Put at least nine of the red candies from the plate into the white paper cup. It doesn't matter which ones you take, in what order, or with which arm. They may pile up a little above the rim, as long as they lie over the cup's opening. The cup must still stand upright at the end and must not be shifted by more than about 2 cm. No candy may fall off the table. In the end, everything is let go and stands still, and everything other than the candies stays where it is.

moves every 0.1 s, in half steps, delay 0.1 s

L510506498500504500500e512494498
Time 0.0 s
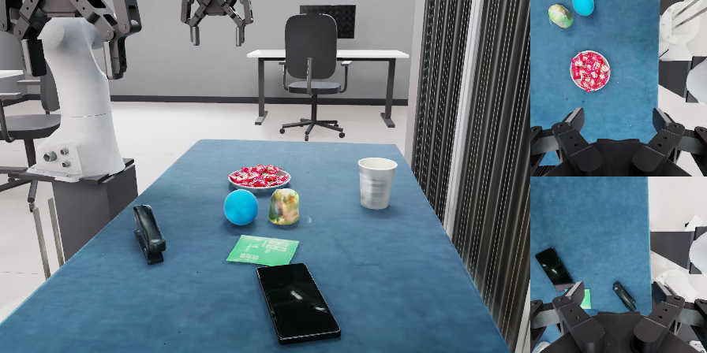C519 R447517371499600502403499523085e332430397 L472516496498600498402498519085e358431519

L533522493500514500500e541480491
L564548485500528498500e585464484
L592574479502540498500e626456476
L599594475502546498500e647462469
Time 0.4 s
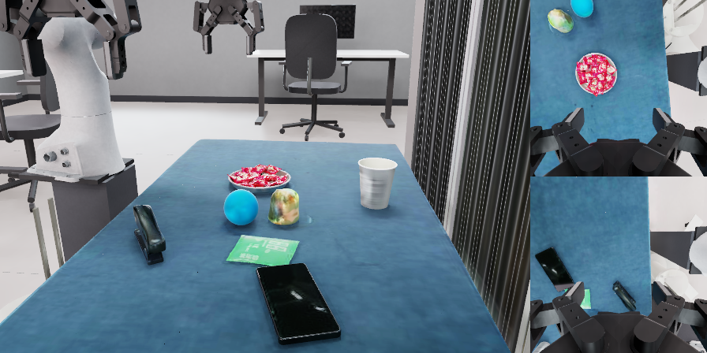C519 R447517371499600502403499523085e332430397 L480523494499600499406499533085e368427517

L597608476502548500500e659476467
L587614476500548500500e654492466
L571608479500544498500e637504469
L552588483500534498500e603512476
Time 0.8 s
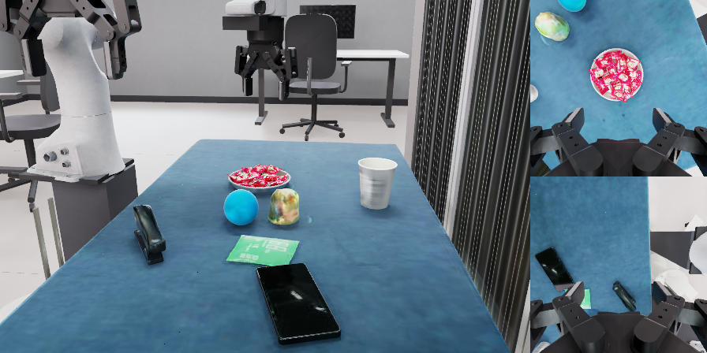C519 R447517371499600502403499523085e332430397 L500548488499600500426499567085e399423510

L529552490500520498500e561510487
L512518498500506500500e522504496
hold
L498496502
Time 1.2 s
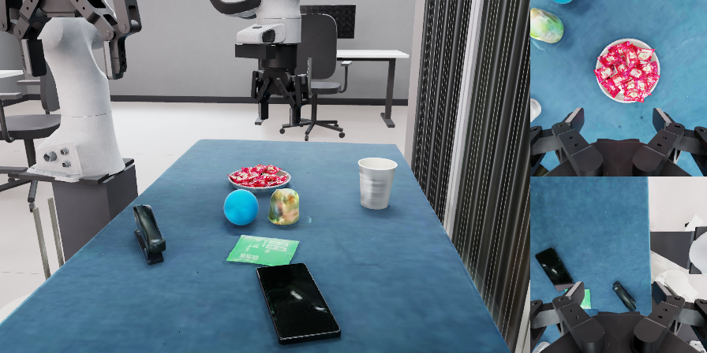C519 R447517371499600502403499523085e332430397 L504555487500600500432500573085e410424508

hold
hold
hold
L486518509500494500460
L472534520500490500460
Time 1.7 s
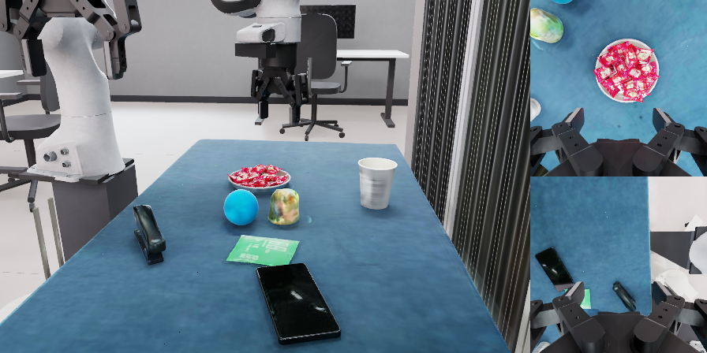C519 R447517371499600502403499523085e332430397 L503555487499600500431500572083e410424508

L463550526500488498460
L465550526500486498466
L470552521500486498475
L473556518500486500484
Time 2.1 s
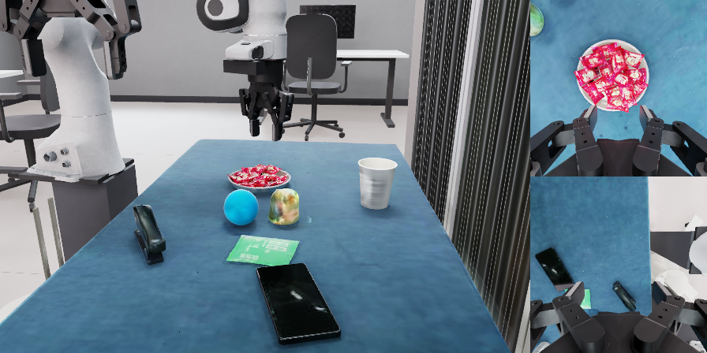C519 R447517371499600502403499523085e332430397 L496564492499600500424500566049e411424508

L484558512500490498493
L493558508500494498500
L500544502
L500530500
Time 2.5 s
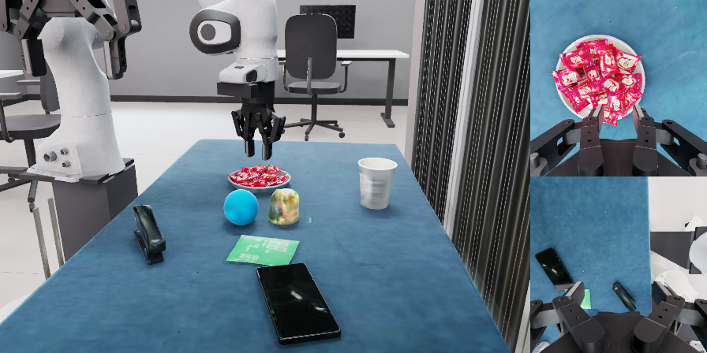C519 R447517371499600502403499523085e332430397 L493575494500600500421500561038e418426507

L502516500
L502514500
L498514502
L497512505
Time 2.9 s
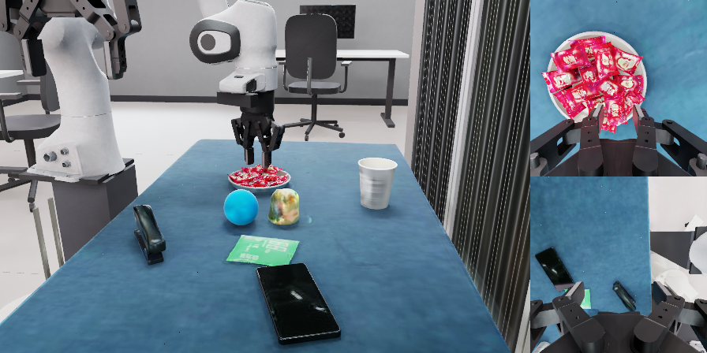C519 R447517371499600502403499523085e332430397 L492579495500600500420500561038e422428506

L493510506
L491510508
L495508505
L498504502
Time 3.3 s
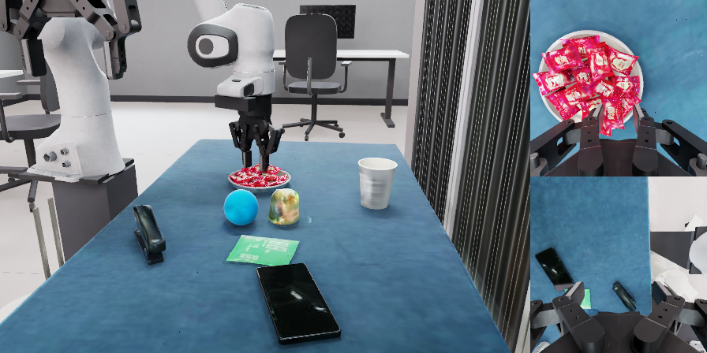C519 R447517371499600502403499523085e332430397 L491581496500600500420500560038e423428506

hold
hold
L502502500500500500463
L502502500500500500463
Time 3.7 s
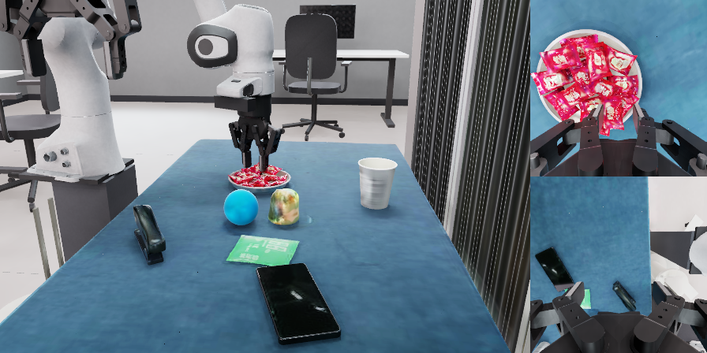C519 R447517371499600502403499523085e332430397 L491581496500600500420500560036e423428506

L502500500500500500467
L500498500500500500476
L500482500500500500485
L500464500500500500490
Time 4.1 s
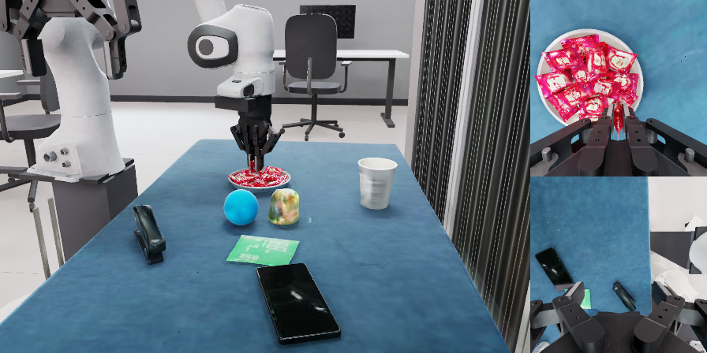C519 R447517371499600502403499523085e332430397 L491581496500600500420500560010e422428506

L510446490500500500490
L519446482500500502490
L532456469
L538464466
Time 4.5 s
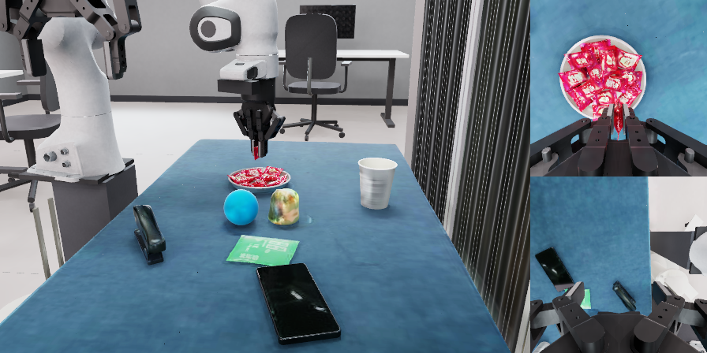C519 R447517371499600502403499523085e332430397 L494572493500600500420500561010e416426507

L542470465
L542474465
L544476464
L544474464
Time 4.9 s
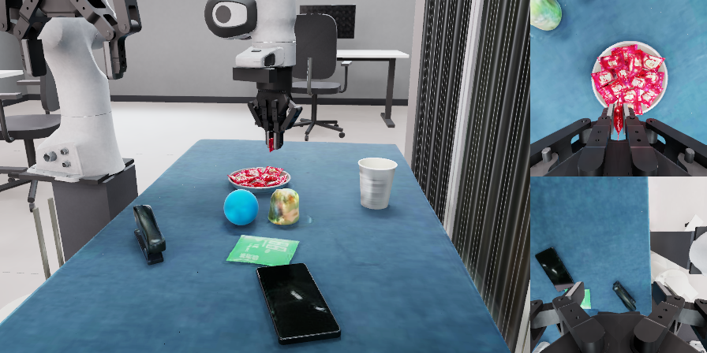C519 R447517371499600502403499523085e332430397 L503565485500600499420500561010e417426506

L544472464
L544472464
L527484480
L521488485
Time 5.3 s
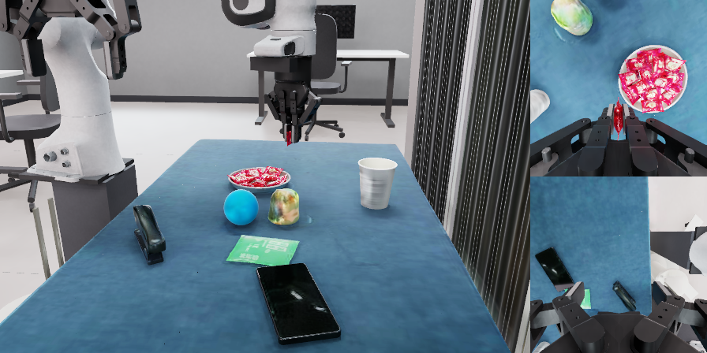C519 R447517371499600502403499523085e332430397 L511560478500600499421500561010e420427504

L521488485
L528482478
L518488486
L513492493
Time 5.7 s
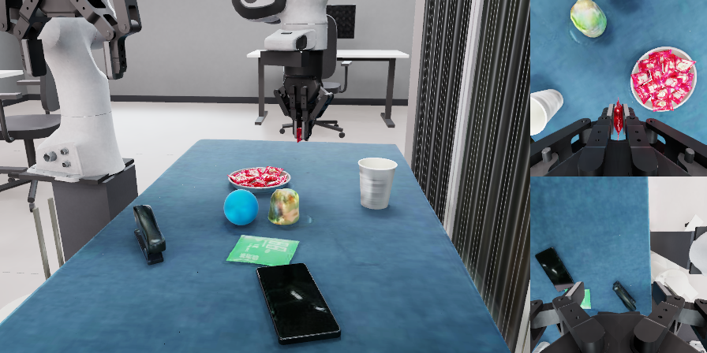C519 R447517371499600502403499523085e332430397 L516557474500600499421500561010e422428503

L511492494
L514490491
L512492491
L511494494
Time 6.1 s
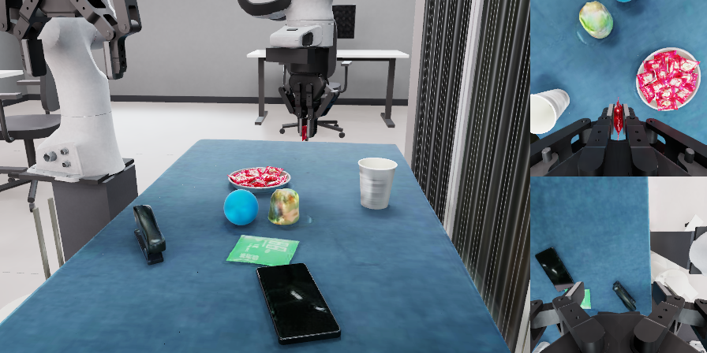C519 R447517371499600502403499523085e332430397 L518556472500600499420500561010e423429502

L511492494
L511492492
L507494496
L504498501
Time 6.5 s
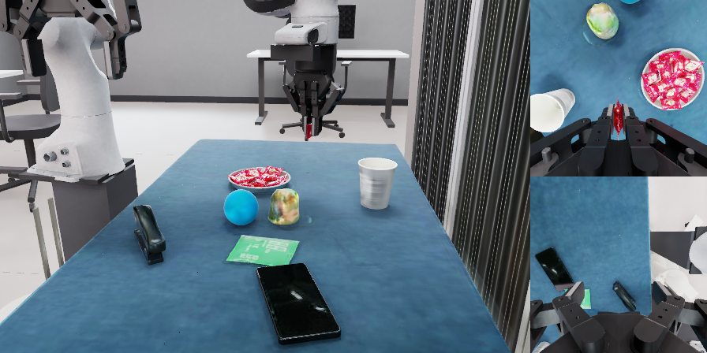C519 R447517371499600502403499523085e332430397 L520555470500600499420500561010e424429502

hold
hold
hold
hold
hold
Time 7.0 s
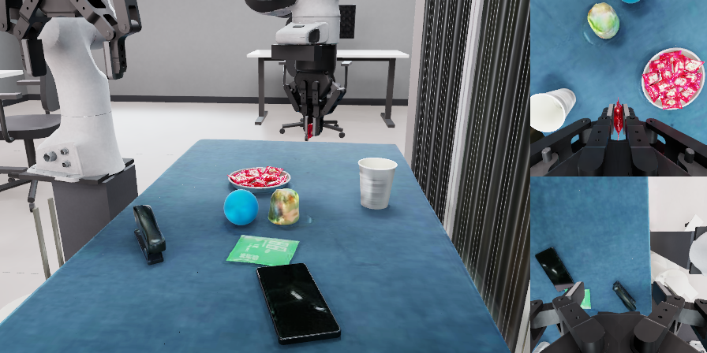C519 R447517371499600502403499523085e332430397 L520555470499600500420500561010e425429502

hold
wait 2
L522498489500502500490
L545496478500504500490
L561494469500508500490
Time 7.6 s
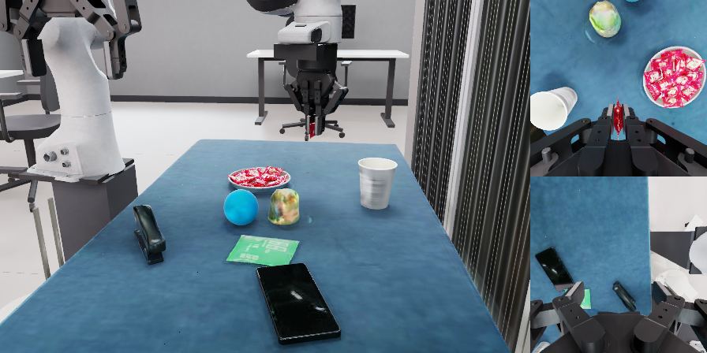C519 R447517371499600502403499523085e332430397 L523554470500600500421500561010e426430501

L561496467500508500490
L557494470500506500490
L557494472500506500490
L535498482
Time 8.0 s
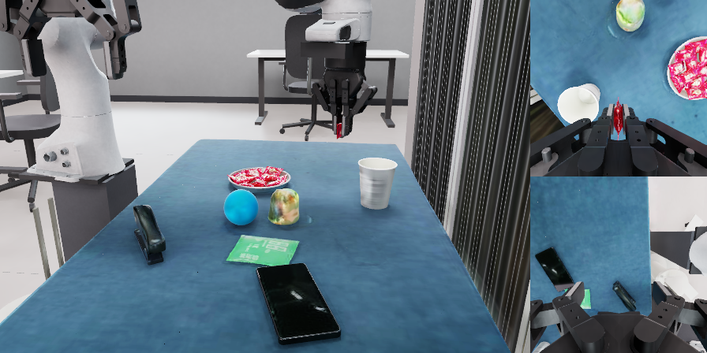C519 R447517371499600502403499523085e332430397 L537553463500600500424500565010e435436498

L529498484500504502490
L529496484500506502490
L538494478
L523498485
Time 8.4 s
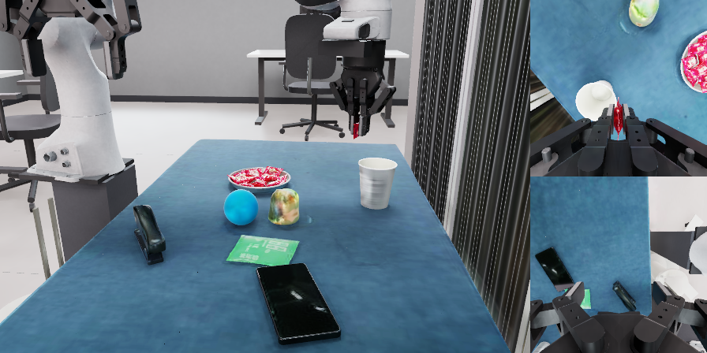C519 R447517371499600502403499523085e332430397 L542552460500600500426500567010e440439497

L514500491500502500490
L514498491
L518498490500504500490
L514500491
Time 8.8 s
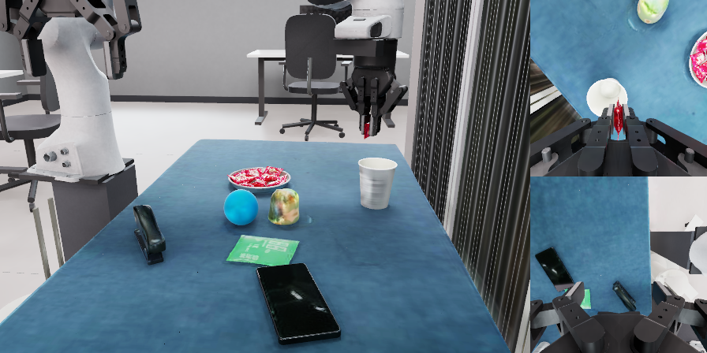C519 R447517371499600502403499523085e332430397 L547552458500600500427499568010e443442495

L512498491
L512498491
L514500491500502500490
L509500494
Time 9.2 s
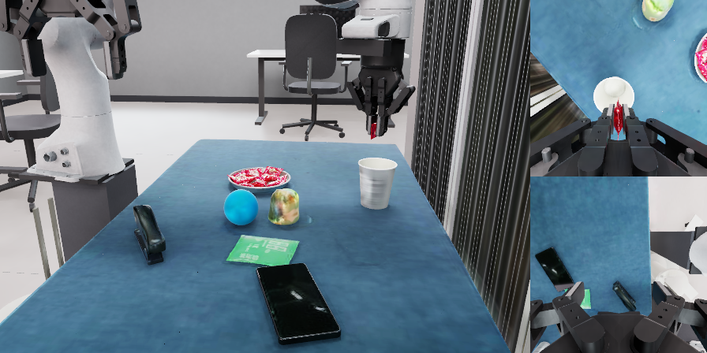C519 R447517371499600502403499523085e332430397 L549552457500600500427499569010e445443495

L503500495
hold
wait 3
L499524496
L501548494
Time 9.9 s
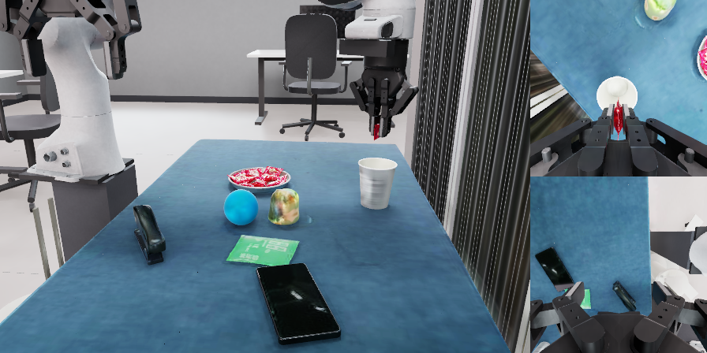C519 R447517371499600502403499523085e332430397 L550552456500600501428499569010e446445494

L503570493
L504570497
L502552500
L502538502
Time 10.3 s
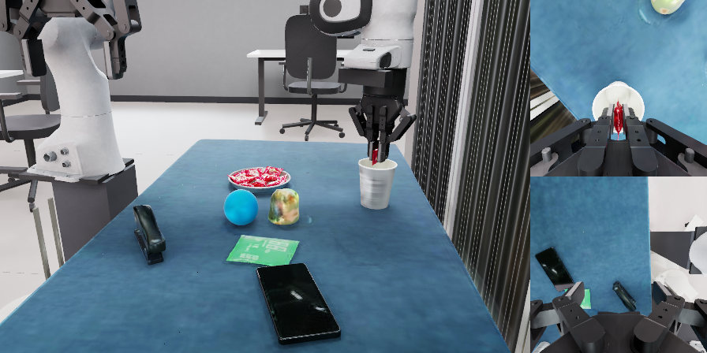C519 R447517371499600502403499523085e332430397 L550565455499600500428499569010e450449493

L502518500500500498514
L502506500500500498507
L500498500500500500507
hold
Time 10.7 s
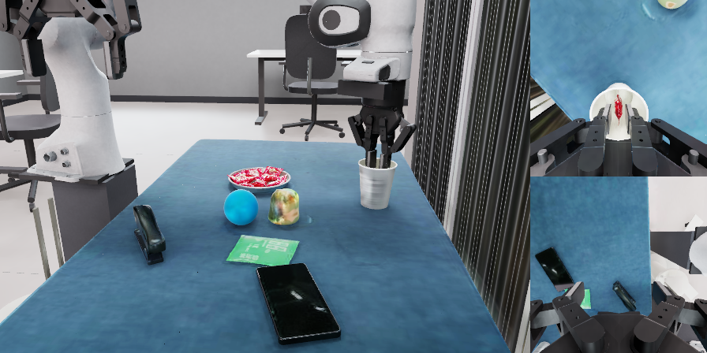C519 R447517371499600502403499523085e332430397 L550569455500600500428500569018e451450492

L500478502
L502456500
L487438507500512500527
L476438513500524500527
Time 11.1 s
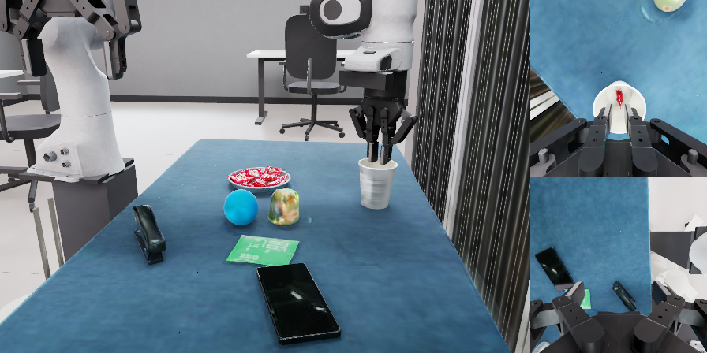C519 R447517371499600502403499523085e332430397 L550563455500600500429500571019e449448493

L454462526500532500523
L442480535500534500514
L434496536498534500506
L436498534498534500500
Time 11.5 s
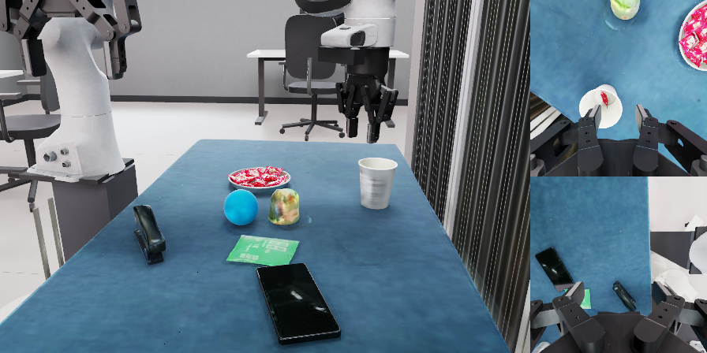C519 R447517371499600502403499523085e332430397 L541556461500600501447499585044e441440497

L438498533498534500500
L438500533498534500500
L436500534498534498500
L436500534498534498500
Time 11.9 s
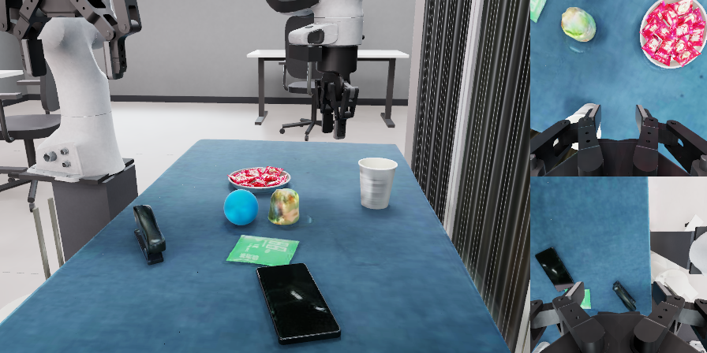C519 R447517371499600502403499523085e332430397 L528555468499600501471499596044e431433501

L436498534498534498500
L438498533500534500500
L463500520500518500500
L468500515498516500500
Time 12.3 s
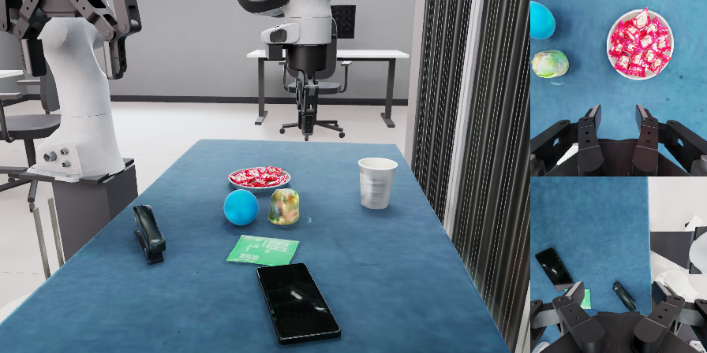C519 R447517371499600502403499523085e332430397 L516555475500600501494499600044e421428504

L468500515498520500500
L460500523498520500500
L475498516500512498500
L481500508498508498500
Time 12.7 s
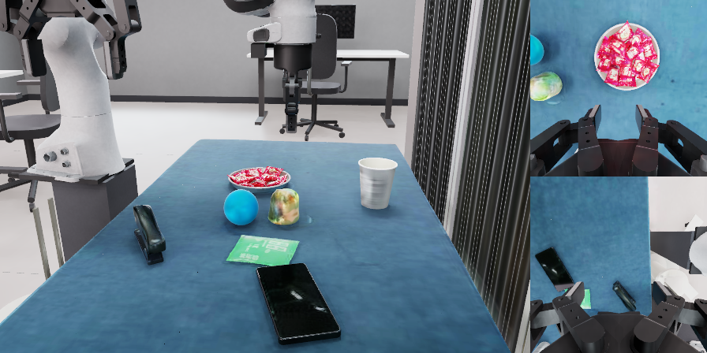C519 R447517371499600502403499523085e332430397 L510555478500600501507499600044e416426505

L483500508498510500500
L480500510498510500500
L486498509500508500500
L487500507500506500500
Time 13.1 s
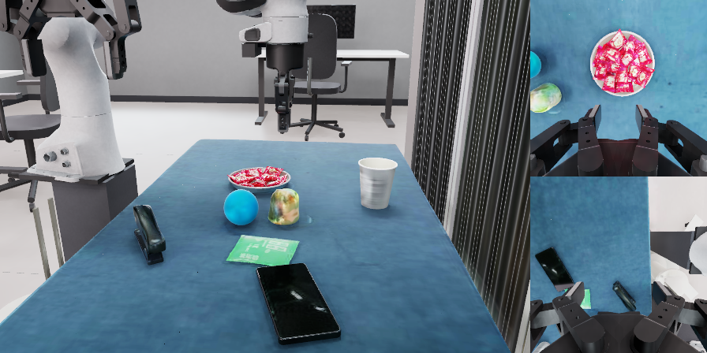C519 R447517371499600502403499523085e332430397 L506555480500600500514500599044e413425506

L487500507500506500500
L485500507500508498500
L489500506498506498500
L493500506
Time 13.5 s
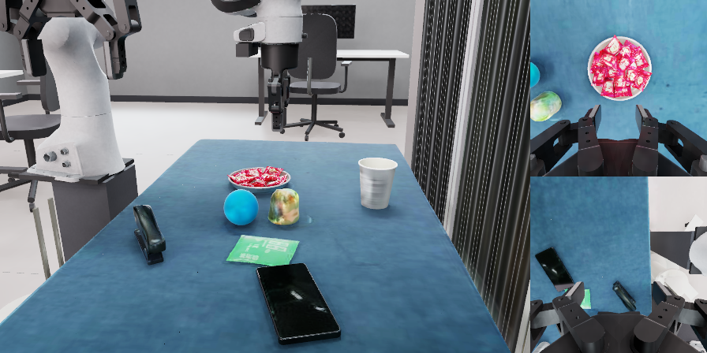C519 R447517371499600502403499523085e332430397 L504555481500600501519499598044e411424506

hold
hold
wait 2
L494524501500504500494
L488546502500508500494
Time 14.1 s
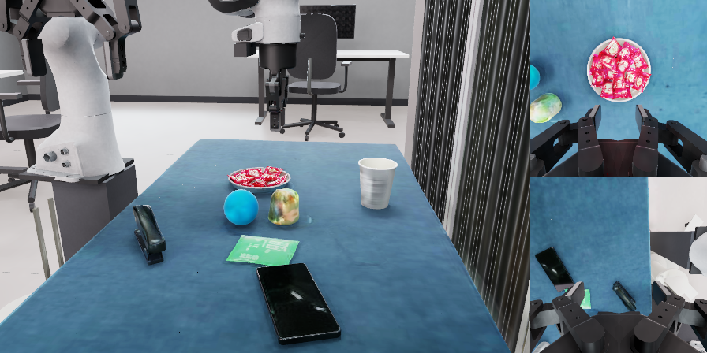C519 R447517371499600502403499523085e332430397 L503555482500600500520500598044e410424506

L486568503500510500494
L488566502500512500500
L491562504502512500500
L491562504502510500500
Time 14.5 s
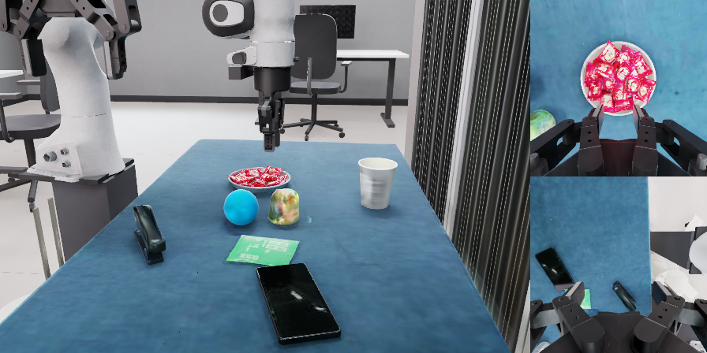C519 R447517371499600502403499523085e332430397 L500567482499600500528501596038e417426506

L495562503500508498500
L498560502
L502544502
L502530502
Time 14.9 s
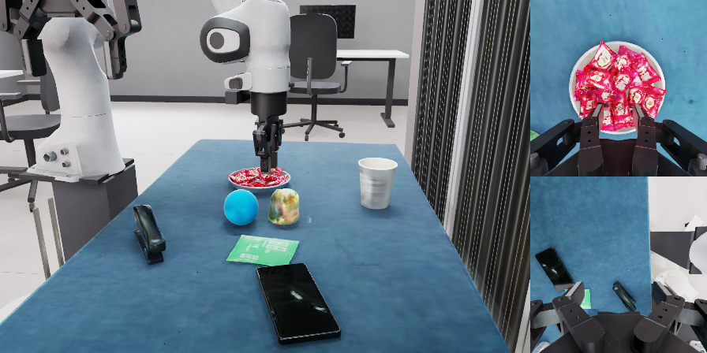C519 R447517371499600502403499523085e332430397 L498579483500600499532501595038e426430505

L504518499
L502516500
L502512500
L502506500
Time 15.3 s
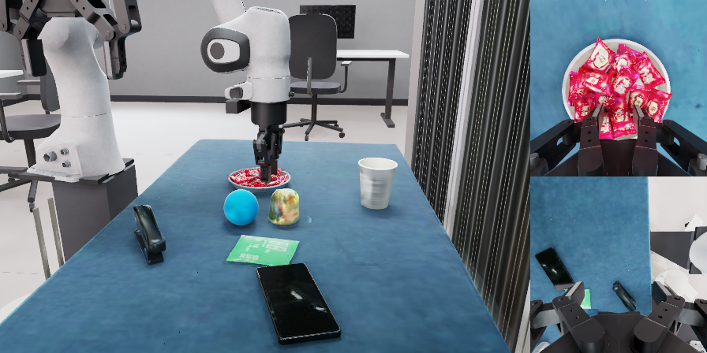C519 R447517371499600502403499523085e332430397 L499583483500600499532501595038e430432504

hold
hold
L500502502502500500462
L500500502502500500462
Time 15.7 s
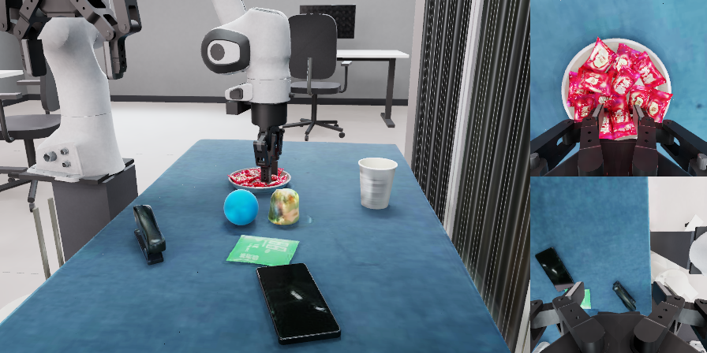C519 R447517371499600502403499523085e332430397 L499583483500600499532500595036e430432504

L500500500500500500466
L498502500500500502475
L498484502500500502477
L498466500500500502477
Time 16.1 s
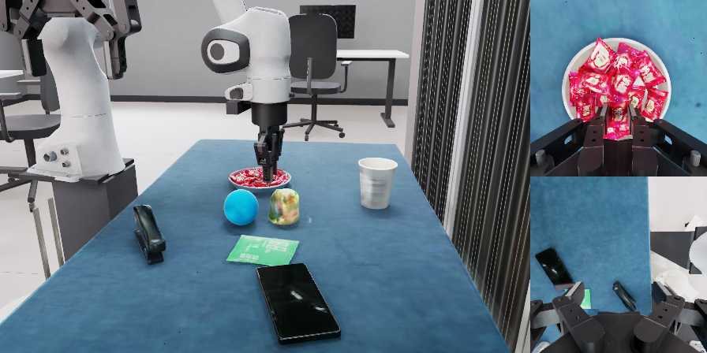C519 R447517371499600502403499523085e332430397 L499583483500600500532500595023e429431504

L514438491500500500477
L528426480
L547428470
L556436466
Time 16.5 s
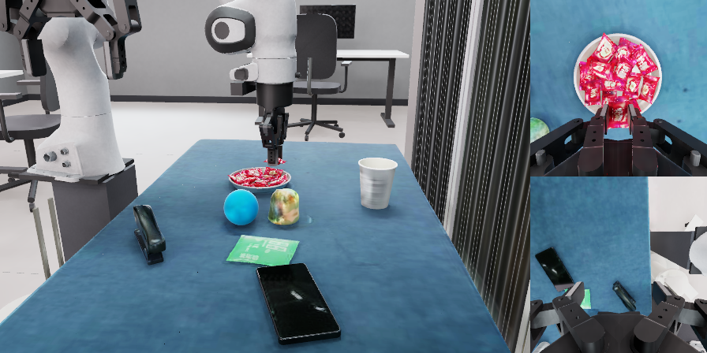C519 R447517371499600502403499523085e332430397 L503571480500600500532499595023e423429505

L561440461
L561442461
L556448464
L551452469
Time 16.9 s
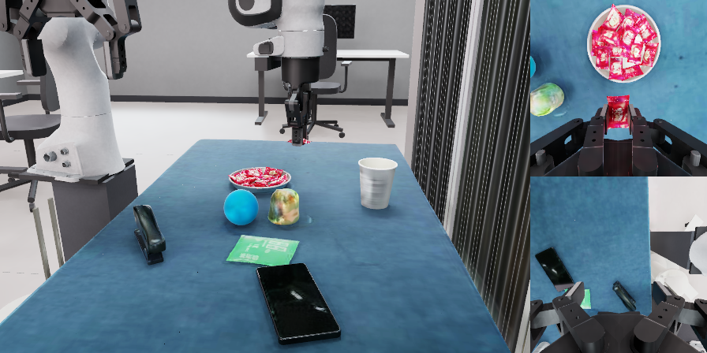C519 R447517371499600502403499523085e332430397 L515559473500600500532500595023e424429504

L527472482
L507490492
L496502499
hold
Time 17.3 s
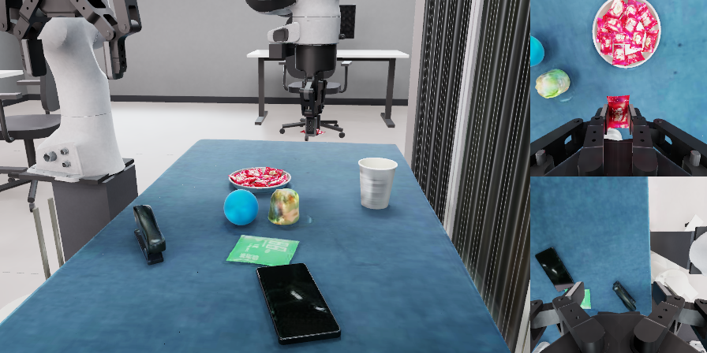C519 R447517371499600502403499523085e332430397 L520555471499600500532500595023e425429503

L502496498
hold
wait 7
L522500489500498500490
L544500476500494500490
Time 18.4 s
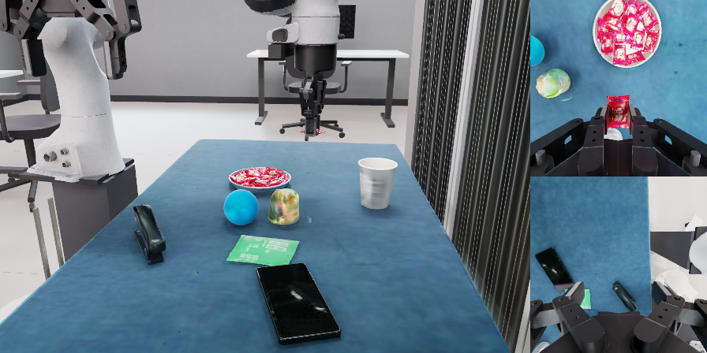C519 R447517371499600502403499523085e332430397 L520555470500600500532500595023e426430503

L563504468500492500490
L563506468500490502490
L561504471502490500490
L562502473502492500490
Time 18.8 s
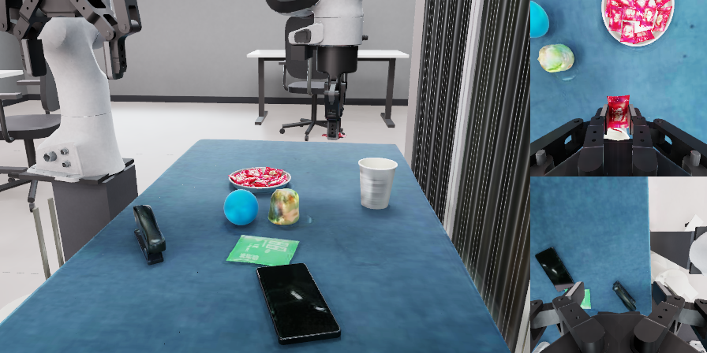C519 R447517371499600502403499523085e332430397 L531555464500600499525501597023e434435501

L561506471502492500490
L562510473500490502490
L560518475502490500490
L556526474502490500490
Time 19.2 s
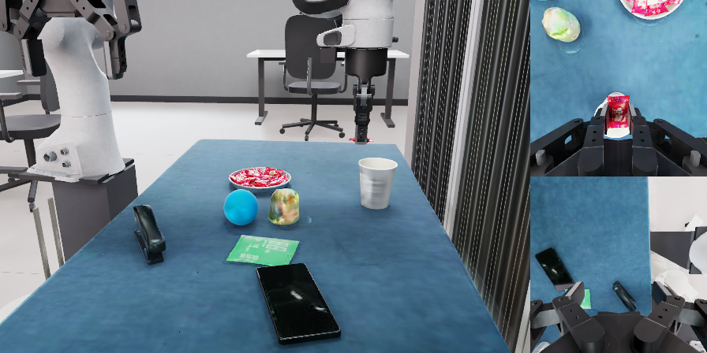C519 R447517371499600502403499523085e332430397 L543556458500600499519501598023e443441498

L533544483502494500490
L517556494
L505552503
L504542501
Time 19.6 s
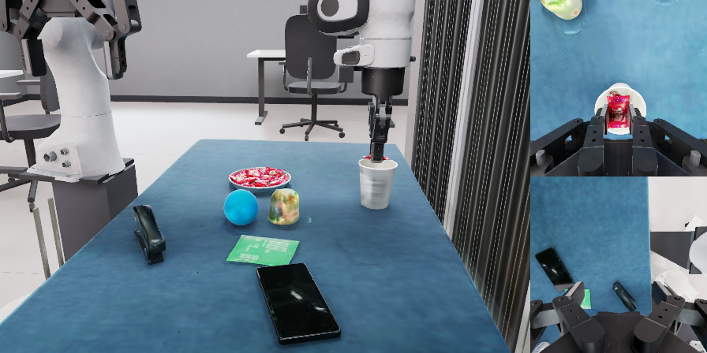C519 R447517371499600502403499523085e332430397 L549565455499600500515501599023e450448496

L502518500502498500514
L502506502502498500507
L504498501502500500507
hold
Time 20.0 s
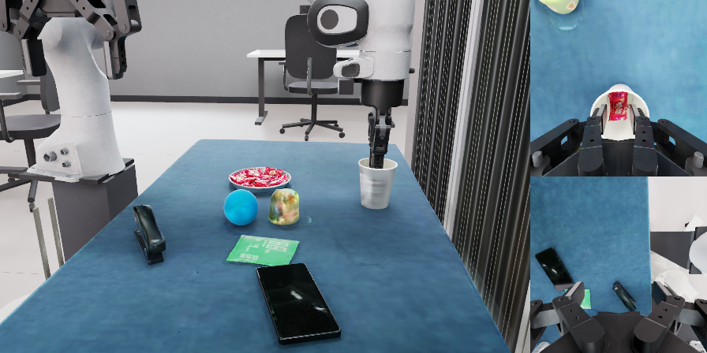C519 R447517371499600502403499523085e332430397 L549569455499600500514501599030e452450495

L502480502
L502458502
L489438508500490500515
L479438515500478500515
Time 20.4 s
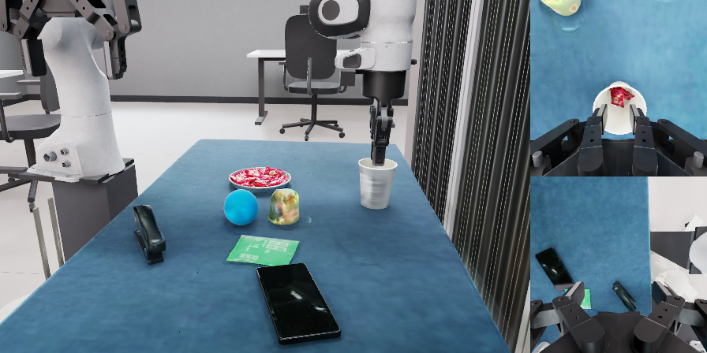C519 R447517371499600502403499523085e332430397 L549563455500600500513500599031e450448496

L459462529500472500511
L447482538500470500500
L439496541500470500500
L441498541500470498500
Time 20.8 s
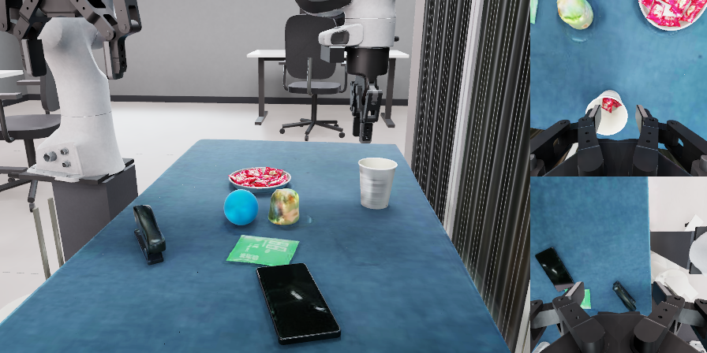C519 R447517371499600502403499523085e332430397 L541556462499600500492500600044e441440498

L443500540500470498500
L441500541500470498500
L441500541500470500500
L441498539500470500500
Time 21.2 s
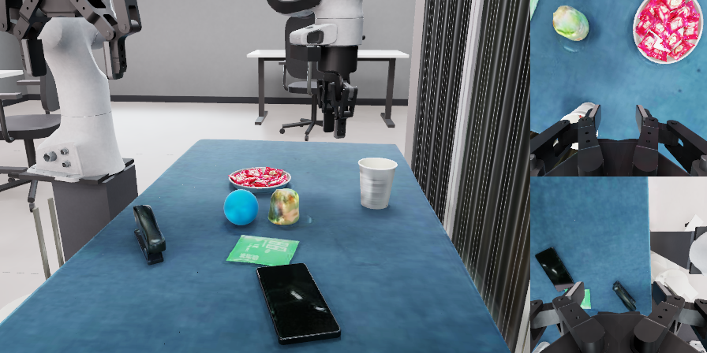C519 R447517371499600502403499523085e332430397 L529555470499600500470500595044e431433501

L443498539500470498500
L443500540500470498500
L441500541500470498500
L443498540500470500500
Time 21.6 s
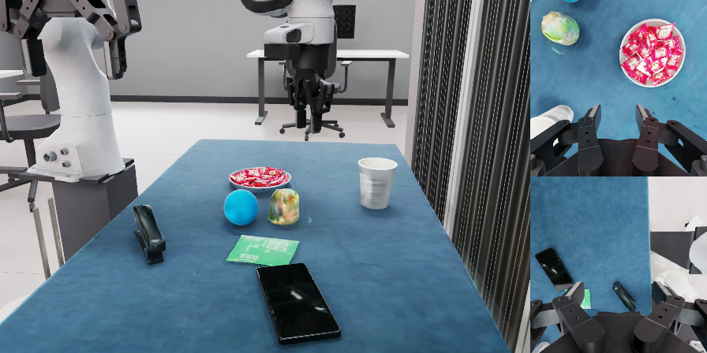C519 R447517371499600502403499523085e332430397 L517555479499600500449499586044e422428504

L466498523500484498500
L472500520500486498500
L473502520500482500500
L465502526500482500500
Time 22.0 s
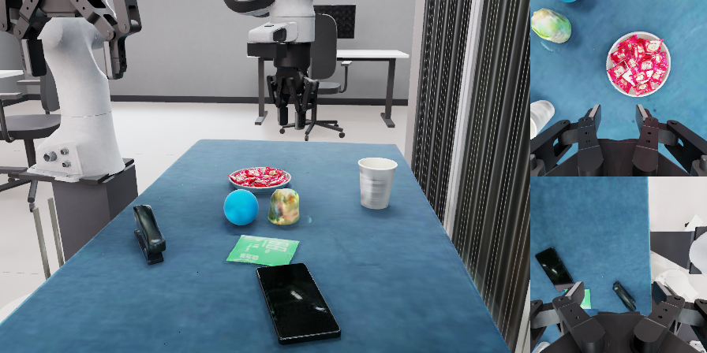C519 R447517371499600502403499523085e332430397 L509555484499600500437499577044e414425506

L479496517500490498500
L484498512500492498500
L486502511500490500500
L484500513500492500500
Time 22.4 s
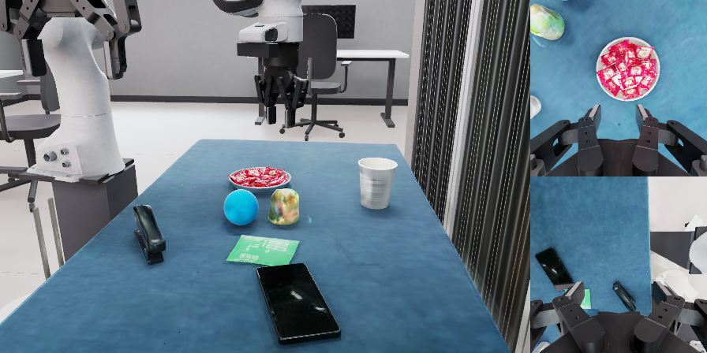C519 R447517371499600502403499523085e332430397 L504555488500600500430499571044e410424508

L488498511500494500500
L489498508500494498500
L488500509500494500500
L488500509500494500500
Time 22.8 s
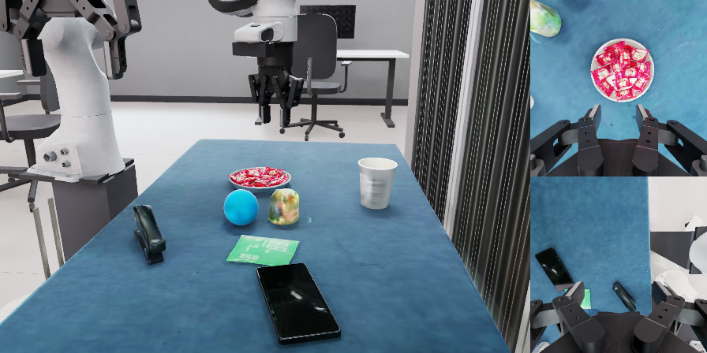C519 R447517371499600502403499523085e332430397 L502554490500600500427499568044e407424509

L491500508500494500500
L497500505
hold
hold
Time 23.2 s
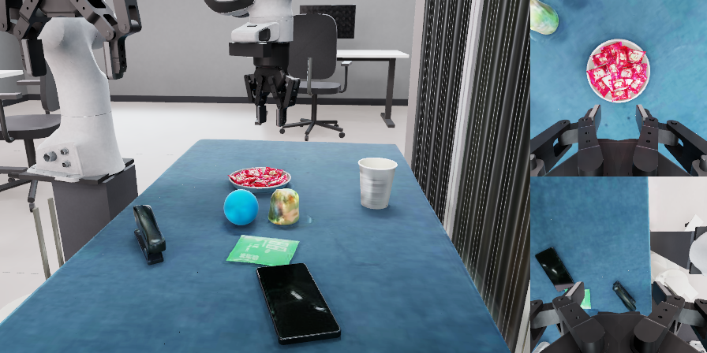C519 R447517371499600502403499523085e332430397 L500555491499600500424499565044e406423509

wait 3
L496508499500486500494
L489516496500470500494
L487522495500464500500
L488522492500464498500
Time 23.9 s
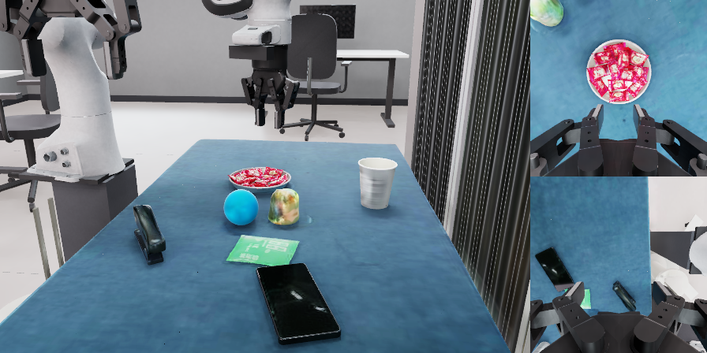C519 R447517371499600502403499523085e332430397 L499556491499600500416499554038e406423509

L491520494500464498500
L489522494500464500500
L489522494500464500500
L491520494500464500500
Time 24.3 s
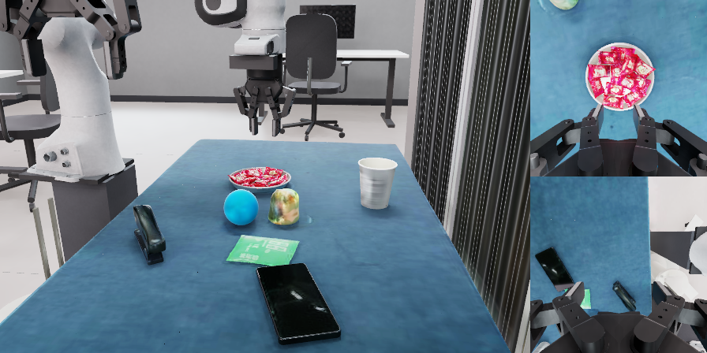C519 R447517371499600502403499523085e332430397 L496561490500600500405500530038e408424508

L489520494500464500500
L489520494500464500500
L491522494500466500500
L491522494500466500500
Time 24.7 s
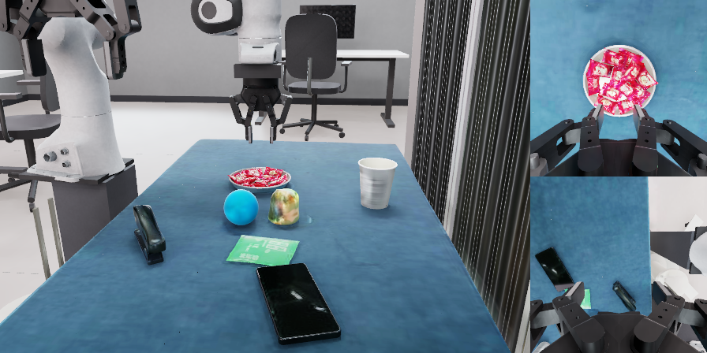C519 R447517371499600502403499523085e332430397 L494565489500600500400500503038e410424508

L491522496500464500500
L491522496500464500500
L491522496500464500500
L493522495500464498500
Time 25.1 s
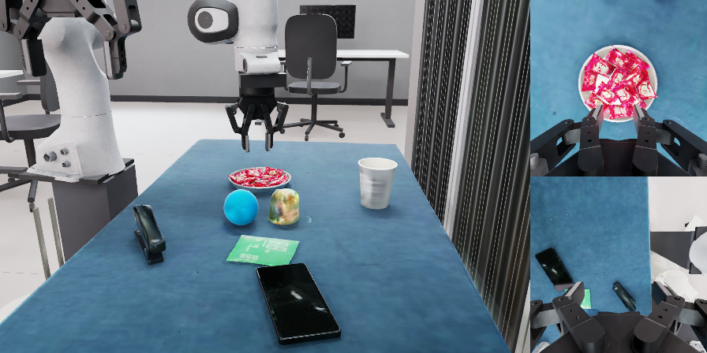C519 R447517371499600502403499523085e332430397 L492569489499600500403499477038e412425507

L492522493500464498500
L491524496500464500500
L493524495500466500500
L497524495500466500500
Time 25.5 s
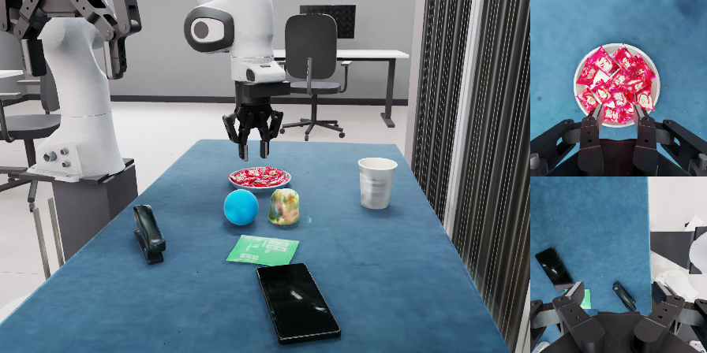C519 R447517371499600502403499523085e332430397 L490574488500600500414500449038e416426506

L497528496500480500500
L498534498
L502532500
L502528500
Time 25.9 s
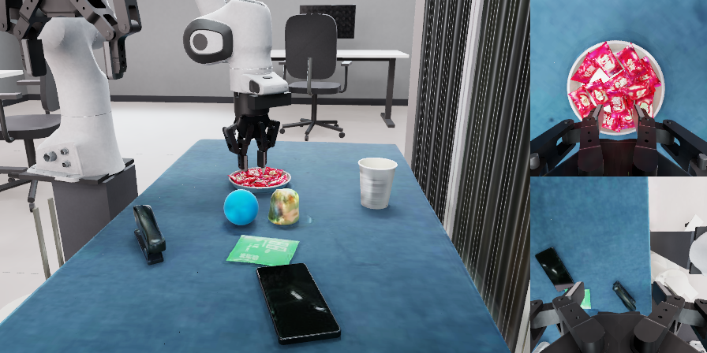C519 R447517371499600502403499523085e332430397 L490580488500600500418500442038e421428505

L504518497
L502514498
L502508498
L500504500
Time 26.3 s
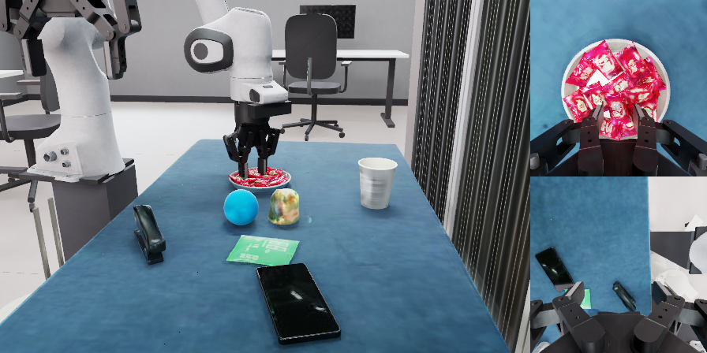C519 R447517371499600502403499523085e332430397 L490583488500600500418500442038e425429504

L500504500
L500506500
L500504500500498500462
L500504500500498500462
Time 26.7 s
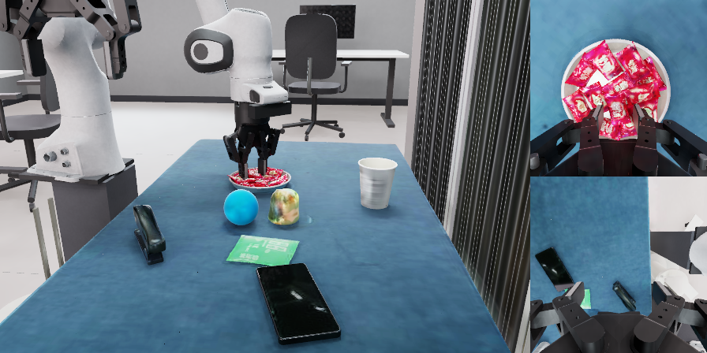C519 R447517371499600502403499523085e332430397 L490583488500600500419500442036e425429504

L500502500500500500466
L498502498500500502475
L498486498500500502478
L498466498500500502478
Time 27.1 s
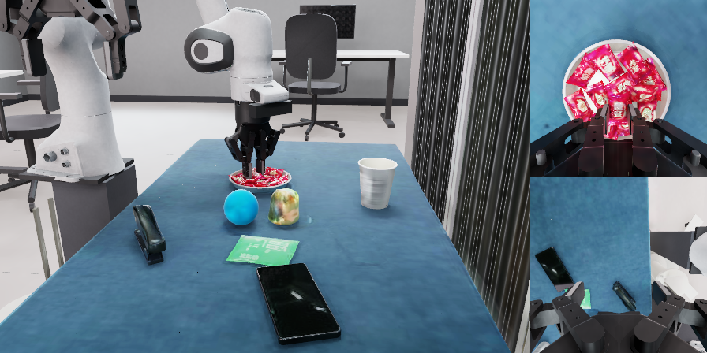C519 R447517371499600502403499523085e332430397 L490583488500600500419500442023e423429505

L507452494500510500478
L514452489500522500490
L523466483500530502490
L529470482500534502490
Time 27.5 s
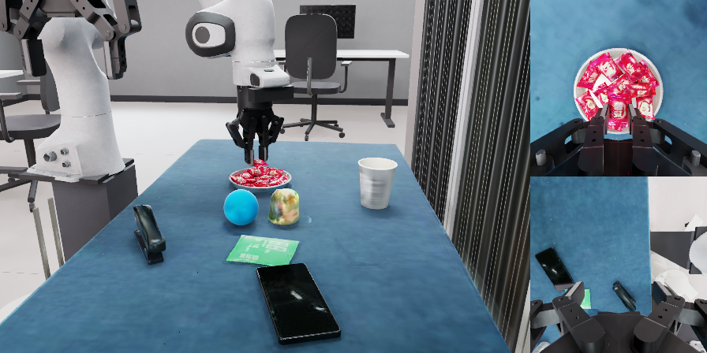C519 R447517371499600502403499523085e332430397 L492574486500600500413500451023e418426506

L533472481500534502490
L531474481500534500490
L533476481500536500490
L533478481500536502490
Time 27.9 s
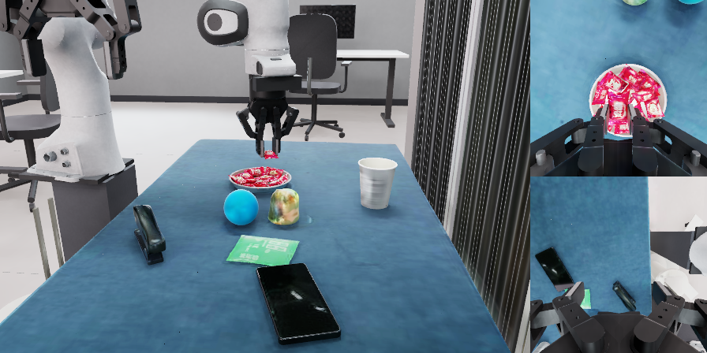C519 R447517371499600502403499523085e332430397 L499569483501600500403501475023e418426505

L535478480500534502490
L536478478500534502490
L534478479500536502490
L533478481500536502490
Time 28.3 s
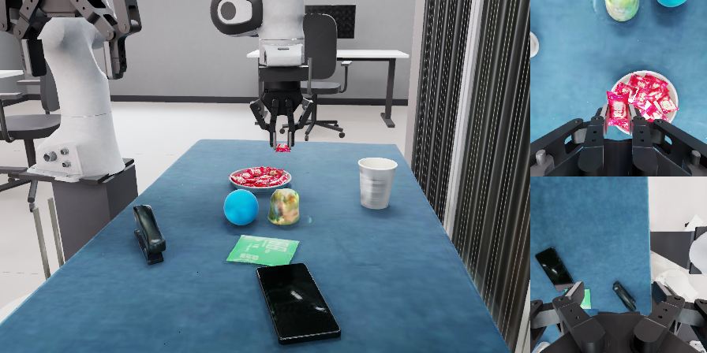C519 R447517371499600502403499523085e332430397 L506564478500600500400500502023e419427504

L537476482500534500490
L535478482500534500490
L535478480500536502490
L534478479500536502490
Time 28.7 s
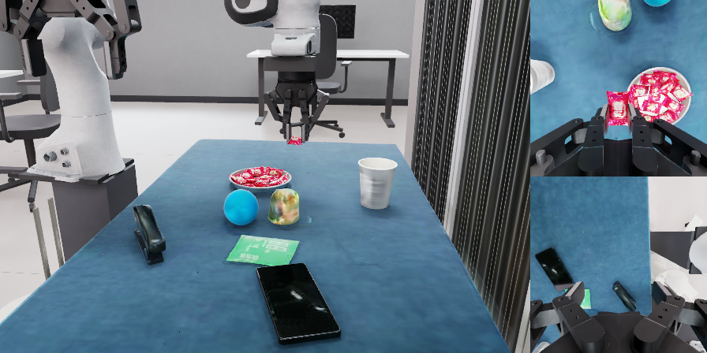C519 R447517371499600502403499523085e332430397 L514559474501600500405500531023e422428504

L537476480500534502490
L535478480500534502490
L520488490500520502490
L505498497
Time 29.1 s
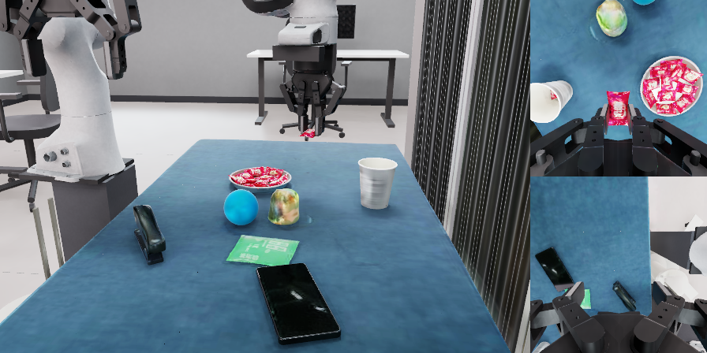C519 R447517371499600502403499523085e332430397 L520555470500600500414500550023e425429503

L496502501
hold
hold
hold
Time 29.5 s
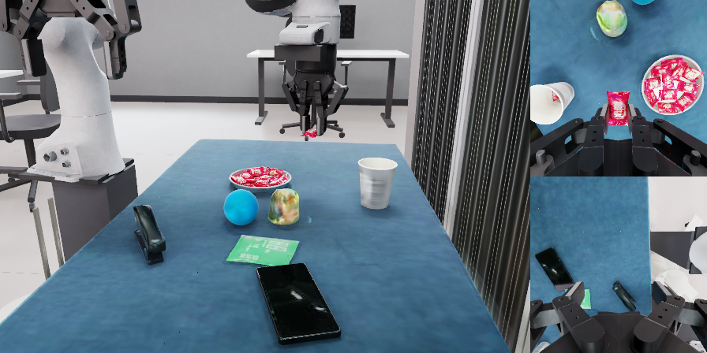C519 R447517371499600502403499523085e332430397 L520555470500600500414500551023e426430503

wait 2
L522500489
L545502478
L563504470
L563506468
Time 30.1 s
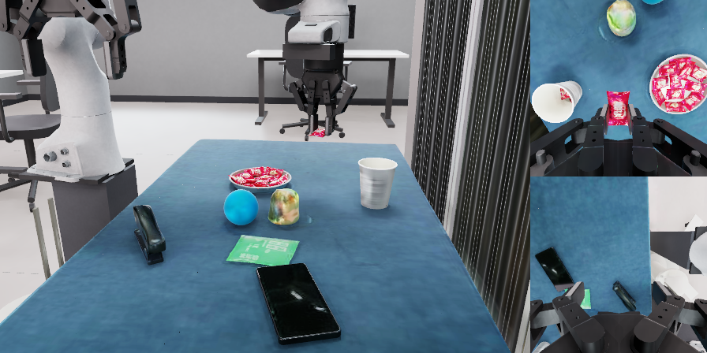C519 R447517371499600502403499523085e332430397 L526554468500600500414500551023e429432502

L561502469
L561502471
L561506471
L561510471
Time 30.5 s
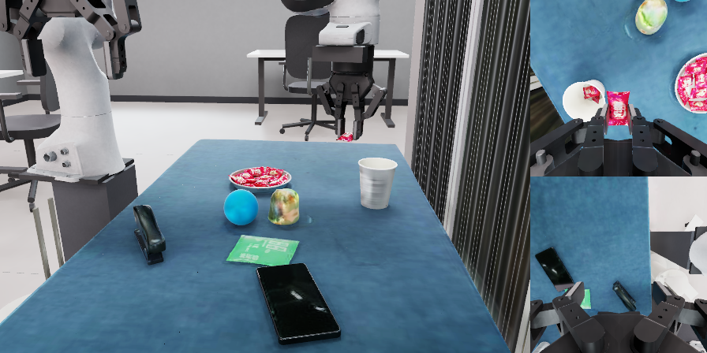C519 R447517371499600502403499523085e332430397 L538555461500600500414500551023e439438499

L557518472
L556526474
L536544484
L517556492
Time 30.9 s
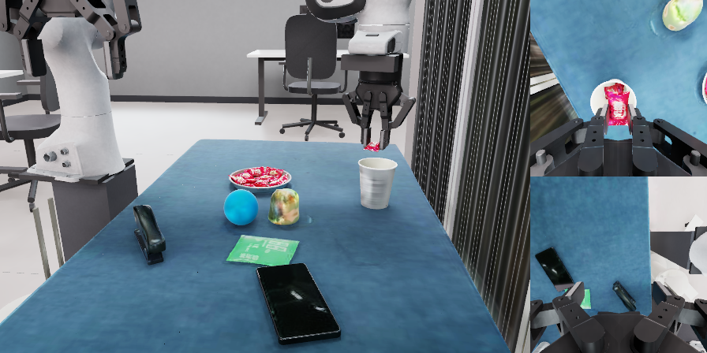C519 R447517371499600502403499523085e332430397 L549559456500600500414500551023e448446496

L500552500
L502542500
L502518500500500498514
L502506498500500498507
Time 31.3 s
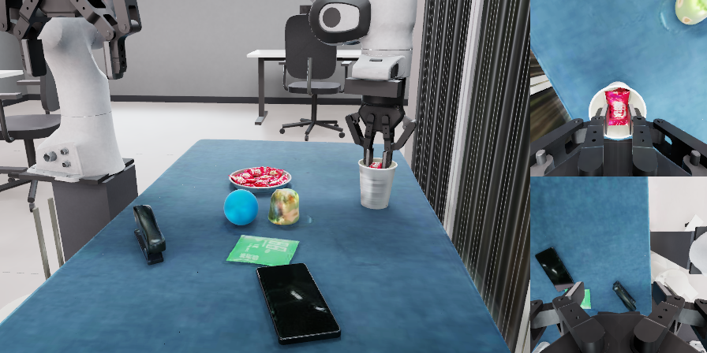C519 R447517371499600502403499523085e332430397 L550569456499600500414499551023e452450495

L502498500500500500507
hold
L500480500
L500460498
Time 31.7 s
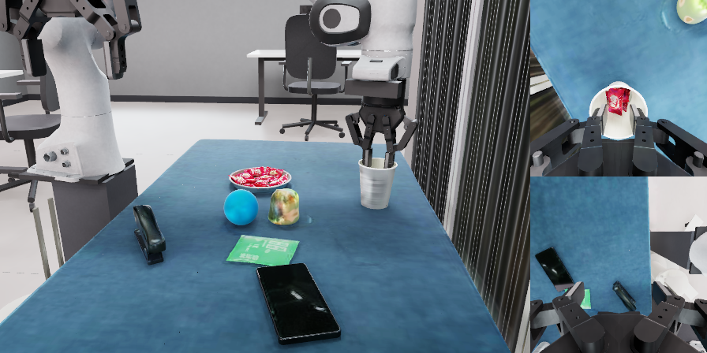C519 R447517371499600502403499523085e332430397 L550568456500600500414500551029e452450495

L489440506500500500515
L478438513500500500515
L459460527500500500511
L444480536
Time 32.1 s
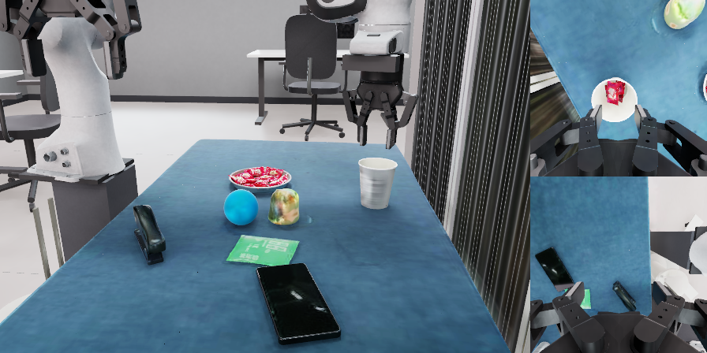C519 R447517371499600502403499523085e332430397 L547556458500600501414500551044e445443497

L437496542
L441498541
L443498540
L441500541
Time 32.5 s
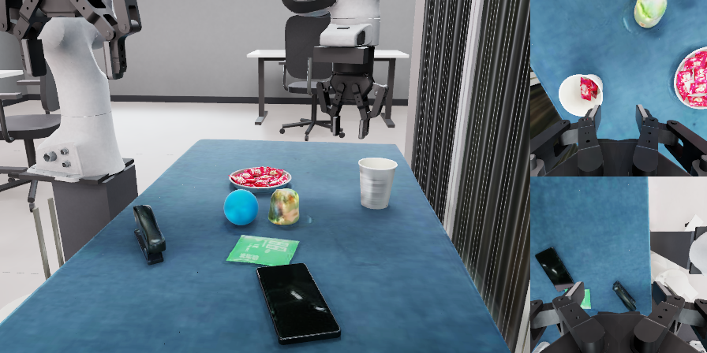C519 R447517371499600502403499523085e332430397 L536555466500600501414499551044e437436500

L439500539
L441500539
L443498540
L443498540
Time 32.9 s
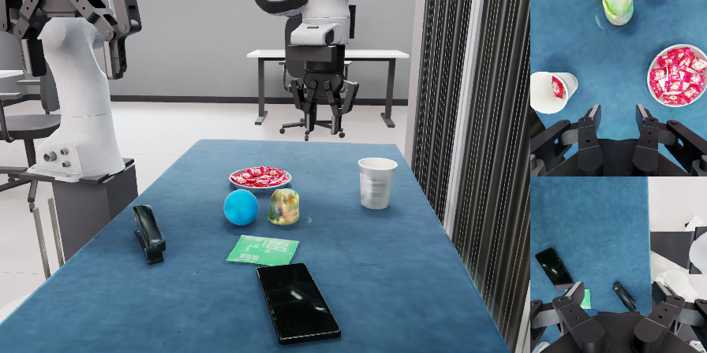C519 R447517371499600502403499523085e332430397 L523555476500600501414499551044e426430504

L441500541
L441498539
L466500523
L472498520
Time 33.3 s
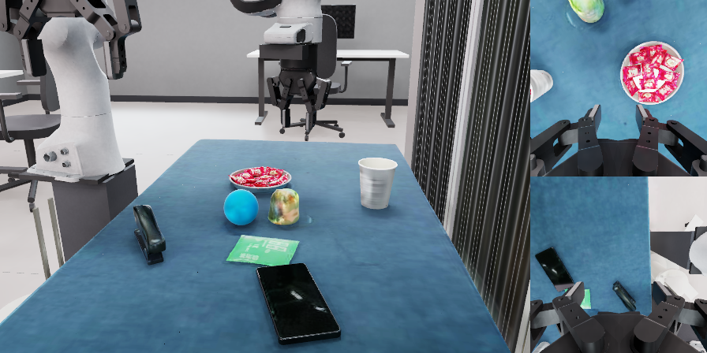C519 R447517371499600502403499523085e332430397 L513555483500600501414500551044e417426506

L473500518
L462500524
L477498517
L484500512
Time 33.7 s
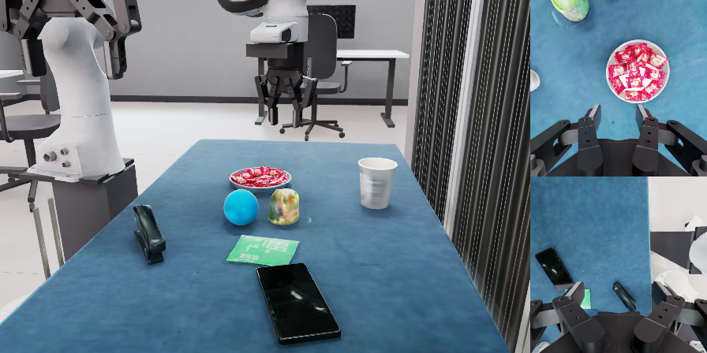C519 R447517371499600502403499523085e332430397 L507554487500600501414500551044e412425507

L486502509
L482500512
L486498509
L489498508
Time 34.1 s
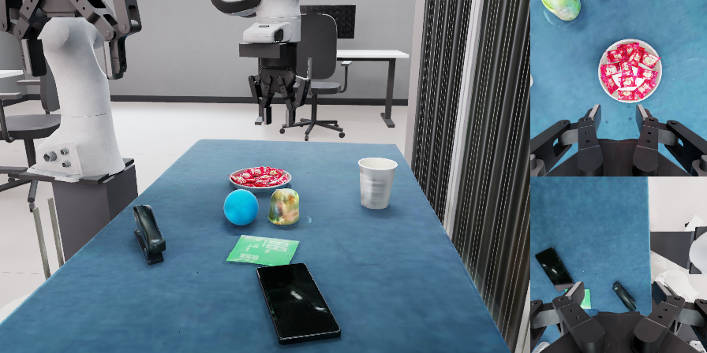C519 R447517371499600502403499523085e332430397 L504554489500600501414500551044e409424508

L489500508
L488500509
L489500506
L495500503
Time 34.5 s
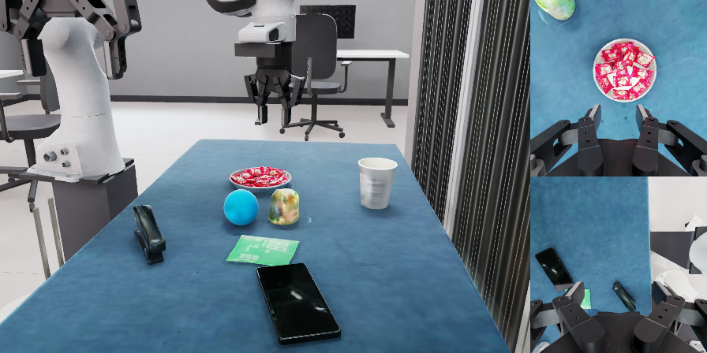C519 R447517371499600502403499523085e332430397 L501554491500600501414500551044e407424508

hold
hold
hold
L498506490498518500486
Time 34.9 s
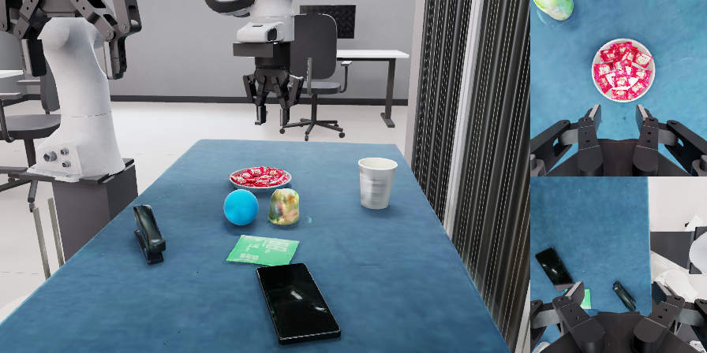C519 R447517371499600502403499523085e332430397 L501554491500600500414500551044e406423508

L494512481498534500486
L493518475500538500490
L493520477500536500500
L496518478500536500500
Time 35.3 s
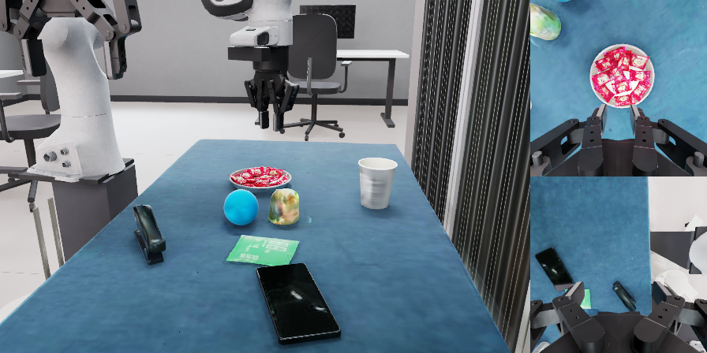C519 R447517371499600502403499523085e332430397 L500557487500600500428500569030e407424508

L496516478500538500500
L493516477500538500500
L494518479500538500500
L494520481500536500500
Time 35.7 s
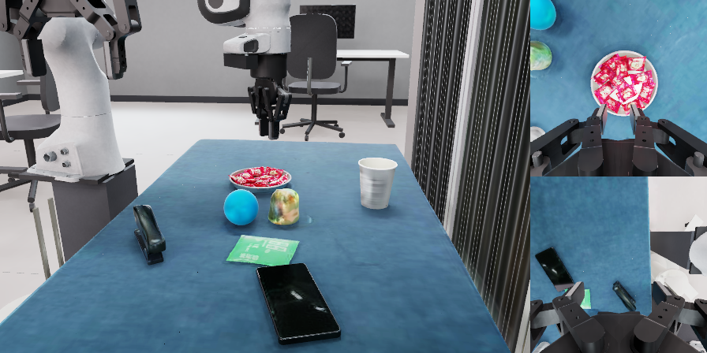C519 R447517371499600502403499523085e332430397 L498560483500600500450500587030e410424507

L496520480500536500500
L494518479500538500500
L496518478500538500500
L494520481500538500500
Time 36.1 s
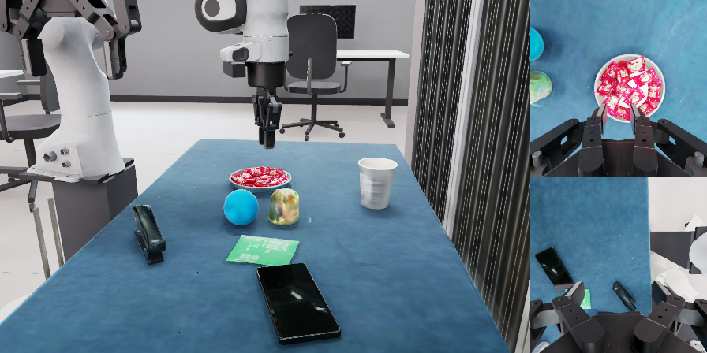C519 R447517371499600502403499523085e332430397 L497564479499600500476500597030e413425505

L496522482500538500500
L496522482500536500500
L496522482502536500500
L497524484502538498500
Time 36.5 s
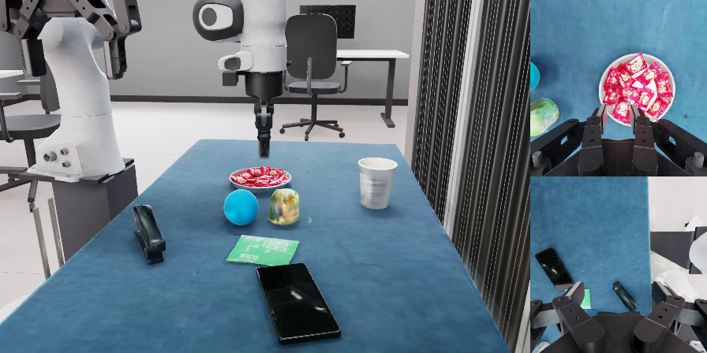C519 R447517371499600502403499523085e332430397 L496568475499600500507500600030e416426504

L497524486500538498500
L498530492500526500500
L499532494500516500500
L501534496500508500500
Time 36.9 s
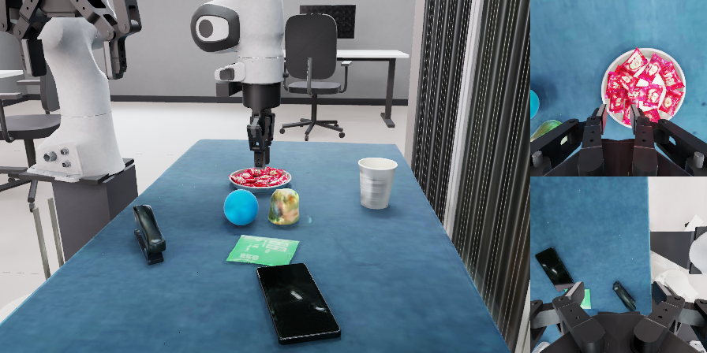C519 R447517371499600502403499523085e332430397 L495573473500600500526500597030e420428503

L502534498
L502526500
L504520499
L503514504
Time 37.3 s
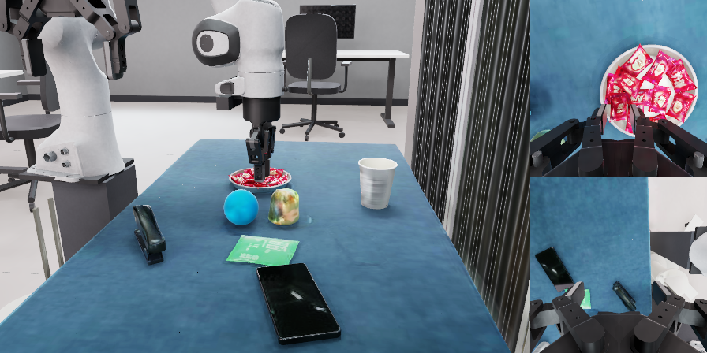C519 R447517371499600502403499523085e332430397 L495579472500600500528500596030e426430501

L504512507
L504512511
L504512511
L504514509
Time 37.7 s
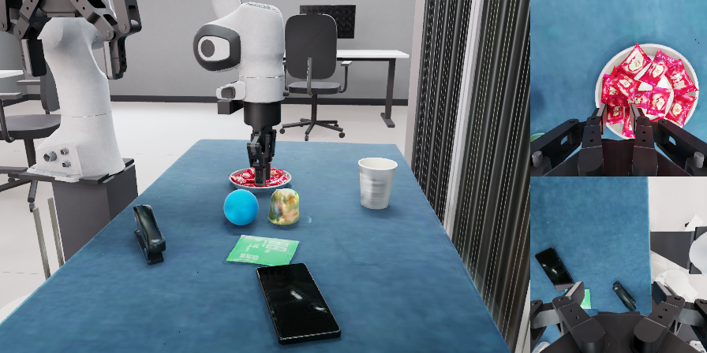C519 R447517371499600502403499523085e332430397 L495582474500600500528500596030e428431501

L506514509
L505510505
L503506504
L500506500
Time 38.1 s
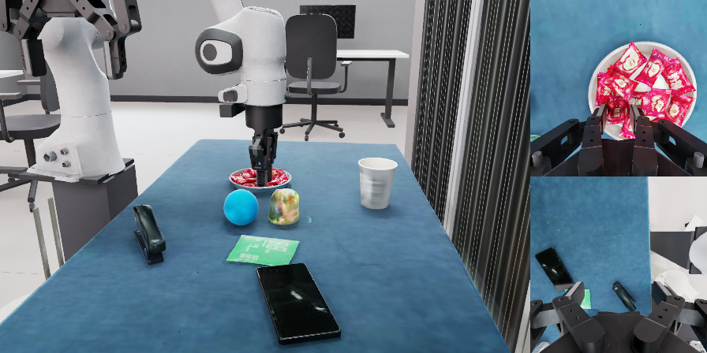C519 R447517371499600502403499523085e332430397 L496583475500600500528500596030e429432501

L500504500
L500504500500502500470
L500502500500500500470
L498502500500500500474
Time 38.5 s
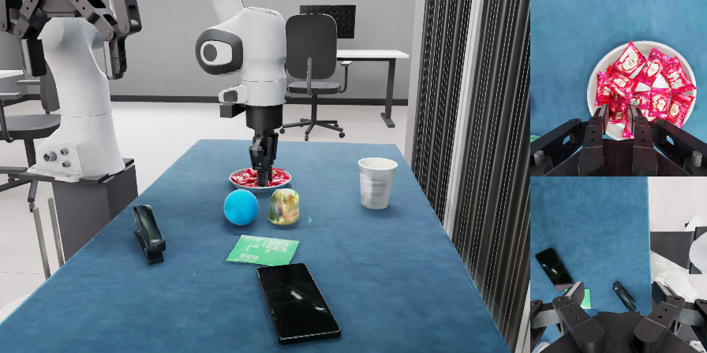C519 R447517371499600502403499523085e332430397 L496583476500600500529500596025e430432502

L496502499500500500477
L498484498500500500477
L498466498500500502477
L515438495
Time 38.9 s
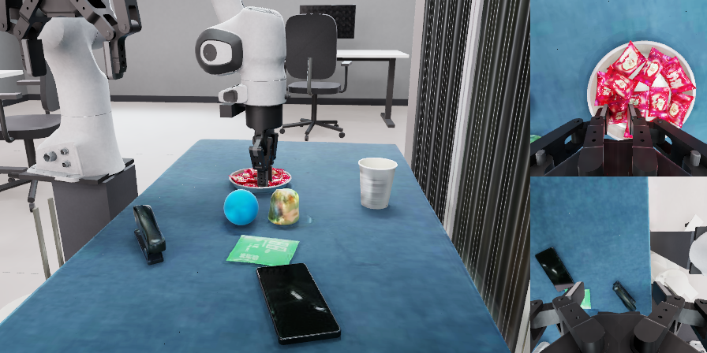C519 R447517371499600502403499523085e332430397 L496582475500600500528500596023e429431502

L533422493
L555424491
L563434487
L570438485
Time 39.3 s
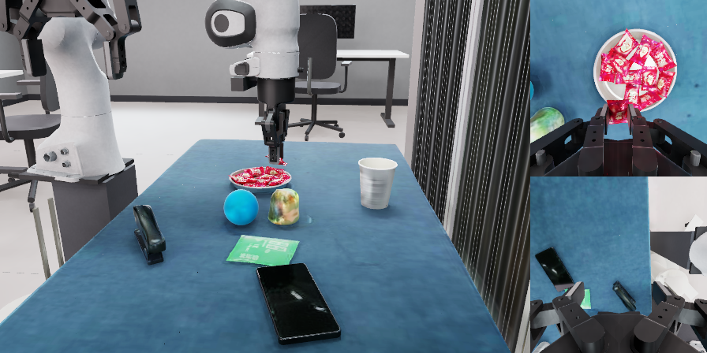C519 R447517371499600502403499523085e332430397 L504568474500600500528500596023e422428503

L572438483
L564444485
L559448488
L531470493
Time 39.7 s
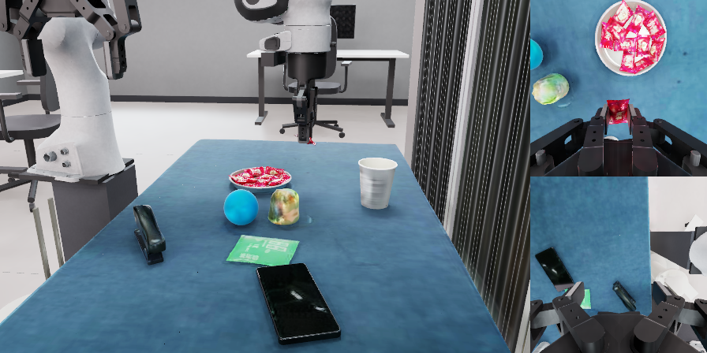C519 R447517371499600502403499523085e332430397 L518557471500600500528500596023e425429503

L510486498
L494500501
L498496500
L502492500
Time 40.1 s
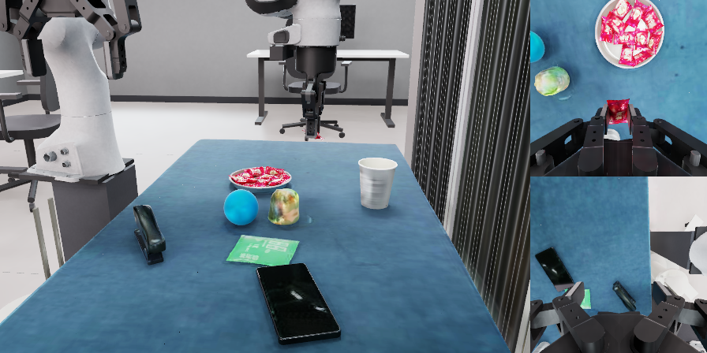C519 R447517371499600502403499523085e332430397 L520555470499600501528500596023e426430503

L500492500
L500494500
hold
hold
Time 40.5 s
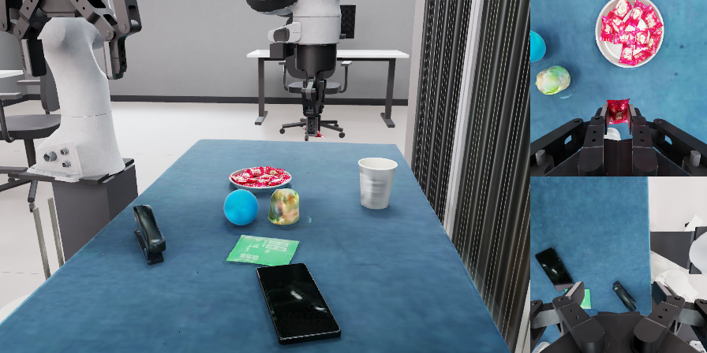C519 R447517371499600502403499523085e332430397 L521555470499600500528500596023e426430503

hold
L522500489
L544502476
L561504469
L563506468
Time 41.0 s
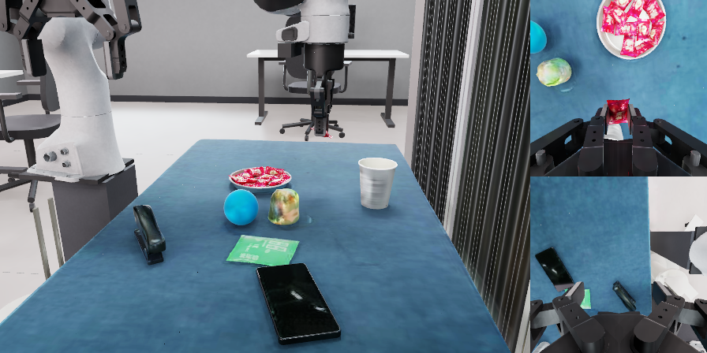C519 R447517371499600502403499523085e332430397 L526555467500600499529501596023e429432502

L561502471
L561502471
L561506469
L561508471
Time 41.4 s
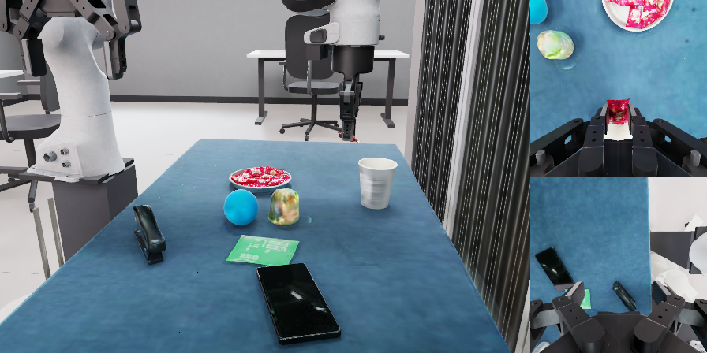C519 R447517371499600502403499523085e332430397 L538555461499600499529501596023e439438499

L557516472
L556526474
L534546485
L517558494
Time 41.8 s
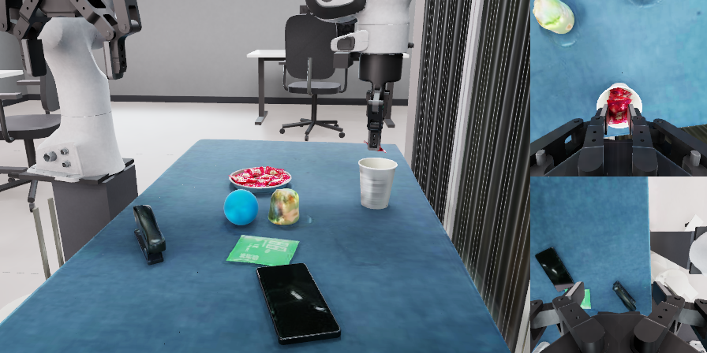C519 R447517371499600502403499523085e332430397 L549559456499600500529501596023e448446496

L502552502
L504540499
L502518500502500498514
L502504500502500498507
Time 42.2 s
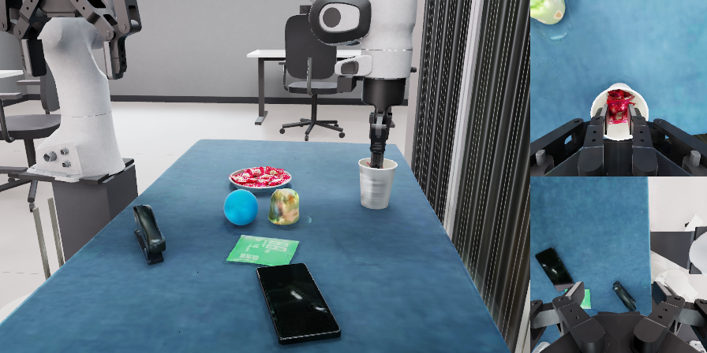C519 R447517371499600502403499523085e332430397 L550569455499600500529501596023e452450495

L502498500502500498507
hold
L500482502
L500460502
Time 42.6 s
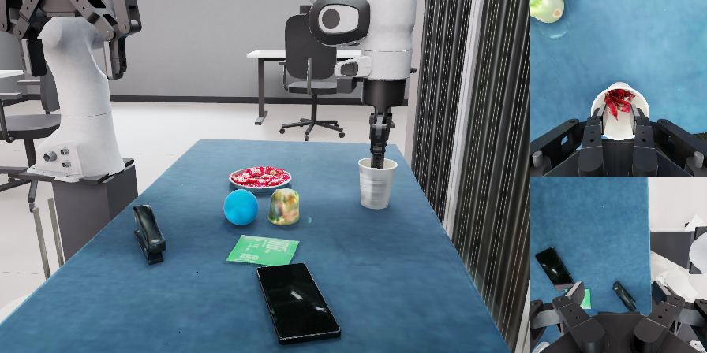C519 R447517371499600502403499523085e332430397 L550568455500600500529500596029e452450495

L491440506500492500515
L481438508500486502515
L461462518500484502511
L446478528500482500500
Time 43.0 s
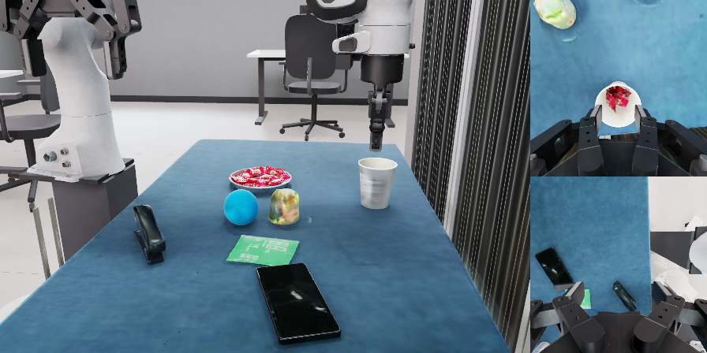C519 R447517371499600502403499523085e332430397 L548557457500600500522500597043e446444496

L436494534500480498500
L437496532500480498500
L439498531500480500500
L441498529498482500500
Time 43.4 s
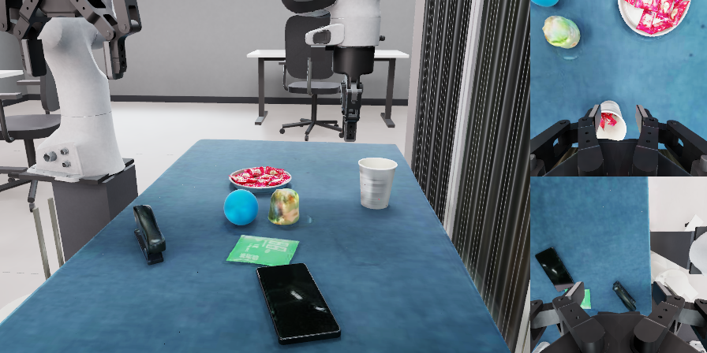C519 R447517371499600502403499523085e332430397 L534555464499600501506499600044e436436499

L441498531500482498500
L439500531500480498500
L439500531500480498500
L441500531500482500500
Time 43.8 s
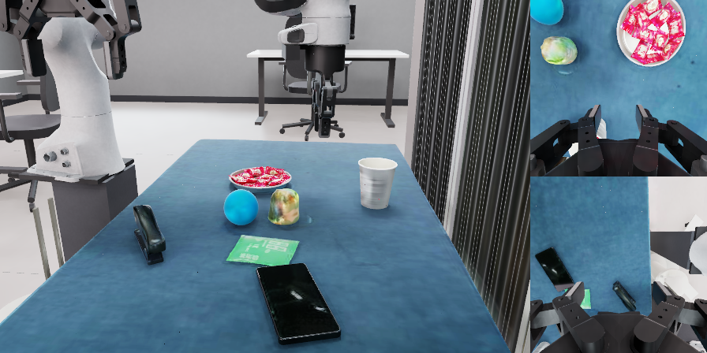C519 R447517371499600502403499523085e332430397 L523555470499600500494500600044e428431502

L465498518500490498500
L472498514500490498500
L470500514500488500500
L461500518500488500500
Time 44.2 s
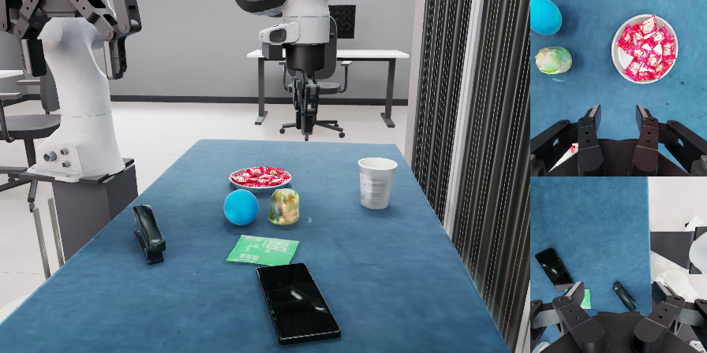C519 R447517371499600502403499523085e332430397 L515555474500600500485500599044e421428504

L478496511500494498500
L485500507500494498500
L485502507500494500500
L484500510500494500500
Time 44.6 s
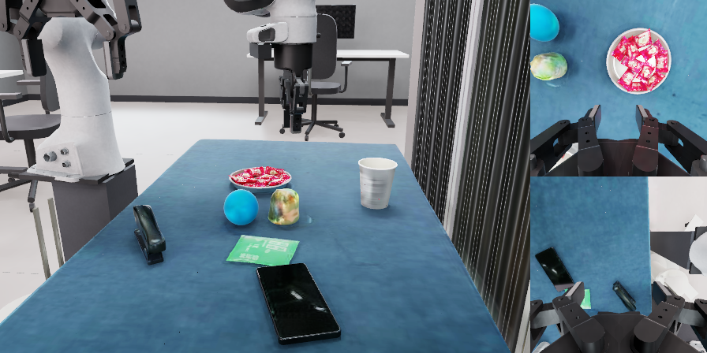C519 R447517371499600502403499523085e332430397 L510555477500600500479499598044e416426505

L485498507
L489498506500496500500
L487500507500496500500
L487498507500496498500
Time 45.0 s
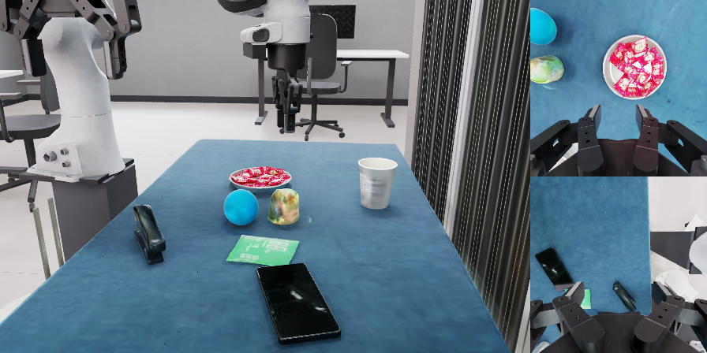C519 R447517371499600502403499523085e332430397 L507555478499600501476499597044e414425506

L491500506
L494502501
L500500500
hold
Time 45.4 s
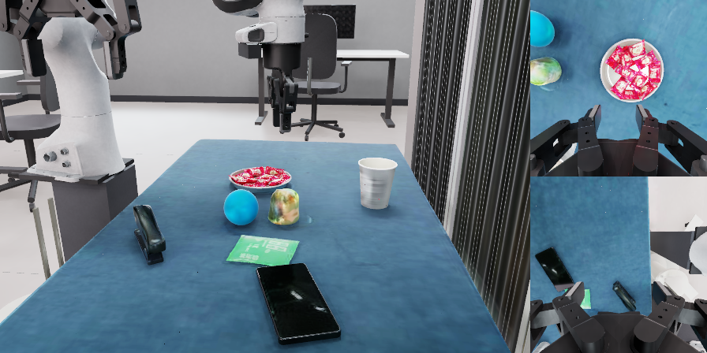C519 R447517371499600502403499523085e332430397 L505554479500600501475499597044e412425506

hold
L485518499498488500491
L469536500498476500491
L458552503500472500495
L461550500502472500500
L465548499502472500500
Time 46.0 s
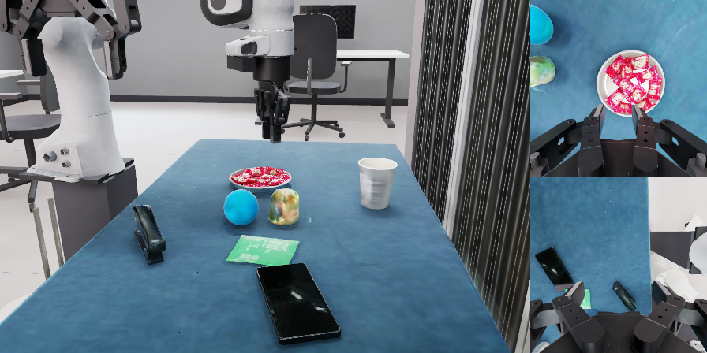C519 R447517371499600502403499523085e332430397 L499562480499600500459500591035e412425506

L465552501500472498500
L467556501500474498500
L471558500500472498500
L485554497500482500500
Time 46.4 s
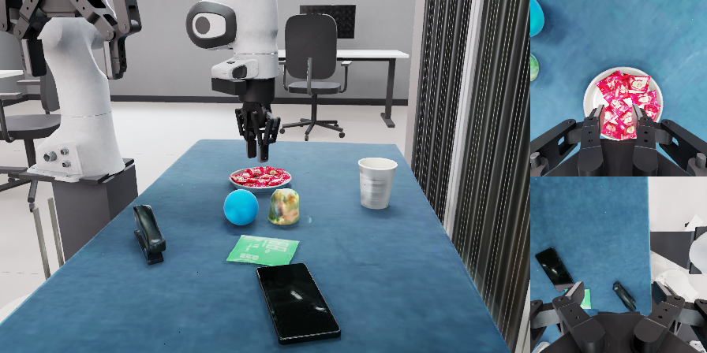C519 R447517371499600502403499523085e332430397 L492572480500600500440500580035e416426505

L493554497502492500500
L500540500
L502526500
L502514500
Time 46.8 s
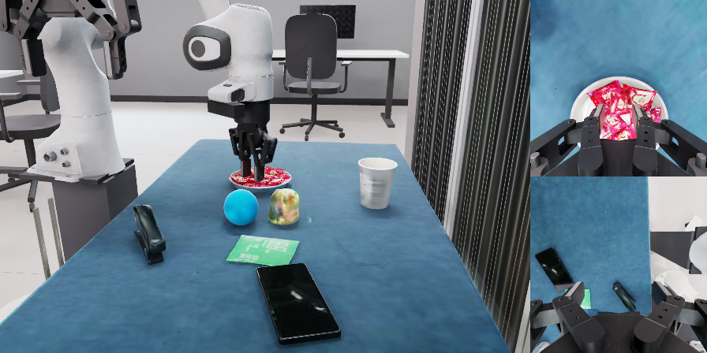C519 R447517371499600502403499523085e332430397 L490582480499600500435499576035e424429502

L502514500
L502512500
L500510498
L498508498
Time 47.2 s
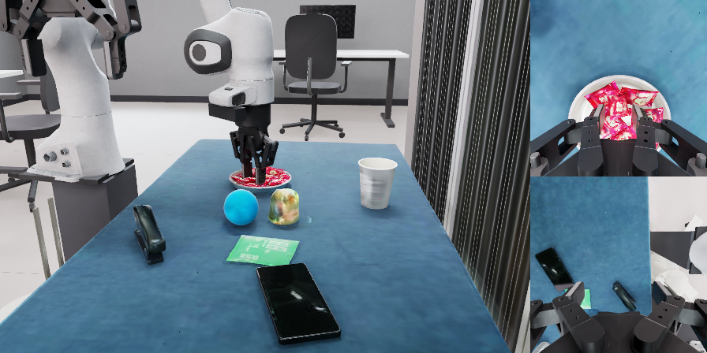C519 R447517371499600502403499523085e332430397 L490583480500600500435500576035e426430502

L498508498
L498506498500500500465
L498506498500500500465
L496506499500500502469
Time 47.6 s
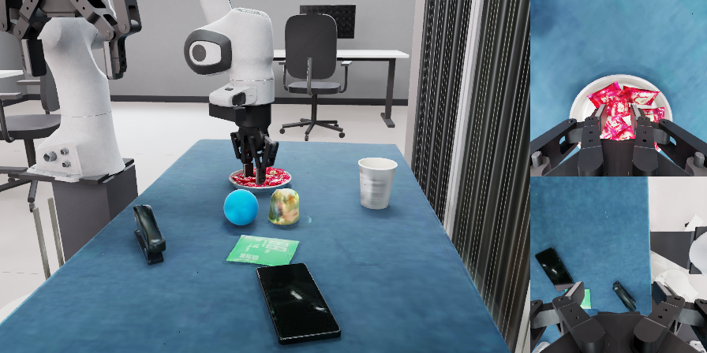C519 R447517371499600502403499523085e332430397 L491583480501600500435500576027e426430502

L492506502500500502477
L494484501500500502478
L496464501500500502478
L523436493
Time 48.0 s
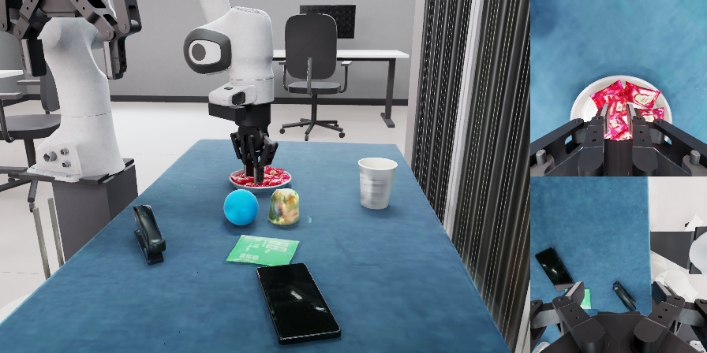C519 R447517371499600502403499523085e332430397 L490581480500600500435500576022e424429503

L550424483
L572432475
L578442473
L582448473
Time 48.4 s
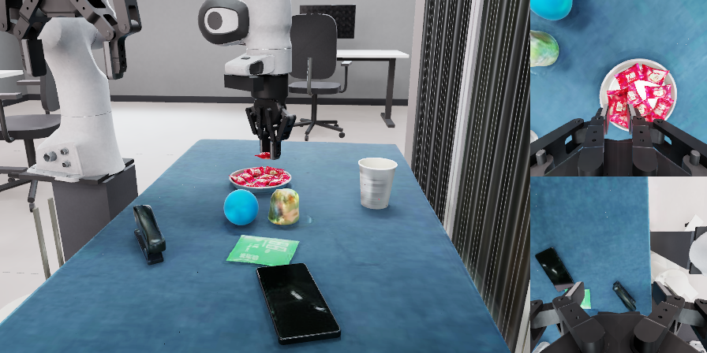C519 R447517371499600502403499523085e332430397 L501567477501600500435500576022e419427504

L582448473
L576450474
L569454477
L538476488
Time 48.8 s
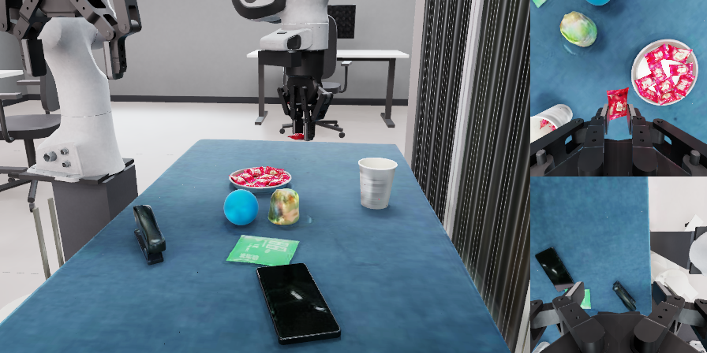C519 R447517371499600502403499523085e332430397 L517556471500600500435500576022e423429503

L511496496
L494508501
hold
hold
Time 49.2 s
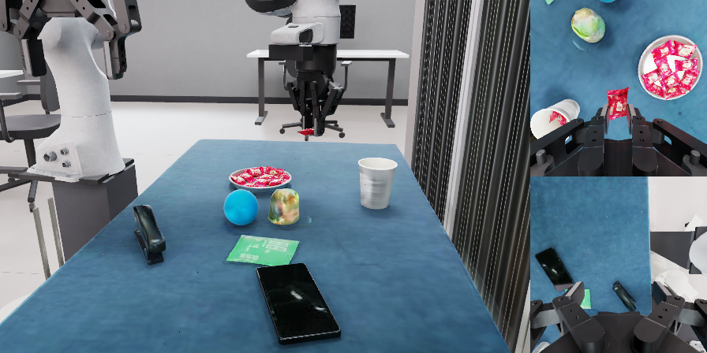C519 R447517371499600502403499523085e332430397 L520555470500600500435500576022e425430502

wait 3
L523500491
L543500481
L562504473
L562506473
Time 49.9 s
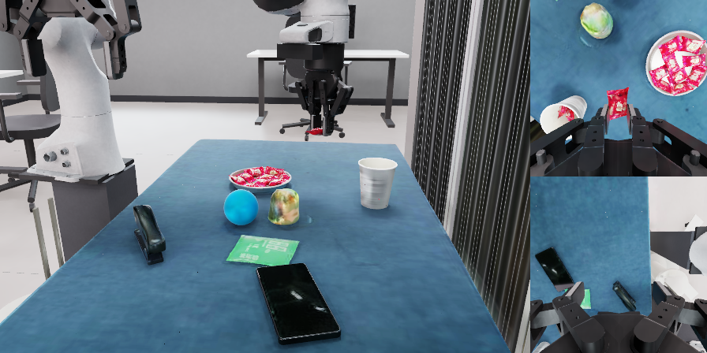C519 R447517371499600502403499523085e332430397 L526554468500600500436500576022e429432501

L560504475
L558500476
L560504475
L560506475
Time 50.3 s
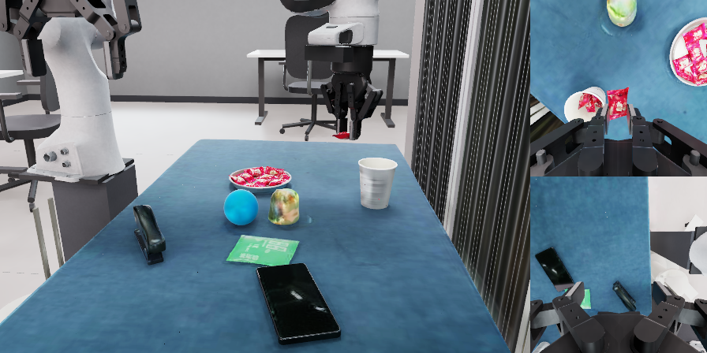C519 R447517371499600502403499523085e332430397 L538555463500600500436500576022e438438498

L560512475
L558516476
L541534481
L527548490
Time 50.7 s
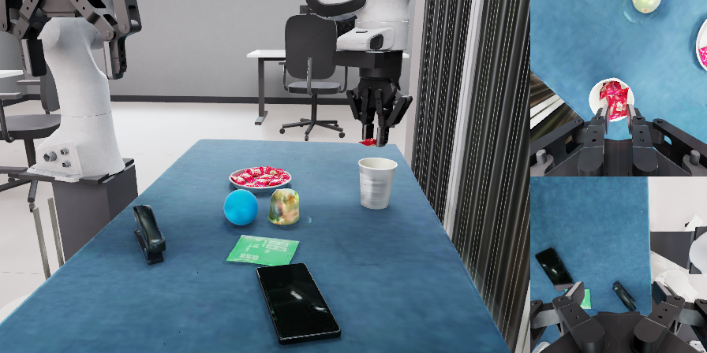C519 R447517371499600502403499523085e332430397 L549558458500600500436500576022e447445495

L510548498
L506536499
L502516500500500500514
L502504500500500498507
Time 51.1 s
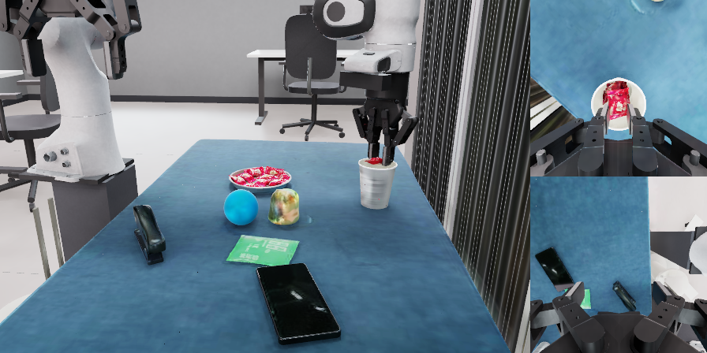C519 R447517371499600502403499523085e332430397 L551566457499600500436499576022e452450494

L502498502500500498507
hold
L498480502500498500516
L500460502500498500516
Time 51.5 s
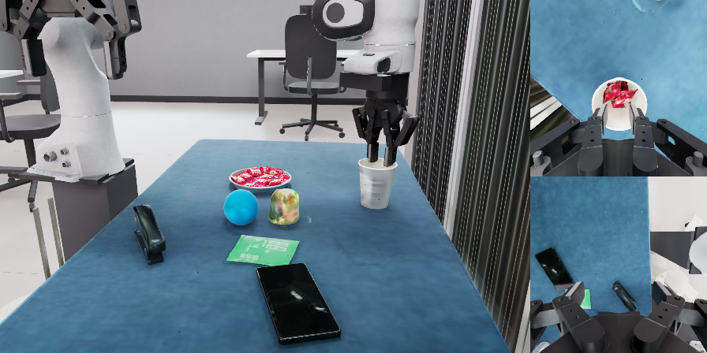C519 R447517371499600502403499523085e332430397 L552566457500600500435500576033e450449494

L482446512500490500512
L466450521500484502500
L448474535500482500500
L443488539500480500500
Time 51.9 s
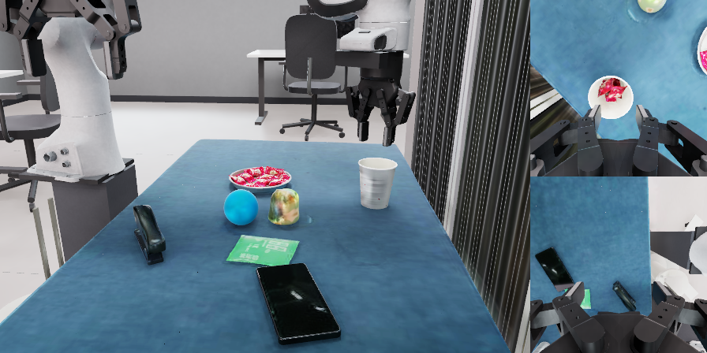C519 R447517371499600502403499523085e332430397 L548556460499600500430499571045e445444496

L441498539500480498500
L441500539500482500500
L443498539498482498500
L443498539498482498500
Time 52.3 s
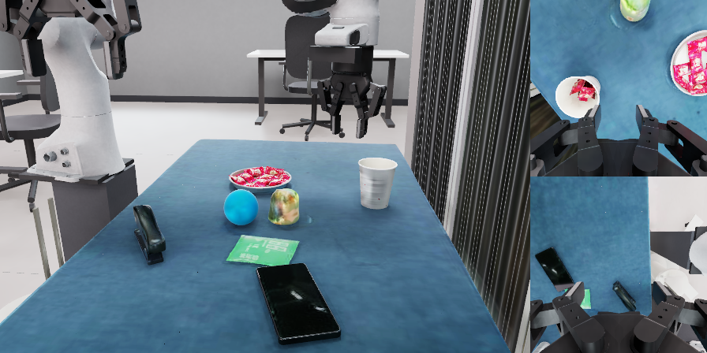C519 R447517371499600502403499523085e332430397 L536555468499600501421499561045e436436499

L443500539500482498500
L441500539500482500500
L443498539500482500500
L443498540500482498500
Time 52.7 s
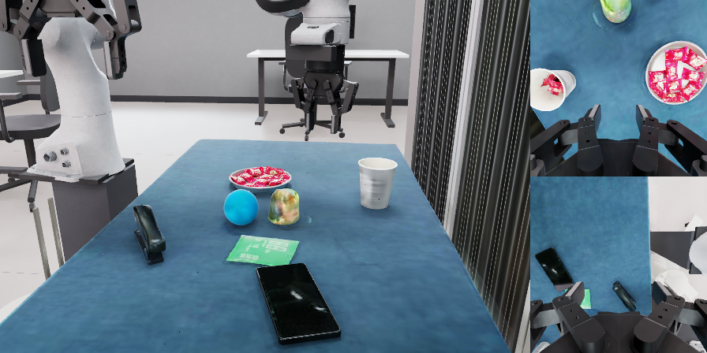C519 R447517371499600502403499523085e332430397 L524555476499600500413499550045e427430502

L443498539500482498500
L443500539500482498500
L466500523500488500500
L473498520500490498500
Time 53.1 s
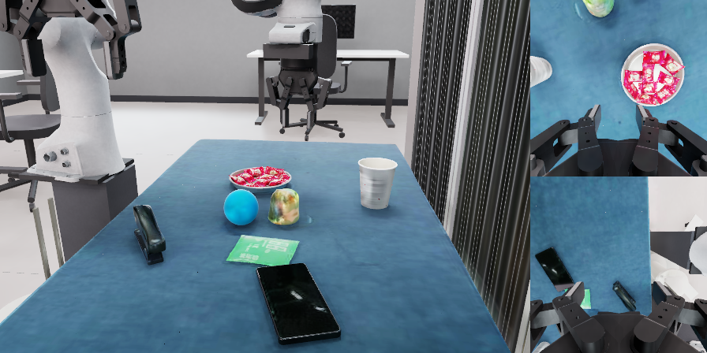C519 R447517371499600502403499523085e332430397 L513555484499600500408499539045e417426506

L473500518500490500500
L464500524500490500500
L477498517500494498500
L486498511500494498500
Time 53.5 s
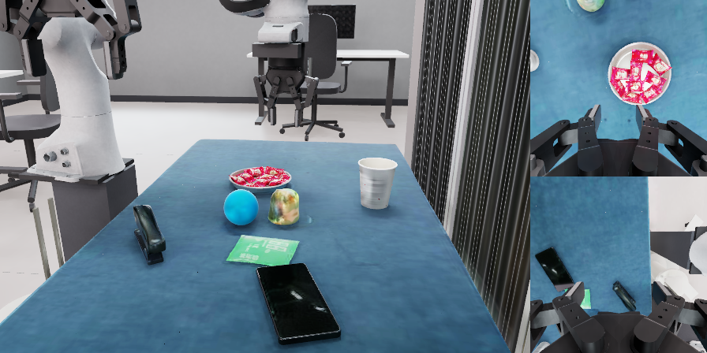C519 R447517371499600502403499523085e332430397 L507554488499600500405499532045e412425508

L486502511500494500500
L482500514500494500500
L486498511
L488500509500496498500
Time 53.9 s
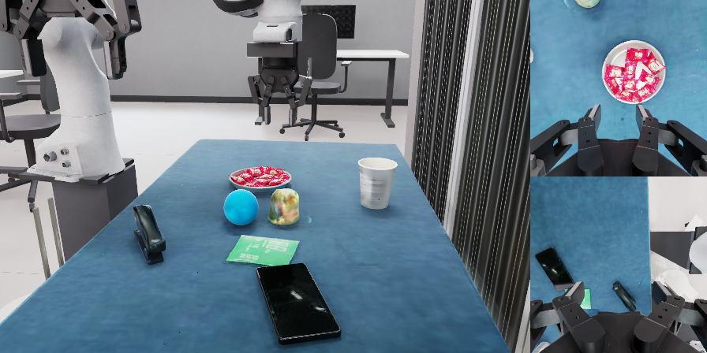C519 R447517371499600502403499523085e332430397 L504554490499600500404499529045e409424509

L489500508
L488500511500496500500
L491498508
L495500505
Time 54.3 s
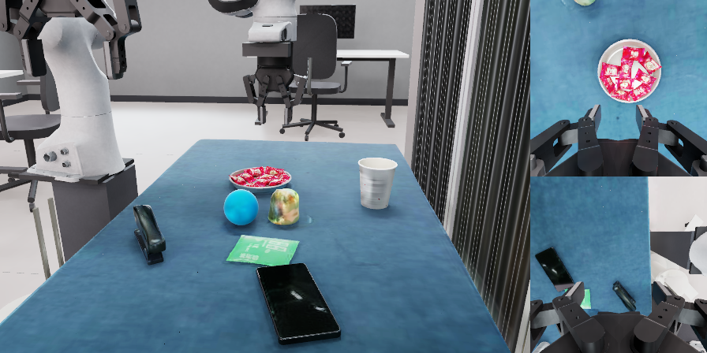C519 R447517371499600502403499523085e332430397 L502554492499600500404500527045e407424509

hold
hold
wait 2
L493520487500502498485
L484540475500504498485
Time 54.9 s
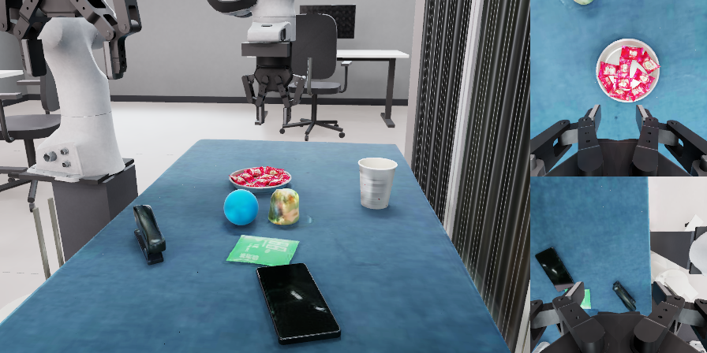C519 R447517371499600502403499523085e332430397 L501555492499600500404499527043e408424509

L478558464500508500490
L482558465500508500500
L488554470500508500500
L484556473500508500500
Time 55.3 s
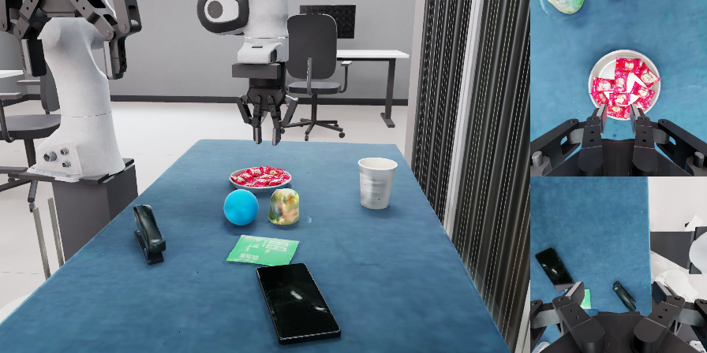C519 R447517371499600502403499523085e332430397 L497565486500600500405499532030e413425507

L487562476500508500500
L492562481500506498500
L498554492
L500542498
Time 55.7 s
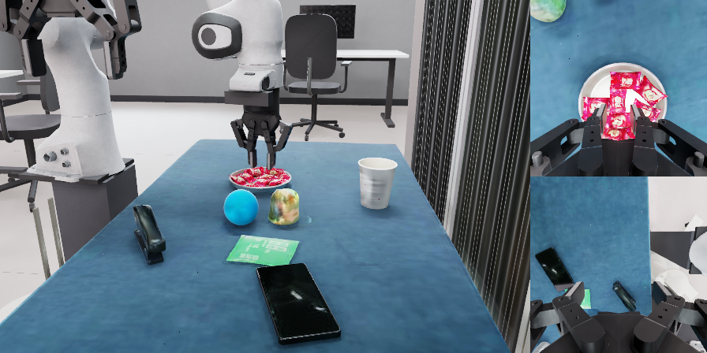C519 R447517371499600502403499523085e332430397 L495577482500600500407500537030e422428503

L502526500
L504518499
L502514500
L498514500
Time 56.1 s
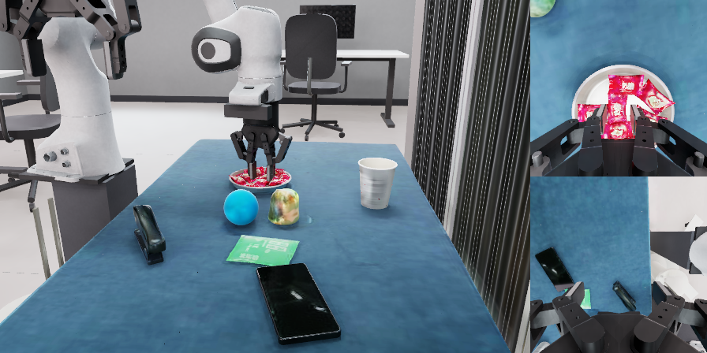C519 R447517371499600502403499523085e332430397 L495583482500600500407500537030e427431502

L495514503
L493512504
L493512504
L496510503
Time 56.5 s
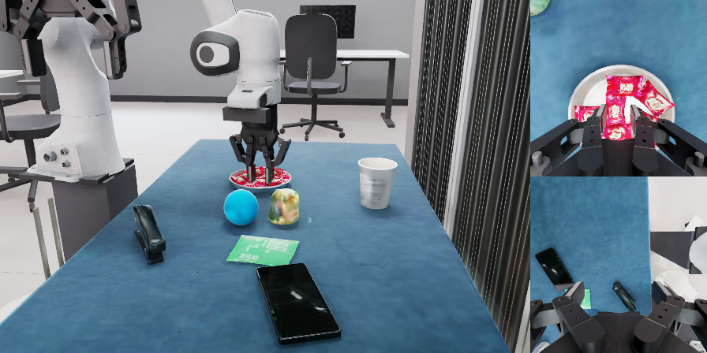C519 R447517371499600502403499523085e332430397 L494584482500600500407500537030e428431501

L500508500
L498508500
L498506500500500502470
L498504500500500502470
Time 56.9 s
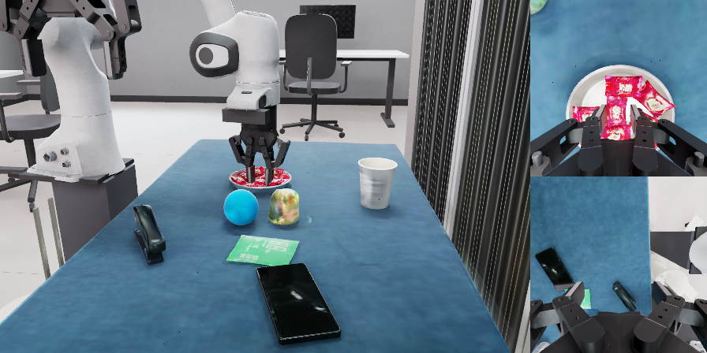C519 R447517371499600502403499523085e332430397 L494585482500600500407500537028e428431501

L500502500500500500474
L500502500500500500478
L500482500500500500478
L500462500500500500478
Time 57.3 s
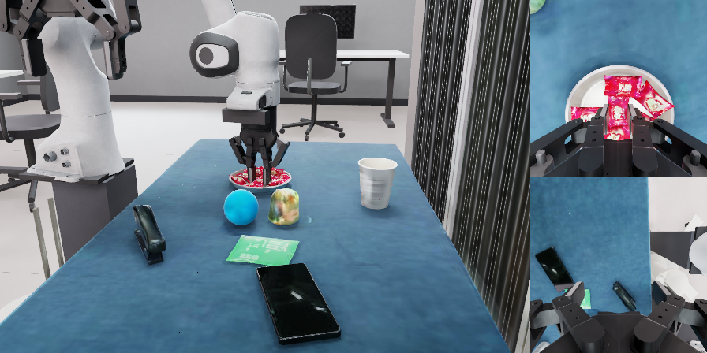C519 R447517371499600502403499523085e332430397 L493585482500600500407500537023e428431501

L523432491500504500490
L541418481500508500490
L563424470500512502490
L571434467500512502490
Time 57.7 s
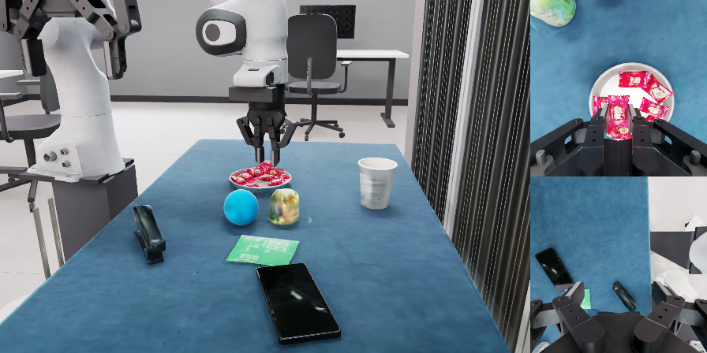C519 R447517371499600502403499523085e332430397 L499572480501600500409501541023e421428503

L575440468500512502490
L575440466500512502490
L567444468500510502490
L561448471500510502490
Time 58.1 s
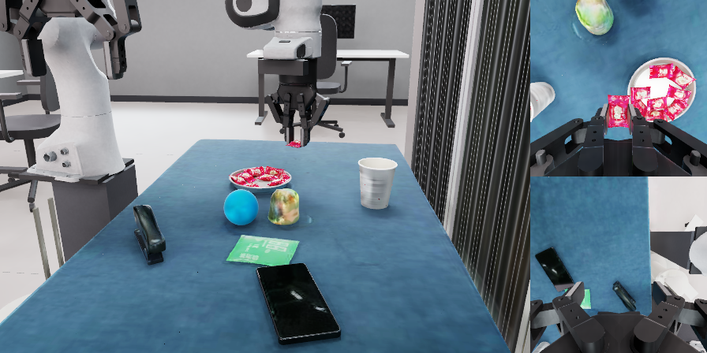C519 R447517371499600502403499523085e332430397 L515560473500600500412500548023e423429502

L534470485500506502490
L509490494
L494502499
hold
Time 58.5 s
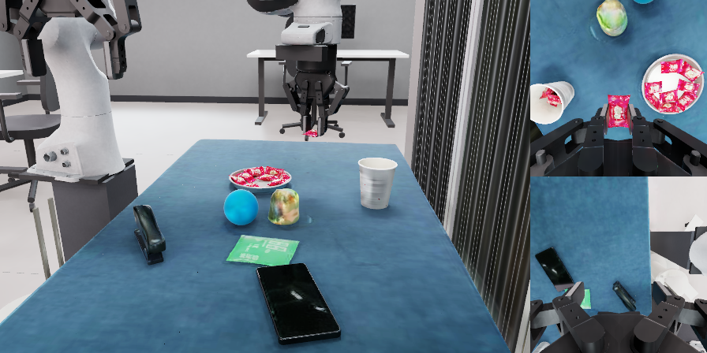C519 R447517371499600502403499523085e332430397 L521555471499600501414499551023e425430501

L502494498
L500494498
L498496498
hold
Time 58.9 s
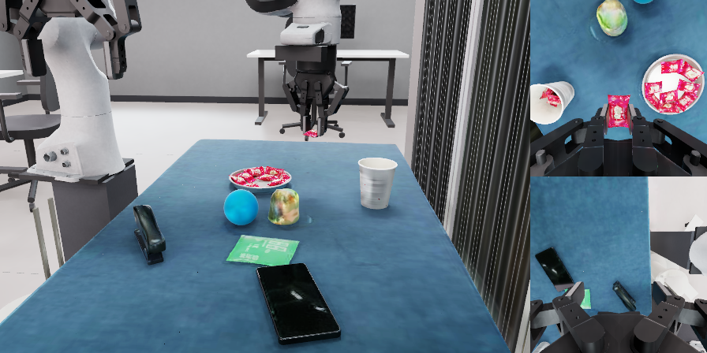C519 R447517371499600502403499523085e332430397 L521555470500600501414499551023e425430502

hold
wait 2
L522500489498506500490
L545502478498514500490
L565504468500516500490
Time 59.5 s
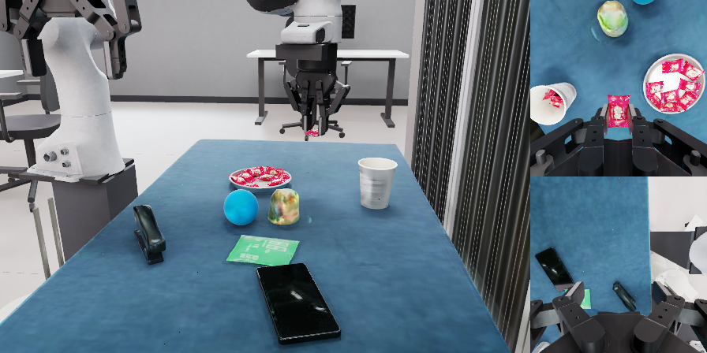C519 R447517371499600502403499523085e332430397 L523554469500600500416500554023e426430501

L565506468500516500490
L563502470500518500490
L562502473500518500490
L564508474502518502490
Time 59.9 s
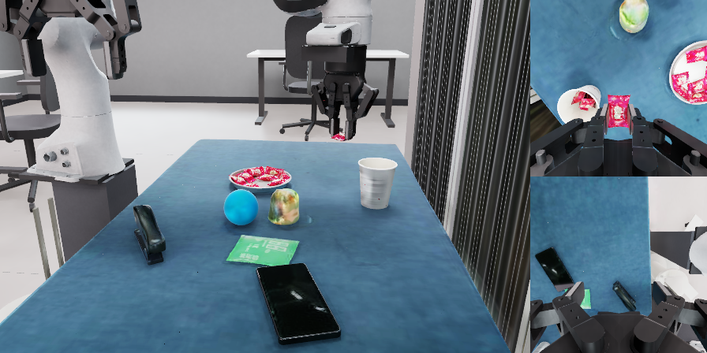C519 R447517371499600502403499523085e332430397 L535555463500600499423501564023e436436498

L562512473502518502490
L556524476500514500490
L551534479500514500490
L527542490500508500490
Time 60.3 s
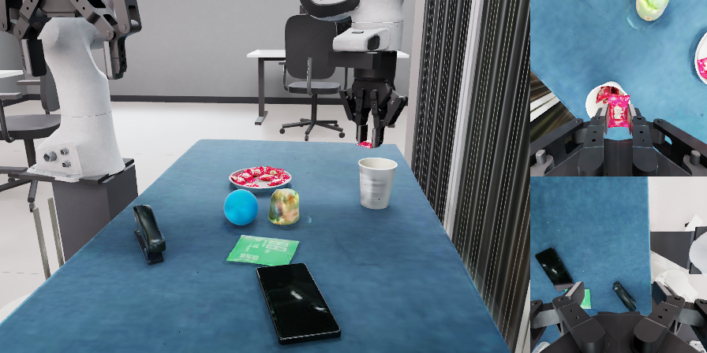C519 R447517371499600502403499523085e332430397 L547558457500600500431500572023e445444495

L513540495
L500528502
L500522502
L502512502502500500514
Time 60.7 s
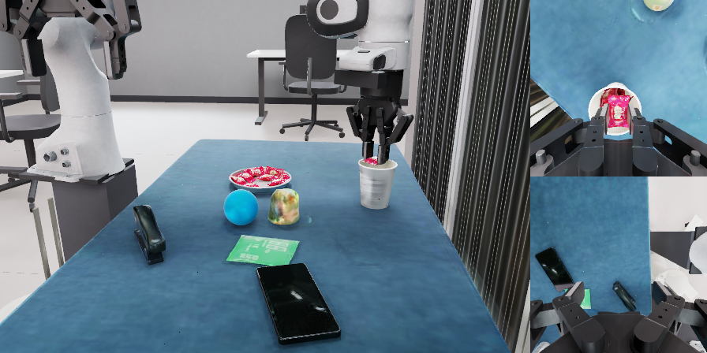C519 R447517371499600502403499523085e332430397 L549565456499600499432500574023e450448494

L504504501502500500507
L504498501502500500507
hold
L500482502500502500515
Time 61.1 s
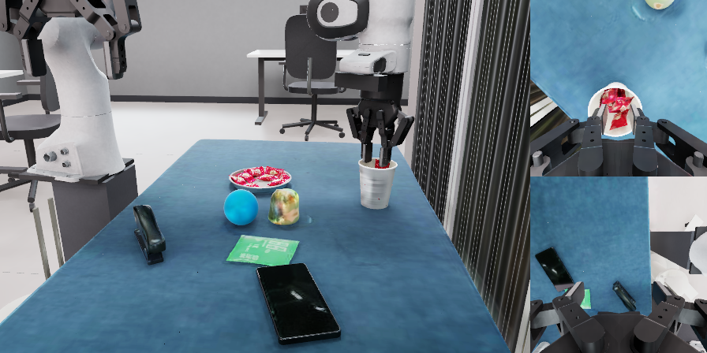C519 R447517371499600502403499523085e332430397 L549566456499600500432500574029e449448494

L502462502500504498515
L486448509500518500511
L467450517500530500500
L449472529500534500500
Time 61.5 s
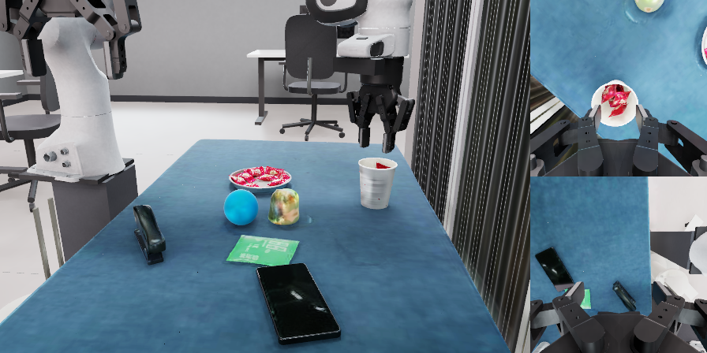C519 R447517371499600502403499523085e332430397 L548558457500600500439500579044e446445495

L444486534500534500500
L440498535500534500500
L441500533500532498500
L441498533500532498500
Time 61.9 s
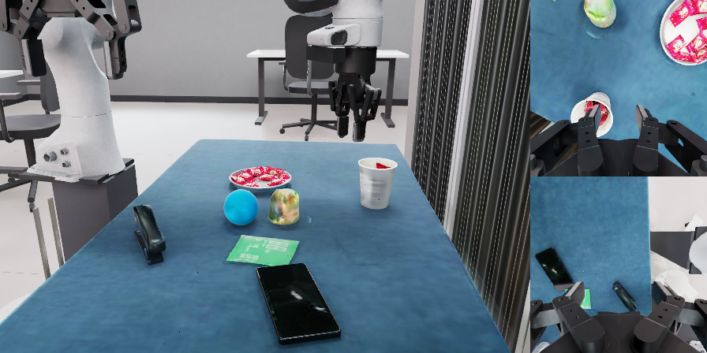C519 R447517371499600502403499523085e332430397 L536555463499600500461499592044e438437499

L439498533500534500500
L441498533500534500500
L441498533498534498500
L441498533498534498500
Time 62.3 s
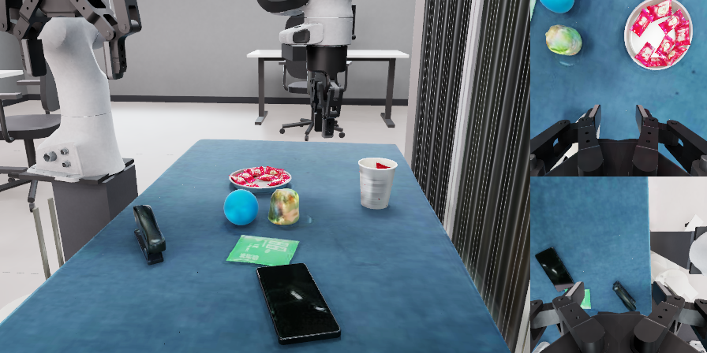C519 R447517371499600502403499523085e332430397 L524555470499600501485499599044e428431503

L441498533498532498500
L465500518500518500500
L470500512498516500500
L472500514500520500500
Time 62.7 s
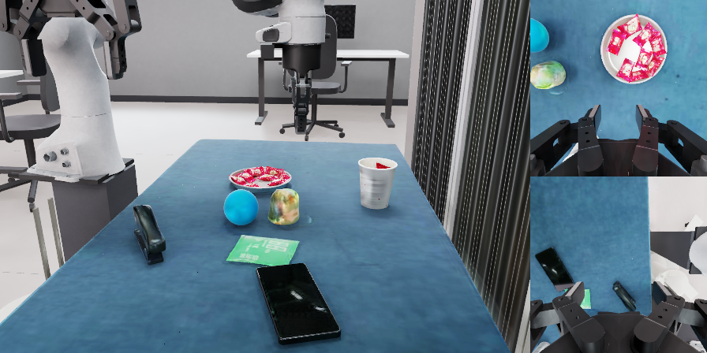C519 R447517371499600502403499523085e332430397 L514555475500600500504500600044e419427505

L464500522500518500500
L477498515500512498500
L483500508498510498500
L485500507498510500500
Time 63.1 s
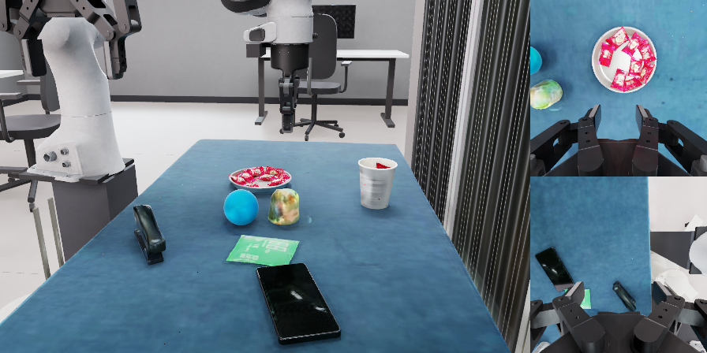C519 R447517371499600502403499523085e332430397 L509555478500600501515499599044e415426506

L482498510498510500500
L488498509500508498500
L489500506500508500500
L487502507500508500500
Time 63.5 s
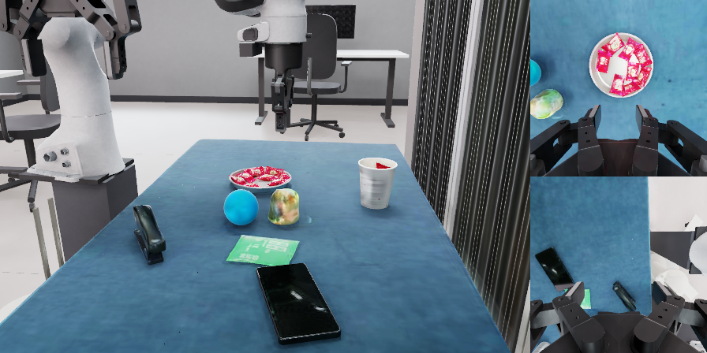C519 R447517371499600502403499523085e332430397 L505555480500600500521500598044e412425506

L488498509500508500500
L489498508
L495498503
L500500500
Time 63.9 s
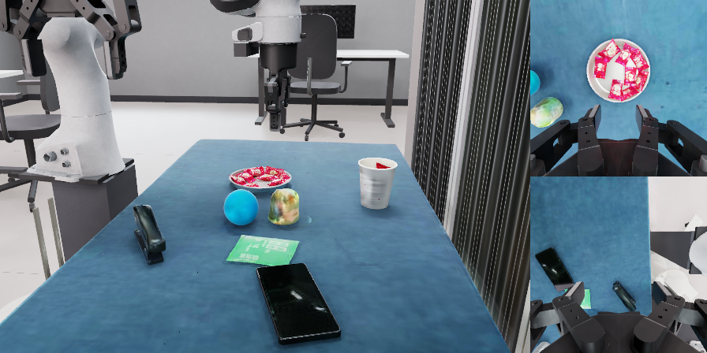C519 R447517371499600502403499523085e332430397 L503555481499600501525499597044e410424506

hold
hold
L494524511498504500486
L486546523498506500486
L482566530500506498490
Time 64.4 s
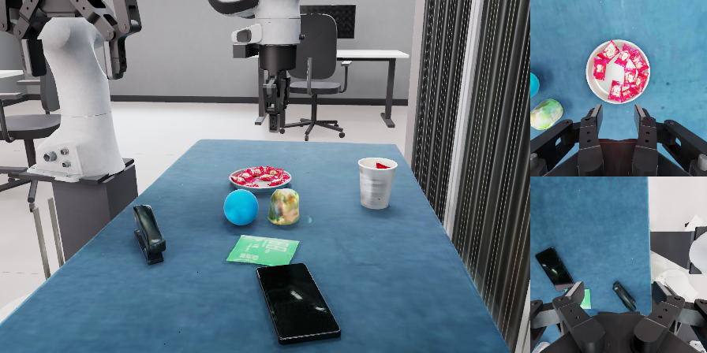C519 R447517371499600502403499523085e332430397 L502559483499600500528500596031e412425506

L483566528500506498500
L486564523500506500500
L489566525500506500500
L495564515
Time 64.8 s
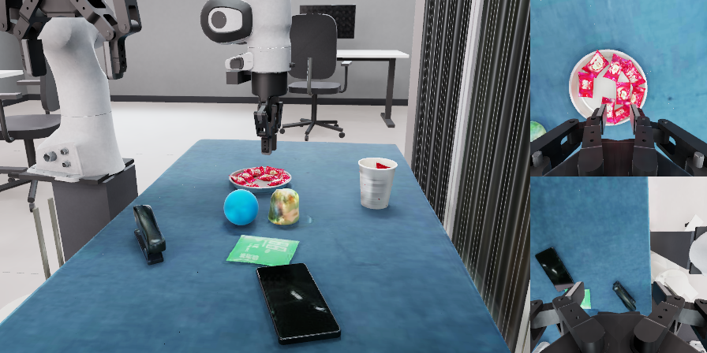C519 R447517371499600502403499523085e332430397 L498570488499600500531501595030e418427507

L497558505
L502538500
L504524501
L504512499
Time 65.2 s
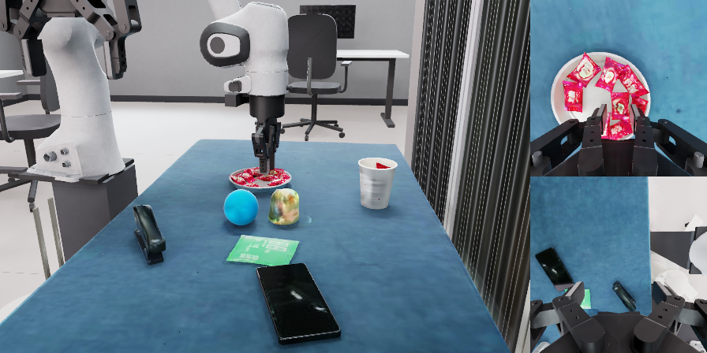C519 R447517371499600502403499523085e332430397 L498581489499600500532501595030e427430506

L502514498
L499516494
L498516492
L496516493
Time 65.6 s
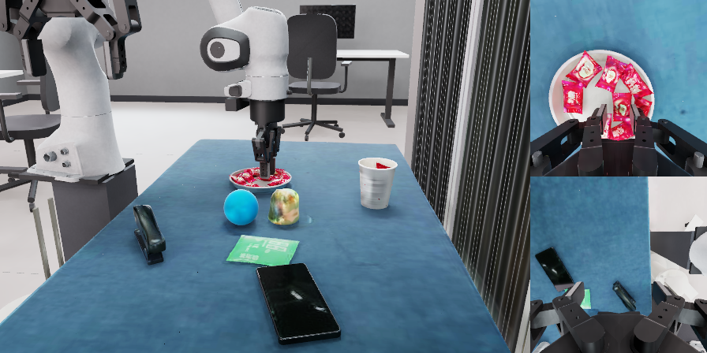C519 R447517371499600502403499523085e332430397 L498583488500600500532501595030e429431506

L496516493
L496514493
L497510495
hold
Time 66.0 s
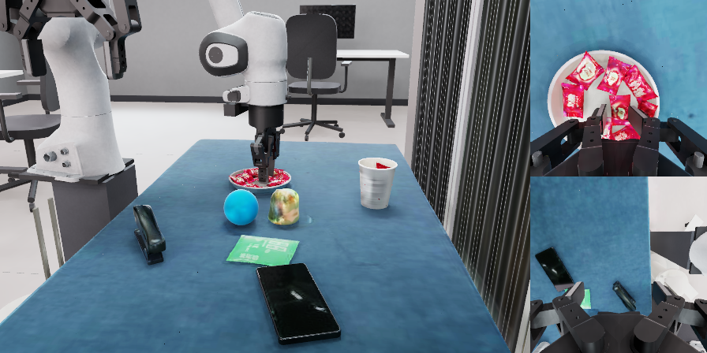C519 R447517371499600502403499523085e332430397 L497585487499600500532501595030e431432505

L503500504
L498502502502500500470
L498502500500500500470
L500500498500500500474
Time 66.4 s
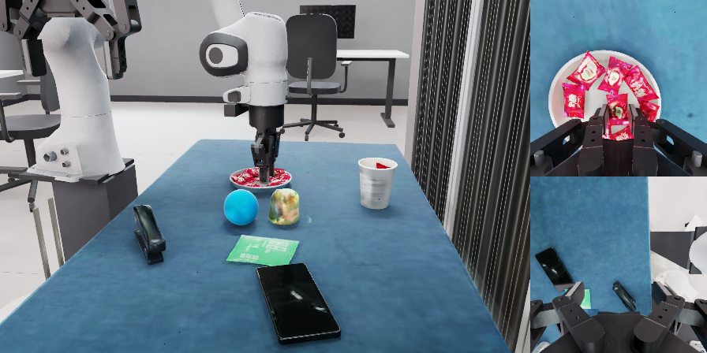C519 R447517371499600502403499523085e332430397 L497585487500600500532500595025e431432505

L500498498500500500477
L502478498500500500477
L502458498500500500477
L518432486
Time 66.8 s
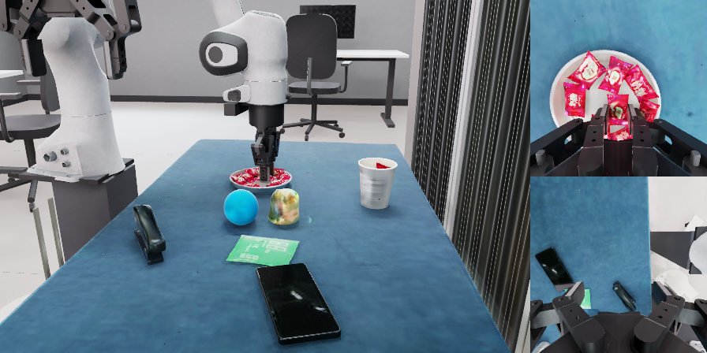C519 R447517371499600502403499523085e332430397 L498583487500600500532500595023e430431505

L532424477
L553428460
L560436455
L564440452
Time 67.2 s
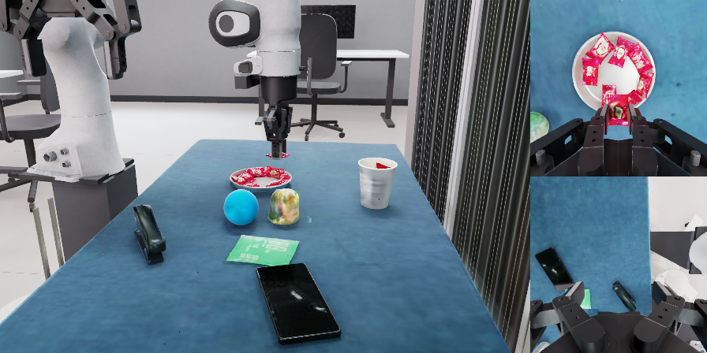C519 R447517371499600502403499523085e332430397 L506568481501600500532500595023e422428505

L564442454
L561446459
L555450462
L528474480
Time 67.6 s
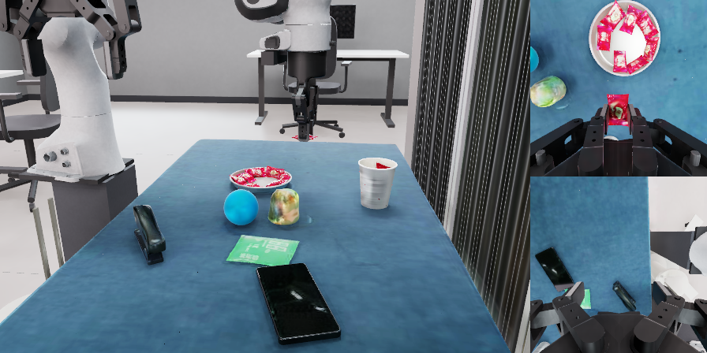C519 R447517371499600502403499523085e332430397 L518557472500600500532500595023e424429504

L507492494
L495506503
hold
L502496502
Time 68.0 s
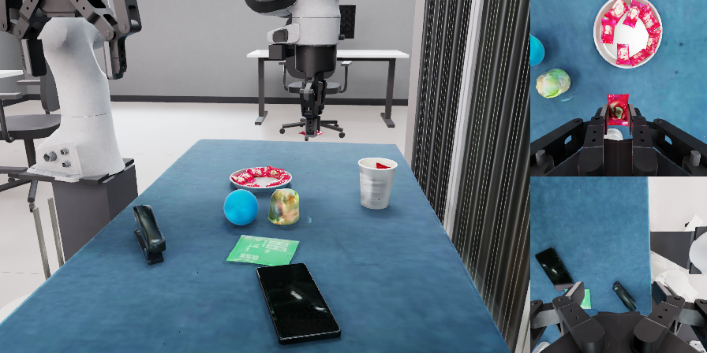C519 R447517371499600502403499523085e332430397 L520555470500600500532500595023e425430503

hold
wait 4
L522500487
L546502474
L564504464
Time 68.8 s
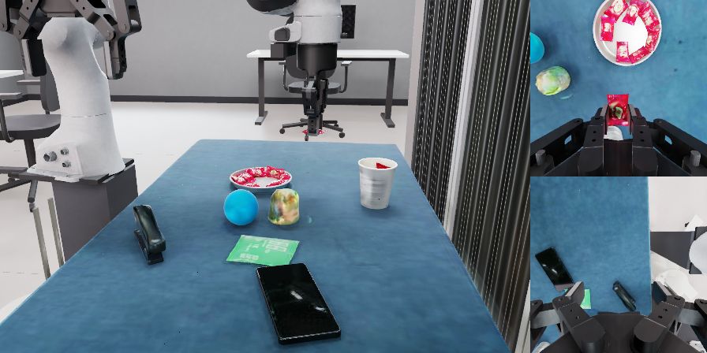C519 R447517371499600502403499523085e332430397 L523554469500600500532500595023e427430503

L564506464
L562502467
L562502465
L562508465
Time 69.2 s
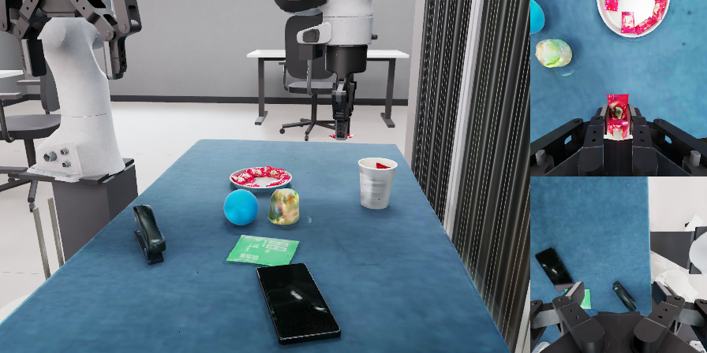C519 R447517371499600502403499523085e332430397 L537555461500600500532500595023e438437500

L562512465
L557522470
L552532473
L530542486
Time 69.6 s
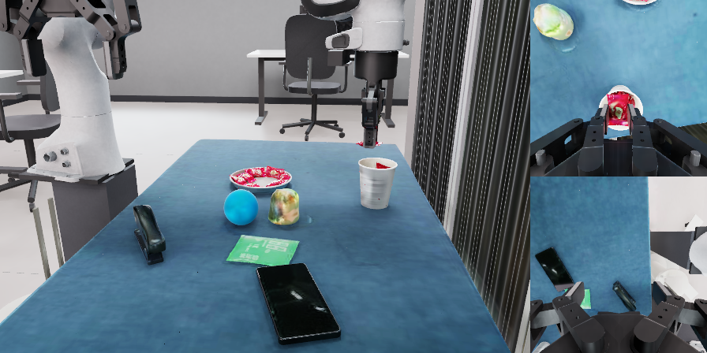C519 R447517371499600502403499523085e332430397 L547558455500600500532500595023e446444497

L511544496
L500532500
L502522498
L504510497500500500514
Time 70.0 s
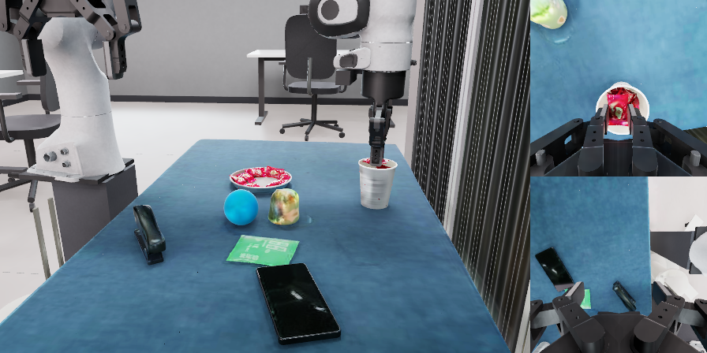C519 R447517371499600502403499523085e332430397 L549566454499600500532500595023e451449496

L504504499500500500507
L502500500500500500507
hold
L500482500500500500514
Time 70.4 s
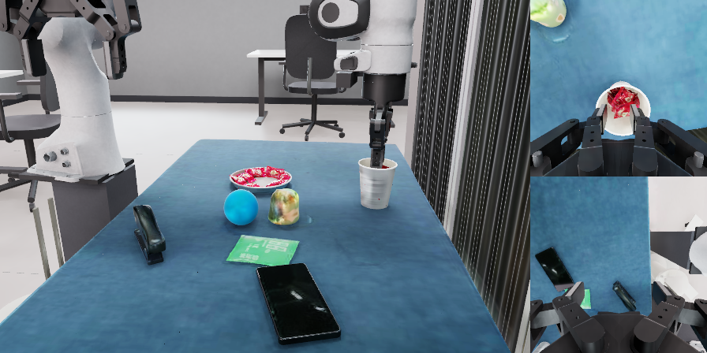C519 R447517371499600502403499523085e332430397 L549566454499600500532500595030e451449496

L500462500500500500514
L483446508500498500511
L466450515
L446472526498496500500
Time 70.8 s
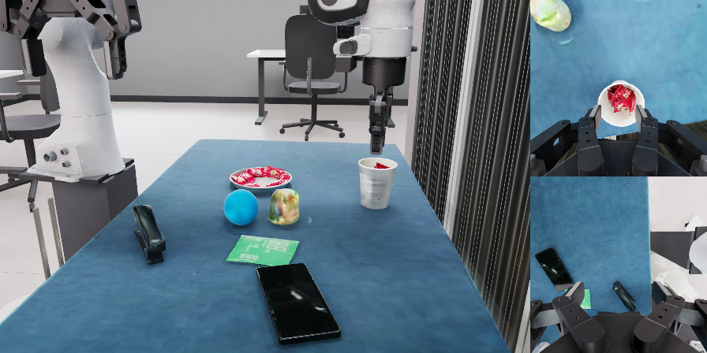C519 R447517371499600502403499523085e332430397 L548558455500600501531499595044e448446497

L441488531498494500500
L439498531498494498500
L439500529
L439500529498496498500
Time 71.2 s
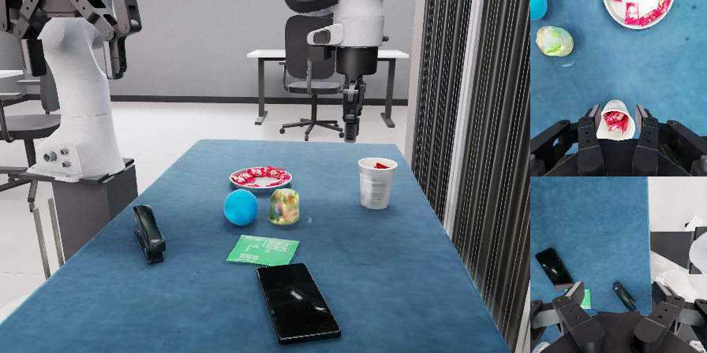C519 R447517371499600502403499523085e332430397 L536555462500600501528499596044e438437500

L439500531498494500500
L441500531
L441498529500496500500
L439498529498496498500
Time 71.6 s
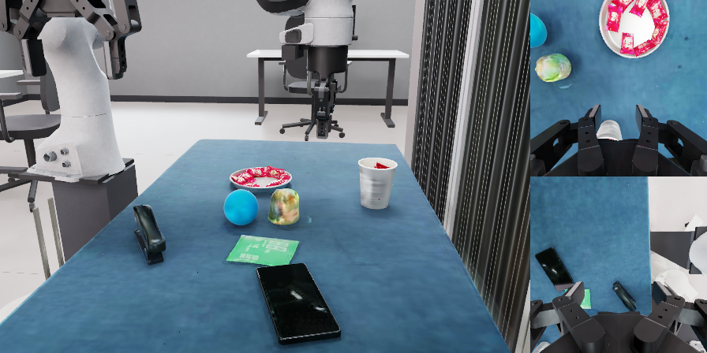C519 R447517371499600502403499523085e332430397 L524555468499600501525499597044e429431502

L441498531498494498500
L465500520
L470500514
L472502512500498500500
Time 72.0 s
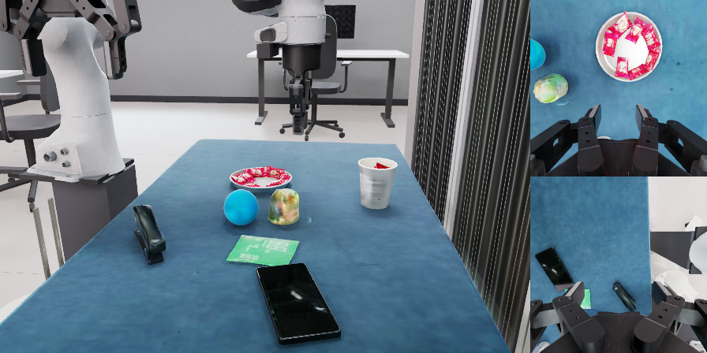C519 R447517371499600502403499523085e332430397 L514555474500600500522500598044e419427504

L461500518
L476498513
L486498509498498498500
L487502507
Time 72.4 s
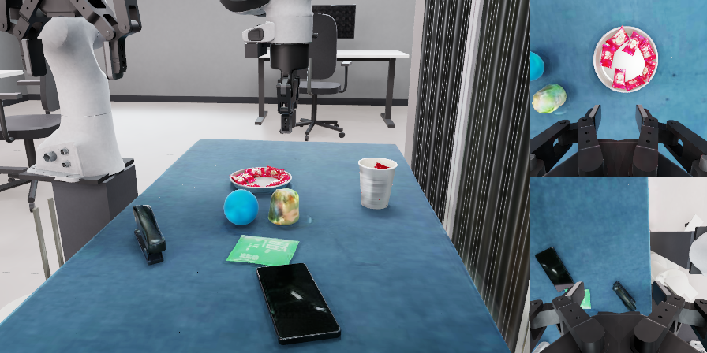C519 R447517371499600502403499523085e332430397 L508554477500600501521499598044e415426505

L482502510
L483500508
L487498507498498500500
L489500506
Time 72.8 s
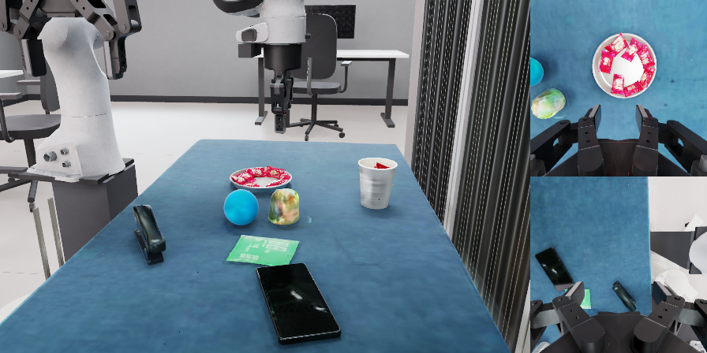C519 R447517371499600502403499523085e332430397 L505555478500600500520500598044e412425506

L487500507
L491500504
L496498501
hold
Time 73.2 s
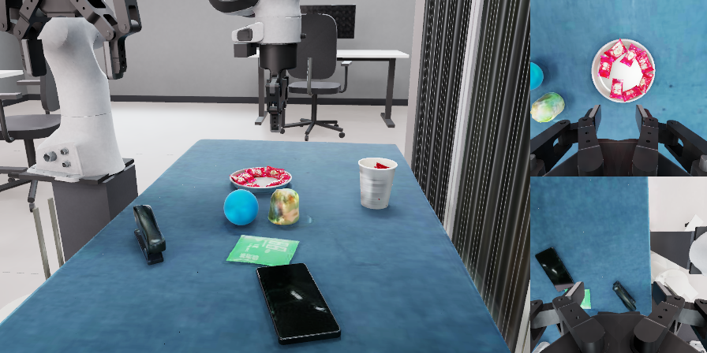C519 R447517371499600502403499523085e332430397 L503554479500600500519500598044e410424506

hold
hold
L498526500500502500491
L494552501500506500491
L494574499500510500494
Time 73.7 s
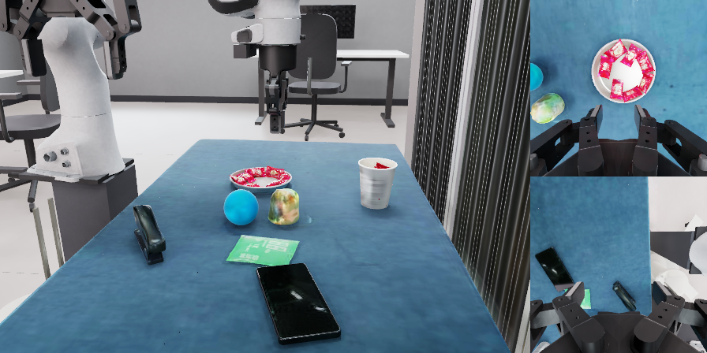C519 R447517371499600502403499523085e332430397 L503557479499600500520500598038e412425506

L496572499500510498500
L498566498500508498500
L496568501500508500500
L498568500500506500500
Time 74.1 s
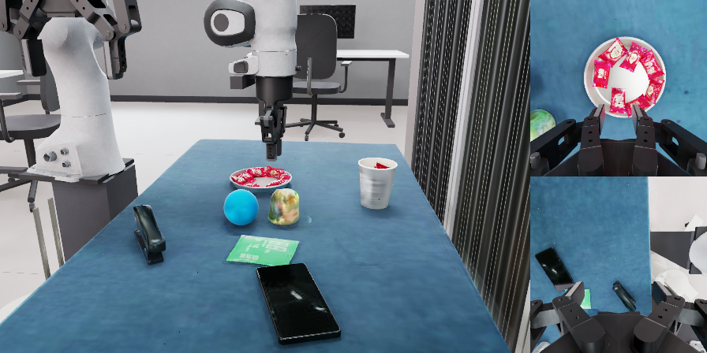C519 R447517371499600502403499523085e332430397 L501572479499600500527500596035e422428504

L502564502502506500500
L502544500
L502530500
L504518499
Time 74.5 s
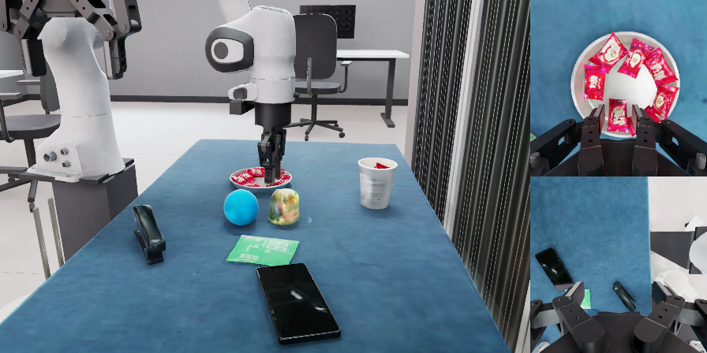C519 R447517371499600502403499523085e332430397 L500583479499600500530500595035e431433503

L502516500
L502514500
L502512500
L502504500500500498465
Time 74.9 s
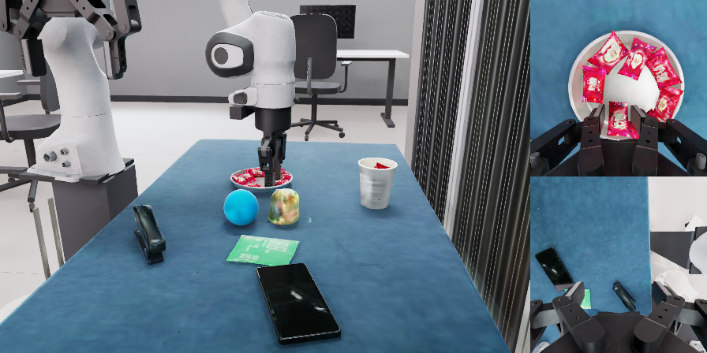C519 R447517371499600502403499523085e332430397 L501585479499600500530500595035e433434503

L502498500500500498465
L500498500500500500469
L500498500500500500477
L500482500500500500478
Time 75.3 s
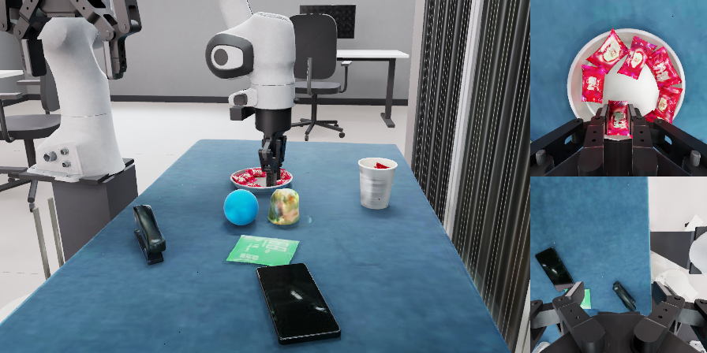C519 R447517371499600502403499523085e332430397 L501585479500600500530500595023e433433503

L500464500500500500478
L511440494
L524428487
L543428479
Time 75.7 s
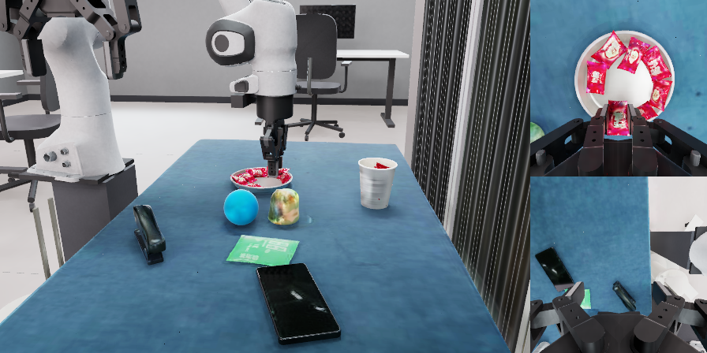C519 R447517371499600502403499523085e332430397 L504575478501600500530499595023e428430504

L552432475
L557438472
L557438472
L552444473
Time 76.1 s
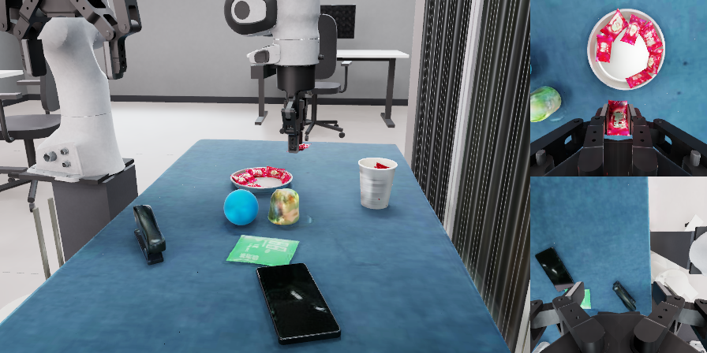C519 R447517371499600502403499523085e332430397 L513563474500600500530499595023e424429504

L548450476
L525476484
L507494494
L496506499
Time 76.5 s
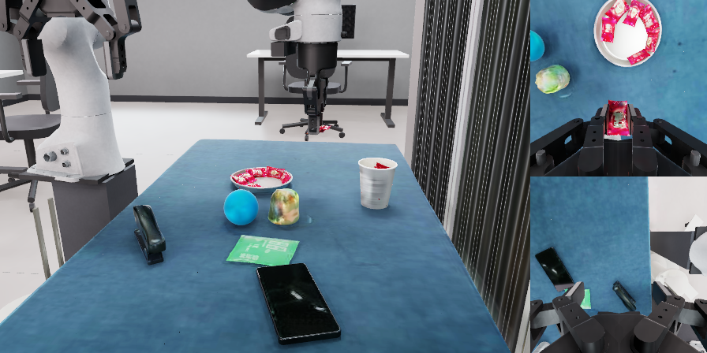C519 R447517371499600502403499523085e332430397 L521554470500600501530499595023e425430503

hold
hold
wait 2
L522502487500490500490
L542502477500480500490
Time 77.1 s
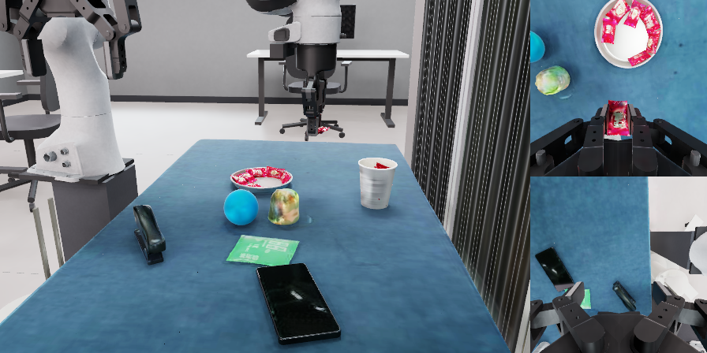C519 R447517371499600502403499523085e332430397 L522554470500600500527500596023e427431503

L559504469500478500490
L558504474502478502490
L558502476502476500490
L558502474502476500490
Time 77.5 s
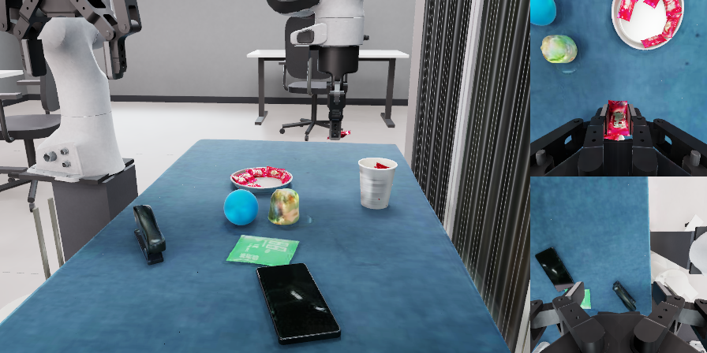C519 R447517371499600502403499523085e332430397 L532555464500600499512501599023e434435501

L557504472502478500490
L556508474502478502490
L554518476502480502490
L551528479502484502490
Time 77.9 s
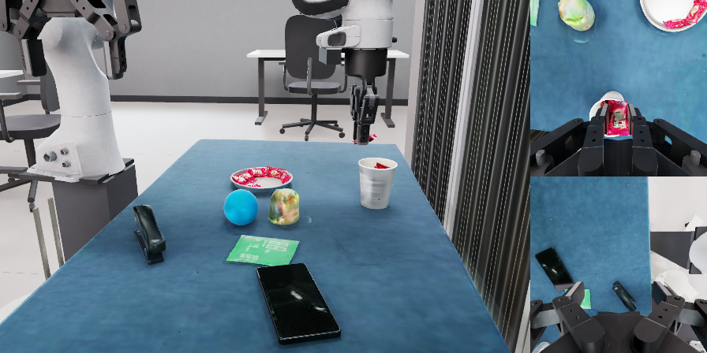C519 R447517371499600502403499523085e332430397 L543557458500600500495500600023e443441497

L531534490502492500490
L512532498
L499522504
L500516502
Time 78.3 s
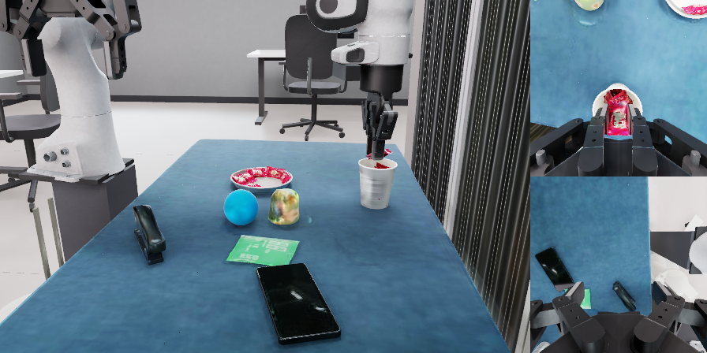C519 R447517371499600502403499523085e332430397 L548564456499600500490500600023e449447495

L502508502500500500514
L502502502500500500507
L502498502500500500507
hold
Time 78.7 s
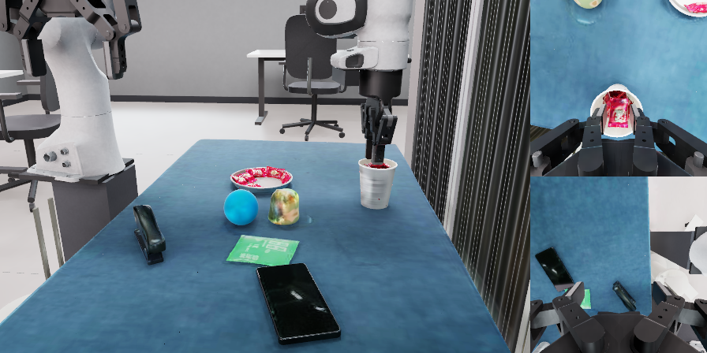C519 R447517371499600502403499523085e332430397 L548565456500600500490500599029e449447495

L498482502500494500515
L496462503500488500515
L480452512502476500511
L462460522502466500500
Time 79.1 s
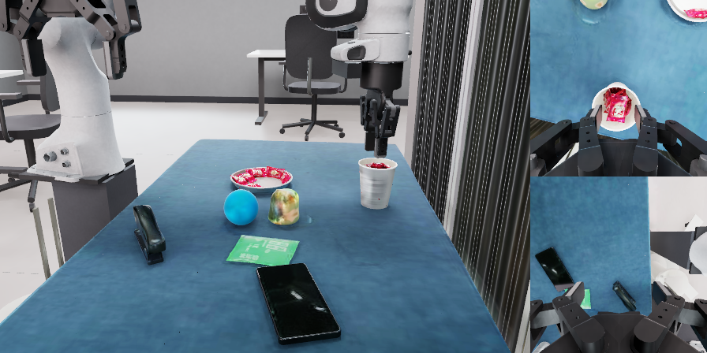C519 R447517371499600502403499523085e332430397 L548560457500600500483500599043e447446496

L449482529500464500500
L449490531500464500500
L450496533500464500500
L449498531500464498500
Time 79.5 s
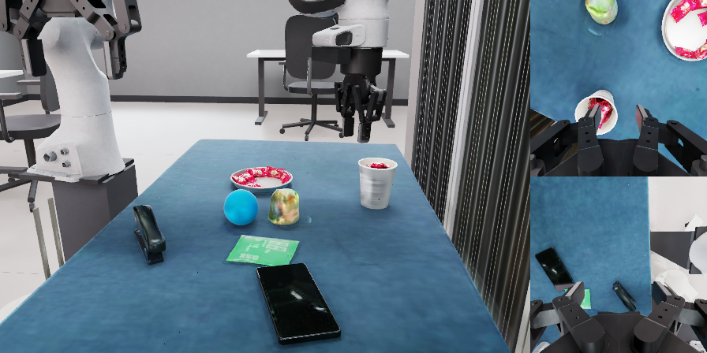C519 R447517371499600502403499523085e332430397 L539556463499600500458499591044e439438498

L447500531500464498500
L448500533502464498500
L447498531502464500500
L447498529500464498500
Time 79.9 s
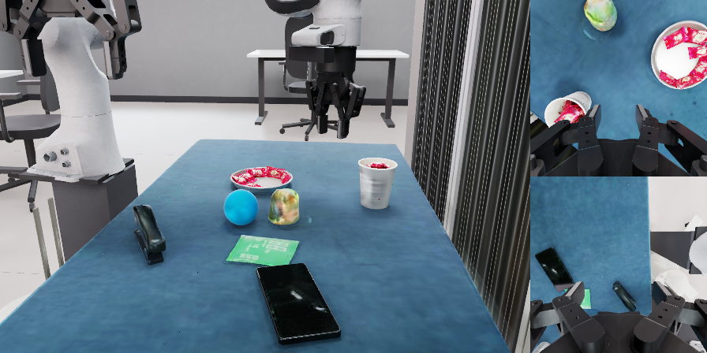C519 R447517371499600502403499523085e332430397 L527555470499600500432499574044e430432500

L447498531500464498500
L450498533500464498500
L447498531500464500500
L449498529500466500500
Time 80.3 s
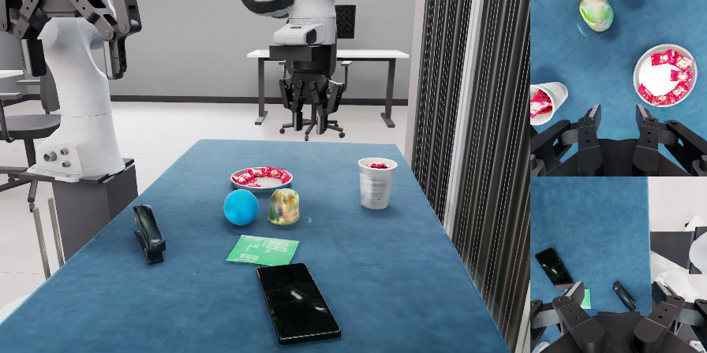C519 R447517371499600502403499523085e332430397 L518555476499600500417499556044e422428503

L447500531500466498500
L449500531500464498500
L447500531500464498500
L449498531500464500500
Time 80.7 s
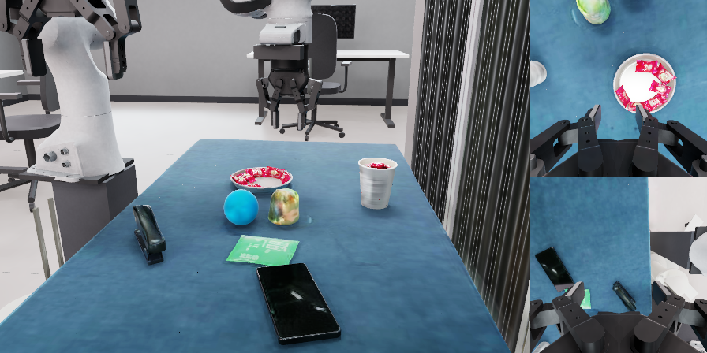C519 R447517371499600502403499523085e332430397 L507555482499600500405500532044e413425506

L449498531502464500500
L450498533502464500500
L470498521502480498500
L473498518500484498500
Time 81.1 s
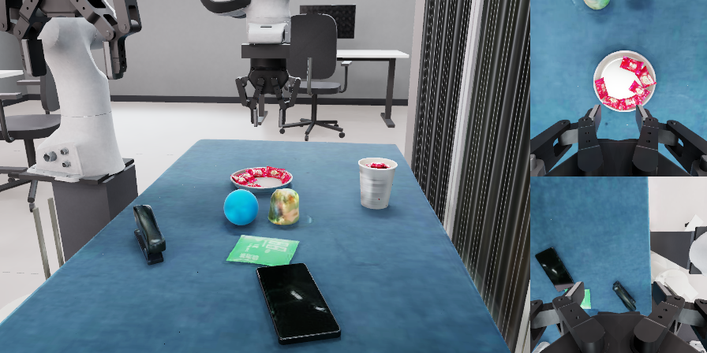C519 R447517371499600502403499523085e332430397 L497555488499600500400499508044e405423509

L475500517500480500500
L468500521500478500500
L481498514500488498500
L486498509502490498500
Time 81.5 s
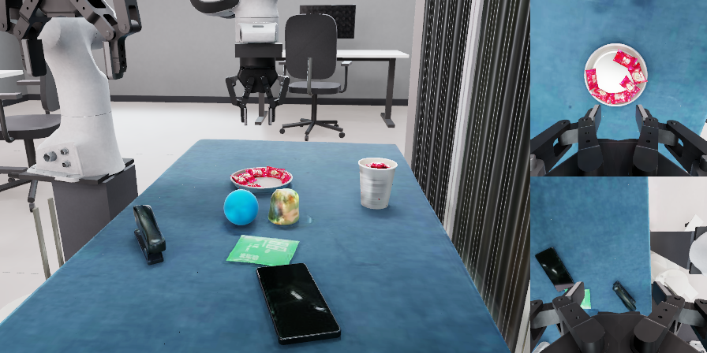C519 R447517371499600502403499523085e332430397 L492555492499600499400499494044e399423511

L486502509502488500500
L484500512502490500500
L486498511500492500500
L488498511500492500500
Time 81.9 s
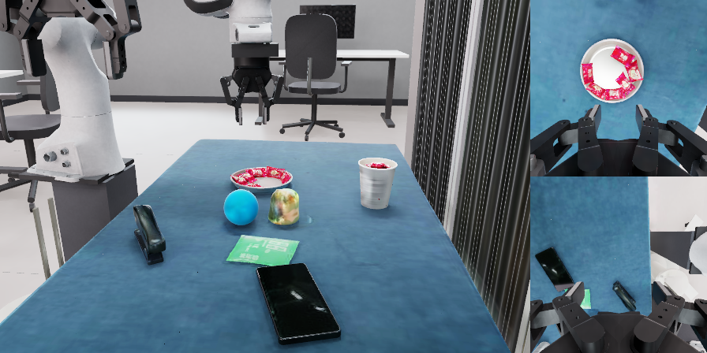C519 R447517371499600502403499523085e332430397 L490555493500600500401500487044e396422512

L486500509500490500500
L485500507500490500500
L491500504
hold
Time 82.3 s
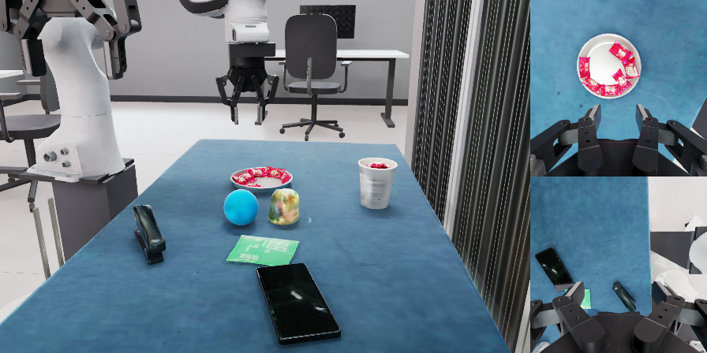C519 R447517371499600502403499523085e332430397 L487555495499600500402499481044e394422513

hold
hold
hold
L521512492500500500486
L541524481500500500486
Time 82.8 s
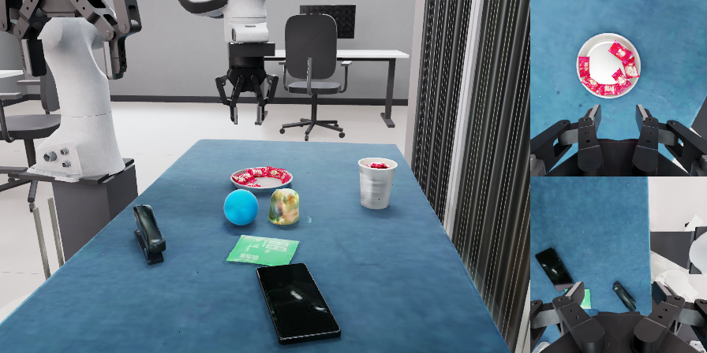C519 R447517371499600502403499523085e332430397 L487555495500600500402500481042e395423512

L558536474500500500490
L557538472
L554536474
L550540475500502500500
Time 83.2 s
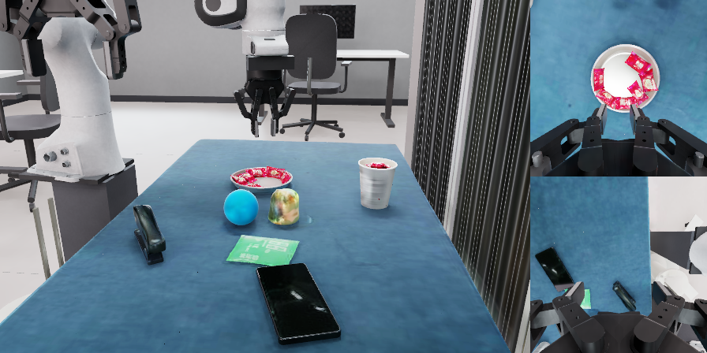C519 R447517371499600502403499523085e332430397 L498561490500600500402500481030e409424508

L546550476
L541554479
L524554489
L509550496
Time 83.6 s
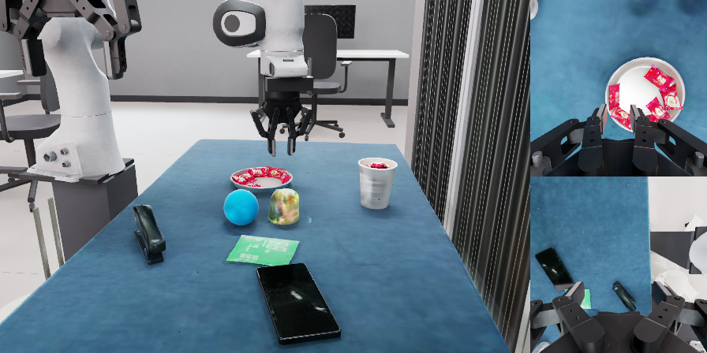C519 R447517371499600502403499523085e332430397 L506572486500600500402500482030e423429504

L500536500
L500522500
L500512498
L498512498
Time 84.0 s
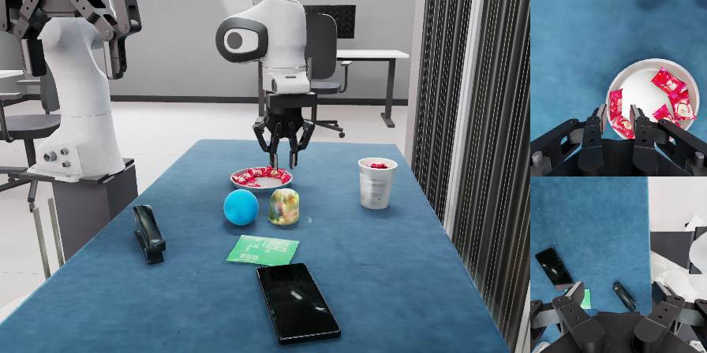C519 R447517371499600502403499523085e332430397 L507578486500600500402500481030e430432503

L493516497
L491516498
L489512498
L491512498
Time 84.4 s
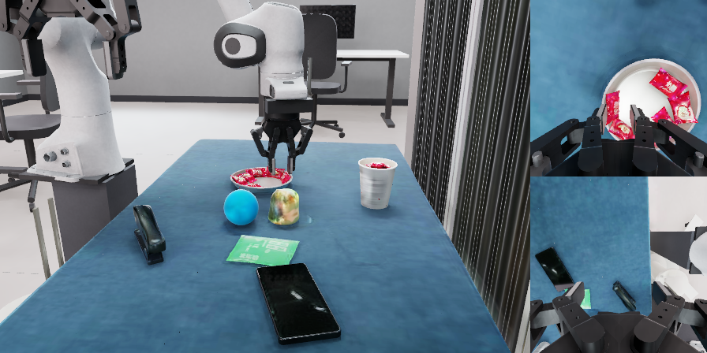C519 R447517371499600502403499523085e332430397 L505581486500600500402500482030e431432502

L489512498
L489514496
L489512496
L491512498
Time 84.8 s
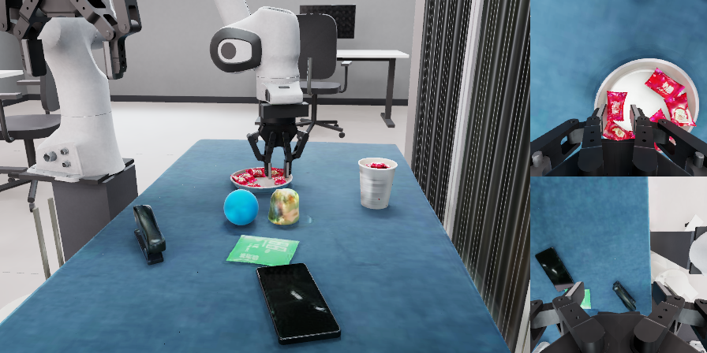C519 R447517371499600502403499523085e332430397 L503583485500600500402500482030e432433502

L491514498
L489514498
L493510497
L498504498
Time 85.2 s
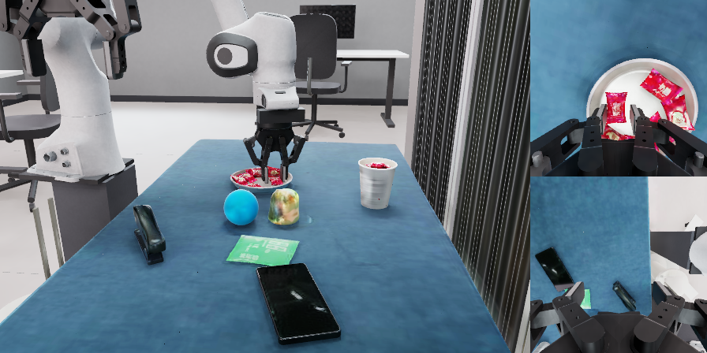C519 R447517371499600502403499523085e332430397 L501585485500600500402500482030e433433501

hold
hold
L502502500500500500470
L502500500500500500470
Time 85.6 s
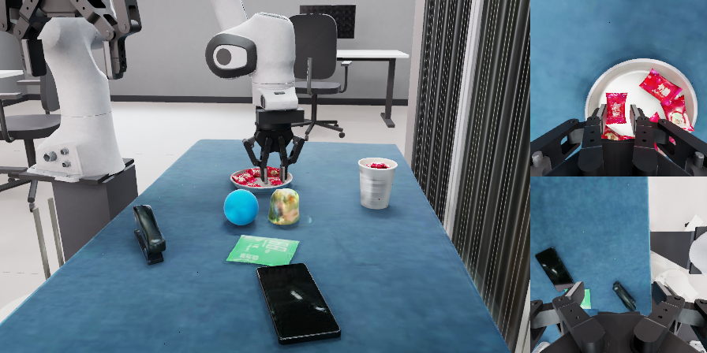C519 R447517371499600502403499523085e332430397 L501586485500600500402500482026e433433501

L500500500500500500474
L498500500500500500478
L500480500500500500478
L500462500500502500478
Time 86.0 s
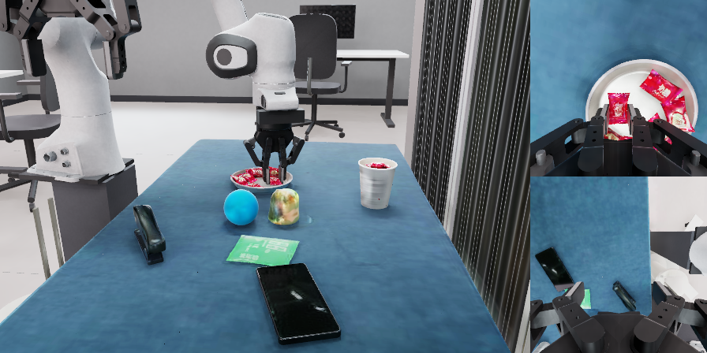C519 R447517371499600502403499523085e332430397 L501585485500600500402500482023e432433501

L514434491
L527424484
L547426472
L555434468
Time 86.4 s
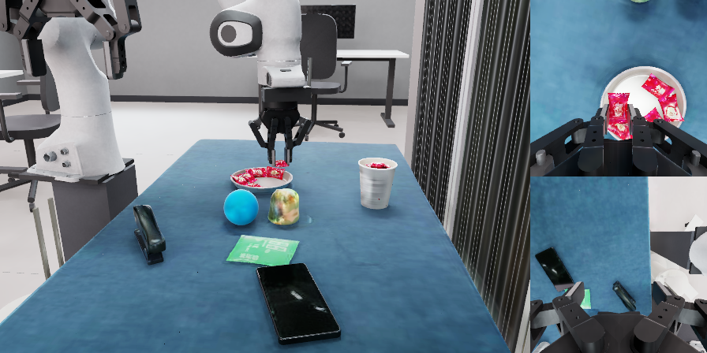C519 R447517371499600502403499523085e332430397 L506573482501600499402500482023e425430503

L560438465
L560438465
L557442468
L552448473
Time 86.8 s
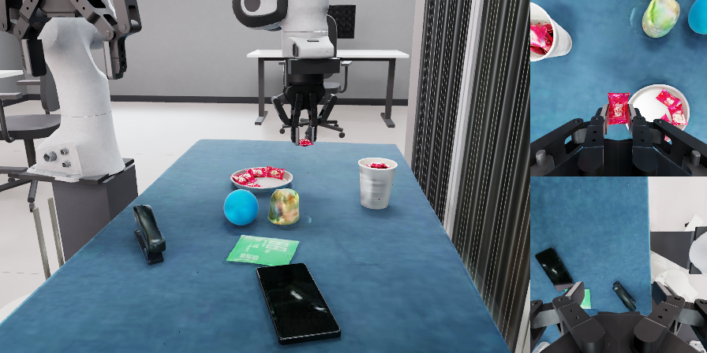C519 R447517371499600502403499523085e332430397 L518560475500600499402500483023e425429502

L528472486
L508492498
L497506505
hold
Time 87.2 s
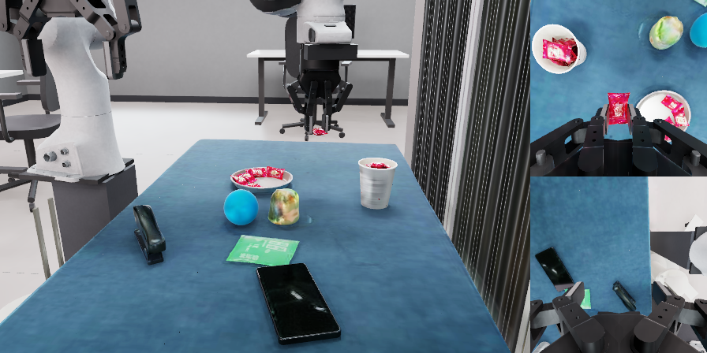C519 R447517371499600502403499523085e332430397 L523555472500600499402499483023e426430501

L503498504
hold
hold
hold
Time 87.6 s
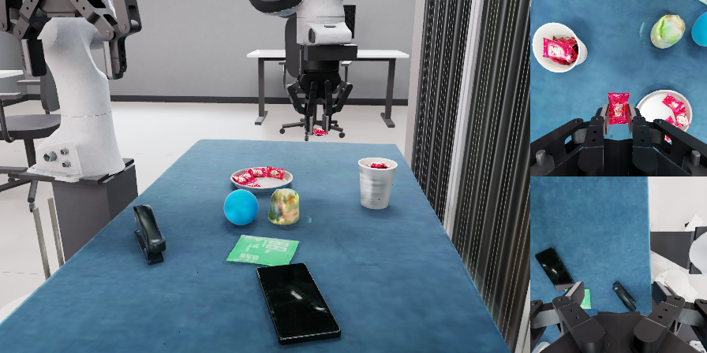C519 R447517371499600502403499523085e332430397 L523555472500600500402500482023e427430501

hold
L520498488
L542498475
L560500465
L562502467
L561500467
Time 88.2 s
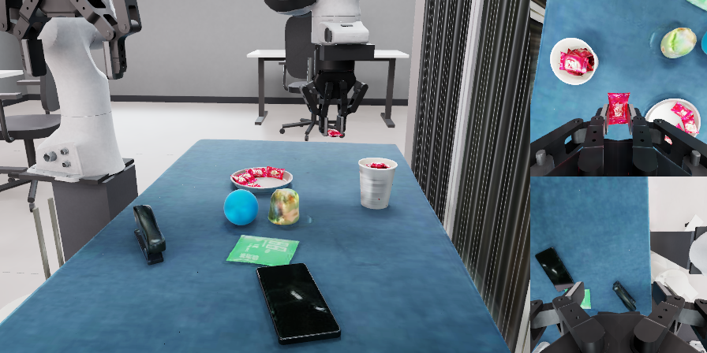C519 R447517371499600502403499523085e332430397 L531555467500600499402500482023e432434499

L559498467
L559502467
L559506467
L557514470
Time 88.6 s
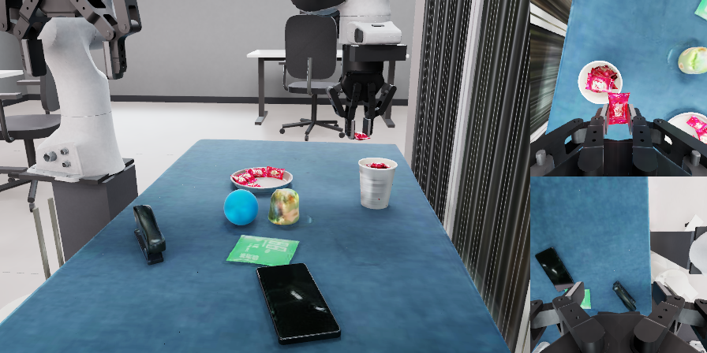C519 R447517371499600502403499523085e332430397 L543555461500600499402500482023e441440495

L553522471
L531532481
L512534491
L500526498
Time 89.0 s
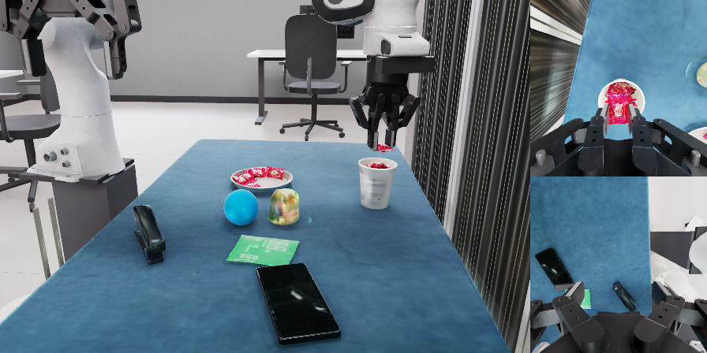C519 R447517371499600502403499523085e332430397 L551560456500600500402499482023e448447492

L504518499
L502510500500500500514
L502504500500500500507
L504500499500500500507
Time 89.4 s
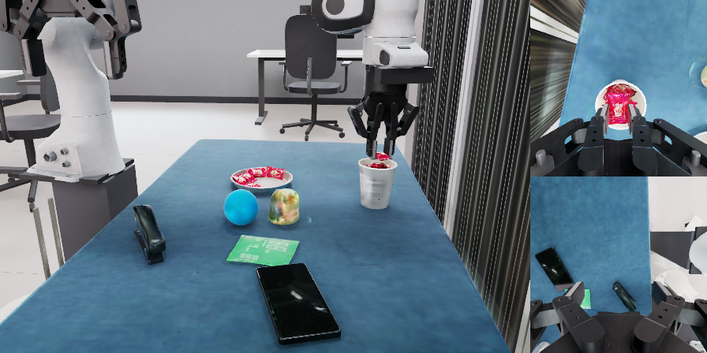C519 R447517371499600502403499523085e332430397 L551563456499600500402499482026e450449492

L502500498
L500484500
L500466500
L499438506500500500540
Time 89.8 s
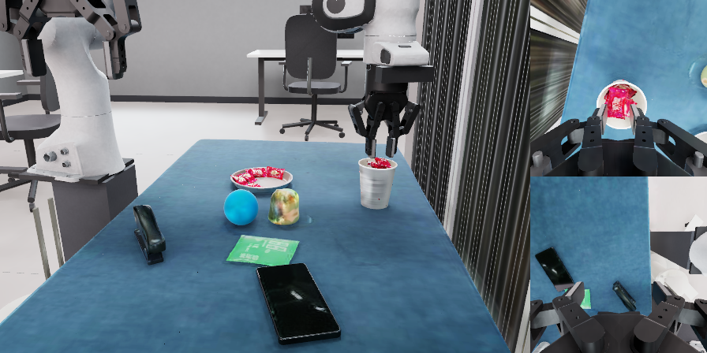C519 R447517371499600502403499523085e332430397 L551561456500600500402500482029e449448492

L497426513500500500540
L493426526500500500540
L491430535500500500540
L491440537500500500535
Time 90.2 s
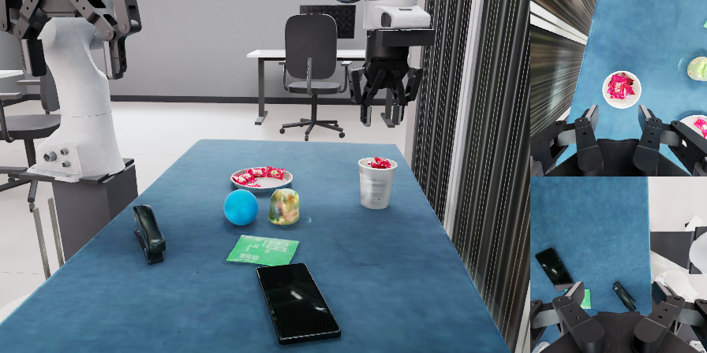C519 R447517371499600502403499523085e332430397 L551547460500600500402500482055e444443494

L492446530500500500526
L495474513500500502518
L496494503500502502509
L500506498
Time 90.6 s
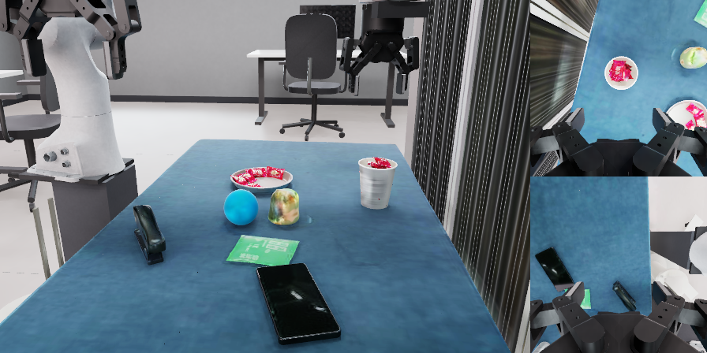C519 R447517371499600502403499523085e332430397 L550538465500600500402500482085e440439497

hold
hold
hold
hold
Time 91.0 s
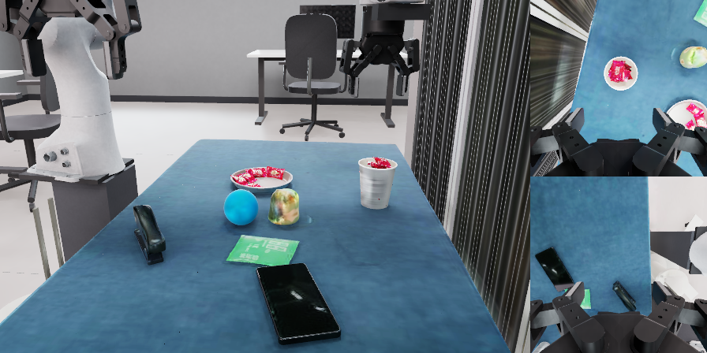C519 R447517371499600502403499523085e332430397 L550538465499600501402500482085e440439497

hold
hold
hold
hold
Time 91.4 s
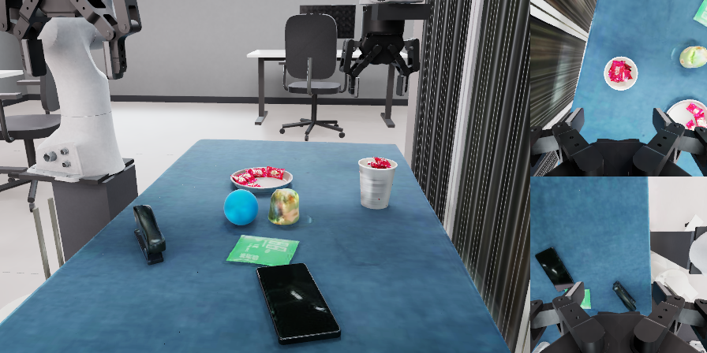C519 R447517371499600502403499523085e332430397 L550538465499600501402500482085e440439497

hold
hold
hold
hold
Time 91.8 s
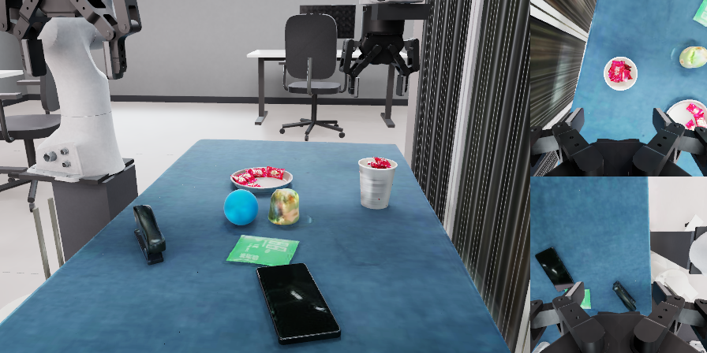C519 R447517371499600502403499523085e332430397 L550538465499600500402499482085e440439497

hold
hold
hold
hold
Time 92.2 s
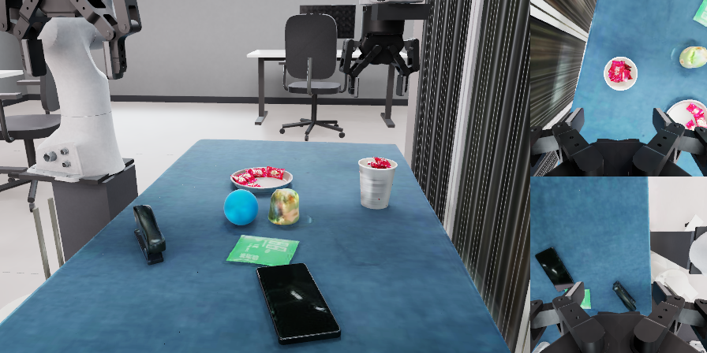C519 R447517371499600502403499523085e332430397 L550538465499600500402499482085e440439497

done
